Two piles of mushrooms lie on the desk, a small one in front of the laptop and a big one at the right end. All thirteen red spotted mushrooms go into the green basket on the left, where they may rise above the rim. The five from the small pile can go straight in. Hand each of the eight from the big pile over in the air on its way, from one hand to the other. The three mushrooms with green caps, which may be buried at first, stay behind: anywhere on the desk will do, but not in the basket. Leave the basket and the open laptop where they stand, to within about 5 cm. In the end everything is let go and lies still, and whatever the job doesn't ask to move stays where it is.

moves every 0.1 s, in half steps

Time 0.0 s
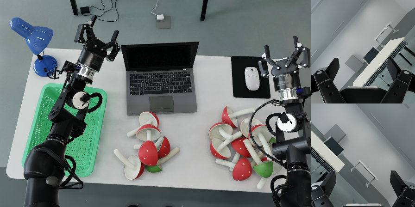C570 R597685372492480598569428491088e594685249 L460683389537480591436424510089e426679268

L505514480492504500500
L510528459486506499500
L505540446482508499500
L503548444480508501500
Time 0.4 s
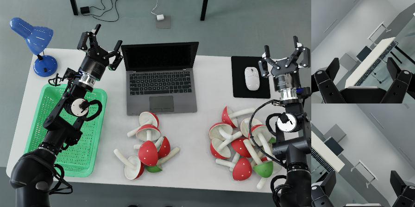C570 R597685372492480598569428491088e594685249 L463688381541489590436426520088e417682263

L503546442480508501500
L505546442478508501500
L507544442478508501500
L507542442480508499500
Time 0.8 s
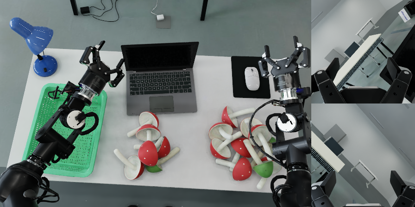C570 R597685372492480598569428491088e594685249 L466697369547502588438430535088e408683255

L507544442480508499500
L507546442478508501500
L507544440480508501500
L509544439480508501500
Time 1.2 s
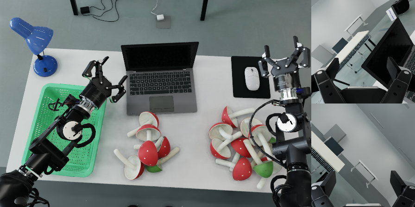C570 R597685372492480598569428491088e594685249 L468705358552514584440436548088e402683249

L509548439478508501500
L511544441478508501500
L509544441478508501500
L511544439480510499500
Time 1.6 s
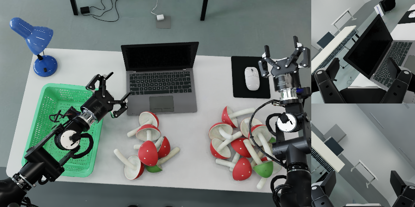C570 R597685372492480598569428491088e594685249 L471714346557526578443444561088e398683245

L511546439480510499500
L511546439478508501500
L509544439478508501500
L511542439480508501500
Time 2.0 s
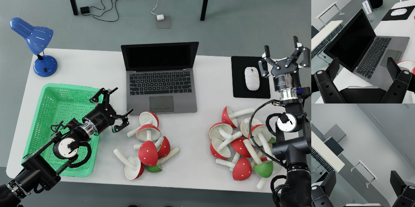C570 R597685372492480598569428491088e594685249 L474722334562537570447454571088e395682241

L509544441480508501500
L513544439478510499500
L511544439478508499500
L511542439480508501500
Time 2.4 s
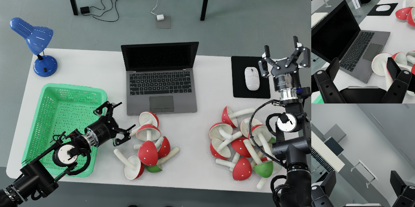C570 R597685372492480598569428491088e594685249 L476731322566546560451466580088e393681238

L511544439480510501500
L511544439478510501500
L511542441478508499500
L511540441480508499500
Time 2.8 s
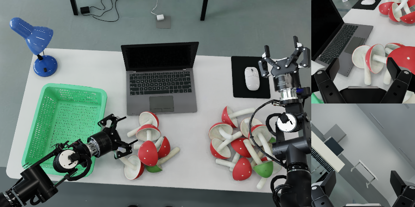C570 R597685372492480598569428491088e594685249 L479739310570554548457478587088e392681237

L511542439480508501500
L511542439478508501500
L508524464486506499500
L508522470490504499500
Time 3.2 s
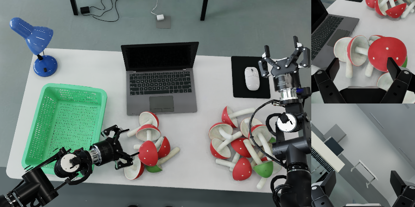C570 R597685372492480598569428491088e594685249 L481746301571559538461488591088e392682236

L510524465488504499500
L510526459486506499500
L505516476492504500500
L505514482494502500500
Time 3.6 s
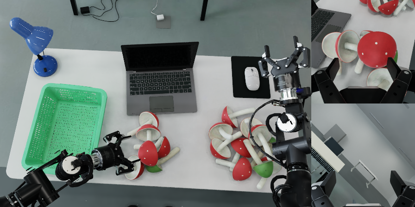C570 R597685372492480598569428491088e594685249 L482750295572561532463494593088e393682235

L507512480492502500500
L505514480492504500500
L505510484494504498500
L505508486
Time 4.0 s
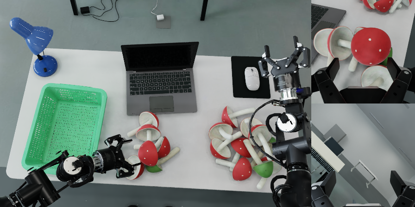C570 R597685372492480598569428491088e594685249 L483752292573562528465498594088e393683235

L505508486496502498500
L505510484
L505508488496502500500
L504504492
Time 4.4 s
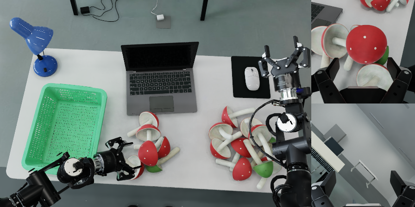C570 R597685372492480598569428491088e594685249 L483753290573563526466501594088e393683235

hold
hold
hold
L522512501
L542522502
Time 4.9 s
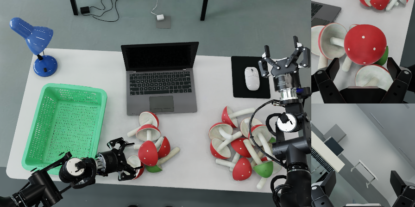C570 R597685372492480598569428491088e594685249 L486755290573563526466501594088e395685236

L546522506
L538520508
L529520511
L527518511
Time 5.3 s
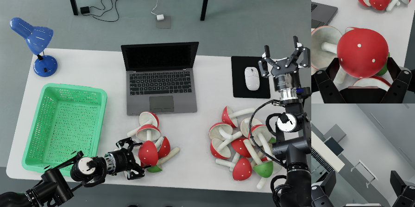C570 R597685372492480598569428491088e594685249 L492760291573563525466501594088e400690239

L516510507500500500460
L508502502500500498460
L500500500500500500460
L500500500500500500460
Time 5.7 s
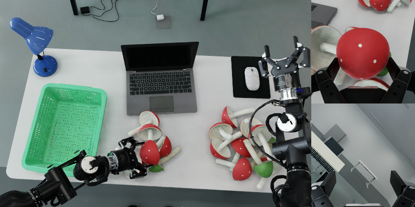C570 R597685372492480598569428491088e594685249 L494760292574563525466501594087e401691239

L500500500500500500460
hold
hold
L500482500
L500462500
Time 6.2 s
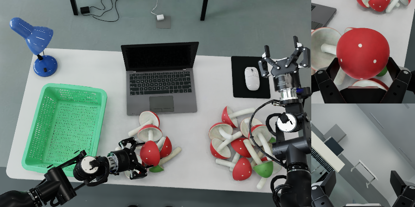C570 R597685372492480598569428491088e594685249 L494758291574563525467502594087e401690239

L498448504
L496448506
L496446506504500504490
L494444506508500508490
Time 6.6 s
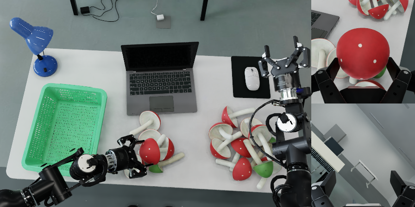C570 R597685372492480598569428491088e594685249 L494748291573564526467500594087e398687240

L496464504506502506490
L496486504
L496498502
hold
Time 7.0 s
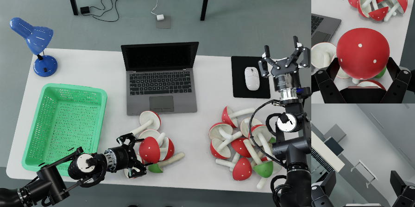C570 R597685372492480598569428491088e594685249 L494745292572564526467498595087e397684241

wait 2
L483476511504500506490
L467452518509502512490
L451452526513502513490
L443464529511502513490
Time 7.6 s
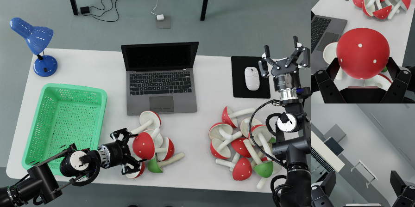C570 R597685372492480598569428491088e594685249 L487737295568568529469491595087e393678241

L437478531509502514490e472440507
L436482535511504513490e474440505
L432486539513502513490
L432490537511502513490
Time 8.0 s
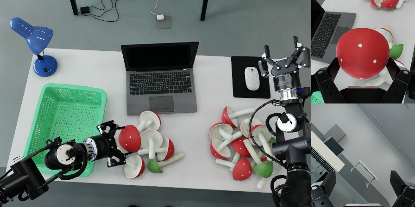C570 R597685372492480598569428491088e594685249 L475734301562572532472482594087e388669242

L434494533511502513490
L432496535511502513490
L434500533509502514490
L432500535509502514490
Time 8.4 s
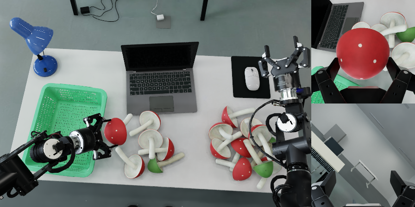C570 R597685372492480598569428491088e594685249 L462734308556575535477474594087e386663240

L434500533511502513490
L434502533511502513490
L435504531509502514490
L433504531509502514490e496472502
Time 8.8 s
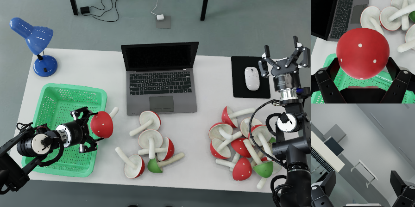C570 R597685372492480598569428491088e594685249 L449735313550577539481466592087e384659239

L433504531509502512490e496472502
L434498539513502513490
L459500524506502508490
L467502516504502506490
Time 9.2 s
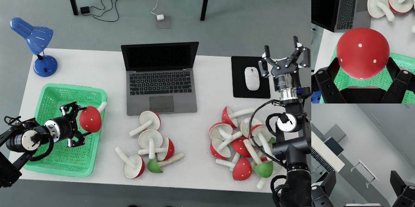C570 R597685372492480598569428491088e594685249 L438735319545578543486459590087e384656239

L465502518506502508490
L461504518506500508490
L477504511
L478502509502500504490e502486506
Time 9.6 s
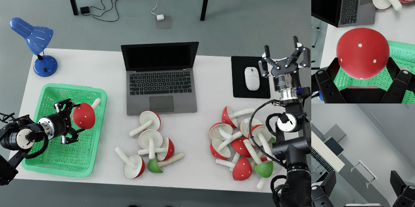C570 R597685372492480598569428491088e594685249 L432736322543579545488456589087e384655239

L480502507e502484508
L481492517504500504490
L485494515504500504490
L486498509504502504490
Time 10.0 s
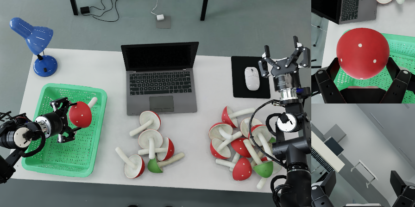C570 R597685372492480598569428491088e594685249 L429735324541579546489454588087e384653240

L486500507
L484500507502500504490
L486502505
L492500502
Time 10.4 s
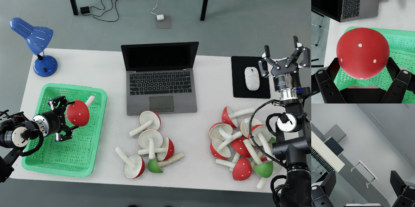C570 R597685372492480598569428491088e594685249 L427735325539579547490453588087e384653240

Le502490504
hold
L500494508
L500496504
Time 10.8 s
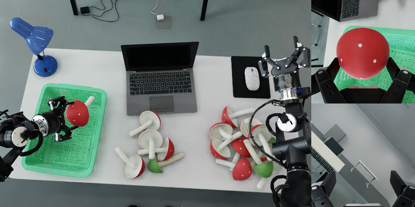C570 R597685372492480598569428491088e594685249 L426735325539579547490453588087e384652241

hold
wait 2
L500524498502498504490
L500546498504496510490
L503566490503494512490
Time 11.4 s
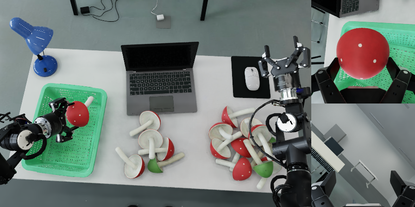C570 R597685372492480598569428491088e594685249 L425740325534579550491450586087e385654241

L507570490503494512490
L507572490503494512490
L509570490503496512490
L507570490503494512490
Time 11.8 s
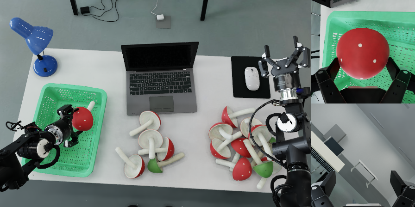C570 R597685372492480598569428491088e594685249 L425753324524580554492446584087e387662244

L506568492504494510490
L508558492
L506548492
L504536498
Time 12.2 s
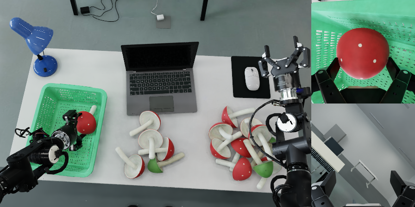C570 R597685372492480598569428491088e594685249 L425764324520580556492444583087e390668245

L504532498
L504518498498500500514
L504508498
hold
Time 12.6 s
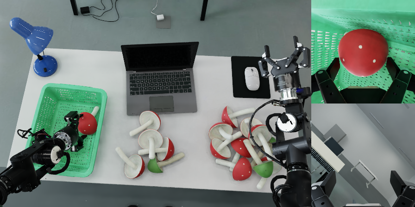C570 R597685372492480598569428491088e594685249 L426766323520580556492445583087e391670246

hold
hold
hold
hold
L498484490
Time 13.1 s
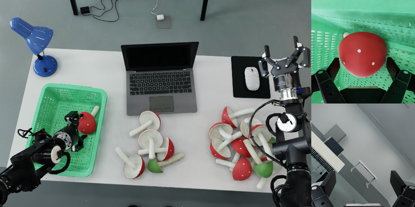C570 R597685372492480598569428491088e594685249 L426766323520581555492445583087e391670245

L495466480
L491454476
L489450477
L502450468502502502500
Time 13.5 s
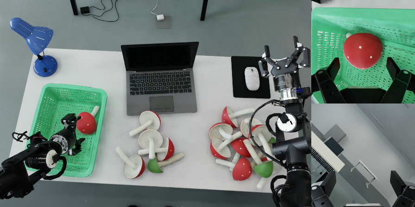C570 R597685372492480598569428491088e594685249 L426758318521581555492445583087e387664242

L514452461500506504500
L528458457501518510464
L532462456501526516464
L540466456499530516474
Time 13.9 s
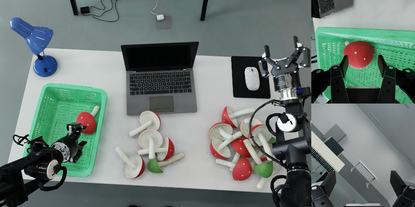C570 R597685372492480598569428491088e594685249 L432751308521583552508446584056e385657240

L542468460499530516493
L546472462501530516500
L550476459501530516500
L552480459499532514500
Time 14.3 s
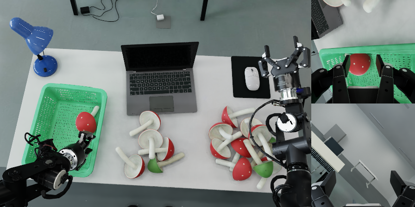C570 R597685372492480598569428491088e594685249 L441746299522586546533449580052e385654242

L556482461499532514500
L558488465501532516500
L564492463501532514500
L566498465499532514500
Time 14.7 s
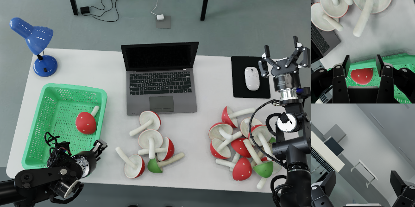C570 R597685372492480598569428491088e594685249 L452745291520589540555456571052e389655248

L566504467499532514500
L547502484500520506500
L541508488500518506500
L535518488501520510500e545498550
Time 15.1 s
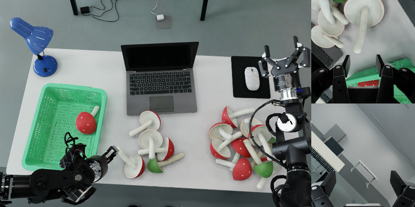C570 R597685372492480598569428491088e594685249 L460748287519591536568461562052e395657256

L541518488500520508500e549494554
L532502504502514504500
L522506503500512504500
L514514501500510504500
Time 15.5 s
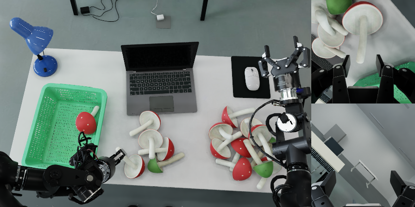C570 R597685372492480598569428491088e594685249 L465750286518592535575464555052e402656263

L514516499500510504500
L512514497500508504500e529492523
L512512499500508504500e529486525
L516506509502510502500
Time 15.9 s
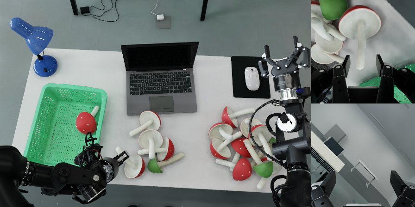C570 R597685372492480598569428491088e594685249 L467753286517593533579467551052e406656267

L516508505500508502500
L510508499
L506504498
Le508492506
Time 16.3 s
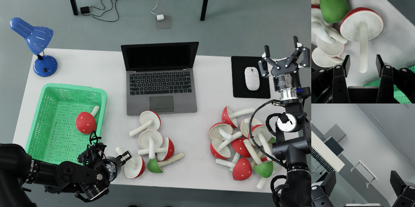C570 R597685372492480598569428491088e594685249 L468754286517593532581468549052e408656268

Le508490506
L504496506
hold
hold
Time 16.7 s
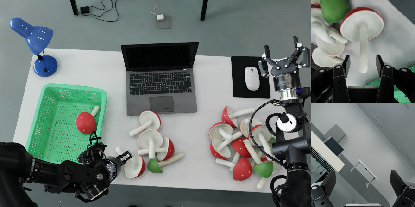C570 R597685372492480598569428491088e594685249 L469754286517593533581468549052e409655269

hold
hold
hold
hold
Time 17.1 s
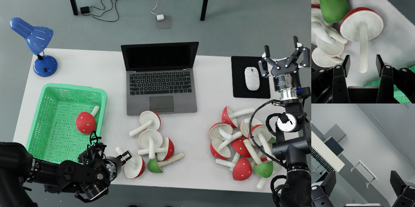C570 R597685372492480598569428491088e594685249 L469754286517593533581468549052e410656269

L504522506
L507542514500502500500
L508548510
L508542508
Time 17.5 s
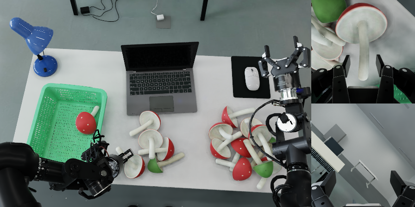C570 R597685372492480598569428491088e594685249 L470761289518593533581467548052e412660269

L508534506
L506530506
L504518502500500500460
L502508498500500500460
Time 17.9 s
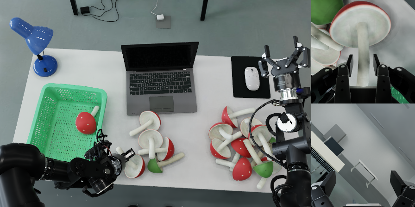C570 R597685372492480598569428491088e594685249 L471766290518593533581467548031e414663270

L500502498500500500460
L500500498500500500478
L500500498500500500481
L500502498500500500481
L500502498500500500481
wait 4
L500480500
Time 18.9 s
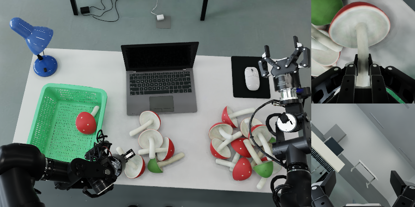C570 R597685372492480598569428491088e594685249 L471765290518593533581467548019e414663270

L500462500
L498448506
L496444508498500500490e496444506
L487436511496498500490e488428501
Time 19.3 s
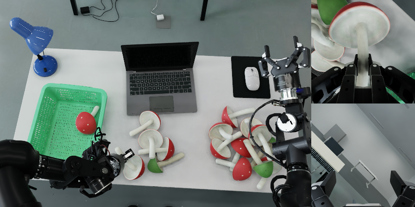C570 R597685372492480598569428491088e594685249 L471757289518594530581469549019e412655270

L479424519498500498490
L483450515
L491478514
L498496504
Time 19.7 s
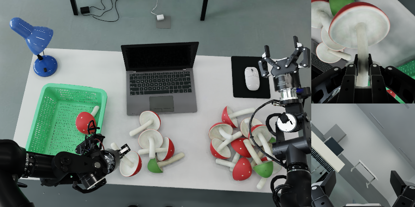C570 R597685372492480598569428491088e594685249 L468749290518594530581469549019e409647269

hold
hold
L478480505498498500490
L458460508496498500490
L443456517496496500490
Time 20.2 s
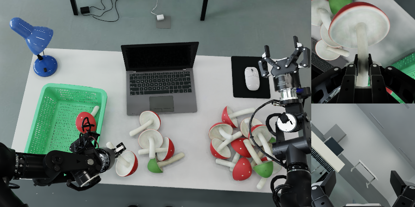C570 R597685372492480598569428491088e594685249 L464745291519595527581470550019e405642265

L437462519496496500490e468438464
L433470519496496500490e472444463
L439468529500498500490
L433476525498496500490
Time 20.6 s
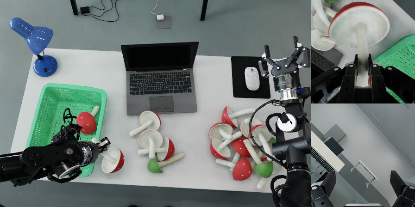C570 R597685372492480598569428491088e594685249 L451740293518596522581472552019e398633258

L429482520496496500490
L429484520496496500490
L429486518496496500490e484474467
L429488518496496500490e491476472
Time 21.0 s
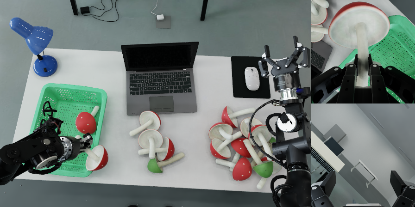C570 R597685372492480598569428491088e594685249 L437738295518597518580475554019e394629251

L437482525498498498490
L461488518
L463494512498498500490
L460496508
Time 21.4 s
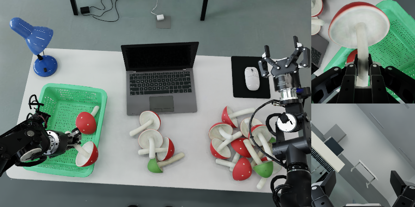C570 R597685372492480598569428491088e594685249 L429736297519597516580475555019e392628247

L454496510498496502490
L472496505e506488502
L478496505e508486504
L487490513500502498490
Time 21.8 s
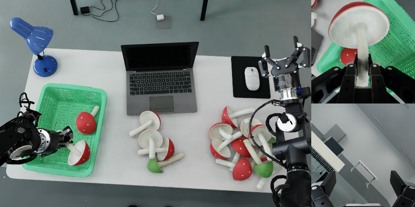C570 R597685372492480598569428491088e594685249 L423735298518597515579477557019e392626247

L482494509
L482498505
L484498505
L484498503e506492506
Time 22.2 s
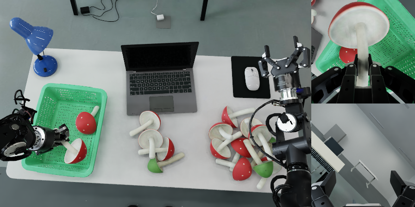C570 R597685372492480598569428491088e594685249 L419735299519597514579477557019e392626246

L484498503498500500490e508490506
L494494508
L498496506
hold
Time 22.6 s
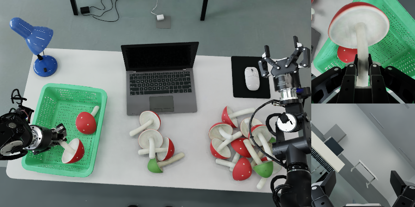C570 R597685372492480598569428491088e594685249 L418734299519597513579477557019e393625247

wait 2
L498522500
L498546500
L500564496
L500570494
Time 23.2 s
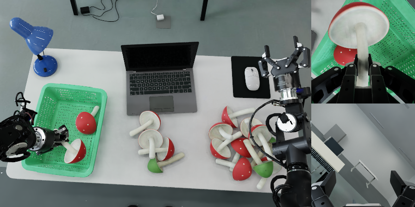C570 R597685372492480598569428491088e594685249 L418743300519597514579476557019e394629251

L500572492
L500572492
L502570494
L502568494
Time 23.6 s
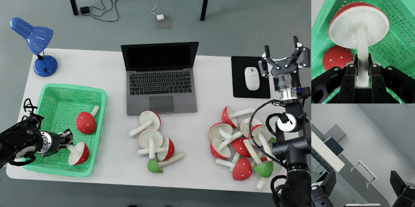C570 R597685372492480598569428491088e594685249 L417756300519597514579476557019e397637258

L502558492
L502546492
L502536496
L502532498
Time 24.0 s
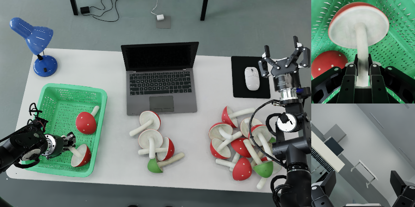C570 R597685372492480598569428491088e594685249 L417764300518597514579477557019e399643261

L502520498500500500524
L504508498500500500524
L504502500500500500520
L504502500500500498505
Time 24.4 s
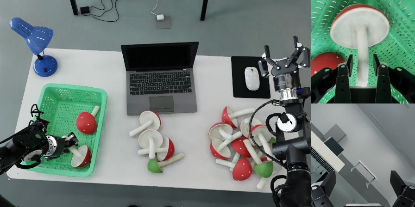C570 R597685372492480598569428491088e594685249 L417766299518597513579477557041e400645262

hold
hold
hold
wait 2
L496480498
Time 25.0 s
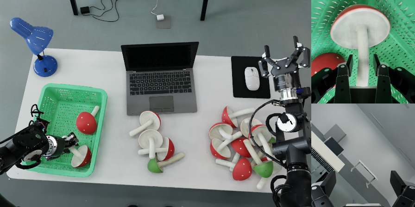C570 R597685372492480598569428491088e594685249 L418766299519597513579477557041e399644261

L494460496
L490442497498502498500
L492436496498504494500
L510436499498506492500
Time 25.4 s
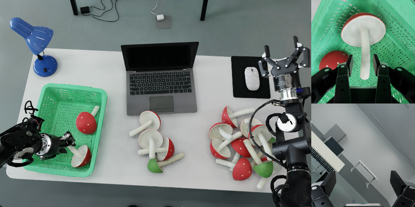C570 R597685372492480598569428491088e594685249 L418755297523597510580476555041e397637258

L528438499498508490500
L550450499495510488510
L558460501496508490510
L566474501496510490507e506496506
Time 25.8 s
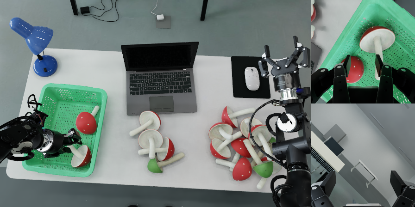C570 R597685372492480598569428491088e594685249 L428746297530595505581471551050e397633256

L570480498495512488500e508502510
L568492493493510488500
L570494492494510490500
L572498494494510490500
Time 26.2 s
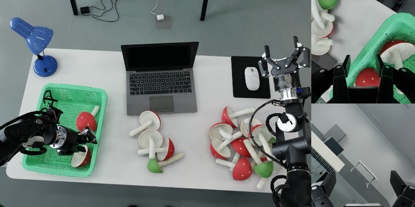C570 R597685372492480598569428491088e594685249 L443744296538592500582466546051e400634260

L572500494494512490500
L570502496494512490500
L570504496493510488500
L572506494495510488500
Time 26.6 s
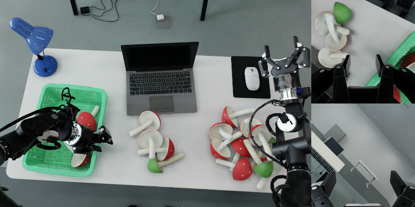C570 R597685372492480598569428491088e594685249 L457744296545589493582461542051e406636265

L572508494496510490500
L572510494494512490500
L570512494493512488500
L570514492493510488500
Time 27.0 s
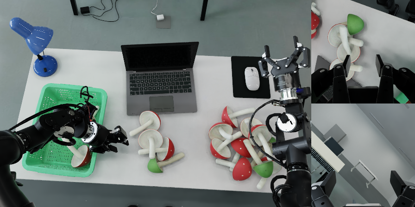C570 R597685372492480598569428491088e594685249 L472745295552585486582456537051e412641270

L570514492494510490500
L544510494496508494500
L538510494496506494500
L540512496496506494500
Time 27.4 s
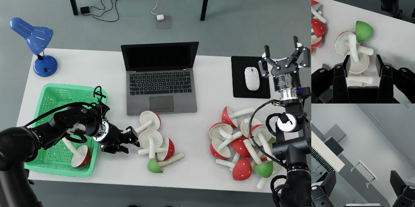C570 R597685372492480598569428491088e594685249 L481747294555581481581453534051e418646273

L544510494496506494500
L526508495e508522504
L520508495498502496500e502520502
L516510495498502496500
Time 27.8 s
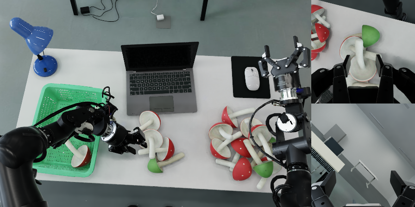C570 R597685372492480598569428491088e594685249 L487748294557579478581451533051e421650275

L518508495
L516506497500504498500
L514506499500502498500
L516506499498502496500
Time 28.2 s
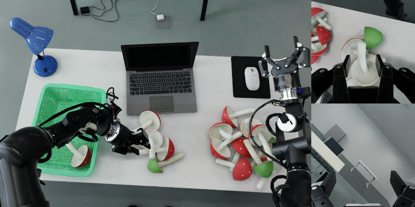C570 R597685372492480598569428491088e594685249 L490750293558578477580450532051e423652275

L516506497
L512504497
L506502498
hold
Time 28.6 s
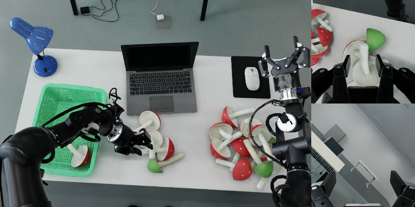C570 R597685372492480598569428491088e594685249 L492750293559577476580449532051e424654276

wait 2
L514518495
L527534489
L531538484
L527534487
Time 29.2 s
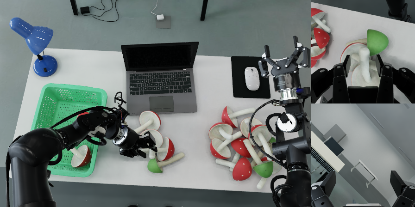C570 R597685372492480598569428491088e594685249 L497756291559577476580449532051e427658276

L522528491
L520524491
L512514495500502500460
L504506498500502500460
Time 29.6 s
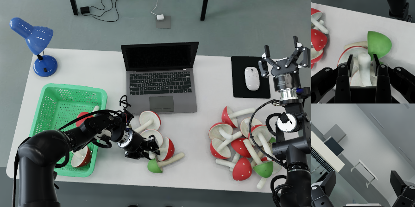C570 R597685372492480598569428491088e594685249 L500760290558577475580449531030e430661276

L500500500500500500460
L500500500500500498479
L500500500500500500480
L498500500500500500480
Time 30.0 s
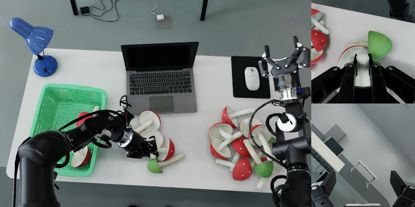C570 R597685372492480598569428491088e594685249 L500760289559577475580449531021e430662276

hold
hold
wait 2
L501484510
L501466518
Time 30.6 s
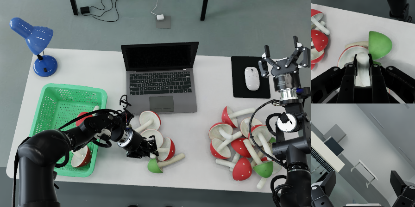C570 R597685372492480598569428491088e594685249 L500758290559577475580449531021e430660276

L501454528
L502452530
L502452530
L500450532e492476500
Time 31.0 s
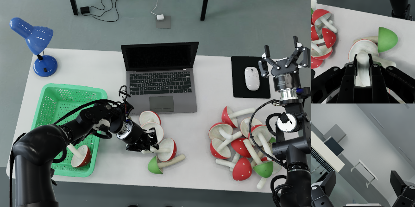C570 R597685372492480598569428491088e594685249 L501749295559577475580449531021e430655277

L499468522e492486500
L497490510
hold
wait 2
L499480512502498506490
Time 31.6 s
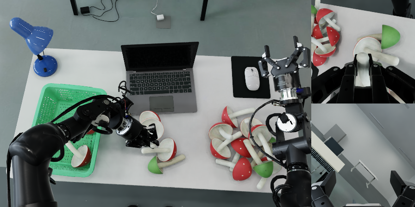C570 R597685372492480598569428491088e594685249 L500745297558577475580449531021e429653277

L497460524504498508490
L482450537508498508490
L464452538510498509490
L446462537510496509490
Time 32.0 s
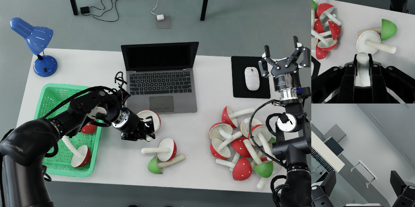C570 R597685372492480598569428491088e594685249 L496737303554582480583453530021e427645276

L440470533508496510490
L429480528508496510490
L431482523508498510490
L429488522508496510490e479468487
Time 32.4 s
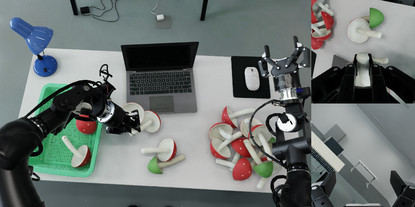C570 R597685372492480598569428491088e594685249 L482734308548586486585457529021e421639274

L429490522508496510490e481470487
L433490521508498508490
L433492519508498508490
L429496518508496508490
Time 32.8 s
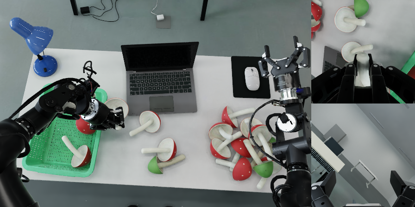C570 R597685372492480598569428491088e594685249 L468733311543590491588461528021e417635271

L429496516508496508490
L427498516506496510490
L429500514506496510490
L429502516508496508490
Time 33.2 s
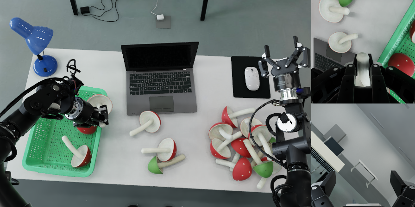C570 R597685372492480598569428491088e594685249 L453733314536593497590466527021e411634268

L429502514508496508490
L426504512506496508490
L427504514506496508490
L426506512506496510490
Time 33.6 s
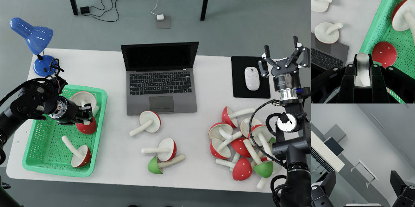C570 R597685372492480598569428491088e594685249 L438733317531595502591470527021e406634265

L426506512508496510490
L428506512508496508490
L426506512506494508490
L456504506504496504490
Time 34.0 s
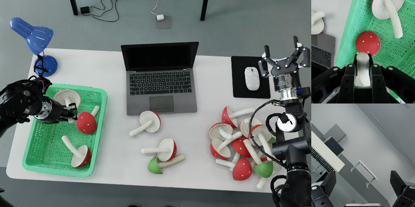C570 R597685372492480598569428491088e594685249 L425734319525597508593474528021e402634262

L462502506504498504490
L458504506504498506490
L456504508504496506490
L474502505
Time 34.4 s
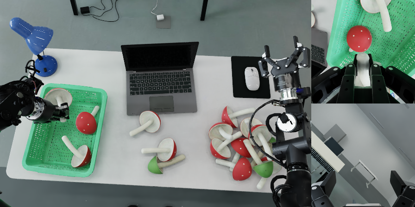C570 R597685372492480598569428491088e594685249 L417735320521597511593477528021e401635261

L478502505502498502490
L478502503502500502490
L478500503502500502490
L482500503502498502490e504494502
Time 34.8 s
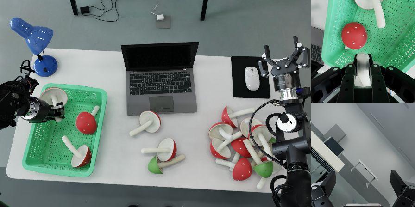C570 R597685372492480598569428491088e594685249 L413735321520597512593478528021e400636260

L486500505e506492504
L490498508504500502490
L490498506
L486500503502500502490
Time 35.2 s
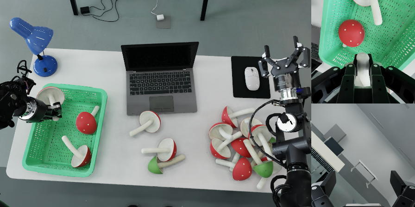C570 R597685372492480598569428491088e594685249 L410735322519597514593478528021e400635260

L490500502
hold
hold
hold
L500524500
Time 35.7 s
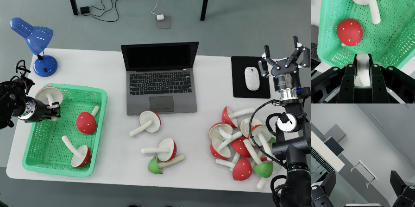C570 R597685372492480598569428491088e594685249 L409735322518597514593478528021e400636261

L500546500
L504564496
L506568496
L506572494
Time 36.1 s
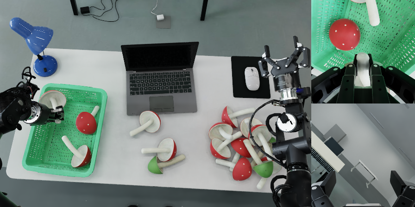C570 R597685372492480598569428491088e594685249 L409747322518597515593478528021e402643263

L506572496
L506570496
L506566496
L504556496
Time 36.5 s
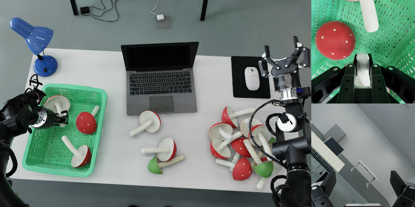C570 R597685372492480598569428491088e594685249 L409759322518597514593478529021e405652266

L504546496
L504538498
L506532498
L506520498498500500522
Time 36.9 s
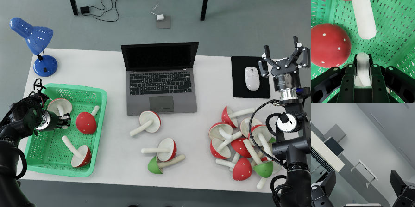C570 R597685372492480598569428491088e594685249 L409766322518597514593479529022e407658267

L506508500500500500522
L504502502500500500518
hold
hold
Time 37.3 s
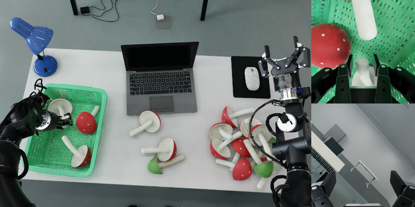C570 R597685372492480598569428491088e594685249 L409766322518597514593479529041e407659267

L504502498
hold
hold
hold
L496480498
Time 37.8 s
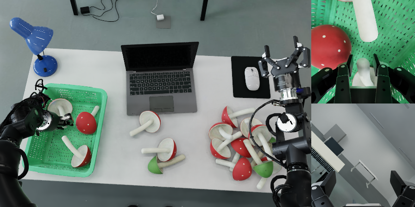C570 R597685372492480598569428491088e594685249 L410766321518597513593479529041e407658267

L494458496
L496440498
L500436498
L524444497504506502500
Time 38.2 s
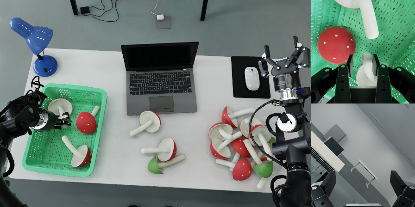C570 R597685372492480598569428491088e594685249 L411757319518598513594479528041e404649265

L544450496504510502500
L564460493506522504511
L564466495508532508511e514454503
L568474493508536510507e520462509
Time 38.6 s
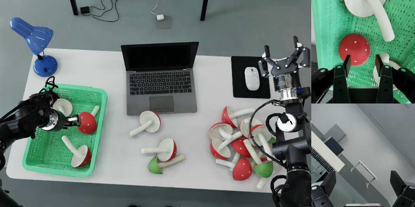C570 R597685372492480598569428491088e594685249 L422750317515598514598483511050e404640265

L574476498510536509500
L576482494508536508500
L576486492506536508500
L576488494508536510500
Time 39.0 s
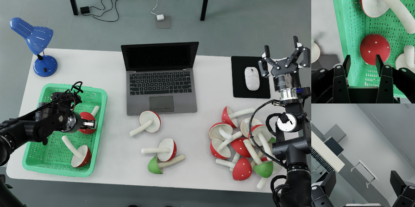C570 R597685372492480598569428491088e594685249 L437747316513598516598490485051e409635267

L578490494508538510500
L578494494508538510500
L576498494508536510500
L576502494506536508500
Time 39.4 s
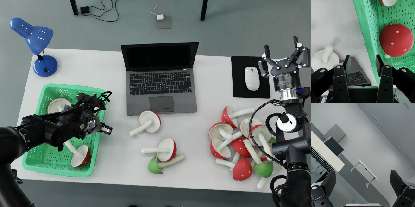C570 R597685372492480598569428491088e594685249 L451747315510598519592498461051e417634271

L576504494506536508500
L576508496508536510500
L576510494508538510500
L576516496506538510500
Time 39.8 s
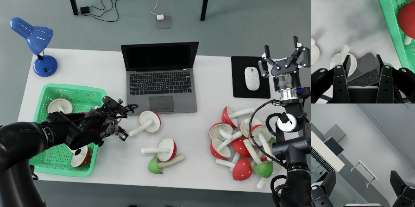C570 R597685372492480598569428491088e594685249 L466748314509597522579507439051e426635275

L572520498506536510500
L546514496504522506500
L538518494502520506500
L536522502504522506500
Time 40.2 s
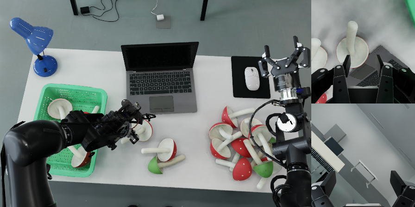C570 R597685372492480598569428491088e594685249 L475751314509596525567513426051e435638277

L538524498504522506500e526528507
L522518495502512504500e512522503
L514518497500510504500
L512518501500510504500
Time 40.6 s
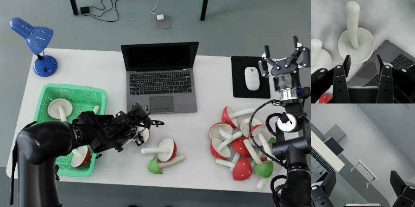C570 R597685372492480598569428491088e594685249 L480755315508596526558516421051e439642278

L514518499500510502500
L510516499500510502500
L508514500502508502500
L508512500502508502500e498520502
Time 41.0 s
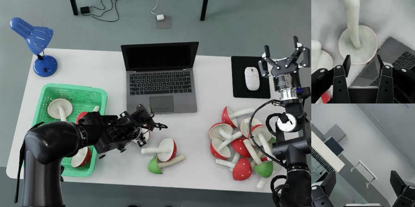C570 R597685372492480598569428491088e594685249 L483758315509596527553518417051e441644278

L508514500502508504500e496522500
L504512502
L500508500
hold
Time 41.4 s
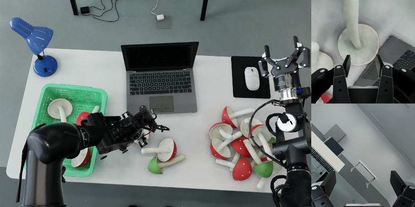C570 R597685372492480598569428491088e594685249 L484759315508596527551520416051e441647278

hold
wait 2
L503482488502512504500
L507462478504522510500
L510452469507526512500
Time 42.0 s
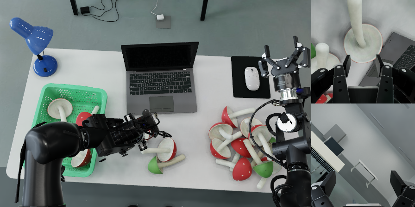C570 R597685372492480598569428491088e594685249 L485755311507596528541522412051e442643278

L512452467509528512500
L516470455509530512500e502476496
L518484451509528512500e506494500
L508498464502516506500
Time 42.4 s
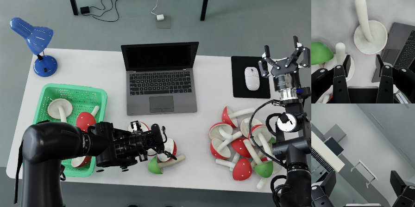C570 R597685372492480598569428491088e594685249 L488750302506595532522530407051e443639278

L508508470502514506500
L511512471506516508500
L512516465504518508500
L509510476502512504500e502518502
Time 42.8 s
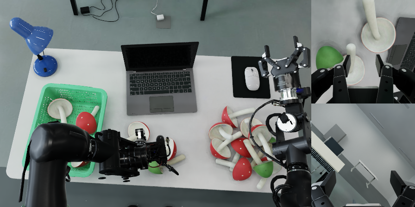C570 R597685372492480598569428491088e594685249 L490752297505594534511533406051e447640278

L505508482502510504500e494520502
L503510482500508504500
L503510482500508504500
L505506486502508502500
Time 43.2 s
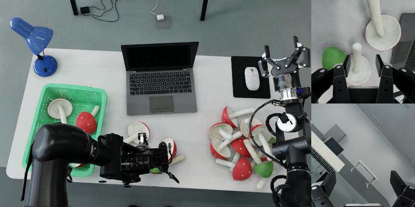C570 R597685372492480598569428491088e594685249 L491754294505594535505534406051e447643278

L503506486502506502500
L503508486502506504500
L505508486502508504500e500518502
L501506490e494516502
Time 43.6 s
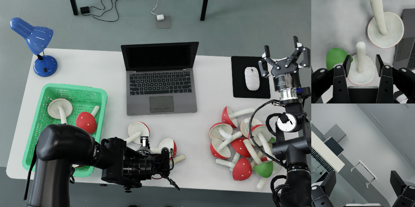C570 R597685372492480598569428491088e594685249 L492755291505593536499536407051e448645278

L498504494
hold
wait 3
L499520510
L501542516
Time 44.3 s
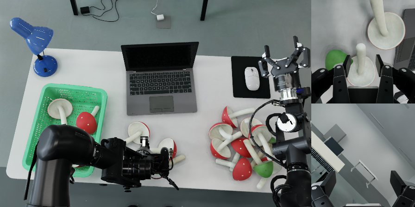C570 R597685372492480598569428491088e594685249 L491758293504593537499537407051e448647278

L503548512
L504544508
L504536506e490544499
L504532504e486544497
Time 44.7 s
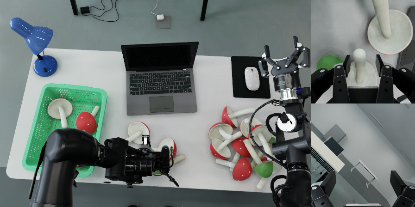C570 R597685372492480598569428491088e594685249 L492765296505593537498537407051e448654278

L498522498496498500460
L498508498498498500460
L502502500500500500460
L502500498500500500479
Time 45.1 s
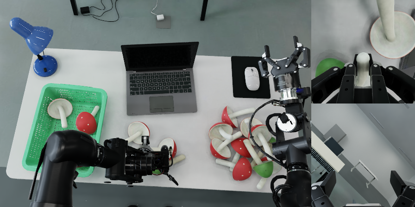C570 R597685372492480598569428491088e594685249 L491767296504593536499536407021e447657278

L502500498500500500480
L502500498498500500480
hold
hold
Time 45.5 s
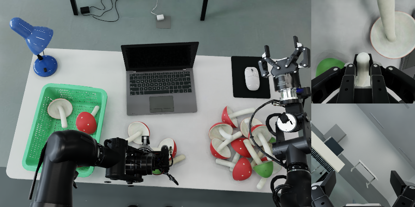C570 R597685372492480598569428491088e594685249 L491767296504593536499536407021e447657278

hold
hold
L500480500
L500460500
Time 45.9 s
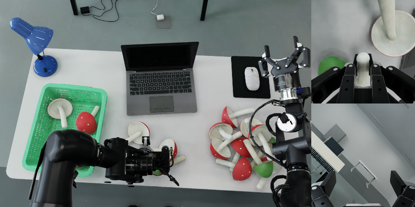C570 R597685372492480598569428491088e594685249 L492765294504594535499535406021e447655278

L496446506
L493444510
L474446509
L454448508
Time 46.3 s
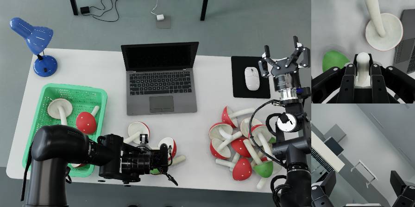C570 R597685372492480598569428491088e594685249 L489755294504594534498535406021e443647278

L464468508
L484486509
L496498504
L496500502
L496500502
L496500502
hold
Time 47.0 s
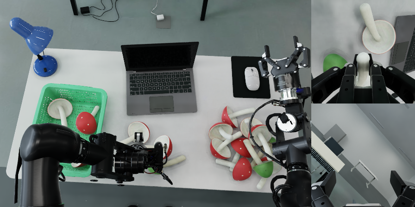C570 R597685372492480598569428491088e594685249 L486752295504593535499535406021e439644278

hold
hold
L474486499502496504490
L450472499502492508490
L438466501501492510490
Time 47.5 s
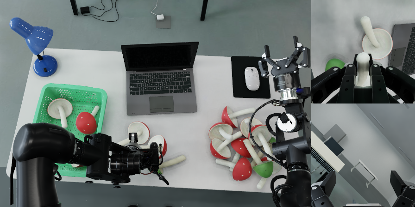C570 R597685372492480598569428491088e594685249 L480749294499593536501536407021e437641278

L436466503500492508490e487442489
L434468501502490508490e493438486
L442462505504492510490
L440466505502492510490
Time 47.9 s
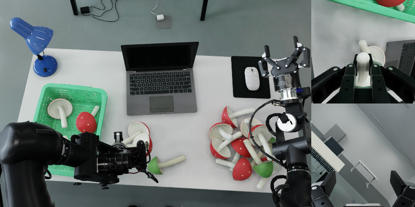C570 R597685372492480598569428491088e594685249 L466743294491593536504536407021e434631275

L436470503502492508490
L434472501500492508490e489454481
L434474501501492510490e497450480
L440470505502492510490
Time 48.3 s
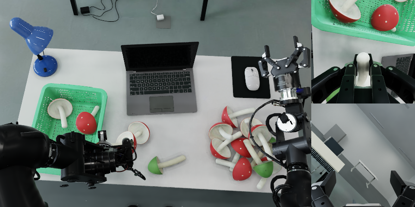C570 R597685372492480598569428491088e594685249 L452739294482592535507537407021e431623272

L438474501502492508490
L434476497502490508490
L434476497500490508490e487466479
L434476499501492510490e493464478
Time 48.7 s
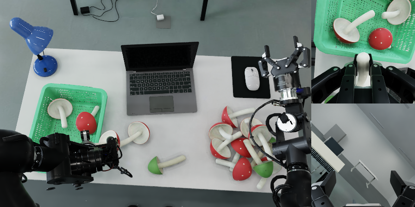C570 R597685372492480598569428491088e594685249 L438734293474590534511538408021e426618268

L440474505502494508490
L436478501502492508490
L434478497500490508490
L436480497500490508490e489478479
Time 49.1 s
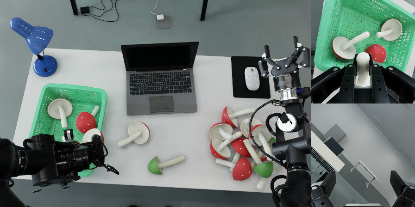C570 R597685372492480598569428491088e594685249 L424730292466588533513539409021e422614264

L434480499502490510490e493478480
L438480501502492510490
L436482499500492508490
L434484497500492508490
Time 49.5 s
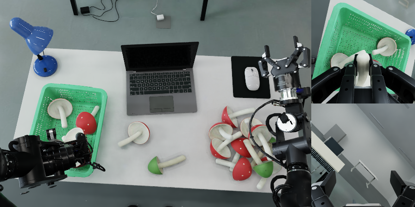C570 R597685372492480598569428491088e594685249 L411727292458585531515540410021e419611260

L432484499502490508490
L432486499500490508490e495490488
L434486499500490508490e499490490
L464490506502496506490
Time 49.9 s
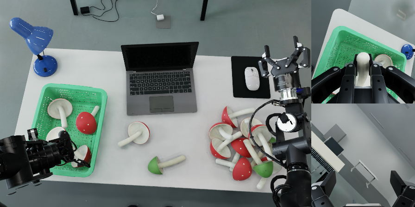C570 R597685372492480598569428491088e594685249 L397725291451583528519541411021e417609258

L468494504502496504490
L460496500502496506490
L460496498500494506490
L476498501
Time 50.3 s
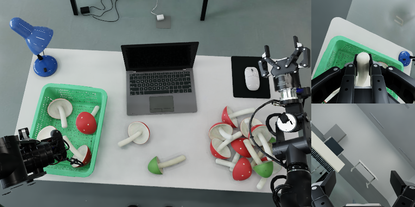C570 R597685372492480598569428491088e594685249 L390724291447580527520543412021e416610257

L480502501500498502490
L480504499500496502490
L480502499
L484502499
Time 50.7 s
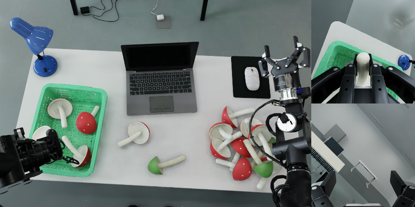C570 R597685372492480598569428491088e594685249 L386724291446580527520543412021e415610257

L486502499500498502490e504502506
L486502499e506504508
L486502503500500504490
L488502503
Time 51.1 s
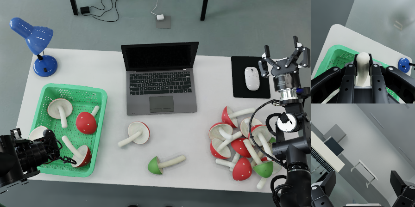C570 R597685372492480598569428491088e594685249 L384725291444579526521544413021e415611258

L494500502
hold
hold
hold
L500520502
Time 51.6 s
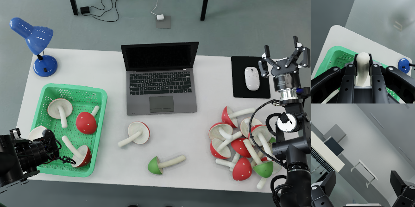C570 R597685372492480598569428491088e594685249 L383725291444579526521544413021e415612259

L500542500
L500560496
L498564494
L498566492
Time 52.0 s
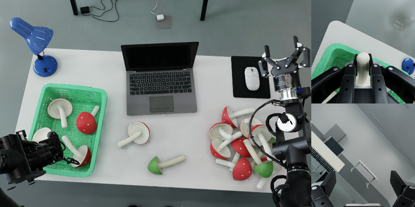C570 R597685372492480598569428491088e594685249 L383735292444578527521545413021e414621264

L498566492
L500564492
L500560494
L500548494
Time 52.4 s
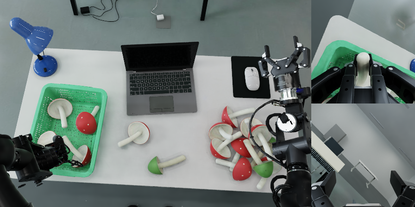C570 R597685372492480598569428491088e594685249 L383747291444578526521544413021e415631269

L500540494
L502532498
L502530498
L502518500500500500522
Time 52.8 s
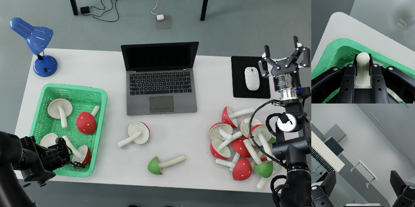C570 R597685372492480598569428491088e594685249 L383753291444579526521544413022e415637271

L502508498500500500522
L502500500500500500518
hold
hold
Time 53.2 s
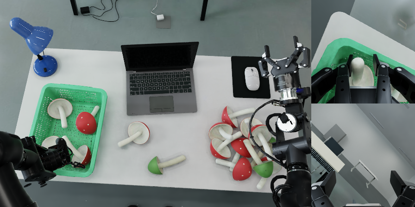C570 R597685372492480598569428491088e594685249 L383753291444578526521544413041e415637271

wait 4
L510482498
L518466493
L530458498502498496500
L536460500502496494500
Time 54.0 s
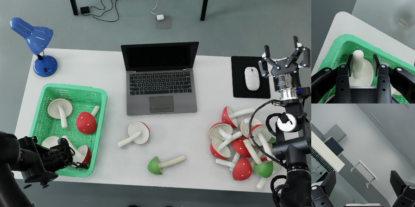C570 R597685372492480598569428491088e594685249 L388747289445580525522543412041e416632270

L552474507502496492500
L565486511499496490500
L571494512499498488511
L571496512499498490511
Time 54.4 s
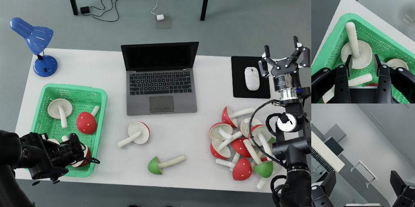C570 R597685372492480598569428491088e594685249 L401745291450584523529540413047e419627270

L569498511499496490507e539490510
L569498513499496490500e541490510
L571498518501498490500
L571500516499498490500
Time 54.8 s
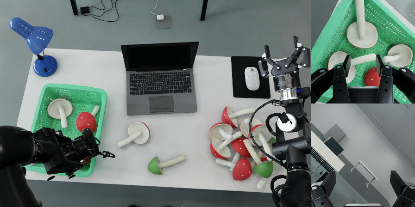C570 R597685372492480598569428491088e594685249 L415745292456588520535537414051e426626272

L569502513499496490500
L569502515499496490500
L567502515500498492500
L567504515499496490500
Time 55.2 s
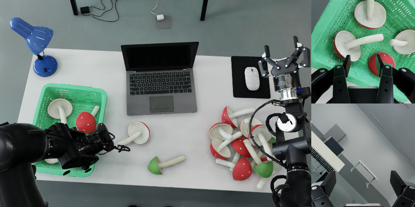C570 R597685372492480598569428491088e594685249 L430745294462591518540534415051e432627273

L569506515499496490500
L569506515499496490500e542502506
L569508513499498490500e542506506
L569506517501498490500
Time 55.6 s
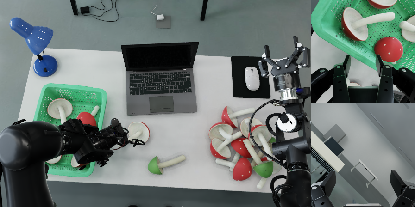C570 R597685372492480598569428491088e594685249 L444747297469594516546530416051e438628275

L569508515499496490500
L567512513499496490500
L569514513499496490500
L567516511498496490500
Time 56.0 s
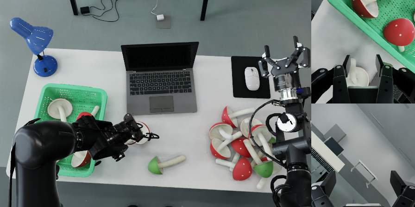C570 R597685372492480598569428491088e594685249 L458748300476596515551526418051e444631276

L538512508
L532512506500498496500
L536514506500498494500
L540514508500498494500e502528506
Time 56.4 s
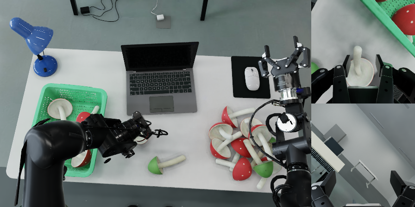C570 R597685372492480598569428491088e594685249 L467751301480597514553523418051e447634276

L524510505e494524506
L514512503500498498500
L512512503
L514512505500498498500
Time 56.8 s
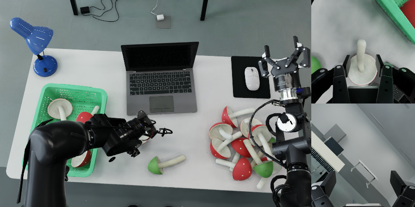C570 R597685372492480598569428491088e594685249 L470752302481597513554522419051e447638277

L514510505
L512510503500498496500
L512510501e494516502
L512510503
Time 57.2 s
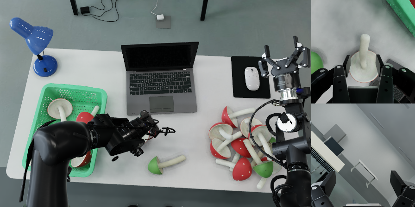C570 R597685372492480598569428491088e594685249 L474754302483598513555520419051e448640278

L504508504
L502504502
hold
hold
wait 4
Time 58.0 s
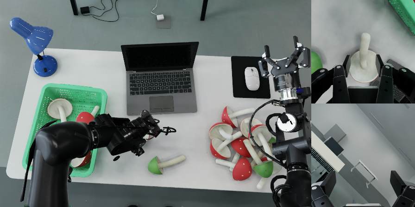C570 R597685372492480598569428491088e594685249 L474755303483598513555520419051e448642278

R499510490494498494460 L496524504
R499520478489496489460 L492546506500500498500
R502528468485496485460 L492552500
R502532466481496483474 L492546498
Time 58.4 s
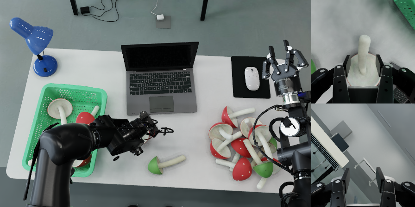C570 R597689368489489599563423499042e599685244 L473762304483598513555520419051e448647278

R502530464481494483486 L496538500
R502530462483494483494 L496534500e490538501
R504532464483494483500 L498520500500500500460e486528501
R502532464481494483500 L494510496498498500460
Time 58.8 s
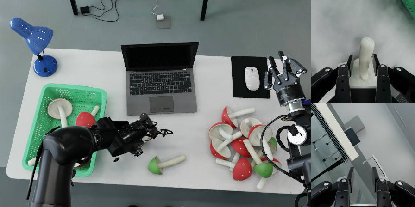C570 R596695361484503599554416511033e606682236 L472767304484598513555520419030e447653278

R504530464481496483500 L496500500500498500460
R502530464483496483500 L498498500500498500479
R500532464483494483500 L498500500500500500480
R500532462481494483500 L498500502500500500480
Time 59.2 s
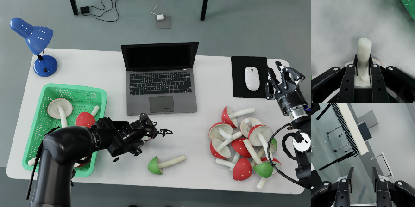C570 R596701354481517597543413524033e611678231 L472767304483598513555520419020e447653278

R502530464481494483500 L500478502500500500480
R502530464483494483500 L498458500
R502530464483496483500 L498444506504498500490e482458501
R502528466483496483500 L496446506506496502490
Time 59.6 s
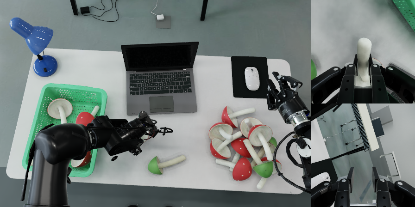C570 R596708347481531593532412536033e615674227 L472760304483598513556521420020e445647278

R501518478489496489500 L496464506
R503512486492498492500 L494472506
R501512486494498494500 L490474506504498502490
R499508488496498494500 L490474506e506468496
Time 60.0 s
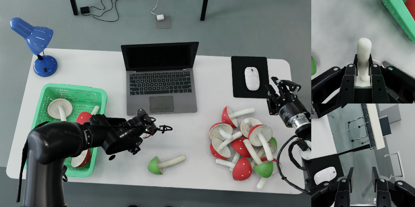C570 R596710344481537591527413541033e616671225 L470754304482597515557523421020e443642278

R501510490496498494500 L492478506504498500490e510468496
R502510492496498496500 L494480508
R500508492496500496500 L496484504504500502490
R500506492496500496500 L492486504
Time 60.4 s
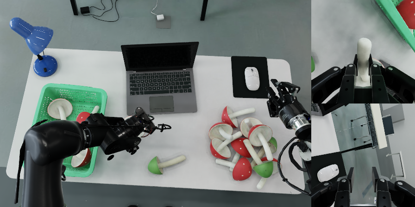C570 R596711343481540590524413544033e616670224 L469751305481597517558525422020e444638277

R500506492496498496500 L494486504
R502506494 L494488504
R500504496 L496494502e508486498
Le510490498
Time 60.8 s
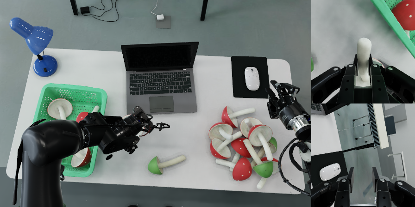C570 R596712342481542589523414545033e617670224 L468749306481597517558525423020e444636277

hold
hold
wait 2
R499512486492498492500 L480480507506496502490
R499524472483496487500 L461460516510494503490
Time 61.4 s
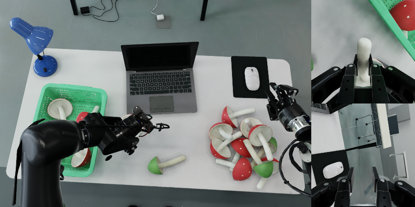C570 R596714339482546587519415549033e617669224 L466747306480596519559527424020e444634276

R498526466483494485500 L443454527512492505490
R500524468483494483500 L439458529510492503490
R502526466483494483500 L437464529510492503490e479460485
R500524468483494483500 L435466529510492503490e483462485
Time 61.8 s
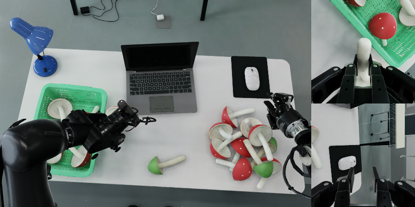C570 R596721332484559579507420560033e618665222 L454740312476594525561535429020e438627274

R500526468483496483500 L439468529512494503490
R498524468483496485500 L437474529512494503490
R498524468483494485500 L433480527510492503490
R500524468483494485500 L431482529510492503490
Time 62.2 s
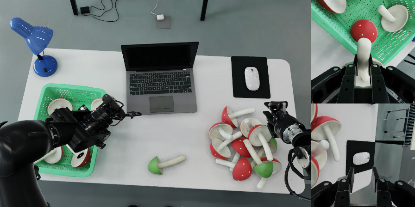C570 R596727325489570571496429570033e618663222 L442735318472591531563542434020e433623272

R498524468483494485500 L431484527510492503490
R498524468483494483500 L433486525510492503490e480492491
R498524468485494483500 L433492527508492504490e482496493
R498522470485494485500e499478512 L435492529510494503490
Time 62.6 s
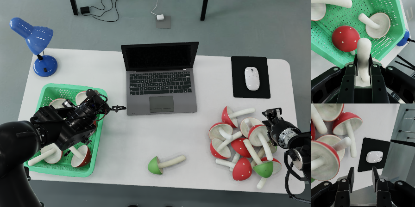C570 R595733318495579561485439578033e618661223 L429733323468588536564548440020e428622271

R499512482490498493500e499478512 L457496516506494502490
R499504490494498492500 L460502510504494502490
R499510486492496490500 L459502516506496502490
R497516480490496491500 L457504514506494502490
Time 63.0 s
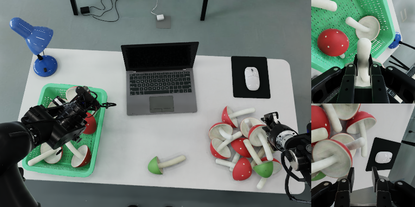C570 R596736314499583555479446582033e618658225 L421733327466586539565551444020e425623270

R496508490494498494500 L472504507
R496506492496498496500e497480514 L476506505
R498506492496498496500e497476514 L478508507502498502490
R502498498498498494500 L476508507
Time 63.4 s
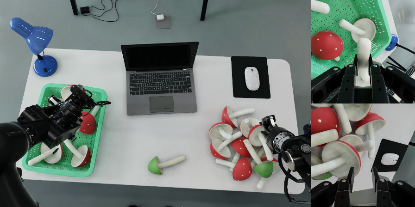C570 R596738311501586551476450583033e618656227 L416734329465585540566553446020e424624270

R500498500498500496500 L480506505502498502490
R498504496496500496500 L484506503
R496504496 L482506503502498500490
R496504494498498496500e497482512 L482506505504496500490
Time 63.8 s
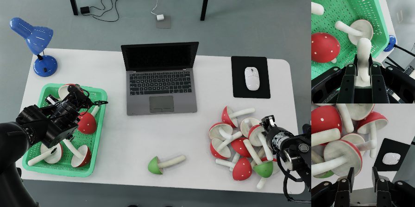C570 R595739310503587549475453585033e617656228 L414735330464584541566554448020e423626271

R498504494e495480512 L484506503
R500492506 L490502501
R500492508 L494500500
L496500500
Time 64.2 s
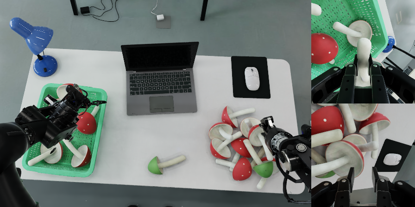C570 R595739310504587549474453584033e617653229 L412735330464584541567554449020e422626271

L496500500
L496500498
L496500498
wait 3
R500520508 L498524502504506502490
R501540518 L496546506510510501490
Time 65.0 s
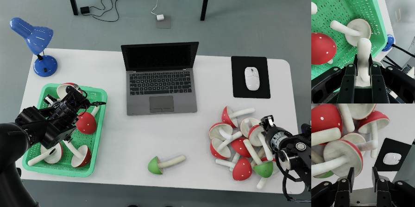C570 R596741311504587550474453584033e616654230 L412737332464582545565556449020e422629271

R499546518 L496566498512512499490
R497540516 L496570498512514499490
R497532514e487506529 L494572496512512499490
R497530512e487502527 L494570500512512501490
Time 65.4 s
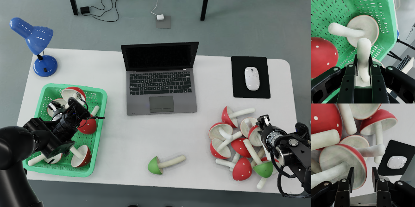C570 R596749314504587549475454585033e614658235 L411749333470577557561561449020e420639274

R499510512500498500468 L496560494506506502490
R496502506500498500468 L500548492
R498500502500500500480 L502536498e520530509
R498502500500500500488 L504530500e522526509
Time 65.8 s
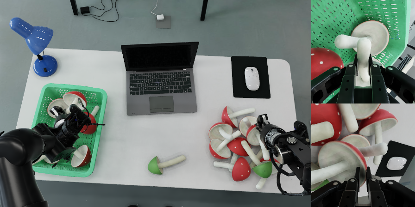C570 R596750315504587549474454585013e614657236 L410758332470576558560562450020e422647275

R500480500500500500488 L508518502500502500522
R500462500500500500488e502468498 L506508500500502500522
R500446504e504458496 L502502502500502500519
R500444508 L502500500500500500505
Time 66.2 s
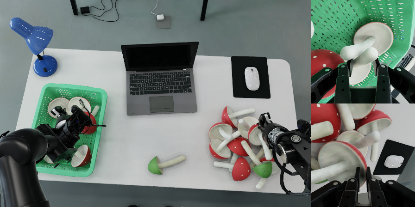C570 R596743315504588548474454585013e614653236 L411760332470576558559562449040e423649276

R500460506
R490452502 L508482492e514478503
R480434501500500504490 L513466483e516460503
R484448507 L514472493
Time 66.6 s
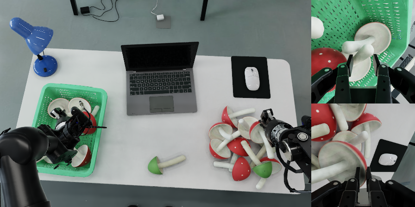C570 R594733315503588548475454585013e615648234 L412757330470576558560562449041e425645276

R496480506e498482498 L506486504
Re498488502 L498496502
R498496502
R496496502
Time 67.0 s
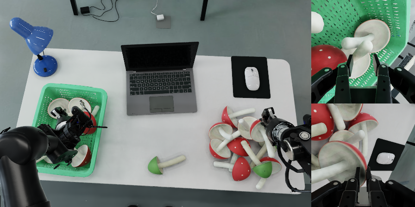C570 R593732315503587548475454585013e615646234 L412756330470576558560562449041e425644276

hold
hold
hold
R478482499503500512490 L511484489498498490500
R458462498503500522490 L523470477495494480500
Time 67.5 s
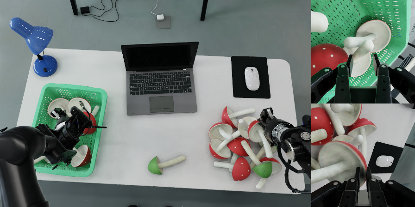C570 R590730315498587549477452585013e615646233 L414754328473578556563559449041e424642275

R446458501503500526490 L541468472495490470500
R442466499503500526490 L553474471494488466500
R436478497503500526490 L558480467494488466508
R436486497503500526490e498490502 L558482467494488464508
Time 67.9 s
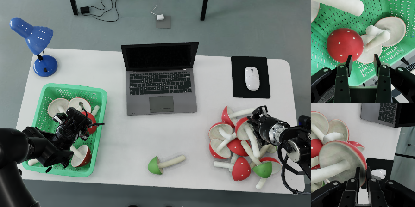C570 R577724314481584550487447584013e616645231 L425750321488585551578540452046e418634272

R434492495501500526490e496492506 L560486467494488464506
R434492497501500524490 L559486469494488466500e479482485
R428496498503500526490 L560486465492488464500e479486485
R428502496501500526490 L560486467492488464500
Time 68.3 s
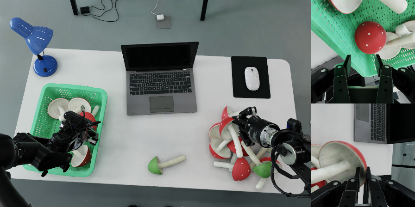C570 R564722314466578552498444583012e615645232 L437747314505589546589517458049e413631268

R430506494501500526490 L560486467494488466500
R430506494501498526490 L560488465494488466500
R429510492499498526490 L560490463492488464500
R430510494501500526490 L558490463490488464500
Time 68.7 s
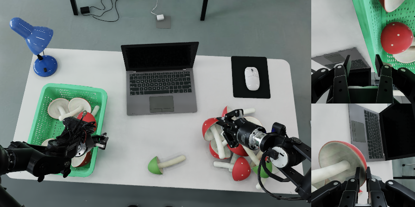C570 R550723313453570553509443582012e614649235 L450744307523587543594492466049e408631265

R430512494501500528490 L558492463490488464500
R427514492499498528490 L560492463492488466500
R430516494499500526490 L560492463492488466500
R432516493501500526490 L560492461492490464500
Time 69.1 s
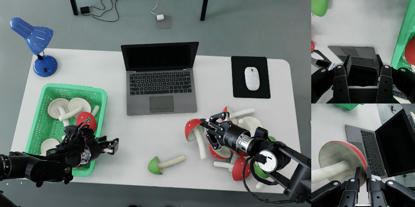C570 R536725312440559554519445581012e613656238 L462741301541581542591467475049e404635263

R429516492501500526490 L558494461490488464500
R432516493499500526490 L558494459490488466500
R430516494499500528490 L560494459490488466500
R430516494499500528490 L560494459490488464500
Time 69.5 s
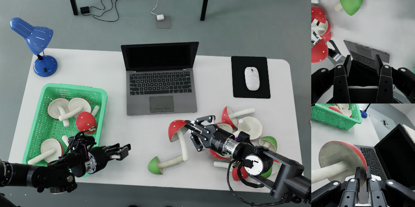C570 R523727312430546555530448580012e609665242 L474738295556571542582445485049e401642262

R429518492499500528490 L560496459490490464500
R430516494501500526490 L560496457490490466500
R458514494501500516490 L539500470493494480500e487546489
R462510494499500514490 L535500470493496482500e487546487
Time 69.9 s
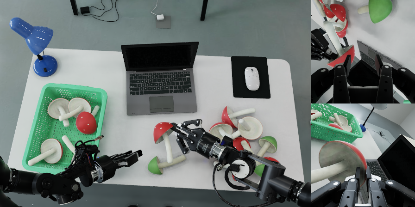C570 R512729311424534555537453580012e604674245 L484736289566561543570429491049e399651262

R462508500501500516490 L531500474493492480500
R456508496501498516490 L535500472493494480500
R474508497499500510490 L527500479495498486500
R478504499500500508490 L521500485495498488500e491532486
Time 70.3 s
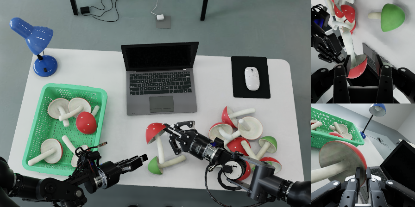C570 R506730310421527555541456580012e600679246 L490736285572554544562422496049e399658260

R480502501500502508490 L519498489497496488500e489534483
R478502499500502508490 L513504483496496490500
R482502499500500508490 L513502487498496492500
R484502499500500506490 L517496489498498492500
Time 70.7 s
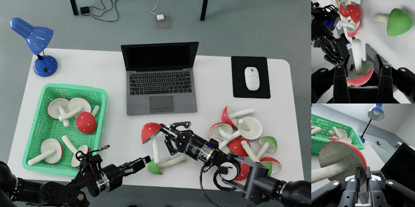C570 R502730310420523555543458580012e598682247 L492736283573551545557418499049e398663258

R486502501500500506490 L517496489498498492500e493526482
R484502499500500506490 L518496491498498490500e491530478
R488502501 L507506488496498494500
R492500500 L504504494
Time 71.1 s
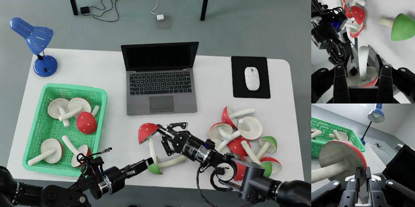C570 R499731310419520555544459580012e596684247 L495735282575548545554416501049e397666255

L504498498
L504498500
hold
hold
hold
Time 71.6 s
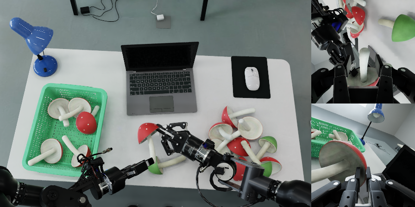C570 R499731310419520555544459580012e596684247 L495735282575548545553415501049e397666256

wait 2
L493494518498506508500
L486490535495514516500
L488488535501510512500
L505498528
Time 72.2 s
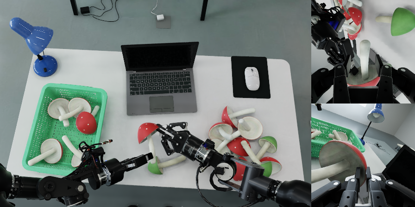C570 R499731310419520555544459580012e596685247 L494734286575553540559419499049e397661258

L519514515
L523516511
L518516507
L514512505
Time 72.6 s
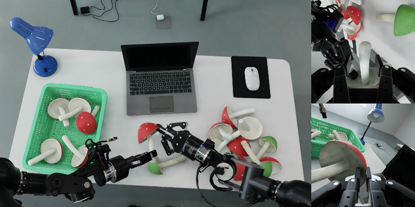C570 R499731310419520555544459580012e596685247 L498737289575553540559419498049e400663260

L512510505e506518500
L508508504e502514496
L506512500
L510510501
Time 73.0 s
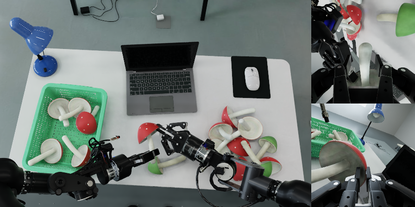C570 R499731310419520555544459580012e596685247 L500738290574553540559419498049e401666260

L512510503
L508508502
L504506498498500500460
L500504498498500500460
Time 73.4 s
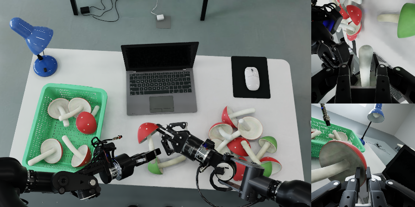C570 R499731310419520556545459580012e596685247 L501739290574553540559419499029e402667261

L500502498498500500462
L502498498500502500480
L502498498500502500480
L502498498500500500480
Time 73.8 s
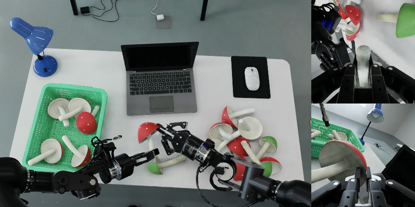C570 R499731310419520556545459579012e596685247 L501739290574554540559419499021e402667261

hold
hold
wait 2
R500502498500500500521
R500502500500500500521
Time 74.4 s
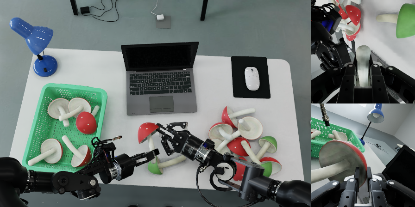C570 R499731310419520555544459580021e596685247 L501739290574554540559419499021e402667261

R500502500500500502517
L496504504
L496504504
L496502502
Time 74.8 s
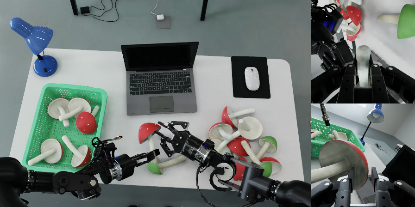C570 R499731310419520555545459580031e596685247 L501739290575553540559419499021e402667261

hold
R515494489
R531492480
R545494478498504498500 L474500501496500504490
R549494478496506496500 L450500505492498508490
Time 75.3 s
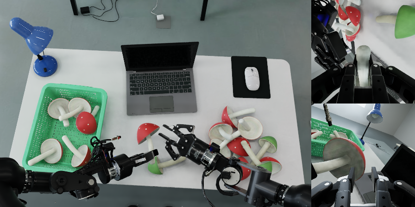C570 R505729306420520556545460579031e601682244 L498739290574556539560420501021e401665260

R557496483494508494500 L432498509493496512490
R566500489494510492500 L428496510493496514490
R570504494494510492521 L426496510493496514490
R570504494494510492521 L426494512495496514490
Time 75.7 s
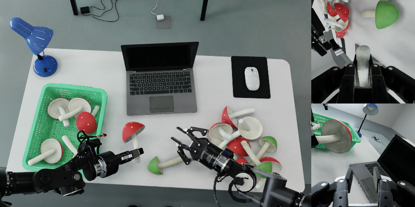C570 R517729304424526560548461578044e608676238 L485739291567564537567426507021e394656256

R570504494494510492514 L426494512495496514490
R570504494494510492500 L426494510493498514490
R570506496494510492500 L426496510493498514490
R570506496494510492500 L424494512493496514490
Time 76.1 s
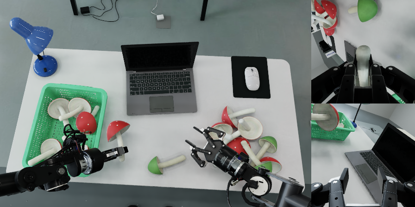C570 R530730303430532563552462577052e613670233 L471739292560573533574434512021e390648250

R570506496492510492500 L424494512493494514490
R570506498492512492500 L425494514495496514490
R568506501494512492500 L424494512495496514490
R568508499494510492500 L424496512493496514490
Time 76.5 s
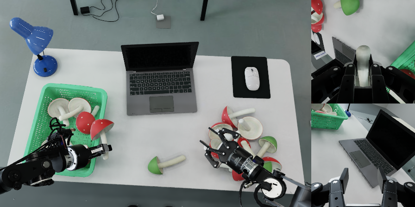C570 R543731303436539567556463575052e616664228 L457738293552580530580442517021e387641245

R568508501494510492500 L426494512493496512490
R570510502494510492500 L426494512495496514490
R570510504494510492500 L426494510493496514490
R570512504494510492500 L428494510493496512490
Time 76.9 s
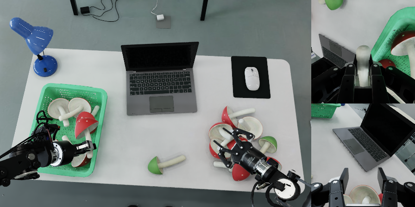C570 R556733304443545568559464573052e618660225 L443738294544586526584451522021e385637240

R568512507494510492500 L426494512495496514490
R569512509494510492500 L426496508493496514490
R567514511496510492500 L426496508493496514490
R567514513496512492500 L426496510493496514490
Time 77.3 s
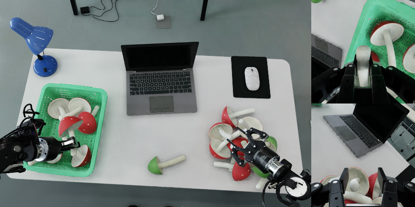C570 R569736305450551570562464570052e619657223 L428737295534591522588461526021e384635237

R563518515494512494500 L428494510493496512490
R561522517494510494500 L430494510493496512490
R537512514498506496500 L456496504496496508490
R527512515498504496500 L462498504496498506490
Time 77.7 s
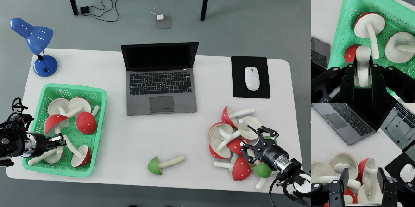C570 R578740308456555571565465567052e619658223 L417737297527594519590468530021e384634237

R525516519496504496500 L458498502494498508490
R529518521496506496500 L456498506495498510490
R515510513 L478498503
R509510514500502498500 L482500501498500504490
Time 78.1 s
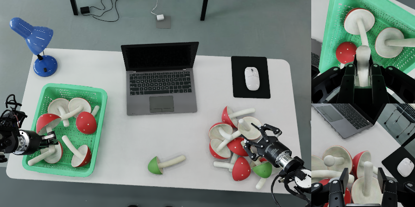C570 R583743311459558571566465566052e618659225 L410736297523596516591473532021e385634237

R507510514498502498500 L480500499
R505510514498504498500 L478500501496500504490
R503506514 L482498501
R503506514 L486500501498500502490
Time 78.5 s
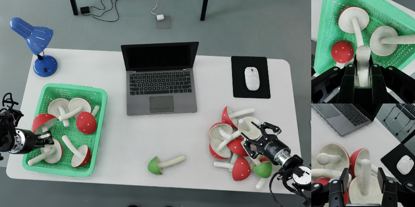C570 R584745313461559571567465566052e617661226 L406736297520597515591476533021e385634237

R505506514500502498500 L486500501498500502490
R503506512 L484500501498500504490
R501502510 L488500501
R500500508 L496500500
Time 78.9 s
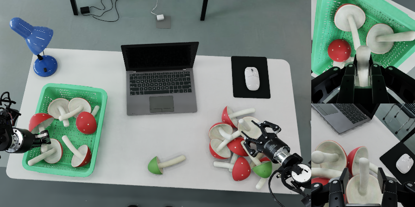C570 R585747314463560571567464565052e617662228 L404736298518597514592478533021e385634237

R500498504
R500496504
R500496504
R500496504
hold
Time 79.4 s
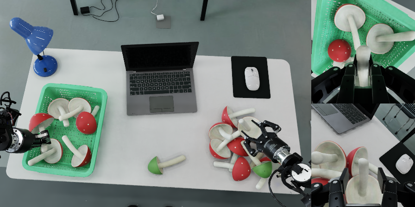C570 R585747315463559571567464565052e617663228 L404736298518597514592478533021e385634238

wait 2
R491512516498502500500 L498522498
R482526533 L498546498
R476528535 L500562494
R477526529 L500568494
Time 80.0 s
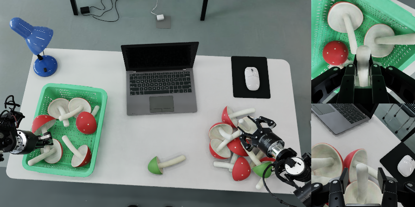C570 R582751320463560571568465565052e614667232 L403744298518597515592478533021e386637241

R483522523 L500566492
R485520521 L502566492
R491512512500500500460 L504554494
R494504504500500500460 L504544494
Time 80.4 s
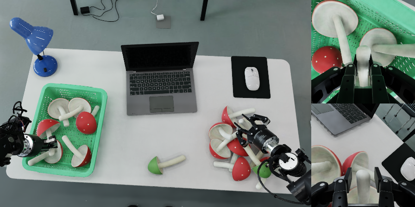C570 R580754324463560571568465565031e612670235 L403756298518597514592478533021e387643246

R498500500500500500460 L502534498
R500500500500500500479 L500532498
R500500500500500500480 L500518498498500500522
R500500500500500500480 L502508496498500500522
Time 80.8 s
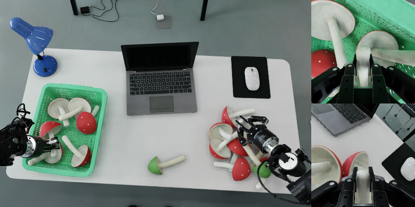C570 R580754324463560571568465565021e612670235 L403760297518597513592478533030e388646248

R500500500500500500480 L502502498500500500519
hold
hold
hold
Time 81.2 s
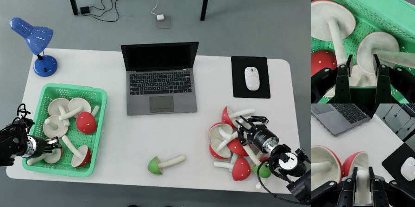C570 R580754324463560571568465565021e612670235 L403760297518597513592478533041e388646248

hold
R500480500
R500462500
R502448502504494492490 L496484498
R504446502507488486490 L494468496
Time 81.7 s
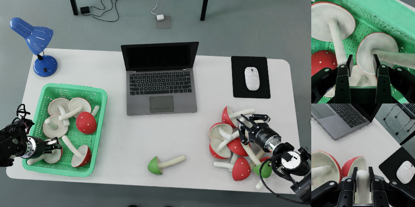C570 R579747324463560571564462567021e614665234 L403759296518597513592478533041e388645248

R498446502511482479490 L494458500502500498500
R494450498513478475490 L496456502502502496500
R494470498509486486490 L498470502
R502488500 L500486506
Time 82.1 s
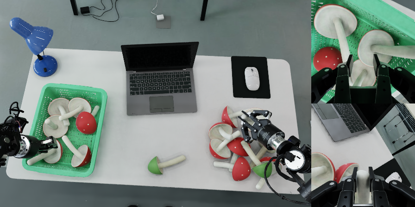C570 R578739324462560571551450570021e615660232 L402753296520597513592477532041e387642244

L504496504
L504498502
L502498502
hold
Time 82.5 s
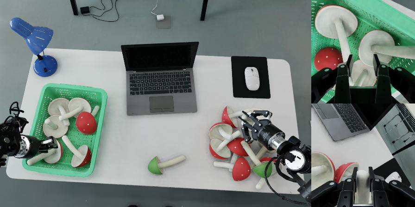C570 R578739324462560571551450570021e615659232 L402753296520597513592477532041e387641244

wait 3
R486486497503490490490 L524486507504506498500
R472472495509480478490 L549474512506512494500
R462468498513478477490 L563470517505514490508
R462474498513478477490 L565472517505514490508
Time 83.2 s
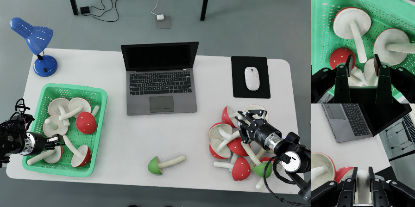C570 R573735322462561569534440572021e616657232 L412748299526595515593471524046e387640244

R474484497509486486490 L551482511504510494506
R472484499509486486490 L553482511504512494500
R466490496511482479490 L561480515504514492500
R468488498509486486490 L555484511504512492500
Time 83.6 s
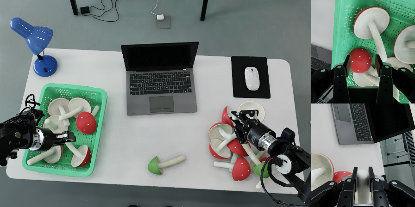C570 R567733321461561569517431571021e615655233 L422744301532594515593466516049e388639246

R466492496507486486490 L555484509504510492500
R462494496509482480490 L563482513504512492500
R464492498507484486490 L555484513504512492500
R464494498507484486490 L555486511504512492500
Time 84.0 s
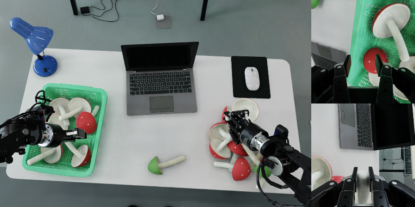C570 R560732320461562568501426568021e614655235 L433740304538591515591460508049e389639248

R462498496511480481490 L563482511504514492500
R464496496507484486490 L555484509504512494500
R464496496507486486490 L555486509504512492500
R458496496511482481490 L565484513503512490500
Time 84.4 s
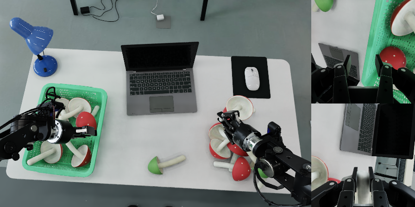C570 R554731319461563568483423562021e613654238 L444737306544588515589455500049e391640251

R462500494507484486490 L555486511504510494500
R464500496507484486490 L555486509504512494500
R460500496511480479490 L563482513504514492500
R464498496507484486490 L553486511504512492500
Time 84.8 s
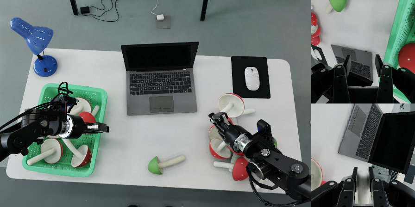C570 R547731318461563567467423554021e611654242 L455733309550585513587451491049e394640255

R462498496507484486490 L555486511504512492500
R460500496511482479490 L563484513504512492500
R462500494507484486490 L555486509504512494500
R462500494507484486490 L554486507504512494500
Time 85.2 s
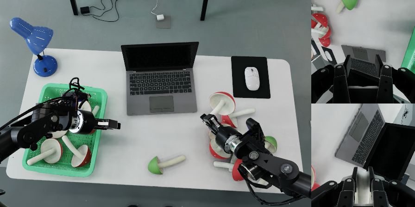C570 R541732317461564566452425545021e608654246 L465730311555583512583447484049e398641259

R460500496509480480490 L563484511504514492500
R462498496507484486490 L555486509504512492500
R462498498509484486490 L555488509504512492500
R460502494511480479490 L563484511504512492500
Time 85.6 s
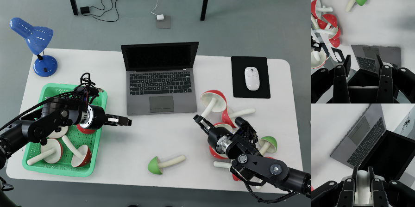C570 R534732317462565566437429533021e604653250 L476726314561579510578443475049e402643264

R462500494507484486490 L554488507502510494500
R462498496507484486490e479504519 L556488507504512494500
R460500496509482480490e473504523 L565484513504514492500
R462498496507484486490 L554486507504512492500
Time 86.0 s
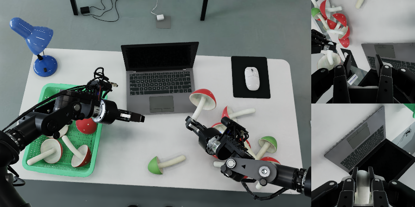C570 R527732316462566565426436521021e599653255 L487723316566575507573439468049e408645268

R460498496509484486490 L555488509504512492500
R460500496511480481490 L565486513504514492500
R462498496507484486490 L554488507502510494500
R468498498505486488490 L548490504502510494500
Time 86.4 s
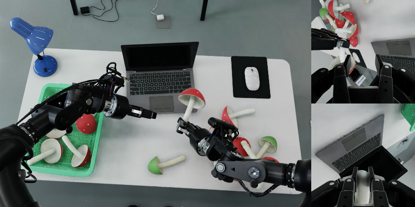C570 R521732315462566565417444509021e593652259 L497720318570572503567437461049e415646272

R470498500507486486490 L544490506504510494500
R470498500507486486490 L546490506504510494500
R474498499507490490490 L538492504502508496500
R484498501504494496490 L522496501e524492509
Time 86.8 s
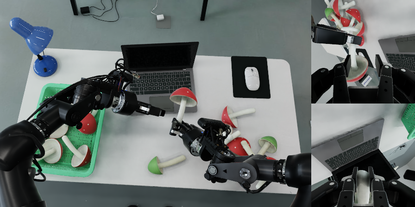C570 R516732315463566565413451500021e588650262 L504718319572569501563435457049e420648274

R486498499502494494490 L520496499500504498500e522490507
R484498501504492492490 L520494503
R480496501506492492490 L520496503502504498500
R484498501504494494490 L516498501
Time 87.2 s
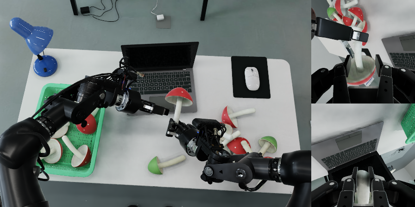C570 R514732314463567564410456495021e585649264 L508717320573568500561435455049e423647275

R484498501504494494490 L516498501502504498500
R486498501504494494490 L518498499
R484498499504492494490 L518498499500504498500
R490500501504496496490e482488507 L512500499
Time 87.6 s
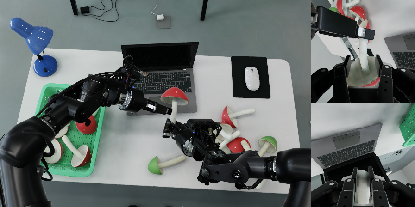C570 R511731314463567564409460490021e583648265 L510716321574567499559434453049e425647276

Re488490505 L506500500
hold
hold
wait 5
L514512501504494500500
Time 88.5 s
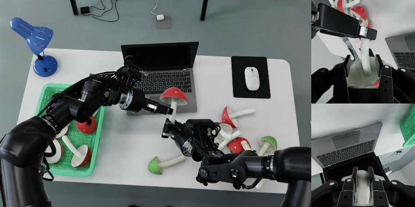C570 R511731314463567565409460489021e581647265 L511716321574567500559434453049e426648276

L524520503506490500500
L522522497504492500500
L518520497
L518516499
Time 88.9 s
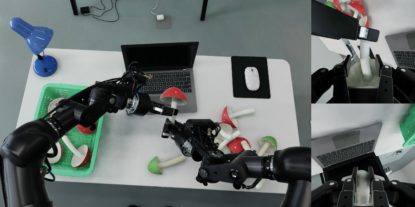C570 R511731314463567565409460489021e581647265 L515720321574567505561435454049e427650276

L516514501502498502500
L512510501
L510510498
L510512499
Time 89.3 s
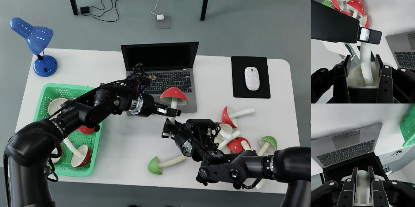C570 R511731314463567565409460489021e581647265 L518722321574567506562436454049e429651277

L510512501
L510510501
L504506502500500500460
L500504502500500500460
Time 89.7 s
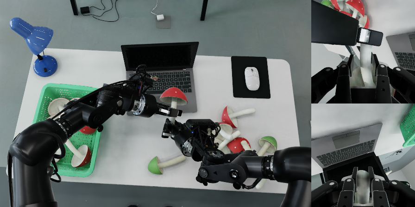C570 R511731314463567565409460490021e581647265 L519723322574567506562437454029e430652277

L500502500500500500462
L504500496500500498480
L504500496500500498481
L504498496498500498481
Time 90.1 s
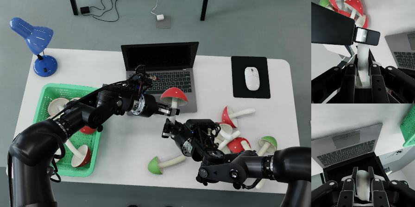C570 R511732314464567565409460490021e581647265 L519724322573567507562437454019e430652277

L504498496498500498481
L504498496
L504498498
L504498498
L504498498
L504498498
L504498498
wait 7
R500498500500500500519
R500498500500500500519
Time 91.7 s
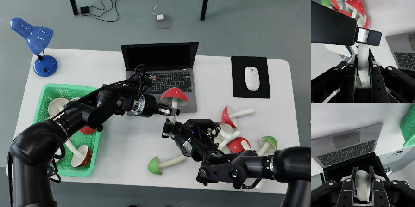C570 R511731314464567565409460490028e581647265 L520723321575566506561435454019e430652277

R500498500500500500516
L488506509
L488506509
L490504506
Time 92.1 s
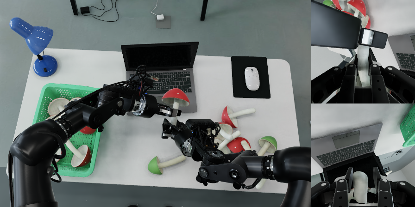C570 R511731314463567565409460489038e581647265 L520723321575566505561435454019e430652277

L494502504
R507488488 L496502502
R515476475
R525470473 L476504499
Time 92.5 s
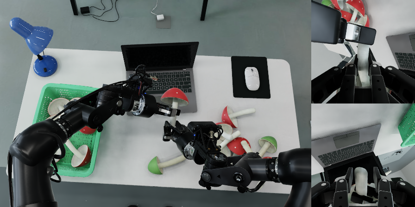C570 R512728311463567565409460489038e584645264 L519723321574567506561436454019e429652277

R533472476 L454508498
R551484485 L436510501500496502490
R566494495500504500500 L432510499500494502490
R574504500494516504514 L428510500498490504490
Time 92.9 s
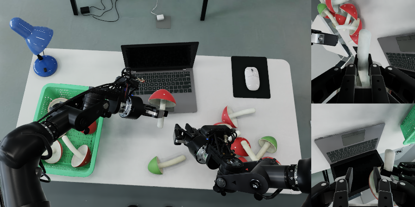C570 R522725308464567565409459491040e591641259 L507725321573568508564437455019e421651275

R572506502492524506514 L428510500498486506490
R572512502492526508510e533500474 L428510500498484506490
R570514504492528508500 L428510498498484506490
R572516506492528506500 L428512500498484506490
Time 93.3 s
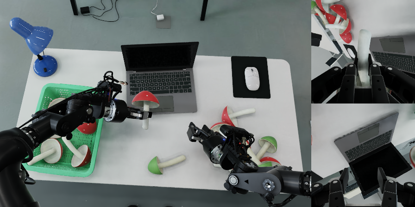C570 R536727309472569567412454510052e598641254 L493728321568572514571440463019e412648271

R568518507492526506500 L430510500498486506490
R569520509492528508500 L428510500498486506490
R569520513492528508500 L428510500498484506490
R567524513492528506500 L428512498498484506490
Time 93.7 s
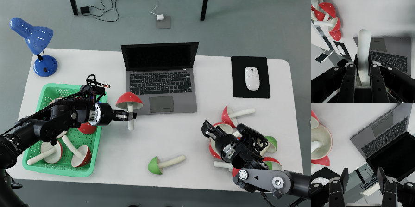C570 R548731311481571568418451529052e603643249 L479730321563575520577443471019e405646266

R567526515492528506500 L430510498498484506490
R563528515492526508500e521524481 L428510498498484506490
R563530517492526508500e519526481 L428510498498484506490
R565536515492528506500 L428512498498484508490
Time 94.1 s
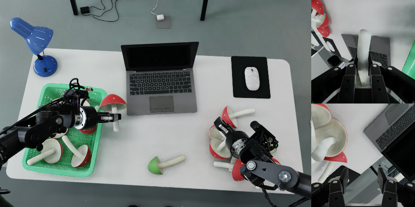C570 R560736314489574567428448546052e607647246 L465732320557578526582447480019e398644261

R561538517492528506500 L430512498498486506490
R555538519492526508500 L432510497498486506490
R551540521492526508500 L430510498498484506490
R549544522492526506500 L430510498498484506490
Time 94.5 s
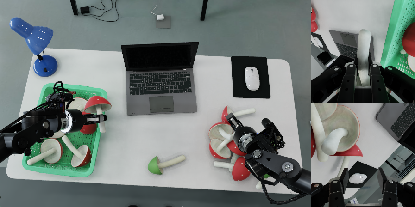C570 R571743319497577564441447561052e607651246 L451734320551581530586450489019e394642256

R545546524492526506500 L428512498498484506490
R539550524490526508500 L428512498498484506490
R537550526492524508500 L428512498498484508490
R521532515496514504500 L456506500500490504490
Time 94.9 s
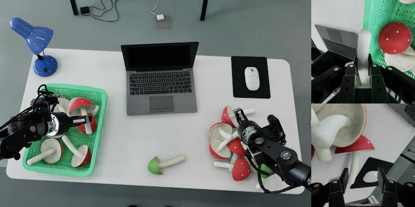C570 R579751324504580560456448573052e605657249 L438737320544583534589454498019e391642252

R515532511496512502500 L464504500500492504490
R515534515494516504500 L462506498500492504490
R517534515494516504500 L456508498500492504490
R508522510496508502500 L472506499500494502490
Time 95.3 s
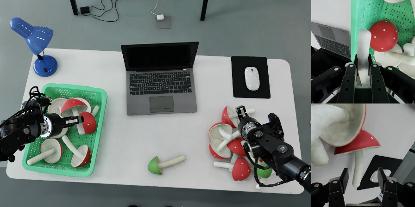C570 R582756327507582557464449578052e602661251 L431738320540584536590457502019e390641250

R506520508496506502500 L478504499498494502490
R506520508496508502500 L480504499
R506518506498508502500 L478504499500496502490
R502516504498506502500 L484502499e494506490
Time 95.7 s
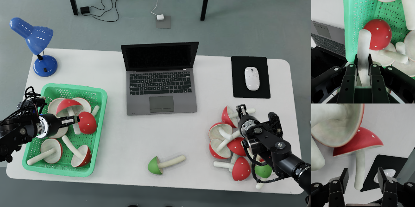C570 R583759329509583555469449580052e600664253 L427738320538585537591458504019e389641249

R504516506498506502500 L486502497500496500490
R504516506 L482506495
R504516504498504500500 L482504497498496502490
R502512502498504500500 L488502499
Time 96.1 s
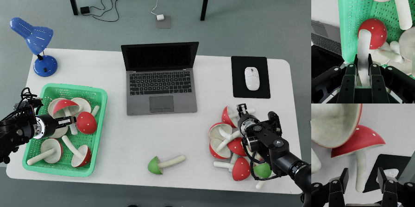C570 R584762330510583555472450582052e599666253 L424739319536585538591459507019e388642247

R500506500 L496502498
R500504498
R500504498
hold
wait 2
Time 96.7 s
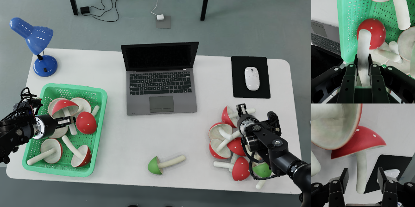C570 R584762330510583554473450582052e598667254 L423739319536585538591459507019e388642248

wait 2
R505520512 L498522500
R507538524 L494544500
R503542524 L496558498
R499538522 L498560498
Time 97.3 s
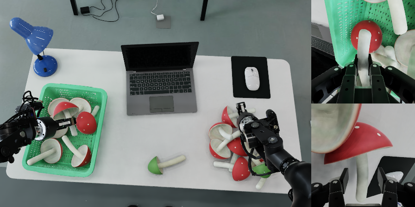C570 R586769334510584554473450582052e594672256 L422747320536585538591459507019e390646250

R499532518 L502552498
R499528516 L504542496
R496516508498500502460 L506534498
R496506502500500500460 L504530498
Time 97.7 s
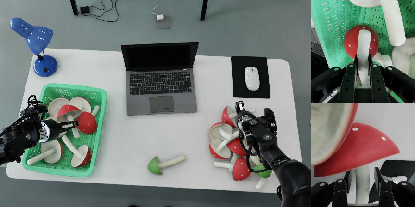C570 R586773337510584554473450583031e590676257 L422754320536585538591459507019e391651253

R498500502500500500460 L504518498500500500523
R498500500500500500479 L502508498500500500523
R498500500500500500482 L502502500500500500520
R498500500500500500482 L502500502500500500505
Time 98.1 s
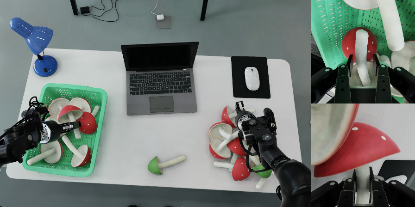C570 R586773337511584554473450583019e589676257 L422756319536585538591459508040e392652253

R498500500500500500482
hold
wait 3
R500482500 L496482494
R500464500 L489464487
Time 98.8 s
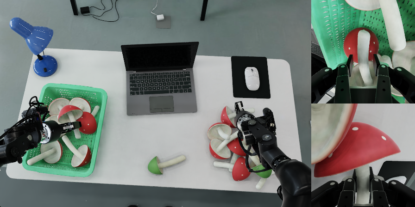C570 R585771336510584553473451583019e590675257 L422754319536585538591458507041e391651252

R504450504 L483450485494492492500
R508446506 L481446483489482483500
R496440502 L493444482487478479500
R486434499 L507448476485476477500
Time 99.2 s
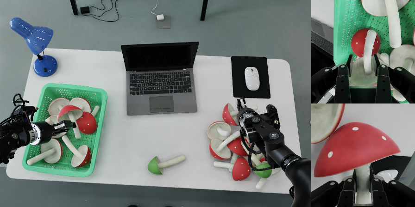C570 R584761336511584553473451583019e594668257 L421744314542584535583449522041e388645247

R488456499 L505468486491486486500
R500480502 L498488496
R506496502
R506498502
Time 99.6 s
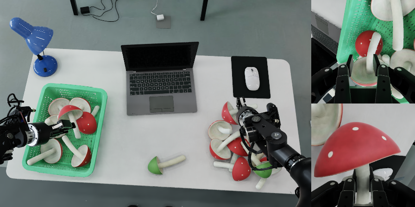C570 R582757336510584553473451583019e596664256 L422742313544583534580446527041e387643245

R504498502
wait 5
R482484495501504512490 L517488487493490488509
R463466488499508526490 L535476476487480477509
R451460486500508532490 L543476472483478475506
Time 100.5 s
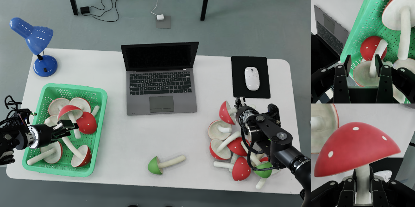C570 R578753334502585553483448584019e599663254 L426739310550580533571440538049e386642243

R449464485500510532490 L543480476483478477500
R445472483500510532490 L549484478483478475500
R445476481500510532490 L551488477483476475500
R445480479500510532490 L551494477483476477500
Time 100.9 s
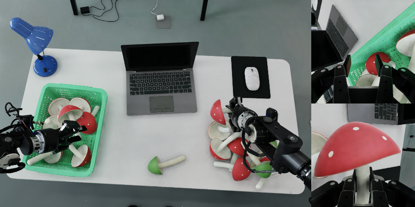C570 R566747332487583553501446584019e603661251 L436735306558574533551435556049e385641241

R443482479498510532490 L553496477483478477500
R441486479498510532490 L553498479483478475500
R441486479500510532490 L555500479483478475500
R441488477500510532490 L557502479483478475500
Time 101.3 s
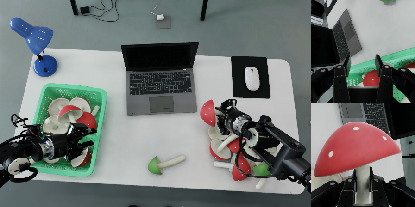C570 R554742328472579555520449584019e605663248 L447734303565567535528435571049e385643241

R441488477498510532490 L559502481481478475500
R439490477498510534490 L559504483481478475500
R439490477498510534490 L561504485483478473500
R439492475498510532490 L561506483483478473500
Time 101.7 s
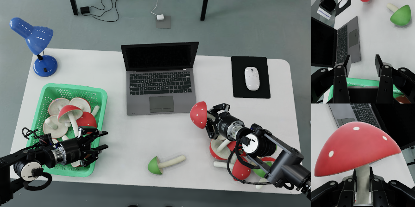C570 R543739325458571557538457582019e607668245 L458734301571559539503442581049e386646244

R437492477498510532490 L559508483481478475500
R433492475498510534490 L561508485481478475500
R433492475498510534490 L561508487481478475500
R433494473498508534490 L561512487481478473500
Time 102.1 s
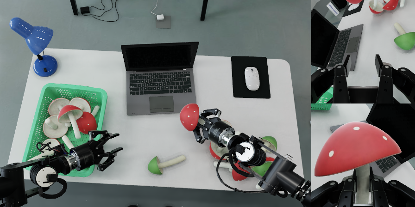C570 R531736321448560560554468578019e606674242 L469735299574550545479454586049e388653247

R433494473498508534490 L562512489483478473500
R435494475498510534490 L564512489481478475500
R433494475498510534490 L566512491481478475500
R433494473498510534490 L566512495481478473500
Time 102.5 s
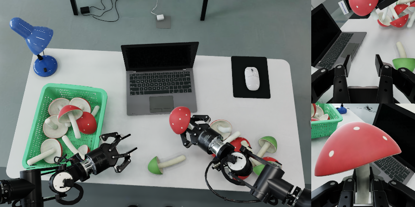C570 R519734318440547565565482574019e604682240 L481736299574543552457471585049e391662250

R433492473498508534490 L564514495481478473500
R455496480499504520490 L540510494489488485500e516546499
R461498484499504518490 L534510494489490487500e514542495
R461494488499506520490 L532514500487486485500
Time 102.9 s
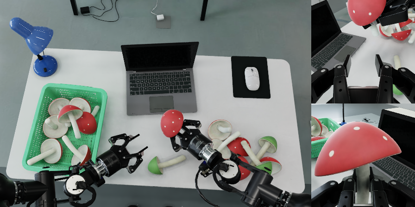C570 R510733314436537567571494571019e601689238 L489737300573538557444485582049e395671251

R459496484497506520490 L536512500489488485500
R473496489499504514490 L526508499494492490500
R478496491499504512490 L520508501494492492500
R480496495501504510490 L518508503494492492500
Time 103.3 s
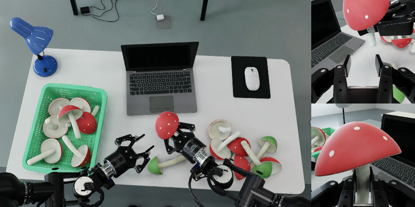C570 R505732313435531569573501568019e598693237 L494739300572535560438493578049e398677251

R480496493499502510490 L518506503494494492500e509528488
R482496493499502510490 L516506503494494492500e507528486
R484496495501502510490 L514512497494494494500
R484496495500502508490 L516510499494494494500
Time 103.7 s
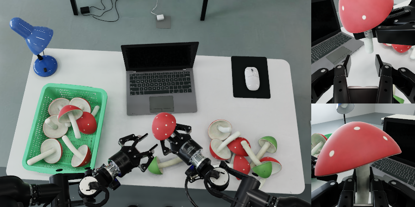C570 R502731312434527570574506567019e596695236 L497740301571534562435499576049e400681250

R484498495498504508490 L516506503494494492500
R488498495498502506490 L510504501498496494500
R492498496 L506502498e501512490
Le499508490
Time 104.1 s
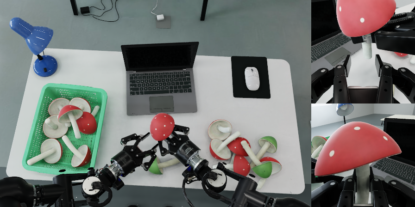C570 R501731311434526571575508566019e595697236 L498739302571532563433502574049e401683249

L500506496
L502504496
hold
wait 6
L517506513500504494500
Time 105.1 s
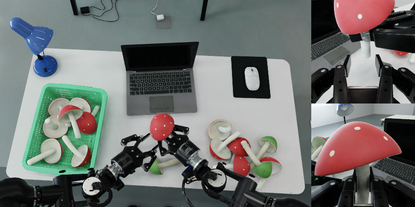C570 R500731311434526571575508566019e594697236 L499741302571532562433503575049e402684249

L529510523499508490500
L529506525499508490500
L525504519502506494500
L523502517
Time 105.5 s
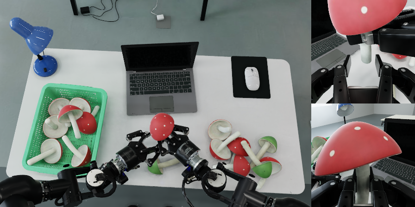C570 R500731311434526571575508566019e594697236 L503743306575529559437506577049e406686251

L521502515500502496500
L519500511
L514500509
L514498509
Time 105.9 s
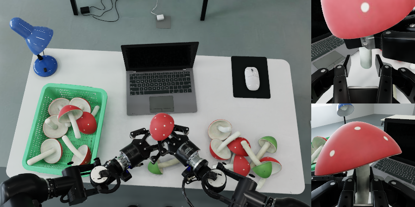C570 R500731311434526571574508566019e594697236 L506744308576528559437507578049e409688252

L515500511
L514500509
L510498505
L506498502500502500460
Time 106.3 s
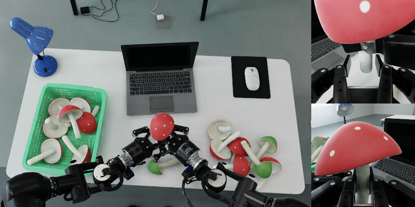C570 R500731311434526571574508566019e594697236 L508744309576528558437507578044e410688253

L502498502500500500460
L502496502502500498462
L496498504502500500479
L496498504500500500479
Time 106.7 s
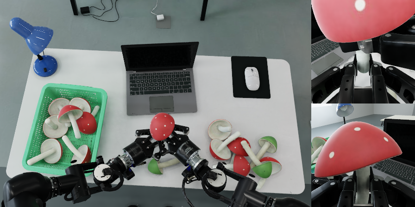C570 R501731312434526571575508566019e594697236 L509744309577528558438508578021e411688253

L496498504500498500479
L498498504
L498498504
L498500504
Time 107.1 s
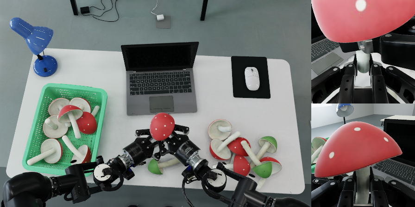C570 R500731312434526571575508566019e594697236 L509744309576528558438507578021e411688253

L498500504
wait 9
R500502498500500500521
R500502498500500500521
R500502498500500500518
R502496504502500500505 L506500492
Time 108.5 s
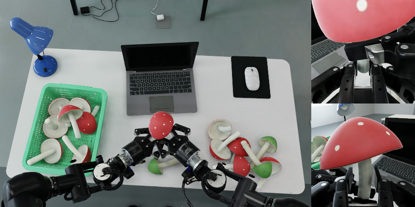C570 R500731311434526571574508566038e594697236 L508744310575528559437507577021e411688253

R502496504 L506500494
R502498504 L504500494
R502498504 L504500496
R515494489 L502500496
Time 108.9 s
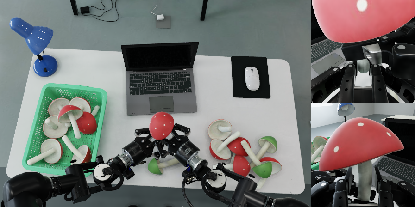C570 R501731311434525571574508567039e595696235 L508744310576528559437507577021e410688253

R529490475
R534492466501496488500 L476498497500502508490
R536494464501490476500 L450494495501504518490
R537492470502486470500 L428490502501504524490
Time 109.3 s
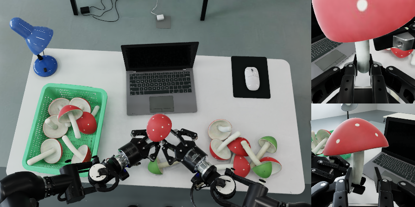C570 R507729304434532568572500570039e602691233 L503743308575534556439503579021e406684253

R539492476504486466500 L422490504501504524490
R541496480506484466500 L420490502501502526490
R543496482506484466500 L420492502501502526490
R547500488504486466513 L420492502503502524490
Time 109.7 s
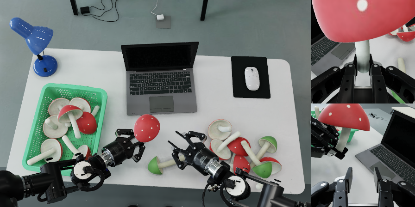C570 R514729300436546562561481577041e608681234 L489742307570546554442493581021e397673252

R546500490504484466513 L420494502501504526490
R546504496504484464509 L420496500501504526490
R546504498506486466500 L422494504503502524490
R546504500506484466500 L422498500501502524490
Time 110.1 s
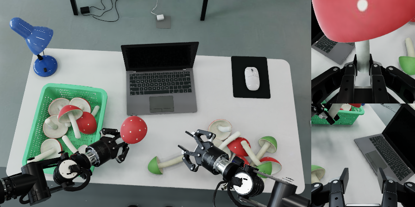C570 R523730299442559557546466582051e612671235 L474742306563558552447483583021e391663249

R546508500504484466500 L422496500501504526490
R546506506504486466500 L420496500501504526490
R544506506504486466500 L422496502501504524490
R544506508504484466500 L422498500501502524490
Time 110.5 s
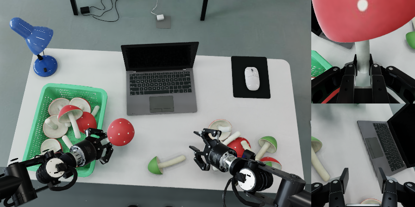C570 R531732299452570552526454585051e613664236 L459743305554568550454475585021e387655245

R544508508504484466500 L422498500503502526490
R547510512506486466500 L424500498501504526490
R545510510506486466500 L424500500501504524490
R543510510504486466500 L422500502503502524490
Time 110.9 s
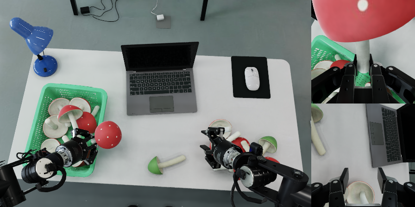C570 R540735300465579551504448585051e612659239 L444743303543576548462467586021e384648241

R543510512504486466500 L420502500501502524490
R541510514504484466500e485466525 L422502498501502524490
R541510512504484468500e483466525 L422500500501502526490
R539506516504484466500 L424502498501504526490
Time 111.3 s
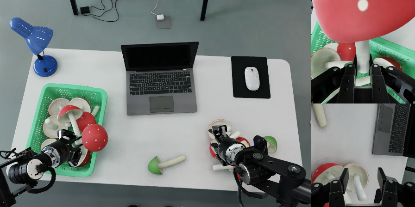C570 R549737302480584550482447583051e610653243 L429745302530583547471461587021e383644237

R539510514504486466500 L424502500501504524490
R537510514504484468500 L422504498501502524490
R539512512504484468500 L424502500501502524490
R522506509503492480500 L454500500501500514490
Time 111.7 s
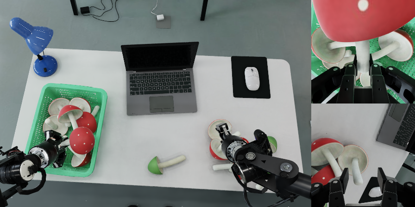C570 R557740305494586551463450578051e606650247 L416746301518587547480457588021e382642235

R518506505501492482500 L458498502501500512490
R524508507501490480500 L454502498501502516490
R524508507501492480500e477478521 L452502498501502516490
R514506505501494488500e479480519 L472500499500500508490
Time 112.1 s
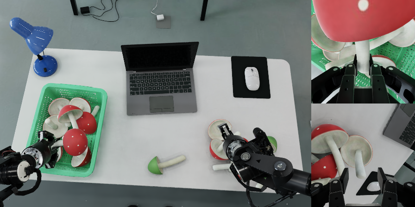C570 R561741305501586551453455576051e604647250 L408746301511588546486455588021e382641234

R510500507503494488500 L474498501502500508490
R512502505501494488500 L474498501502500508490
R512504501501496490500 L474498501500500508490
R512504501502496492500 L478500501500500506490
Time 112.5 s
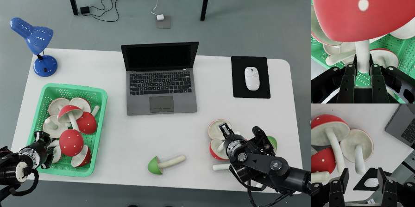C570 R564742307506584553447457573051e601645252 L404746301507588547489454588021e382640233

R510504499500496492500 L480498501500500506490
R508504500500496492500e483486513 L480498501
R510504501502496492500e481484515 L480498499500500506490
R508500506502496492500 L484498501
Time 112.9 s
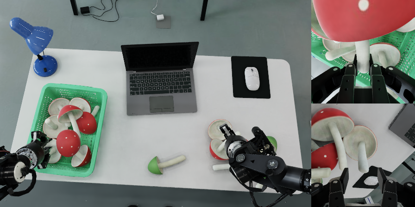C570 R566743307509584554443460572051e599644254 L401746300505588546491454588021e382640233

R504500504 L492498500
L496498502
hold
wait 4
R503518512 L496522502502504504490
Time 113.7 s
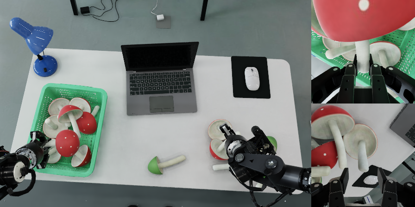C570 R566743307510584554442461571051e598644255 L400747301504588547491453588021e382641233

R505536522 L494546504502510506490
R503542522 L502556498498508502490
R501538518 L506550498
R499532516 L506540498
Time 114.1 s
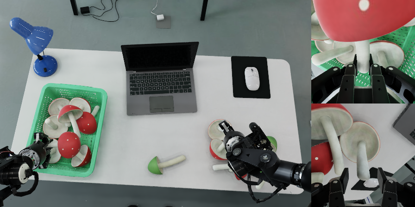C570 R567750312510584554442461571051e596648257 L399755302503588547496453588021e383645237

R501528514 L506536496
R498516506500500500460 L504522496500502500521
R498506500500500500460 L506510496500502500521
R496502500500500500460 L504502498500500500518
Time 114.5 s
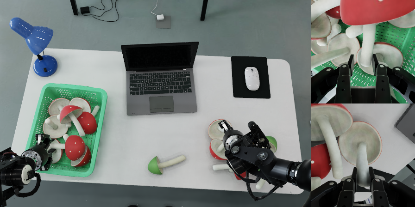C570 R568753313511584554442461571021e595651258 L399759301504588547496453588038e384648239

R496502500500500502479 L504502500498500500505
R498500498500500502480
R498500498500500502480
R500500500500500500480
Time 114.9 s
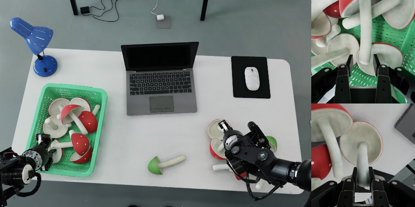C570 R567753313510584554442461571021e595651258 L399759301504588547496453588041e383647239

R500500500
hold
L500482492
L499462484
R500486500 L497444482502502498500
R500474500 L495438484502504496500
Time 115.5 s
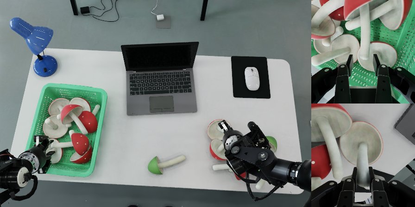C570 R567751313510584554442461571021e595650258 L400752298506589546497454589041e382642234

R500466502 L506432492502506494508
R500466502 L518426497502508492508
R500474502 L518438501502508494506
R500468502 L524446505502506494500
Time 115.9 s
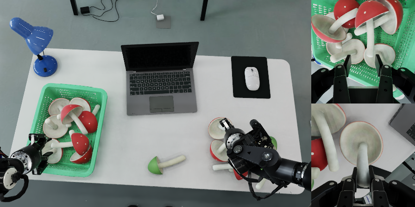C570 R567746313510584554442461571021e596645257 L404740297513588545500454589049e381635226

R498462502 L538446506500508492500
R484458507e486460501 L551448509502510492500
R470458507e476460507 L553452513502508492500
R476472509 L532472508500504496500
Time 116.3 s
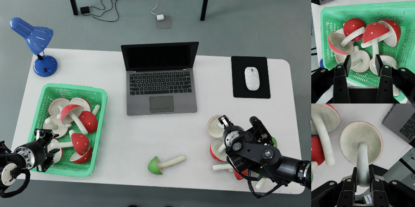C570 R564739314510584554442461572021e594640257 L414731298520587544502455589049e381633224

R490488504 L508488506
hold
hold
hold
R482490503497504510490 L524486505500504496500
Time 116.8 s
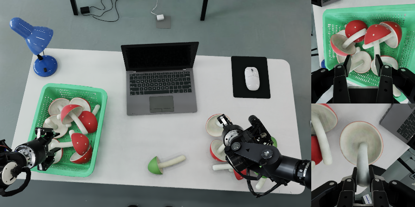C570 R562738314509584553443461572021e594639257 L415730299521587544503455589049e382633224

R466480504495508518490 L549474512500508492500
R459472512497510522490 L565470519502510492500
R459476512497510522490 L567472519500510492500
R457478512497510524490e496488500 L571474518499512490500
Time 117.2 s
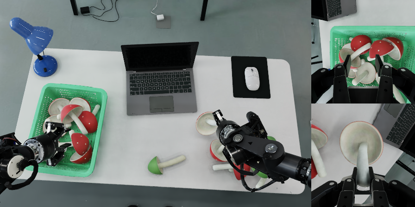C570 R554733315499587550455455577021e594638256 L427724302528586542505455589049e382634227

R456482510497510524490e494490500 L569476521500512492500
R455480514499508522490 L569480521500510492500
R453482512497510524490 L571482522500510492500
R452486508495510524490 L571484520500510492500
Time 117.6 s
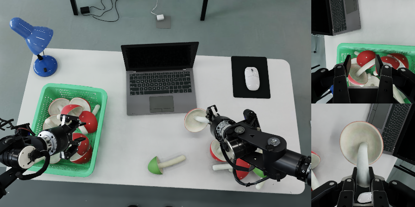C570 R544730317488587548468451581021e594638256 L441720306536584540508455589049e383636235

R452488508495510524490 L571484522499512490500
R452488508497510524490 L571486522499512490500
R452490508497510524490e492504506 L571488522500510492500
R452490508495510524490e490504506 L573490520500510492500
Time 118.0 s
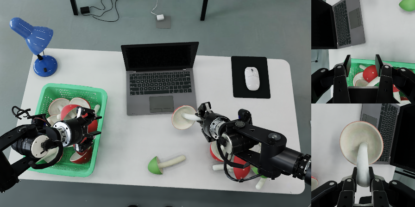C570 R534727318476585546484449585021e594640257 L454717310544582537511454588049e387638243

R452488510495508522490 L573492522500512492500
R452488510497510524490 L571492522500512492500
R452492508497510524490 L575492522499512490500e535500550
R452492508495510524490 L575494520499510490500e539498550
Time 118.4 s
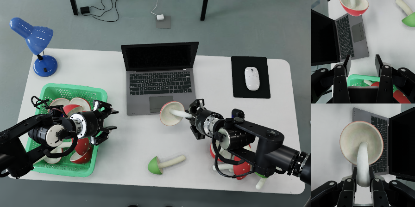C570 R525725320465582546498450587021e593643258 L468716315551580533514455588049e392640253

R450490508495510524490 L575490526502510492500
R452490506495510524490 L575494524500512492500
R452492506495508524490 L573498520500512492500
R472496505497506514490 L547500512500508494500
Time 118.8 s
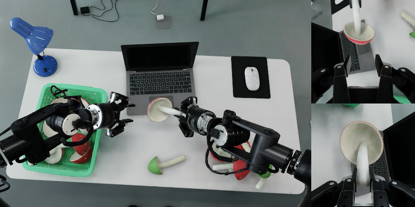C570 R515722321455577546511454588021e592647260 L481715319557577529518453587049e399641261

R476498503499506512490e490502506 L540500508500506496500
R472494503499506514490e490502506 L541500512498506496500
R472494503499504514490 L547500512498506494500
R482496505499504510490 L530500508e525492517
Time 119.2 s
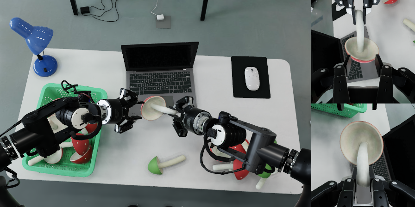C570 R510721322450573547518456588021e591648261 L488715321560575527519454587049e404643265

R486498503498504506490 L524502505500504496500e521488515
R486496505498504506490 L522498509
R486496503498502508490 L522500509502504498500
R490498502500502506490 L520502505
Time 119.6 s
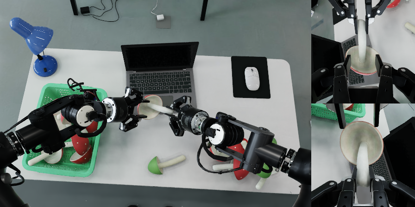C570 R508721322448571547522458588021e590649261 L492715323562574526520453586049e407642267

R490498502500502506490 L516504503
R488498503498502506490 L516502503500502498500
R490498502498502506490 L516502505
R492496502 L514502503500502498500e514492507
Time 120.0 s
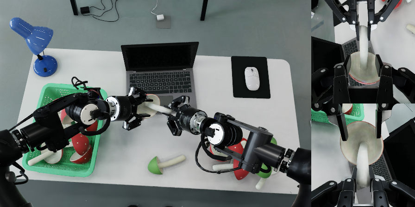C570 R506720322446570547524460588021e590650261 L495715324563573525521453586049e409642269

R496498502 L510502499e512490505
L504496504
hold
hold
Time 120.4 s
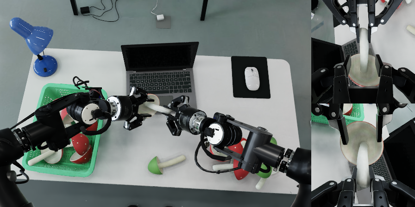C570 R506720322445569547525460588021e590651262 L496715324563573525521453586049e411641270

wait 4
L512514505
L522526509500500502500
L522528505
L518524505
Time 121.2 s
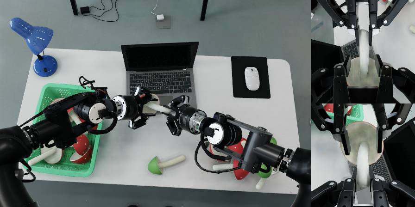C570 R506720323445569547525460588021e590651262 L499719326563574525521453585049e414643272

L514520505
L514518503
L510514501e518498507
L508514502e516496507
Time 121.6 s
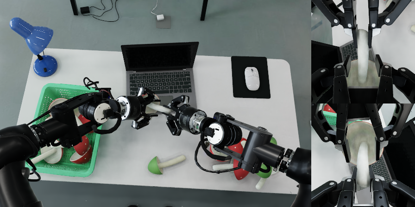C570 R506720323445569547525460588021e590651262 L502722326563574525521453586049e417645273

L512508503
L512508503
L508512502
L504508500498500502460
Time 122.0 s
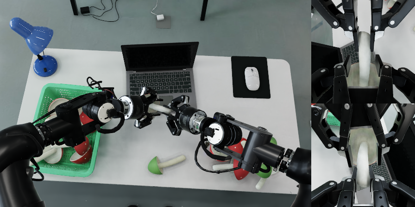C570 R506720323445569547525460588021e590651262 L504724327563574525521453586044e419645274

L502504498498502502460
L500502500500502500462
L500500502500500500481
L500500500500498500481
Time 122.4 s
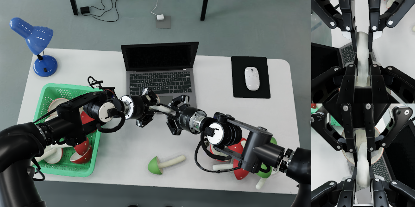C570 R506720323446569547525460588021e590651262 L504724327563574524522453586019e420645274

L498500500500498500481
hold
hold
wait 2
R500500498500502500519
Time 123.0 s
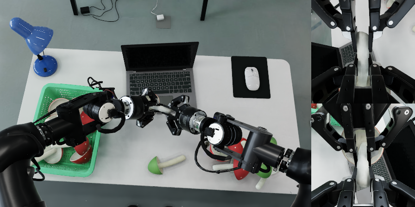C570 R506720323446569547525460588021e590651262 L504724327563574524522453586019e420645274

R500500500500502500519
R500500500500500500517
R502500502500500500505
hold
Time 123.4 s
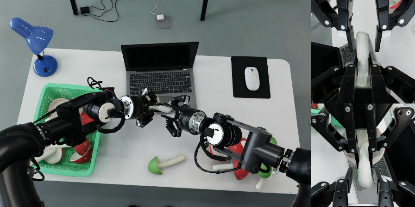C570 R505720322445569547525460588039e590650261 L504724327563574525522453586019e420645274

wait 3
R512488493
R519478485
R523470479498500498500 L478504495498496500490
R527472479494500496500 L456506492496490500490
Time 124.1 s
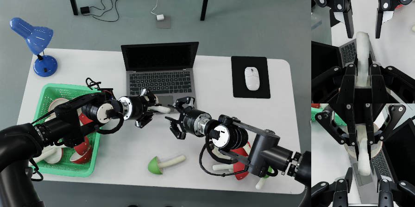C570 R509717319447571546525461589039e593648259 L501724326562574525520454586019e418645273

R535490476492500494500 L435508491496484498490
R543508474490502493500 L429508490496482498490
R549524470486502491493 L427510488494482498490
R547528472486502491493 L429508488494484498490
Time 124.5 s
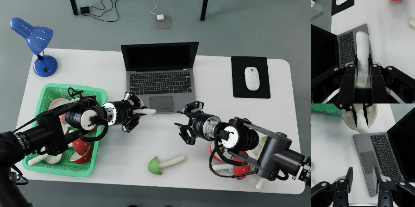C570 R518719314451577540524468592035e597645256 L488726324560574530509457590019e408644268

R547530474486502491495 L427510488494482500490
R545530472486500491500e507482490 L427508490496482500490
R545530474488500491500e506482492 L429508488496484498490
R543528478488502493500 L427508488494482498490
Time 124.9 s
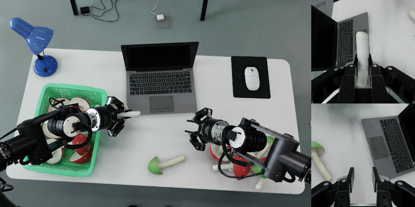C570 R527725308456584532523476594033e599643254 L474727322557575534499460591019e400643262

R543530476486502493500 L429508488494482498490
R545534476486502491500 L429508488496482498490
R545534474486502491500 L429508488496484498490
R545534474486502491500 L429508488494484498490
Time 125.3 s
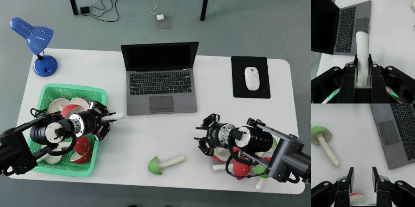C570 R535732303462589524523484596033e600642252 L461729320554575538487463592019e393642255

R545536474486502491500 L429508486494482498490
R545536474486502491500e496492502 L431510483494482498490
R545536474486500491500e494490504 L429508486494482498490
R541532478488500491500 L429508488496484498490
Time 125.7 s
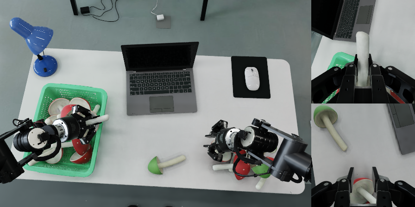C570 R544739298468594515523492597033e600642252 L447730317550576541476466591019e389640248

R541532476488500491500 L431508485496484498490
R543536472486500491500 L429510486494482498490
R543536472484502491500 L429508486494482498490
R541536474486502491500 L429508486494484498490
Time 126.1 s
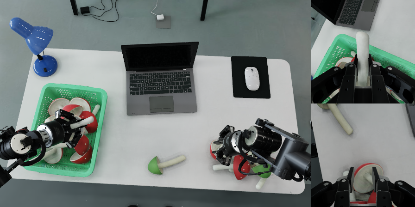C570 R553746293474596506524500597033e600643253 L433732315546577544465470589019e385639241

R523522485492500494500e487494511 L457506490496490500490
R519520485492500496500e485492511 L462506494498490500490
R521518489492498494500 L464504492498490498490
R523520485492500494500 L457506490496490498490
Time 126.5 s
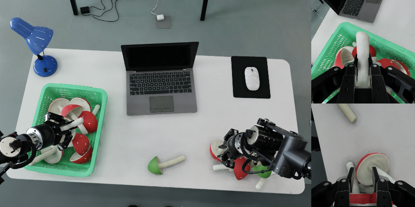C570 R558750290478598500525505597033e598643255 L425733313543578546458472587019e384638238

R513512489 L474504493498494500490
R511510489496500498500 L478504495498496500490
R514510491494500498500 L480504495498496500490
R513512489494500496500e485494511 L480504495498494500490
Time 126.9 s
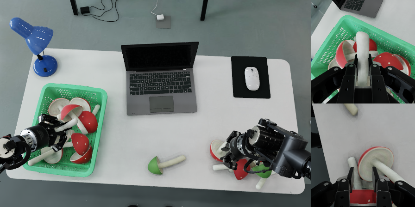C570 R561753288479598497526509596033e597643255 L421733312541578546455473585019e384638236

R510510492e483492511 L484502495
R508506496498498498500 L484502495498496498490
R508506496498498498500 L484502495
R508508494496500498500 L484504495498496500490
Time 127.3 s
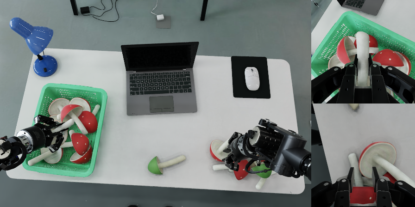C570 R563754287481598495525510596033e595643257 L418733312541578547453474584019e383637235

R506506494 L488502497
R502504496 L494502496
Re490494506
Re490494506
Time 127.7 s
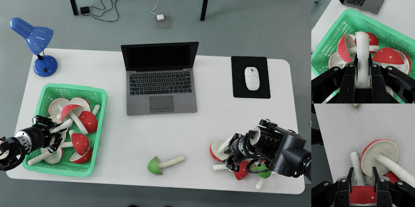C570 R563755287481598494526511596033e595643257 L416734311540579547452474584019e383637235

hold
hold
hold
hold
hold
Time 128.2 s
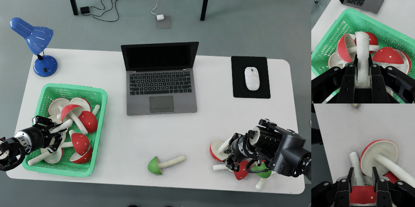C570 R563755287481598494526511596033e594642257 L416734311540579547452474584019e383637235

hold
hold
R496520496504498498500 L500522500502504502490
R492542494510496498500 L500546500504508504490
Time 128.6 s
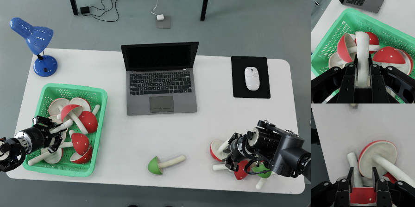C570 R563757287482598497525508597033e594643258 L416736312540578548454472584019e383638236

R489548489 L502554498502506504490
R489542489 L504548496
R492534496 L504540498
R494530498 L502536498
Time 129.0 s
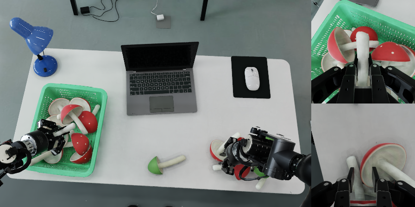C570 R561765286482598498524506597033e593648259 L416744311540578548456471585019e384643240

R496518500500500500468 L504520500500502500523
R498508500500500500468 L502508498500502500523
R498502500502500502480 L502502500500502500520
R500500500500502500487 L500502500500500500505
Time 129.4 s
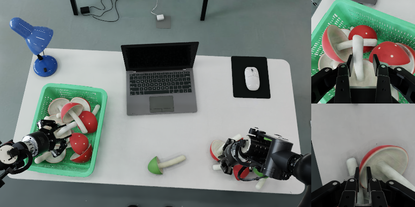C570 R561766286482598498524506597014e592650260 L416746311540578547456471585041e385644241

R500502500500502500487
R500502500500500500487
hold
hold
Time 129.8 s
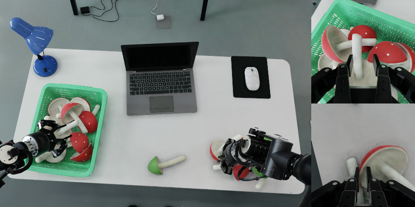C570 R561766286482598498524506597014e592650260 L416746311541578547456471585041e385644241

hold
R492486500 L496484494
R484470501 L489468487
R476456503 L483456485498500498500
R474452505 L483450485498498496500
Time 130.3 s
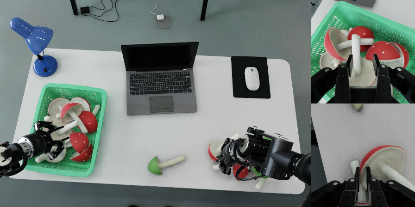C570 R558761285482598498524507597013e592646259 L415741308542578546456473586041e384640237

R474452505 L506446498498498490500
R474450505 L528444507497498488500
R484468505 L522464509500500492500
R494486506 L506484504
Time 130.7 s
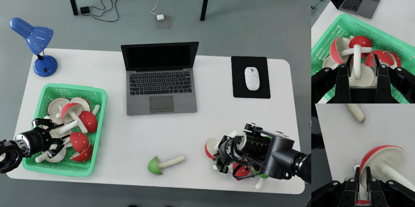C570 R554754286482598498524506597013e592641259 L419733308547576545454478586041e383637234

L496496502
L496496502
hold
hold
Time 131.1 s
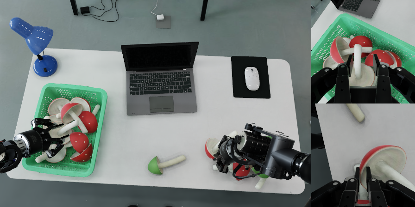C570 R554754286482598498524506597013e592641259 L419733308547576545454478586041e383637234

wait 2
R490482501 L520484507498500496508
R480464501 L543468512496498490508
R468450504 L555462515495500486506
R466448508 L555466515495502486500
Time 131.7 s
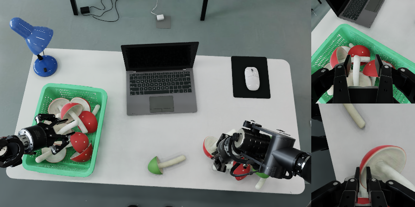C570 R550746286482598498525506597013e591637258 L426727310552574543452484586049e383636234

R457450514510490501490 L557470517495500486500
R451454518520482503490e478458497 L559470517495500486500
R447460523524476505490e476462499 L561472515495502486500
R447464527524474503490 L561472515495502488500
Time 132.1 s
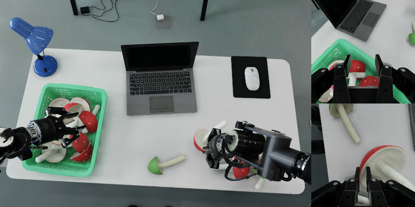C570 R541738291480597509513494599013e588630257 L437721314558570541450491586049e384637238

R445470529524474505490 L561474515495502488500
R439474529524474505490 L561474517495502486500
R441480531524476505490 L561476517493502486500
R439484531522476505490 L559476517493500486500
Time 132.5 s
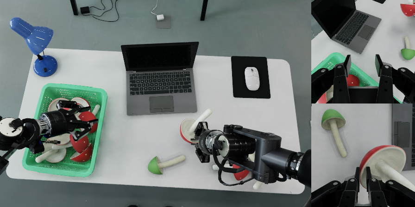C570 R529733298474594522496476597013e584628259 L449715318565565539449500586049e386637243

R439488531522476505490 L561476517495500486500
R440488533524476505490 L559478517495500488500
R439490531524476503490 L559478519495502488500
R439492531522476503490 L559476519495502486500
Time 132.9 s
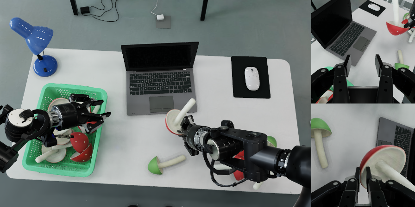C570 R518730305467588533482459589013e579629261 L460710322571560537449507586049e389639248

R437494531522474505490 L561478517493502486500
R439496531524476505490 L561480517493500488500
R437496529522476505490 L563478517495500488500
R437496525522476505490 L561478517495502488500
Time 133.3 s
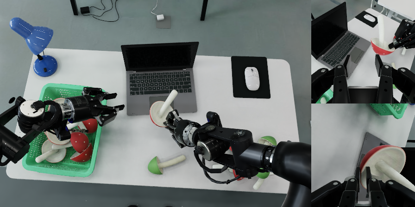C570 R506728312457580542469444577013e574632264 L472704326576554536450516585049e393640253

R461498516514486503490 L537490510496502492500
R466502510510488501490 L532492506496502494500
R463498514512486501490 L534490508496500492500
R461498512514484503490 L539486510498500492500
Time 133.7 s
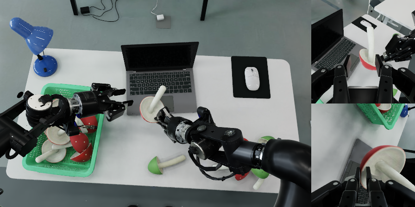C570 R499727315452575545463436567013e570634266 L479701328580550534451521585049e395641257

R474500505508490502490 L524494507
R482502503506494500490 L518496503498500496500
R480500505506492500490e496512504 L518496505
R480500505506492502490e498514504 L518496503498500496500
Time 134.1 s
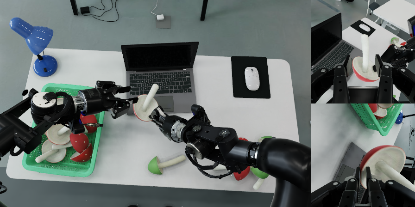C570 R494726317449572546459432561013e568636267 L483700329581548534451523584049e397642259

R484502503504494502490 L516496503
R484500501504494502490 L514498503
R484500501506494502490 L514498503498502498500
R486500503506494502490 L514496503
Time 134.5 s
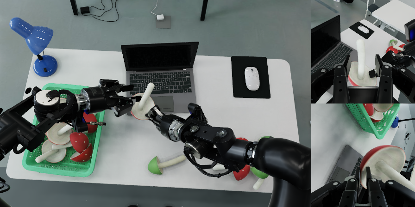C570 R491725318446570547458429557013e567637267 L485699330582547533452524584049e398642260

R490504501 L512498501498500498500
R496504498 L508500498e500512500
R498504496 L504502498e498510500
R498504496 L500510496
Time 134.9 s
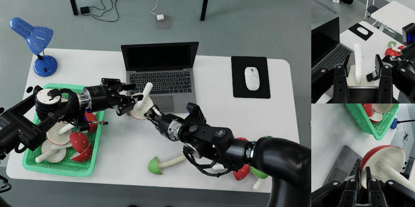C570 R491725318445569547458428556013e567637267 L486698330583546533452525584049e398644261

R498504496 L500508498
R500504498 L500506498
R500502498
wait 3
L500524502496502502500
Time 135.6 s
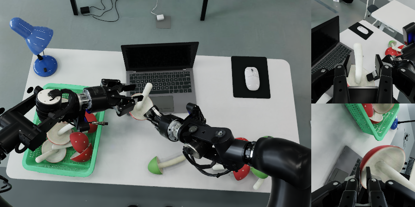C570 R490725318445569547458429556013e566637268 L486699330582547533452525584049e399644261

L498546506490502502500
L498538504492502502500
L510528505494500502500
L520526507
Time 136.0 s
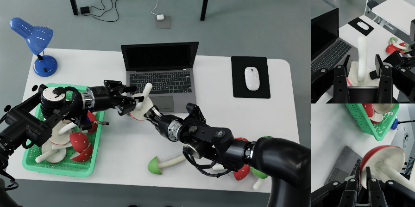C570 R490726318445569547458429556013e566637268 L487706332582549530452528583049e402647264

L520528507
L518520505
L516514507
L516512505
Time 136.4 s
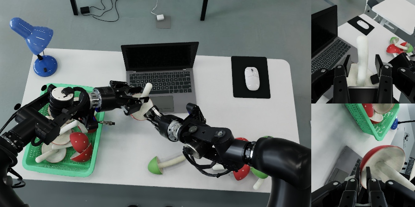C570 R490726318445569547458429556013e566637268 L491709333582550530452529583049e405649266

L510508505
L510508503
L510508505
L512508505
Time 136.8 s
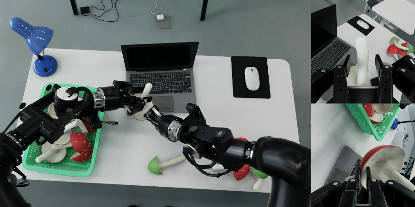C570 R490726318445569547458429556012e566637268 L493711333582550530452529583049e407650267

L510506505
L504504504498500500460
L500502502498500500460
L500500500500502500462e498510498
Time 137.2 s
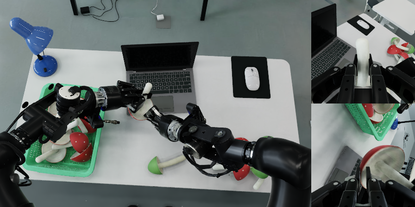C570 R490725318445569547458428556012e566637268 L494711334581550529452529583020e408651268

L500500500500502500480e498510498
L500502498500500498480
L500500498500500500480
hold
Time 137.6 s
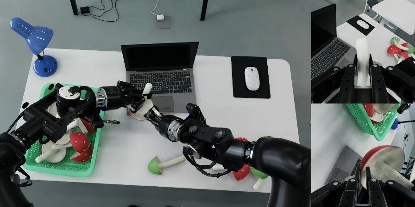C570 R491726317445569547458429556012e566637268 L494712334582550529452529583020e408652268

hold
hold
hold
hold
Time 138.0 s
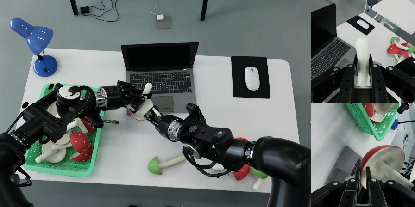C570 R490726317445569547458429556012e566637268 L494712334581550529452529583020e408652268

R500500500500500500521
R500500502500500500521
R500500502500500500517
hold
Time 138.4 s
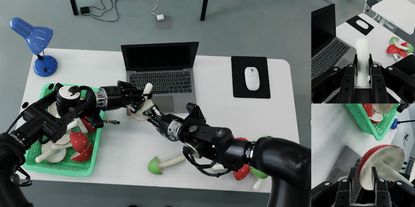C570 R491725318445569547458428556031e567637267 L494711334582550529453529583020e407652268

hold
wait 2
R511486489
R521472481
R535470478496506496500 L476506505500496506490
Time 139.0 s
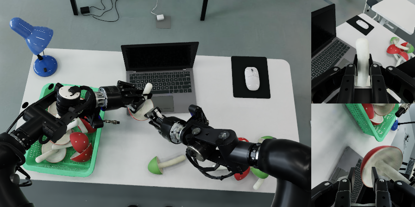C570 R493723315446570546457430557031e569635266 L494712334581550529452529583020e407652268

R545478478494512490500 L452510508502496510490
R551500475489514489500 L436508511505494514490
R555516473487516487500 L432504511505494516490
R561528473485518485521 L430502511505494516490
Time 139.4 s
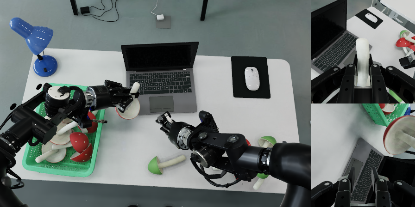C570 R503724309457578545458439567035e572630264 L481714336575557534446522581020e403649265

R559528473485516487521 L431500513505494516490
R559530475485516487514 L430500511505494516490
R561532475485518485500 L432496511505496514490
R559534475485518485500 L430496511505494514490
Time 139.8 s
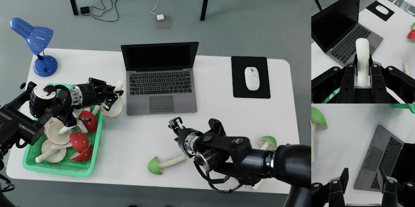C570 R515731304471587540461451578052e573629263 L467714338567564538441513580020e399645261

R557534475485518487500 L431496513505494516490
R557536473485518487500 L430498511505494516490
R559536473483518485500 L432496511505494516490
R559536473483516485500 L430498511505494516490
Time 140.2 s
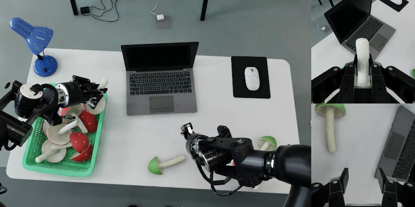C570 R526738299484593533467464587052e574630263 L453714341557570543437504577020e396642258

R557536475485516487500 L430498511505494514490
R557538473485518487500 L430500511503494514490
R559538473485518485500e478502507 L430502511503494516490
R557538473483518485500e470500507 L433502513505494516490
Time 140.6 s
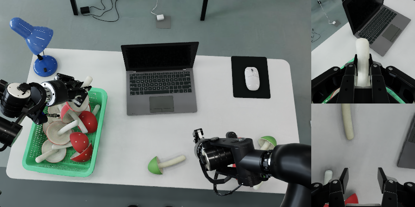C570 R538746293497597523476477594052e572632264 L439715343547575547434495575020e395640256

R555534479485516485500 L432506511505494516490
R555534479485516485500 L432510511505496514490
R557538473485516485500 L434512511505496514490
R557538473485516485500 L436522509505494516490
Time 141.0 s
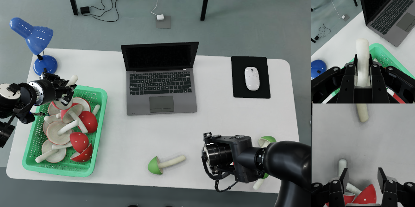C570 R548753288510599512485489598052e569634266 L425717345537577551432485572020e394640255

R557538471485518485500e473518511 L438528509505494516490
R533524484492510490500e468506508 L464518504500496508490
R528518491494506492500 L472522503500496508490
R532520490492510492500 L474526505502498508490
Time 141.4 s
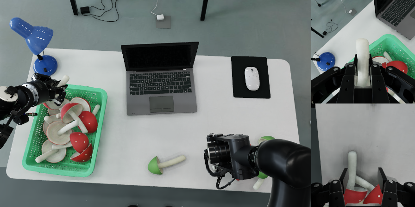C570 R556758285517598504493497600052e566637268 L416721347529579554431479569020e393641255

R537522484490512491500 L472530503502498510490
R521514489494506494500 L484520501500500506490
R518512491496504496500e484506503 L494520500500500504490
R520512491496506494500e482506503 L494520500
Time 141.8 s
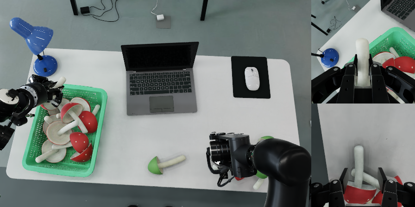C570 R561761282521598498498503600052e565640268 L412725347525579555431475567020e394643255

R518510495498504494500 L494520500500500504490
R514508495498504496500 L494518500
R516508493496504496500 L498516500500500504490
R516508493496504496500 L496516500
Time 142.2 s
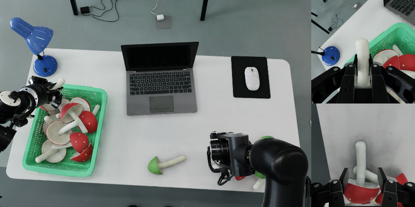C570 R563763281523597495501505600052e564642269 L410728348522580556431473567020e394644256

R514508493496504496500 L498516500500500504490
R512506495 L498514500
R508504498 L502508498
R504502500 L504504500
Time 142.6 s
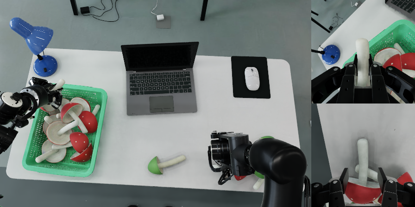C570 R565764280525597493502507600052e564643269 L409730348521580556431472566020e394645256

L504502500
L504502500
L504502500
L504502500
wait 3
R506522498 L496518500500502502490
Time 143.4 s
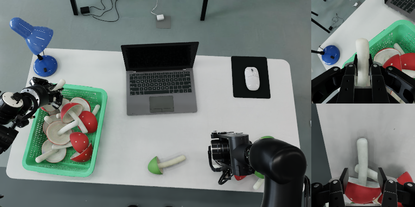C570 R565765281525597494502506600052e564644269 L409730348521580556431471567020e395645257

R512544495 L490536499502506504490
R512548491 L488546497500506506490
R510542494 L488546497500504504490
R508534496 L496538498
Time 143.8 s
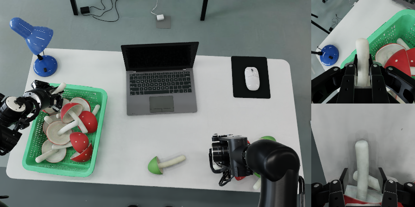C570 R567773280525597493502506600052e564651270 L407738348521580557435469569020e396650258

R508530496 L498534496
R504518498500502500460 L500528500
R502508500500502500460 L500524500
R500502500500500500460 L500514500500500500522
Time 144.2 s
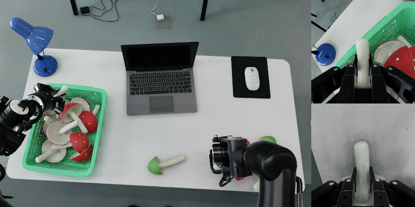C570 R568776280525597493503506600020e565654270 L407743348521580556435469569021e397653259

R498500498500500500479 L500506500500500500522
R498500498500500500482 L498500500500500500519
R498500498500500500482 L500500500500500500505
R498500500500500500482
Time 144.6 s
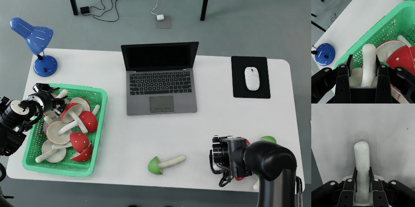C570 R568776280525597493503506600019e564654270 L407743348521580556435469569041e397653259

hold
hold
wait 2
R500480500 L496482492
R500460500 L493466482
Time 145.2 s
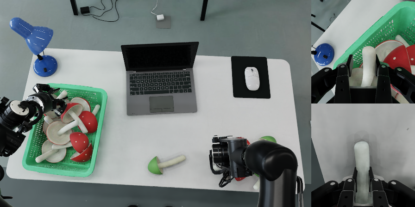C570 R568774279525597493503507600019e565652270 L408742346522580556435469570041e396652258

R502448504 L495456480502496496500
R502444506 L505456478502496492500
R500456504504496500490 L515470483504496492500
R500470506504494500490 L514482491504496494500
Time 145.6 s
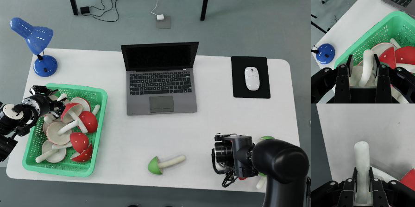C570 R568765279525597494501506600019e565643269 L410736342524578557432471568041e392647254

R500480502504494500490 L516492491502498494500
R502484504 L512494493
R502486502502496500490 L512496495500498496500
R502486502504496500490 L512494495500498494500
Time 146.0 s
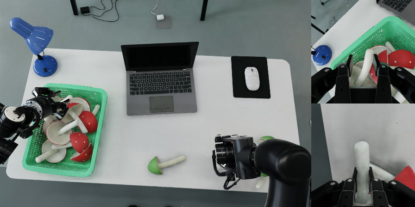C570 R568762280525597497498504600019e566640268 L413735341526577557431474567041e391646252

R502488502504496500490 L512494495
R502488502502496500490 L508496496502498496500
R502492502 L504496498
R504498502e492494498
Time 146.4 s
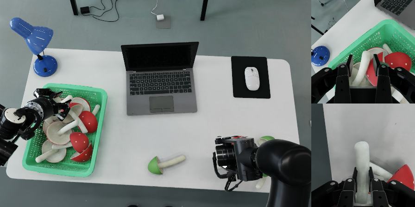C570 R568760279525597499496503600019e566638268 L415734340528577558430475567041e391646252

R504500502e492496500
hold
R500498504
hold
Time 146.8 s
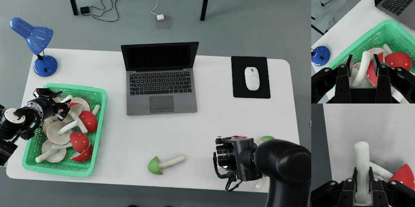C570 R568760280525597499495503600019e565638268 L414734340528576558430475566041e390646251

hold
R487484513508486502490 L526496491502498494508
R473468525516472501490 L551492481503496486508
R463462528520466503490 L563494473501496482506
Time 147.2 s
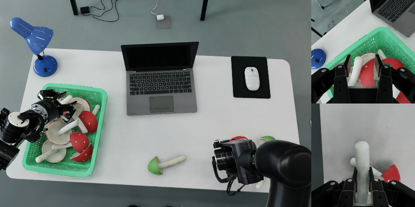C570 R565756283524597510483494598019e563634267 L421733338531573560427479565048e390646250

R459466530520466503490 L559494473501496482500
R459468528518466501490 L561494473503496482500
R457468530518466501490 L561496473503496484500
R457470528520466501490 L563496473501496484500
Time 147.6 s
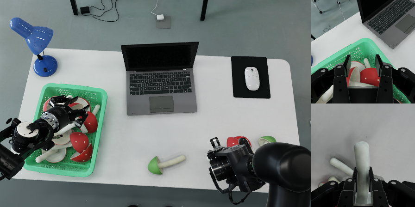C570 R557750290518594529460480589019e560629265 L434731333538568563422486561049e388646248

R457472528520466501490 L563496475501496482500
R457472526518466501490 L563496475503496482500
R457472530518466501490 L565498473501496482500
R459472530518466499490 L569498471501498482500
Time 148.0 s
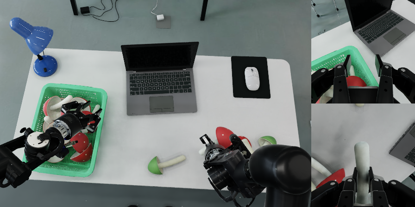C570 R548744297507589545440467573019e557626264 L446730329544561566419495558049e388648248

R461474528518466499490 L569498473503498482500
R459474528520466501490 L569500473501498482500
R461474528520466501490 L569500473501498482500
R459476526518466499490 L569498473501496482500
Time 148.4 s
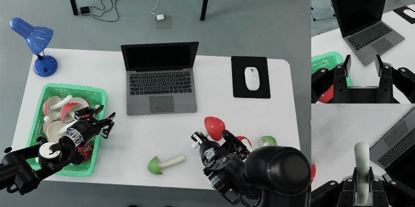C570 R539738303493581558425457551019e555625263 L459729325549553569417504556049e389653249

R459476528518468499490 L571498470501496482500
R459474528520468501490 L573498470501498480500
R459474530520466501490 L571498472501498480500
R459476528518466499490 L571500472501498482500
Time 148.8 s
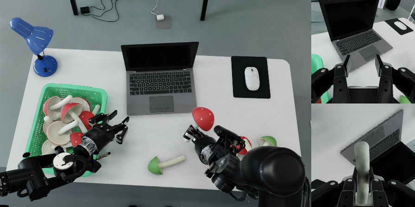C570 R530733309477572565416451525019e553625263 L471727320553545572416514553049e392659252

R457476530520468499490e514508505 L573498472501498482500e520554509
R455476530520468501490e524510507 L573498470501498480500e522558507
R461478528518470503490 L568504467501496480500
R461478528518468501490 L571502468501498482500
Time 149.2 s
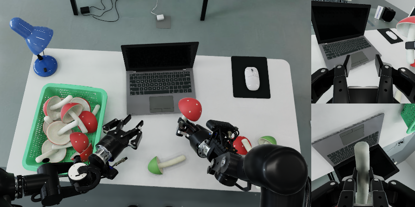C570 R520728315460562567414449496019e555627264 L484726316555536575417523550049e397669254

R459478528518468501490 L573500468501498482500
R475490515512482499490e528512507 L547502480499500488500
R481494511510484499490e538514506 L541504480498500490500
R479488515510484503490 L539500484501498490500e521546487
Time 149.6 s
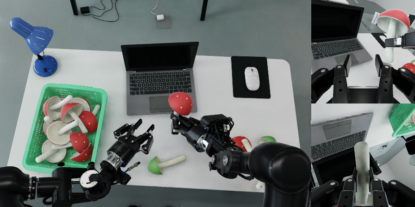C570 R514725318449555566416450477019e558629265 L494725313557530576418530549049e402677255

R477486519510484501490 L545498482501500488500e523554481
R484494509506488500490 L527510485498498492500
R486498505506490500490e528512503 L521506487498498494500
R486498505506490500490e534514504 L524500491
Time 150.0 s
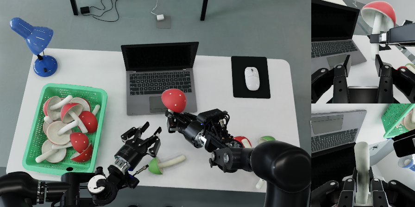C570 R510723320442552563419452465019e560631266 L499726310557527577419534548049e405684252

R491494510504494502490 L524498491502500494500e511532479
R490496508504494502490 L520498493e509536472
R488496505504492502490 L515510487498500496500
R488498503504492500490e520510501 L517504489
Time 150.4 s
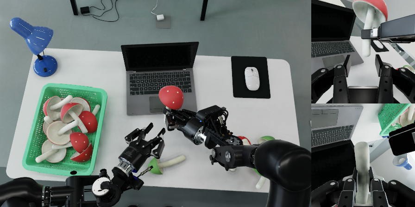C570 R507721322438549562422452459019e563632266 L502725309558525578420536548049e407689249

R488498503504492500490e522510501 L520500491500500494500
R496498506 L514500493e509530472
L508502496e505524472
L504510492
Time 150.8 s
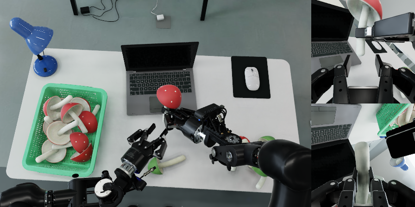C570 R507721323437548561423453457019e565633266 L504725309558523578421538548049e408692246

L504504496
L504500498
L504500500
hold
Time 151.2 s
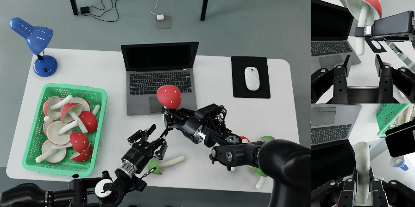C570 R506721322437548561423453457019e565633266 L504725308558523578421538548049e408692246

hold
hold
L509500518490506502490
L518502531484510505490
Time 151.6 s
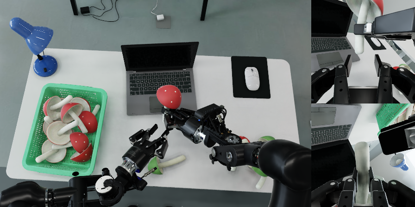C570 R506721322437548561423453457019e565633266 L506726310560528575422540548044e408692247

L512492535490510504493
L511498527494506504500
L509502524e510506503
L513502519498502500500e512512497
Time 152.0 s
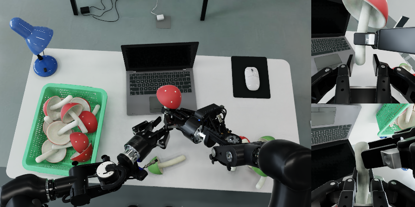C570 R506721322437548561423453457019e565633266 L508726315562533571423540549040e410690251

L510506509
L508506510
L508504510
L511504511
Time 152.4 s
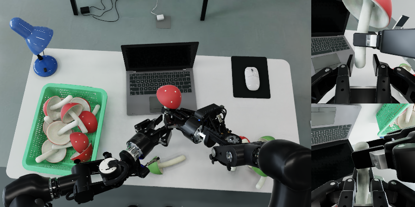C570 R506721322437548561423453457019e565633266 L510727317563533571423541549040e412691251

L510504509
L506502506500502500460
L502500502500502500460
L502498500500500500472e502506494
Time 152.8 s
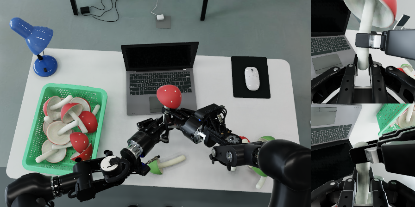C570 R507721323437548561423453457019e565633266 L510728319562534571423540549020e413691252

L506494498500502500480e504506494
L506496496500502498480
L506496496502502498480
L506496496
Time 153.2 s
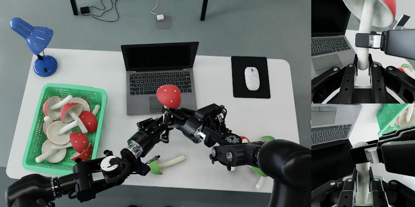C570 R507721323437548561423453457019e565633266 L510728319562534571422540549020e413692251

L506496498
L506496498
L506496498
L506496498
L506496498
L506496498
L506496498
L506496498
L506496498
L506496498
L506496498
L506496498
R498500498500498500521 L506496498
R498500498500498500521 L506496498
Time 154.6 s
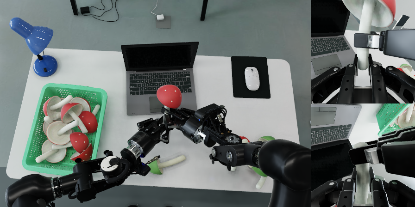C570 R506721322436548560423453457028e565633266 L511727318563533570424541550020e413692251

R498500498500498500518 L504496498
R504500502500500498505 L490506506
L490506504
L492506504
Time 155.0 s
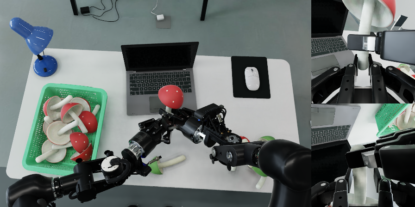C570 R506721322436548560423453456039e565633266 L512727318564533570424541550020e413692251

L494504502
R512492491 L496502502
R521486483
R527480477 L476492497
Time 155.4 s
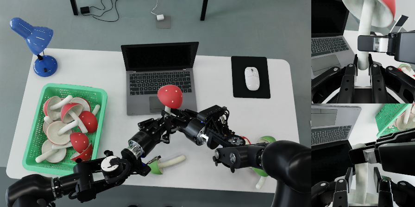C570 R509720320436549560423453456039e567631265 L510727318563533570423540550020e412691251

R529480477 L454486492
R537490476e549494488 L435484489500504506490
R545502478e558506489 L429486490502508510490
R553512481498504498500 L425486492507514518490e435448475
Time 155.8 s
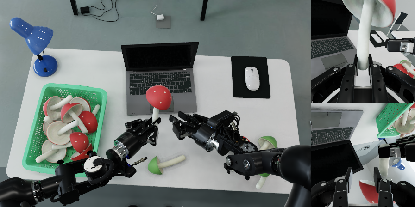C570 R516719315436549560423454455039e574629263 L499724316565535568424536554020e401684247

R553520479496504490500 L423492490507518524490
R551520477491502484513 L421494490507520524490
R549518482491500480513e515476483 L421492492507520524490
R549516484491500478509e515476481 L420494494509520526490
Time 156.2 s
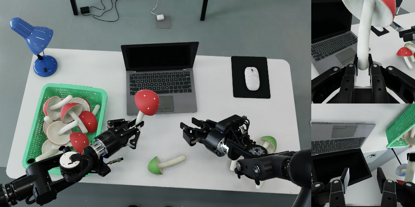C570 R526723310443560557418461458050e577626260 L485723313568543559429522567020e391672243

R549516484491500478500 L422494494509520526490
R547516482491500478500 L421500492507520524490
R547518482491500478500 L421500492507520524490
R547520480491498478500 L419504492509520526490
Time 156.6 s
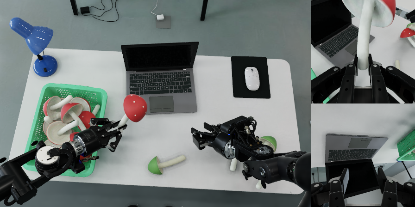C570 R537727307453571552413472461051e576621258 L470723311569551551438506578020e384660238

R547520480491498476500 L421504492509520526490
R547520480489500477500 L423504492507520524490
R545520480489498479500e496488494 L424504494507520524490
R545520482491498478500e496492496 L424506494509520524490
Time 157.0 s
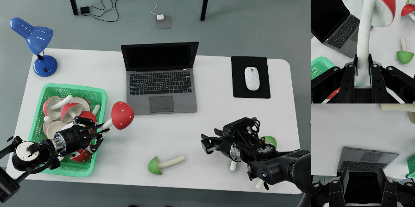C570 R546732302466582546409483461051e573619257 L455724308567560543451492587020e382651234

R549520484491500478500 L425506492509520524490
R547522482491500476500 L425508490507520524490
R547522482491498476500 L425508492507520524490
R547522480491498476500 L427508492507520524490
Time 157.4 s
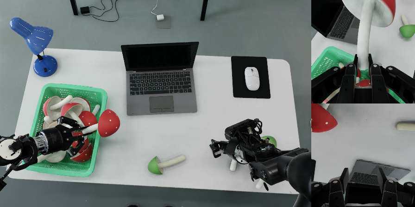C570 R557736299479589540408496462051e570618258 L441726306562569537468480592020e381646231

R549522482491500476500 L429508492507520522490
R547522482489498479500 L429510490507520522490
R547522482489498479500 L427512490507520524490
R549522482491500476500 L427512490507520524490
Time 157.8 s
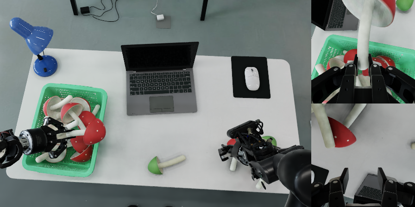C570 R567740295494594534408508461051e566619259 L426728304555577532486471595020e381644229

R547524480491498476500 L429512490507520522490
R547524480489498477500 L429514488507520522490
R549524478489500477500 L429514488507520524490
R549524480489500479500e495520512 L429516488507520524490e502484502
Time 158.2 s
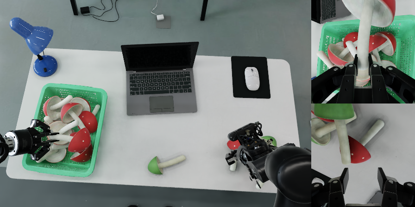C570 R577744291510596527411520460051e562622261 L412732301546584528506466594020e381642228

R547524478489498479500e501522512 L431516487505520522490e502486504
R525516489493500488500 L462496506507514512490
R521514489493500488500 L466500504506510510490
R525514489493500486500 L460508494505514514490
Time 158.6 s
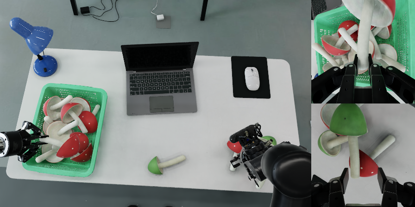C570 R583747289520595522413528458051e561625263 L402733300540588527520463591020e381641229

R527516487493498486500 L458508492505512514490
R518510491496500492500e512510503 L476504493502506508490
R516508491498500494500e518506501 L480504493500506506490
R512508493498500496500 L480504495500508506490
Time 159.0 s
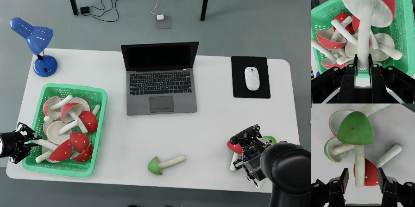C570 R587749287526594520416532457051e562627264 L396734299535590526528463589020e381640228

R512508491496500494500 L480506497502506506490
R512506493498500494500 L486506497502504504490e502490506
R510506496498500494500 L488506493500504504490e504488508
R510506494e514506501 L489490511504506506490
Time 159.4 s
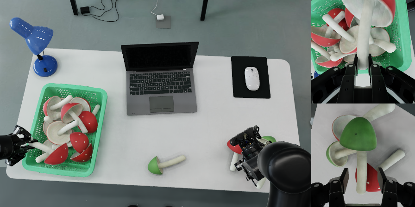C570 R589750286530594518417535456051e562628265 L393736298532591526532464587020e381639229

R510506494498500496500e518506501 L488492509504506504490
R508506494 L488500501502504504490
R504504496 L494502498
hold
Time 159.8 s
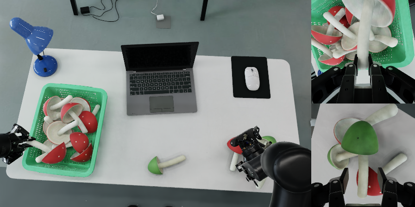C570 R591751285531593518418536456051e564630265 L391735299531591527535463586020e381639229

hold
hold
R508522504498500498500 L500524498500504500490
R514542507 L502548500502506502490
R512548505 L506566498500506500490
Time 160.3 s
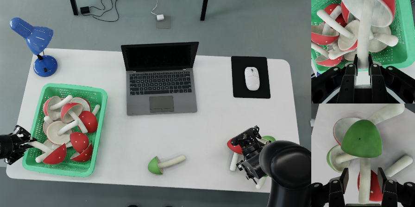C570 R593756287532593517418537456051e565634267 L390740299531591527537462585020e382641231

R510544501 L508570498500506500490
R508536502e520534507 L506560498
R508532502e522530505 L508550496
R506518500500502502460 L504538498
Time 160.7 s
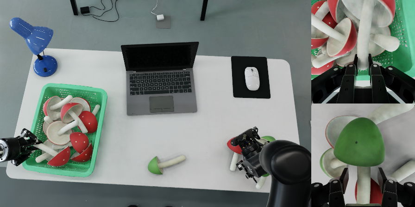C570 R595762287532593517418536456046e567640268 L391751299531591527539462584020e382647235

R502506498500502500460 L504534498
R498500500500502500460 L504520500498502500522
R496502500500500500479 L506510498498502500522
R496502500500500500480 L504502498500500500519
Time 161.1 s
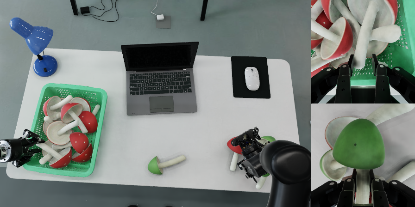C570 R595763287532593517418536457021e568641268 L391754299531591527540462584038e383650237

R498500500500500500480 L504502500500500498505
R498500500500500500480
hold
hold
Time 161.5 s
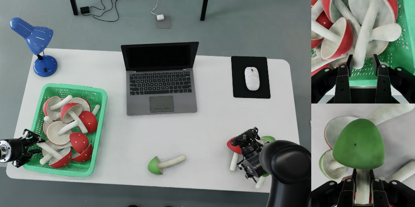C570 R595763287532593517418536456021e568640268 L391754299531591527539462584041e383650237

hold
hold
R500480500 L498492496
R500460500 L494482494
R500448504500500502490 L490474495
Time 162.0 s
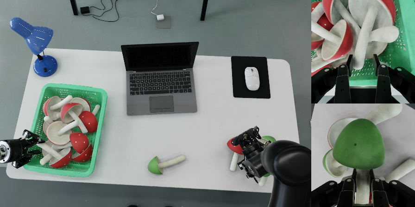C570 R594758287532593516418536456021e567637267 L391753298532591526539462584041e382649236

R500452504502498502490 L490474499
R500462504 L492480500
R492476506502500502490 L494484500
R487484511 L496486500
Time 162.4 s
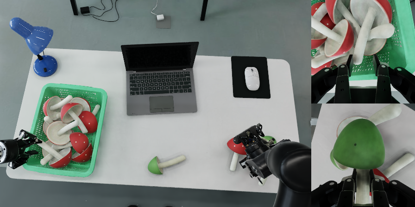C570 R593752288531593518418535456021e567630265 L390750297532591526539463584041e382646234

R485490511502500504490 L496488502
R484492509e504492496 L496488502
R486492507 L496490502
R488492507500498502490 L496490502
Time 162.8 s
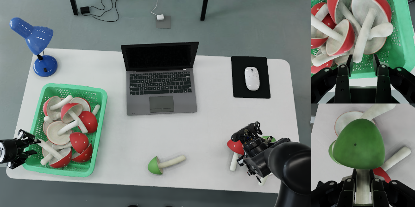C570 R590750290529594519417534456021e567629264 L390748297532591526539462584041e382646234

R488492507 L496490502
R488494507 L496490502
R494496504 L498494502
L498496502
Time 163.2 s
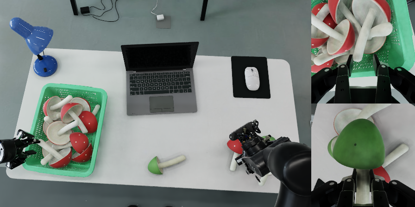C570 R589749290528594519417534455021e567628264 L389747297532591526539462584041e382645233

L498496502
L498496502
L498496502
L498498502
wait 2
R475498513504498504490 L496484498
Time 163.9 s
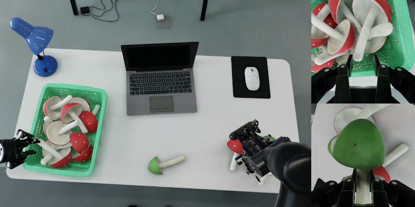C570 R588749291528594519417534455021e566628264 L389747297532591526539462584041e382644233

R449496527504496506490 L492472496
R434498533504494508490 L490458495
R434500535504496506490 L490452493
R434502533504496506490 L490446495
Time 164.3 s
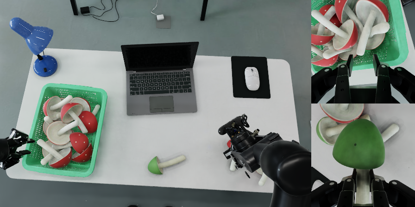C570 R576749297523595523417531454021e563628265 L387739296532591526539462584041e381640229

R434504533504494506490e492510506 L492444494
R435508531504494508490e498514506 L494442496
R435510531504496508490 L496440498
R437510529504496506490 L500440502
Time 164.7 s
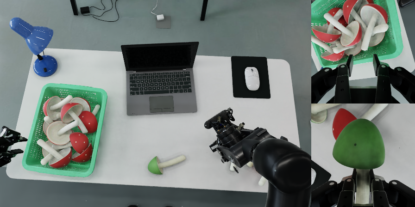C570 R564750304518595527417529453021e560631266 L386727295531591526539463584041e381635225

R433510529502494506490 L504440504
R433512529502496506490e501528510 L506446508
R433512531504496508490e507532512 L506452508
R437514529502496508490 L507454512
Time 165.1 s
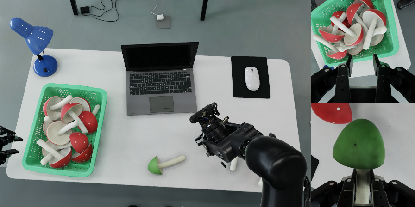C570 R551751311513595530417527451021e559635267 L386720293531592525538464585041e382632222

R439514529502496506490 L511446525
R457510514 L514452531504504502500e515462521
R462510510502498504490e508526506 L512458531e515464523
R461510514502498504490e514530507 L510460532506504504500e515466519
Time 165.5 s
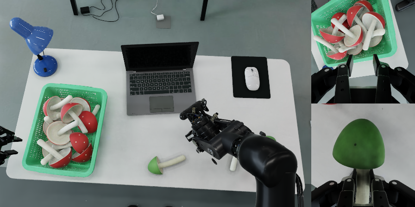C570 R542753315510594532418526449021e557639269 L387718292531592523538466586041e383628223

R461510516500500506490 L506462534510504501500e511474511
R478508509 L510468532510504499500
R478506507500498504490 L504492508
R476506505e508518504
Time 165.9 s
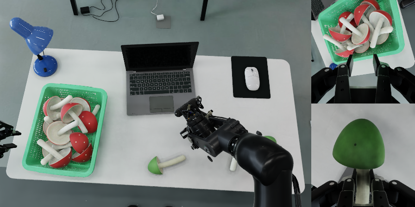C570 R537753318507594533417524449021e557643269 L388714296531591527539462584041e384625224

R476506505e512522503 Le511482513
R484506503500500502490 Le513478517
R488504505 L505488512
R486504507502500502490 L502496504
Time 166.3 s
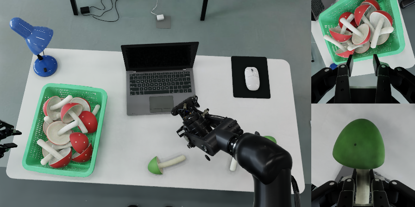C570 R534754320507594534417524449021e558646270 L388714297531591526540462584041e386623226

R482504505 L498502496
R484504501500498502490e512518501 Le517476519
R490504501e514514501 Le517476519
R498506496 L500492508
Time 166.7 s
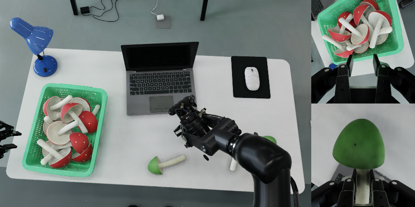C570 R532754321505594534418524448021e559648270 L388714297531591526540462584041e387621228

R500502498
L496504494
L498502496
hold
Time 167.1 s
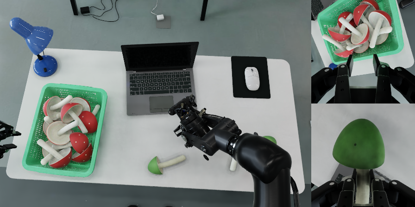C570 R532754321505594534418524448021e559648270 L388714296531591526540463584041e387620228

hold
hold
hold
hold
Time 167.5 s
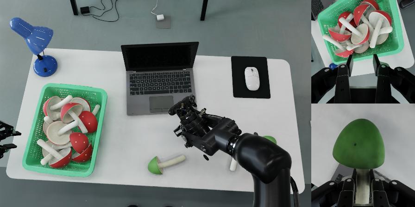C570 R532754320505594534418523448021e559649270 L388714296531591526540462584041e387620228

R502522498
R502542498
R502554496
R500556496
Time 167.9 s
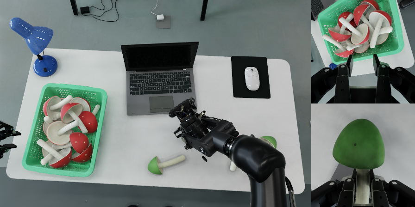C570 R532762320505594534417524449021e558654270 L388714296531591526539462584041e387620228

R500546498e508552498
R498538496e512546497
R500532496
R502528498
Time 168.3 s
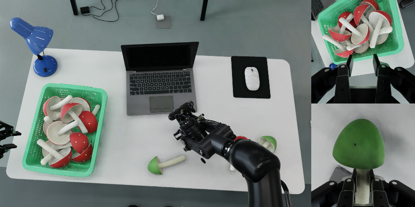C570 R533769320506594534418523449021e559662270 L388714296531591526539462584041e387620228

R496516500500500502522
R498506500500500500522
R498502500500500500519
R500500500500500500505
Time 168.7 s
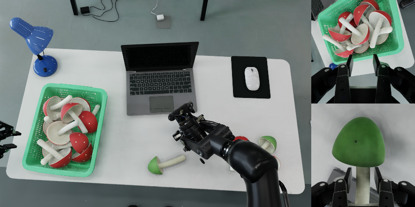C570 R532770320505594534417523449041e558663270 L388714296531591526539462584041e387620228

hold
hold
hold
hold
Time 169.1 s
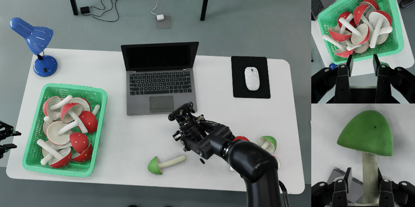C570 R532770320505594534417523449041e558663270 L388714296531591526539462584041e387620228

hold
R498482494
R498462490
R498446490
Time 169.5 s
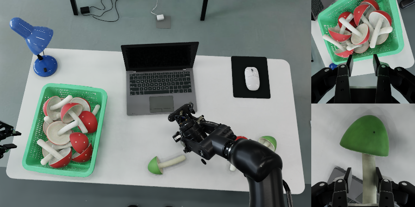C570 R532766318505594533417523449041e560659270 L388714296531591526539462584041e387620228

R501442490e532460500
R513440483502502502500e544454496
R527442475502506504500
R541450474506516506540
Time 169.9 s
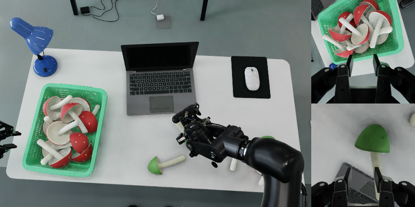C570 R535755313505594535415522452047e568650269 L388714296531591526539462584041e387620228

R549460474508524510540
R557472471509526512535e545456484
R561480471509526512516e539456482
R565486475510524509506
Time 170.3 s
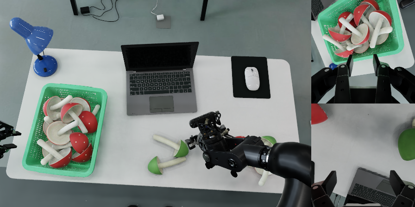C570 R546750308504592540407518469087e578642266 L388714296531591526539462584041e387620228

R565492475510526509500
R567500473508528510500e537484480
R567504471506526510500e529482483
R565504477508524510500
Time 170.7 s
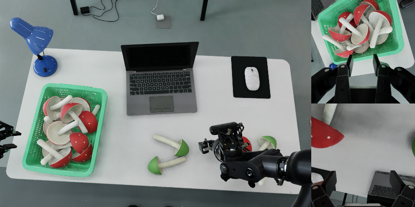C570 R558750303505589545401512488087e586640262 L388714296531591526539462584041e387620228

R565506477509526512500
R567514475507528512500
R567518475506528510500e523504485
R543512484504516506500e500496498
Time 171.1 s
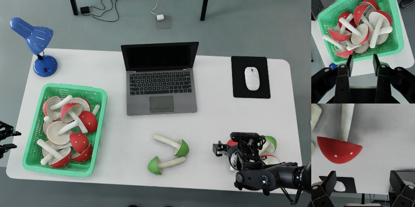C570 R571753298507587549400505507087e593641258 L388714296531591526539462584041e387620228

R534510490504510504500
R532510496506514508500
R539516488504516506500
R528512493502510504500
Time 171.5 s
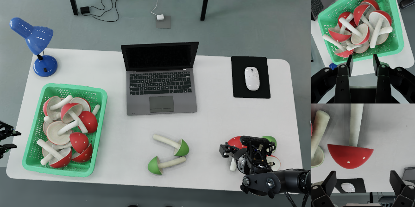C570 R577755297508585551401500515087e596643256 L388714296531591526539462584041e387620228

R520512495502508502500
R520512499502508502500e502508500
R518512497502508504500
R516510501502506502500
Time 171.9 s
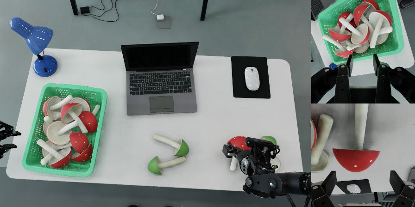C570 R580757297509585552402498521087e597644256 L388714296531591526539462584041e387620228

R516510499502506502500
R514510501502506502500
R512510499502506502500
R508506502
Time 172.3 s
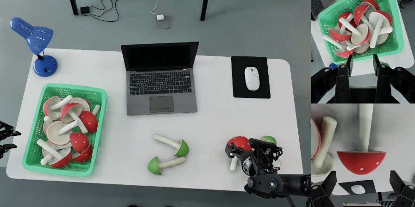C570 R583758297510584553403496524087e598646255 L388714296531591526539462584041e387620228

R504504500
hold
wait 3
R503518514 L518500503502504498508
R505536526500502502500 L536500504504510496508
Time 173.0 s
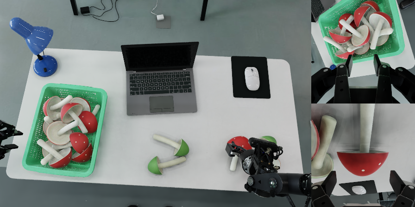C570 R583761299510584554403496525087e598648256 L390714296533591526541462583046e387620228

R505542524 L550498505506512496506
R503538520 L552498505506512494500e508490508
R501534516 L557498509506512492500e509488514
R499528514 L552500505504514496500
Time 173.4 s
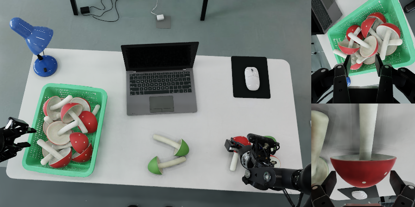C570 R585768303510584554403495526087e596654257 L402713298539588527546456577049e388619229

R498518506498498500460 L552502503504514496500
R498506500500498500460e508510494 L554500503504512494500
R498504496500500500460e510508492 L552502503504512494500
R500504494498502500460 L552502503504512494500
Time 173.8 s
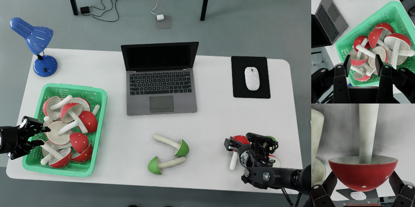C570 R584769304510583554403495525085e597656257 L413713299546585526551451571049e389619231

R500484494498500500460 L552502503504512494500
R500466494 L552502503504514496500
R502450502500500502490 L550504501502512496500
R500448506498500506490 L546504502502512496500
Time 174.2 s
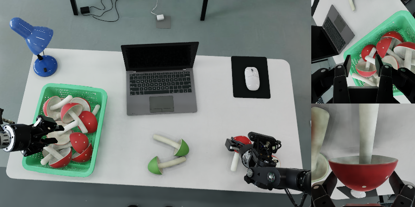C570 R584763303508585552403494525085e599651255 L424712300551582524555447564049e390618234

R502462506 L530504500502508498500e498508508
R498468508500500506490 L520504499500504498500e496508502
R492474504498498508490 L514506497500502498500
R492474506500498508490 L514504499500504498500
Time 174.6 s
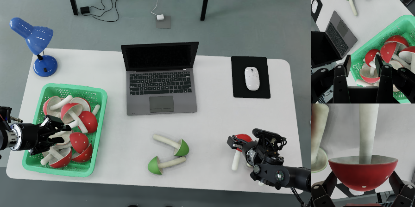C570 R583757303504586551404490524085e601645252 L429712300554581523557445562049e390619235

R492478506 L512502501
R492480504500500504490 L510502501502502500500
R492482504498500506490 L510500501502502500500
R494482506 L510500501
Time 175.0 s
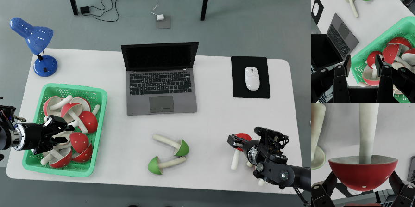C570 R582754304500587550404487524085e602643250 L431713301555581522558445560049e391619236

R494482506500498504490 L508500502500502498500
R494486504 L508500502
R498490506
R498496504
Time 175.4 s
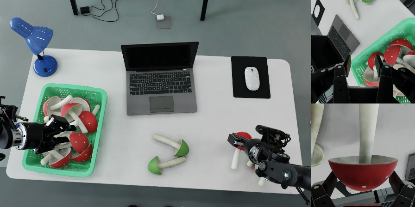C570 R581752304499587550404485524085e603641249 L432712301556580522558444560049e391619237

R498498502
R498498502
R498496502
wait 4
R480480507499500510490 L520500503504506498500
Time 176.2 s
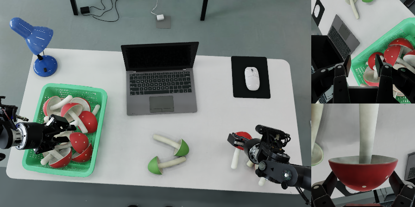C570 R580751304498587549404484523085e603641249 L433712301556580522558443559049e391619238

R461462512495498518490 L542500504506512496500
R449452519495496520490 L554502501504514494500
R447456519497496520490 L554504501502514494500
R445460521497496520490 L552504499502514494500
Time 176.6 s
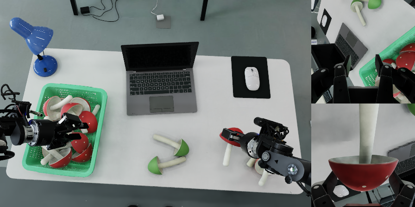C570 R570743306484588545407471522085e604637247 L444712303562576520560438551049e393619243

R445464519495496520490 L552504499504514494500
R443468521495496520490 L554504501504512496500
R439472519495496520490 L554504501502512496500
R437474517495496520490 L554502501504514494500
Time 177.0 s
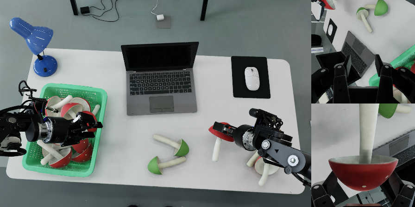C570 R558737310470586541411459521085e602636248 L455711303566573516562434543049e397620248

R437474517495496520490 L552504501504514494500
R437476517495496520490 L552504501504514494500
R437478517495496520490 L552504501504514496500
R437482515493496520490 L552504503504514496500
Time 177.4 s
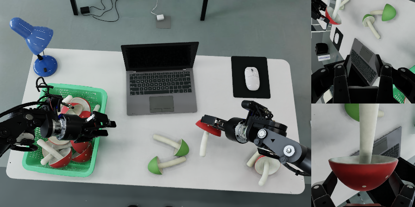C570 R545732313456582537418447521085e599637251 L466711304571569512562430535049e400622254

R435484515493496520490 L554502503504514496500e515518527
R435484515493496520490 L552504503504514494500e515518527
R435486513493496520490 L548508502502512494500
R435486515495496520490e485526521 L552506501502512496500
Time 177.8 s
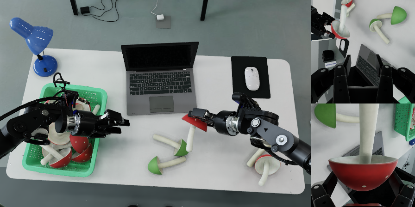C570 R532727316443576532426436521085e596640256 L477711305575566508562426527049e404625260

R433486513493494520490e483528521 L554502501504514496500
R434486511493496520490 L554502503506514494500
R435488513493496520490 L552502501504514494500
R458494506495498512490 L532504498502508498500
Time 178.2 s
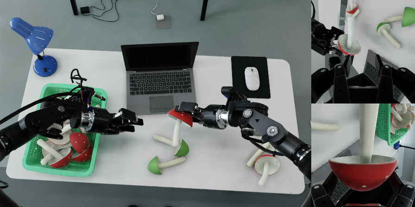C570 R520724319433569527435427522085e592644259 L487711306578562503561423519049e409628265

R464496506497498510490 L528504499502508498500
R462492506497498512490 L530502502502508496500
R458492506497498512490 L532500500502508496500
R474496503496498508490 L520502499
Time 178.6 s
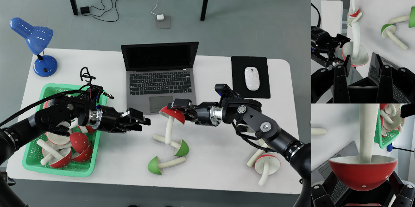C570 R513722320427564525440423523085e589647262 L493711306580560500560421515049e413629268

R478496501496498506490 L516502499500506500500
R480496503498498506490 L516502503502504498500
R478496501498498506490 L516500501502504498500
R482498501498500506490 L512502499
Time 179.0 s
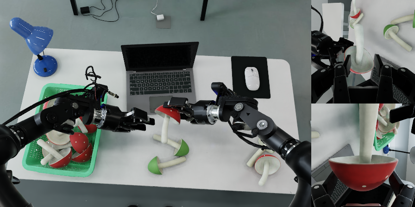C570 R509721321425561524443421524085e587648263 L496711307580560499559420513049e415630269

R484498501 L510500499500504500500
R484498503498498504490 L510500499
R484496503498498506490 L512500501502504498500
R488498503 L510500499
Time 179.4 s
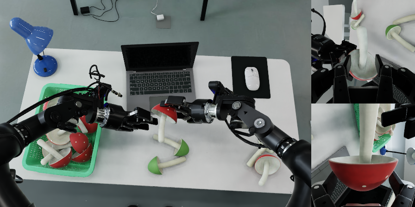C570 R507720321423559523445420524085e586649264 L499710307581559498559420511049e416631270

R494502500
hold
hold
hold
L514512499
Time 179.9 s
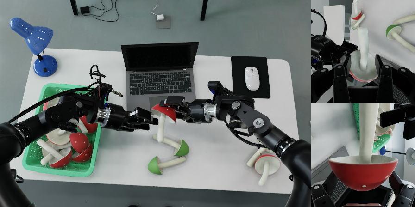C570 R506720321422559522446419524085e585650264 L499711307581559498559420511049e417632270

L528520499
L528520497498500500500
L522518497
L518516499
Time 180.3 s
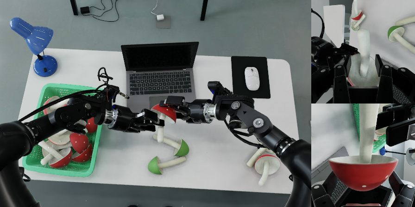C570 R506720321422559522446419524085e585650264 L504714307581558497558420511049e420634272

L516514499
L512512499
L510510499
L510510499
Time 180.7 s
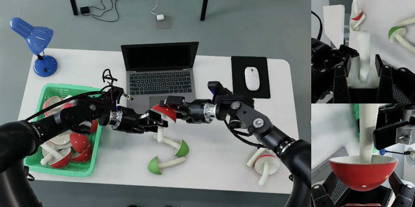C570 R506720321422559522446419524085e585650264 L507716306581558497558420511049e422635274

L512510499
L510510499
L506506500500500500460
L502502502500500500460
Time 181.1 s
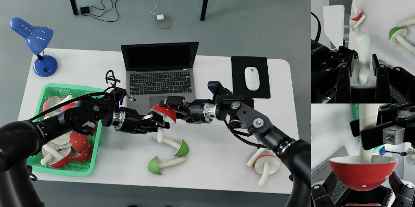C570 R506720321422559522446419524085e585650264 L509717306581558497558420511029e423636274

L500500502500500500462
L500500502500500500481
L500498502500500500481
L500498502500500500481
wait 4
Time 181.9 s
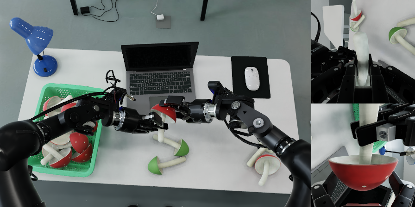C570 R506720322422559523446419524085e585650264 L509718306581559497559420512019e423637274

R500500498500500500514
R500500498500500500505
hold
hold
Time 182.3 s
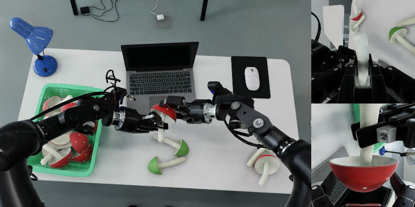C570 R506720321422559522446419524088e586649263 L509717306581559497559420512019e423636274

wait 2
R516488495
R532476490
R545476488498502498500 L484504505500500506490
R554482489498504496500 L470510507503502512490
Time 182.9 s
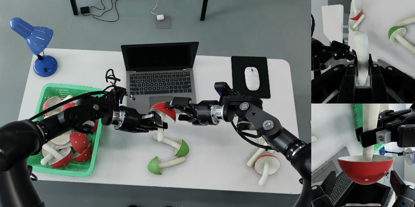C570 R512717318422559521446420525088e590646261 L507718307580560497560421511019e423636274

R561496483498506494500 L459512512503502518490
R567508479498506492500 L455512512503502520490
R569516477496506492464 L455510514503502520490
R567516477496506492464 L455510514505504520490
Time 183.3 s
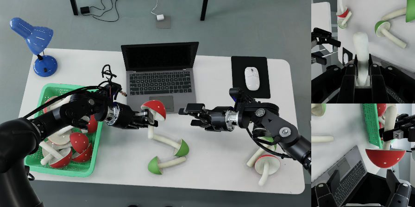C570 R524719313426564522443423529069e597643255 L499720310571570497570429508019e423632273

R565518477496506492475 L455510514505504518490
R565518475496506492493 L453512512503502520490
R565520475496506494500 L451512512503502520490
R565522475496506494500 L455510512503502520490
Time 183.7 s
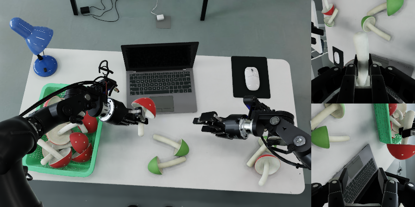C570 R536722308430568522440427532053e603642249 L490722313561579498579439505019e424629273

R565522475496506492500 L453512514503502520490
R565522473496506492500 L455510512505504520490
R565522473496506494500e528506467 L455512512505504520490
R565524473494506494500 L456512510503504520490
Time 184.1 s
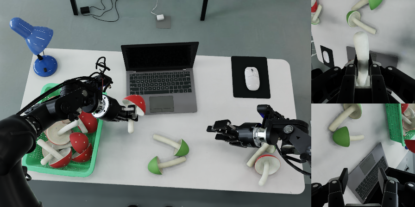C570 R548727302434572521437431536053e608642244 L481724316550587500587450501019e425627272

R565524473494508494500 L454514510503504520490
R565526475496508492500 L454512510503504520490
R565526473496506492500 L454512510503502520490
R563524473496506494500 L455512512503504520490
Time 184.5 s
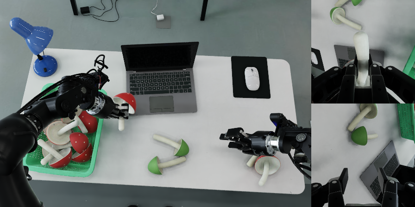C570 R559731296438576520435436540053e611642238 L472727319538592502592462499019e426626272

R565526473496506492500 L455514512503504520490
R567528473496506492500 L452514510503504520490
R565526473496506492500 L454512510503504520490
R565528473496508492500 L454512510503502520490
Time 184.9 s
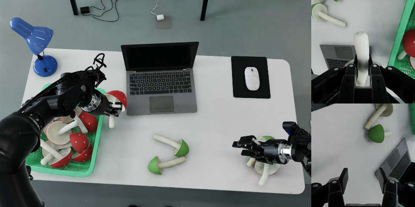C570 R571737290442579520433440544053e614643234 L463729321526597504597474496019e428626272

R563528473496508494500 L454512510503502520490
R565530473496506494500 L452512510503504522490
R565530473494506492500 L453512512503504520490
R565530473494506492500 L455512512503504520490
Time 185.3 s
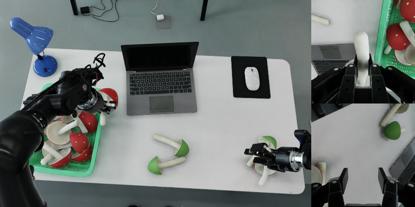C570 R583742284446582519432445548053e615644231 L454731325513599507599488493019e430626273

R563530473496506492500 L452514510501502520490
R563534471496506492500 L454514508501502520490
R561534471496506492500 L452514508503504522490
R561534471496506492500 L454514510503504520490
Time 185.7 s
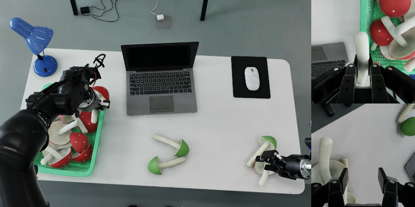C570 R594748279451585518431450552053e616646230 L445733327499600509600501491019e432627274

R539522482496504494500 L472510505501502512490
R533522484496504494500 L472510501501502512490
R531524486 L468510502501502514490
R535526482498504494500 L470510504501502512490
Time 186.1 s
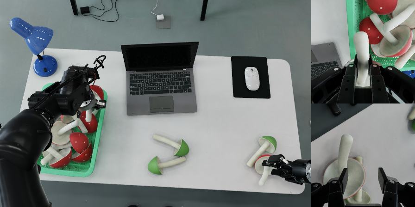C570 R601752275454587517430453554053e616648230 L440734329492599511599509490019e433628274

R523518489 L480508501500500508490
R518514493 L482508501500500508490
R518516495498502498500 L482506501498502508490
R518518491 L484506501498502506490
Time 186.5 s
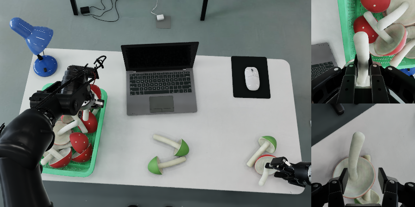C570 R604755274456588516430454556053e616650231 L437735330488599511599514490019e434629275

R514514493 L486506499500500506490
R514514493500500496500 L486506497
R512512495 L486506497498502506490
R512512493498502498500 L486506499498502506490
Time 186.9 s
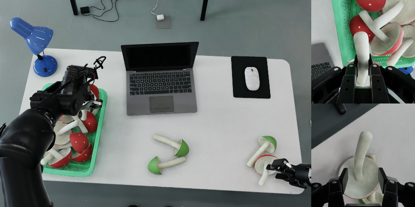C570 R606757273457589516430456556053e616651231 L435735331485598512598516489019e434630275

R510510496 L488506497
R506506498 L492504496
L494502496
L496504496
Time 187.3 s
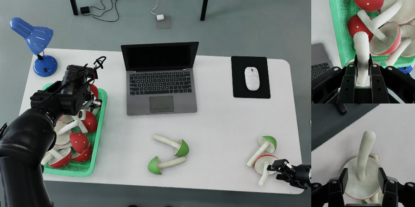C570 R607758272457589516430456557053e616652232 L435735331484598512598517489019e434630275

L496504494
L496504494
L496502496
hold
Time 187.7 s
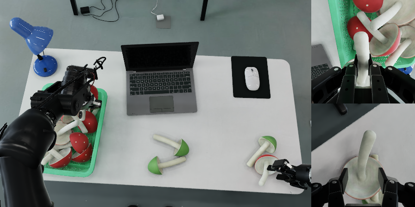C570 R607758272457589516430456557053e616653232 L434736330484598511598518489019e434631275

hold
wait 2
R492522504 L498522500
R482542509 L498544498
R476546505 L500558496
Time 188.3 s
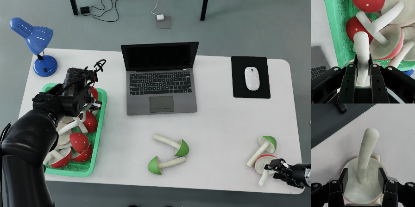C570 R606763274457589516430456557053e615656234 L433741331483598512598518489019e434634276

R478540505 L500560496
R482532505 L502550498
R484528505 L504542496
R492516502500498498460 L504532500
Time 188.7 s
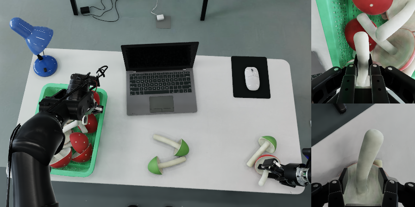C570 R603769274458589516430457557048e613660237 L433750330483598511598518489019e435641278

R496506500500498498460 L504530500
R498500500500500500460 L504518500502500500523
R498498502500500500478 L504508500502500500523
R498498502500500500483 L502500500500500500520
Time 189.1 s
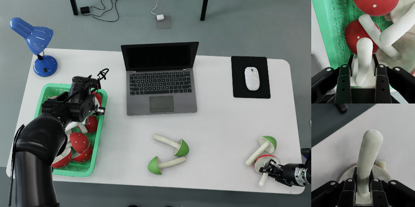C570 R602770274458589515430457557018e613661237 L433753330483598512598518489038e436643278

R498498502502500500483 L502498502500500500505
R500498502502500500483
hold
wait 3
R500480502 L502484498
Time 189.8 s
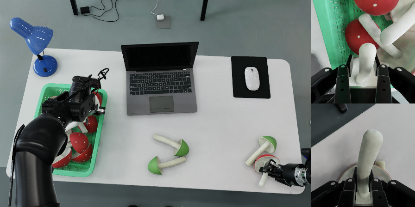C570 R602769274458589516430457556018e613659236 L434753330483598511598518489041e436643278

R500458502 L504468498
R496448504504498500490 L506456500
R492448506508496500490 L508454498
R484464509510496499490 L512466495
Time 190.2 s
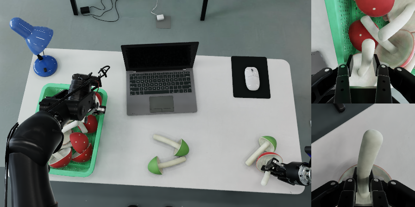C570 R601760275458589518428455553018e615652233 L435746329483598511598518489041e436637277

R480478509508496500490 L514480497
R480488507506496502490 L514490497
R484492509506496502490 L512494497
R486494507 L512496497
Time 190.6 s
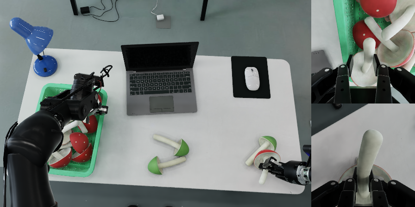C570 R598758277457588521427453549018e616650231 L438744328483598511598518489041e436634276

R486494505504498500490 L510496498
R486494507 L510494498
R486494505504498500490 L512494497
R490496504 L508496498
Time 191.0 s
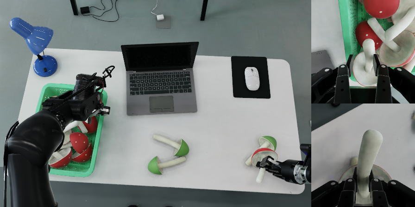C570 R595757278457587523427451547018e616649231 L440743327483598511598518489041e437633276

hold
hold
hold
hold
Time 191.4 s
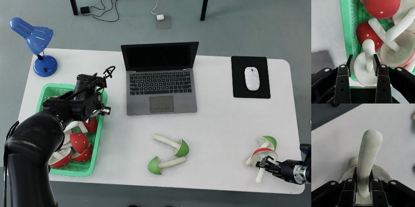C570 R595757278457587523426451547018e616649231 L440743327483598511598518489041e437632276

R475490511508496500490 L520494493506500494509
R449480525516490499490 L541490484509502490509
R433472529520488501490 L553486479509504484506
R435474529520488499490 L553486479511504481500
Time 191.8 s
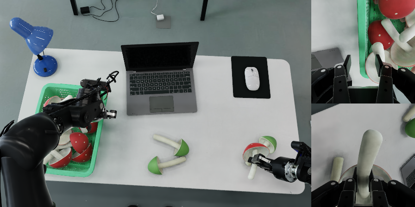C570 R586753283456585530423447537018e616647230 L449741324492598518599511488049e436628275

R435476527518488499490 L551486479513504481500
R435478529518488501490 L551488475513504481500
R433478529520488501490 L553488477513504479500
R431480527518488501490 L553490477513504479500
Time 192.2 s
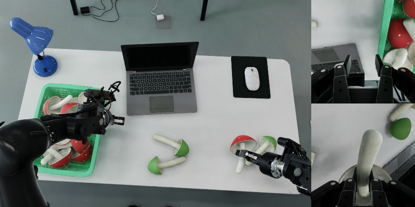C570 R573749289454580538421444523018e616647231 L460739320506596528599498486049e433624272

R431480525518488501490 L553490477513504481500
R431480527518488499490 L553492475513506481500
R429480526518488499490 L553492475513506481500
R429480526520488501490 L551492473511504481500
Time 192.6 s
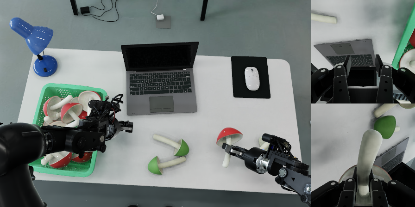C570 R560745295451575545419442509018e614648234 L471737316519591537597487481049e430623272

R431482523518488501490 L553494471511504479500
R431484523518488499490 L553496473511504479500e484520505
R429482526518486499490 L553498471511504481500
R427482524518486501490e487522525 L549498472511504481500
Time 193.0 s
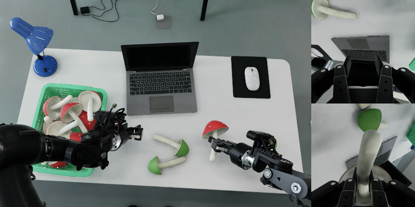C570 R548741301448568551418443494018e612650240 L482734311533583546594476477049e429626273

R429482526518488501490e485524527 L551498469511506481500
R431486519516488501490 L555498469509506482500
R429486520518488499490 L555500469509506482500
R427484522518488499490 L555500471511506481500
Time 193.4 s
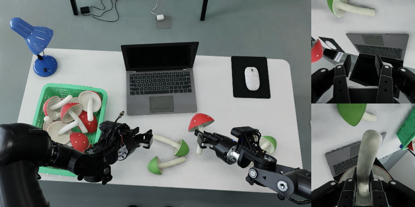C570 R535737306444561556419445480018e608654245 L492732307545573552589466471049e430632275

R425482522518486501490 L555500469511506481500
R429482524520488501490 L556500467511506481500e489564511
R457492514512494499490 L535502474503504490500e474554503
R460494508508492500490 L517510479500498492500
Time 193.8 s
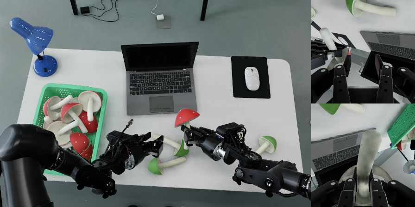C570 R524735310440555558421448469018e603657251 L502731303554564555584460464049e429642277

R461490514510492499490 L523502487505500488500
R457488514512494499490 L525506483505502488500e466568492
R470494507508496500490 L507510490
R476496503504496500490 L505508490500498496500
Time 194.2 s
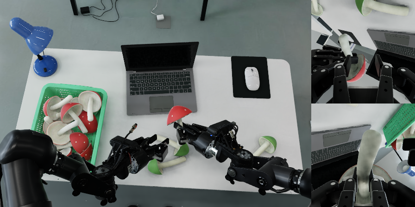C570 R517733312438552560422450462018e600658254 L507730300559558557581455462049e424652276

R478496507506496500490 L512500493504500496500e488532493
R478494507506496500490 L512502491502500494500
R482496505504496500490 L508508492
R484496505 L510502496502500496500
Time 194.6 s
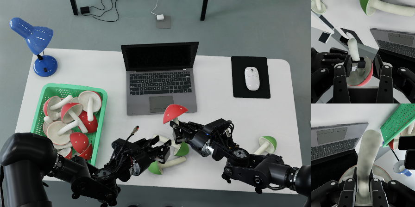C570 R514732313437550560423452459018e598659256 L509730299561555558579454461049e423657275

R484496505504498500490 L514498495504502496500e483534489
R482496505504498500490 L510502494502500496500e479536487
R484498503504498500490 L500508494
R492498502 L500508496
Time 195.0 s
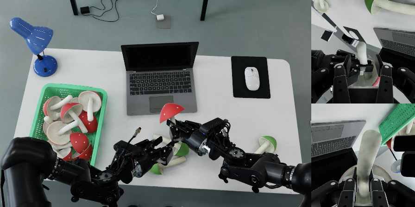C570 R511731314436548560423453457018e596659257 L511730298562552558578452460049e421662273

Le494510494
Le492508494
L496504500
L496502502
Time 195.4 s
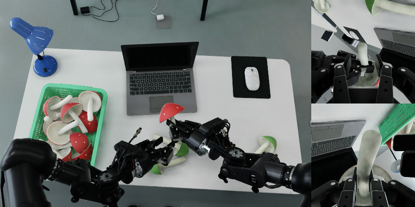C570 R511731314436548560423453457018e596659257 L511730298562552558578452460049e420663273

hold
hold
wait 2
L514510507496504490500
L527518515493504482500
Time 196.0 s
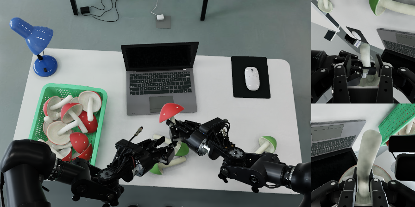C570 R511731314436548560423453457018e596659257 L514731299566550556575448459049e419665272

L517522515493500486500e481550475
L516520509494500492500e485546477
L510522507494500496500
L510516507
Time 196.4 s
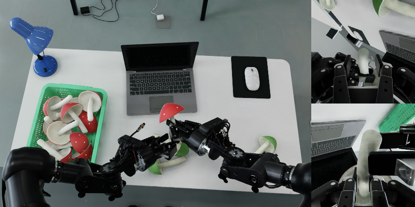C570 R511731314436548560423453457018e596659257 L516734302568548554572443460049e417672269

L514510505
L514508503e499526488
L514506503e497530486
L508514502
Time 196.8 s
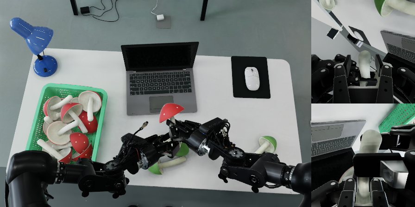C570 R511731314436548560423453457018e596659257 L519735304569548554572443460049e418675267

L510512503
L508504502500500498460
L506500500500500498460
L504500500500500498462
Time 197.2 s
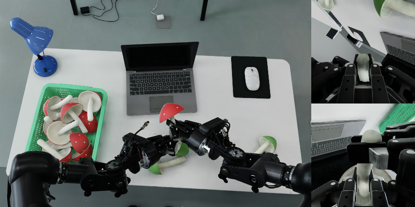C570 R511731314436548560423453457018e596659257 L520736304569548554571442460020e419676267

L504498500500500500480
L504498498500500500480
L502498498500500500480
hold
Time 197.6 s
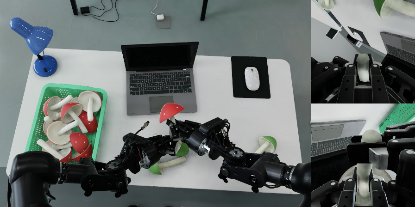C570 R511731314436548560423453457018e596659257 L520736304569548554572443460020e419677267

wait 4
R498500500500500500522
R498500500500500500522
R500500500500500500518
R502500500500500500505 L498502504
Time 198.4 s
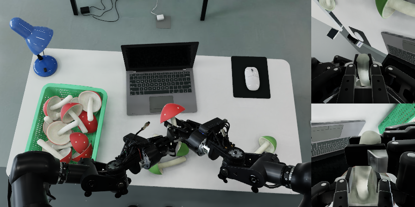C570 R511731314436548560423453456038e596660257 L520736304569548554571442460020e419677267

L498502504
hold
hold
R506496496
R511492489
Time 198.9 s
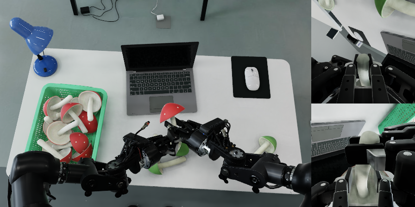C570 R511731313436548560423453456039e597659257 L520736304569548554571442460020e419677267

R515490487
R517490487
R519488487 L476498495492494500490e475504485
R519488487 L451498490486488501490e457500478
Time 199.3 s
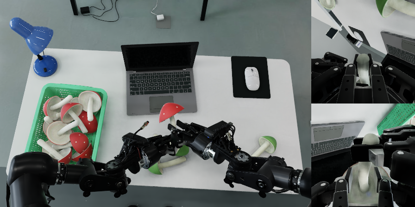C570 R514728310436548560424453456039e600657254 L518735304568549554572441464020e416676266

R519486487 L429504488482484501490
R521486485 L425502488480482501490
R523486485 L421498490480480503490
R525486483 L421498490480480503490
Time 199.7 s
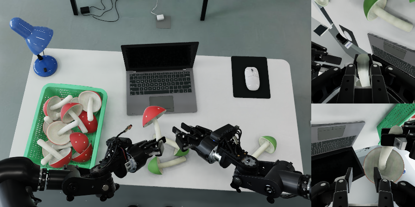C570 R518726307436548560423453456039e603654251 L505735301561557554575437481020e407673261

R523484483 L423498490480482501490
R525484483 L423498490480482501490
R525484485 L423498490482482503490
R527484485 L423498488482482503490
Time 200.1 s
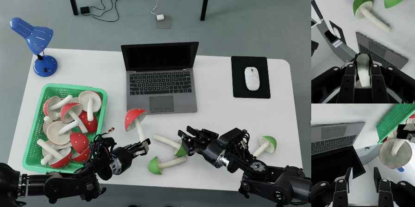C570 R522723303436548560424453456039e607651246 L491734298555565552577436499020e397667256

R527484485 L421498488480482503490
R527484485 L421498488480482503490
R527484487 L423496490482482503490
R527484487 L423496488482482503490
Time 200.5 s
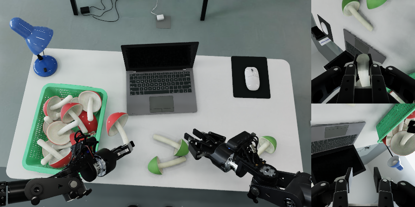C570 R527719300436548560424453456039e611647240 L476734296548573548576438518020e390660248

R529486489 L423496488482482503490
R529486489 L423496490482482503490
R530484491 L423496490482482503490
R530484491 L423496488482480503490e480446461
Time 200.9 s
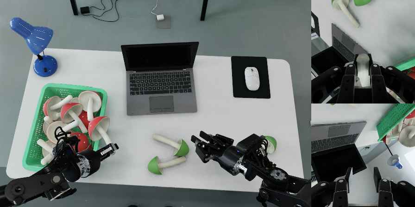C570 R533716298436548560424453456039e614644234 L462734292542580543573442536020e384651241

R532484490 L421496488480480503490e484446461
R532486490 L424490494482482503490
R532486492 L422490496484482503490
R532486494 L421494492482482503490
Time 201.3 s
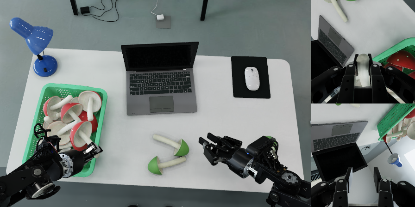C570 R538714296436548560424453456039e616642228 L449733290537586536568449552020e382643233

R520492499 L448498497490488502490
R516494499 L454496498492490504490
R516494495 L457496490488490503490
R518492495 L452496494490488502490
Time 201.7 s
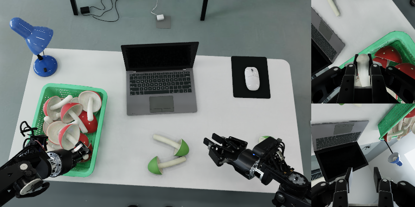C570 R541712295436548560423453456039e617641224 L440732288534589531565454561020e381639229

R512494497 L468498498494492502490
R506498500 L472500497494494502490
L476498495494494500490
L474498497496494502490
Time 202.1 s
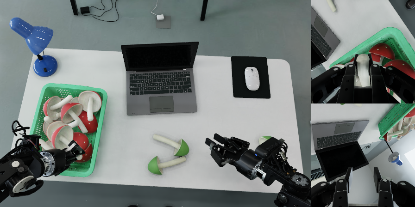C570 R542712295436548560423453456039e617640222 L435732288533590529562456565020e381637227

L478500497496496502490
L480500497496496502490
L480498497496496502490
L480498497494496500490
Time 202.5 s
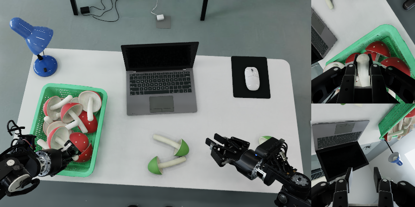C570 R542712295436548560423453456039e617640222 L432732287532591527561458568020e381636225

L484500497
L488500499
L494500498
L496500498
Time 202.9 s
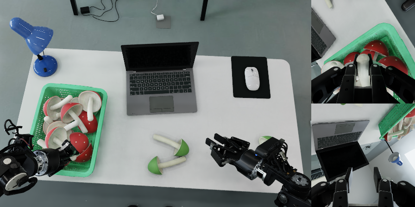C570 R542712295436548560423453456039e617640222 L431732287532591527560459569020e381636225

L496502498
L496502498
hold
L496520496512500497490
L494538494524504493490
L495548484516502491490
L493546488506500496490
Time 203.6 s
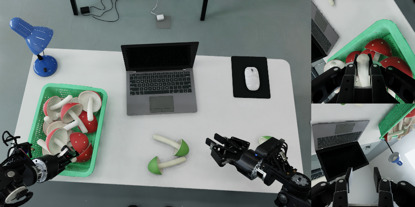C570 R542712295436548560423453456039e617640222 L430738287536586537559449562020e381637224

L500540494
L504534496
L504520498500500498522
L504508498500500498522
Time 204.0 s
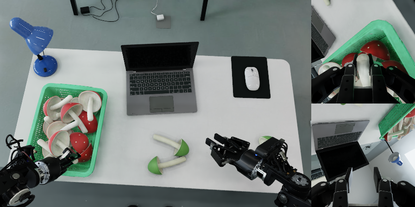C570 R542712295436548560423453456039e617640222 L429743286536585538559448562029e381640227

L502502500500500500519
L502502500500500500505
L504502498
L502500498
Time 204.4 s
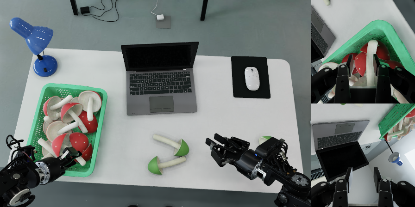C570 R542712295436548560423453456039e617640222 L430743286536585538559448562041e381639226

hold
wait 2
L496484494
L491468488
L484456493
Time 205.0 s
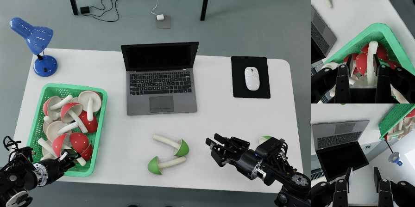C570 R542712295436548560423453456039e617640222 L429739284537585537559448562041e381637224

L480452495
L481444515
L482436531
L484436543
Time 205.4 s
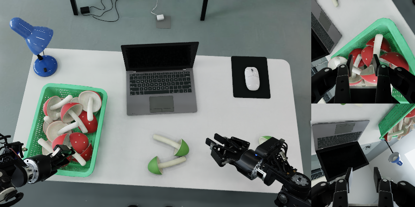C570 R542712295436548560423453456039e617640222 L427729287537586536559448562041e381631219

L486444545
L488448547
L490448547
L492450544
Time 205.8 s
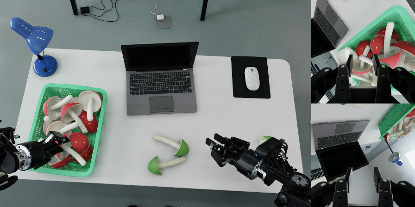C570 R542712295436548560423453456039e617640222 L425719295536586537559448562041e382631218

L496452542
L497470526
L499488512
hold
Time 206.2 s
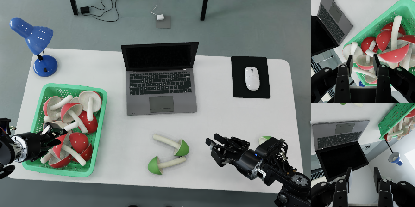C570 R542712295436548560423453456039e617640222 L424714299536585538559448562041e382631219

hold
hold
hold
hold
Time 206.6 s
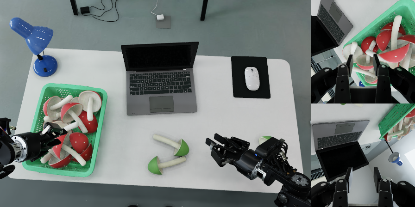C570 R542712295436548560423453456039e617640222 L424714299536585538559448562041e382631219

hold
hold
hold
hold
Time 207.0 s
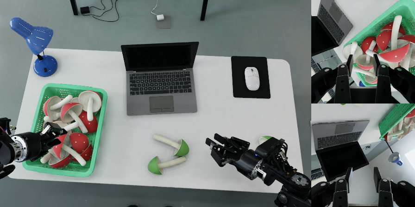C570 R542712295436548560423453456039e617640222 L424714299536585538559448562041e382631219

hold
hold
hold
hold
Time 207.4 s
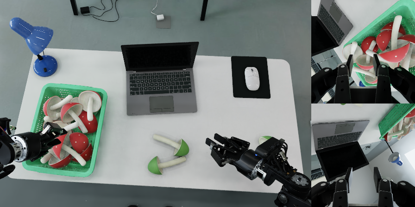C570 R542712295436548560423453456039e617640222 L424714299536585538559448562041e382631219

done
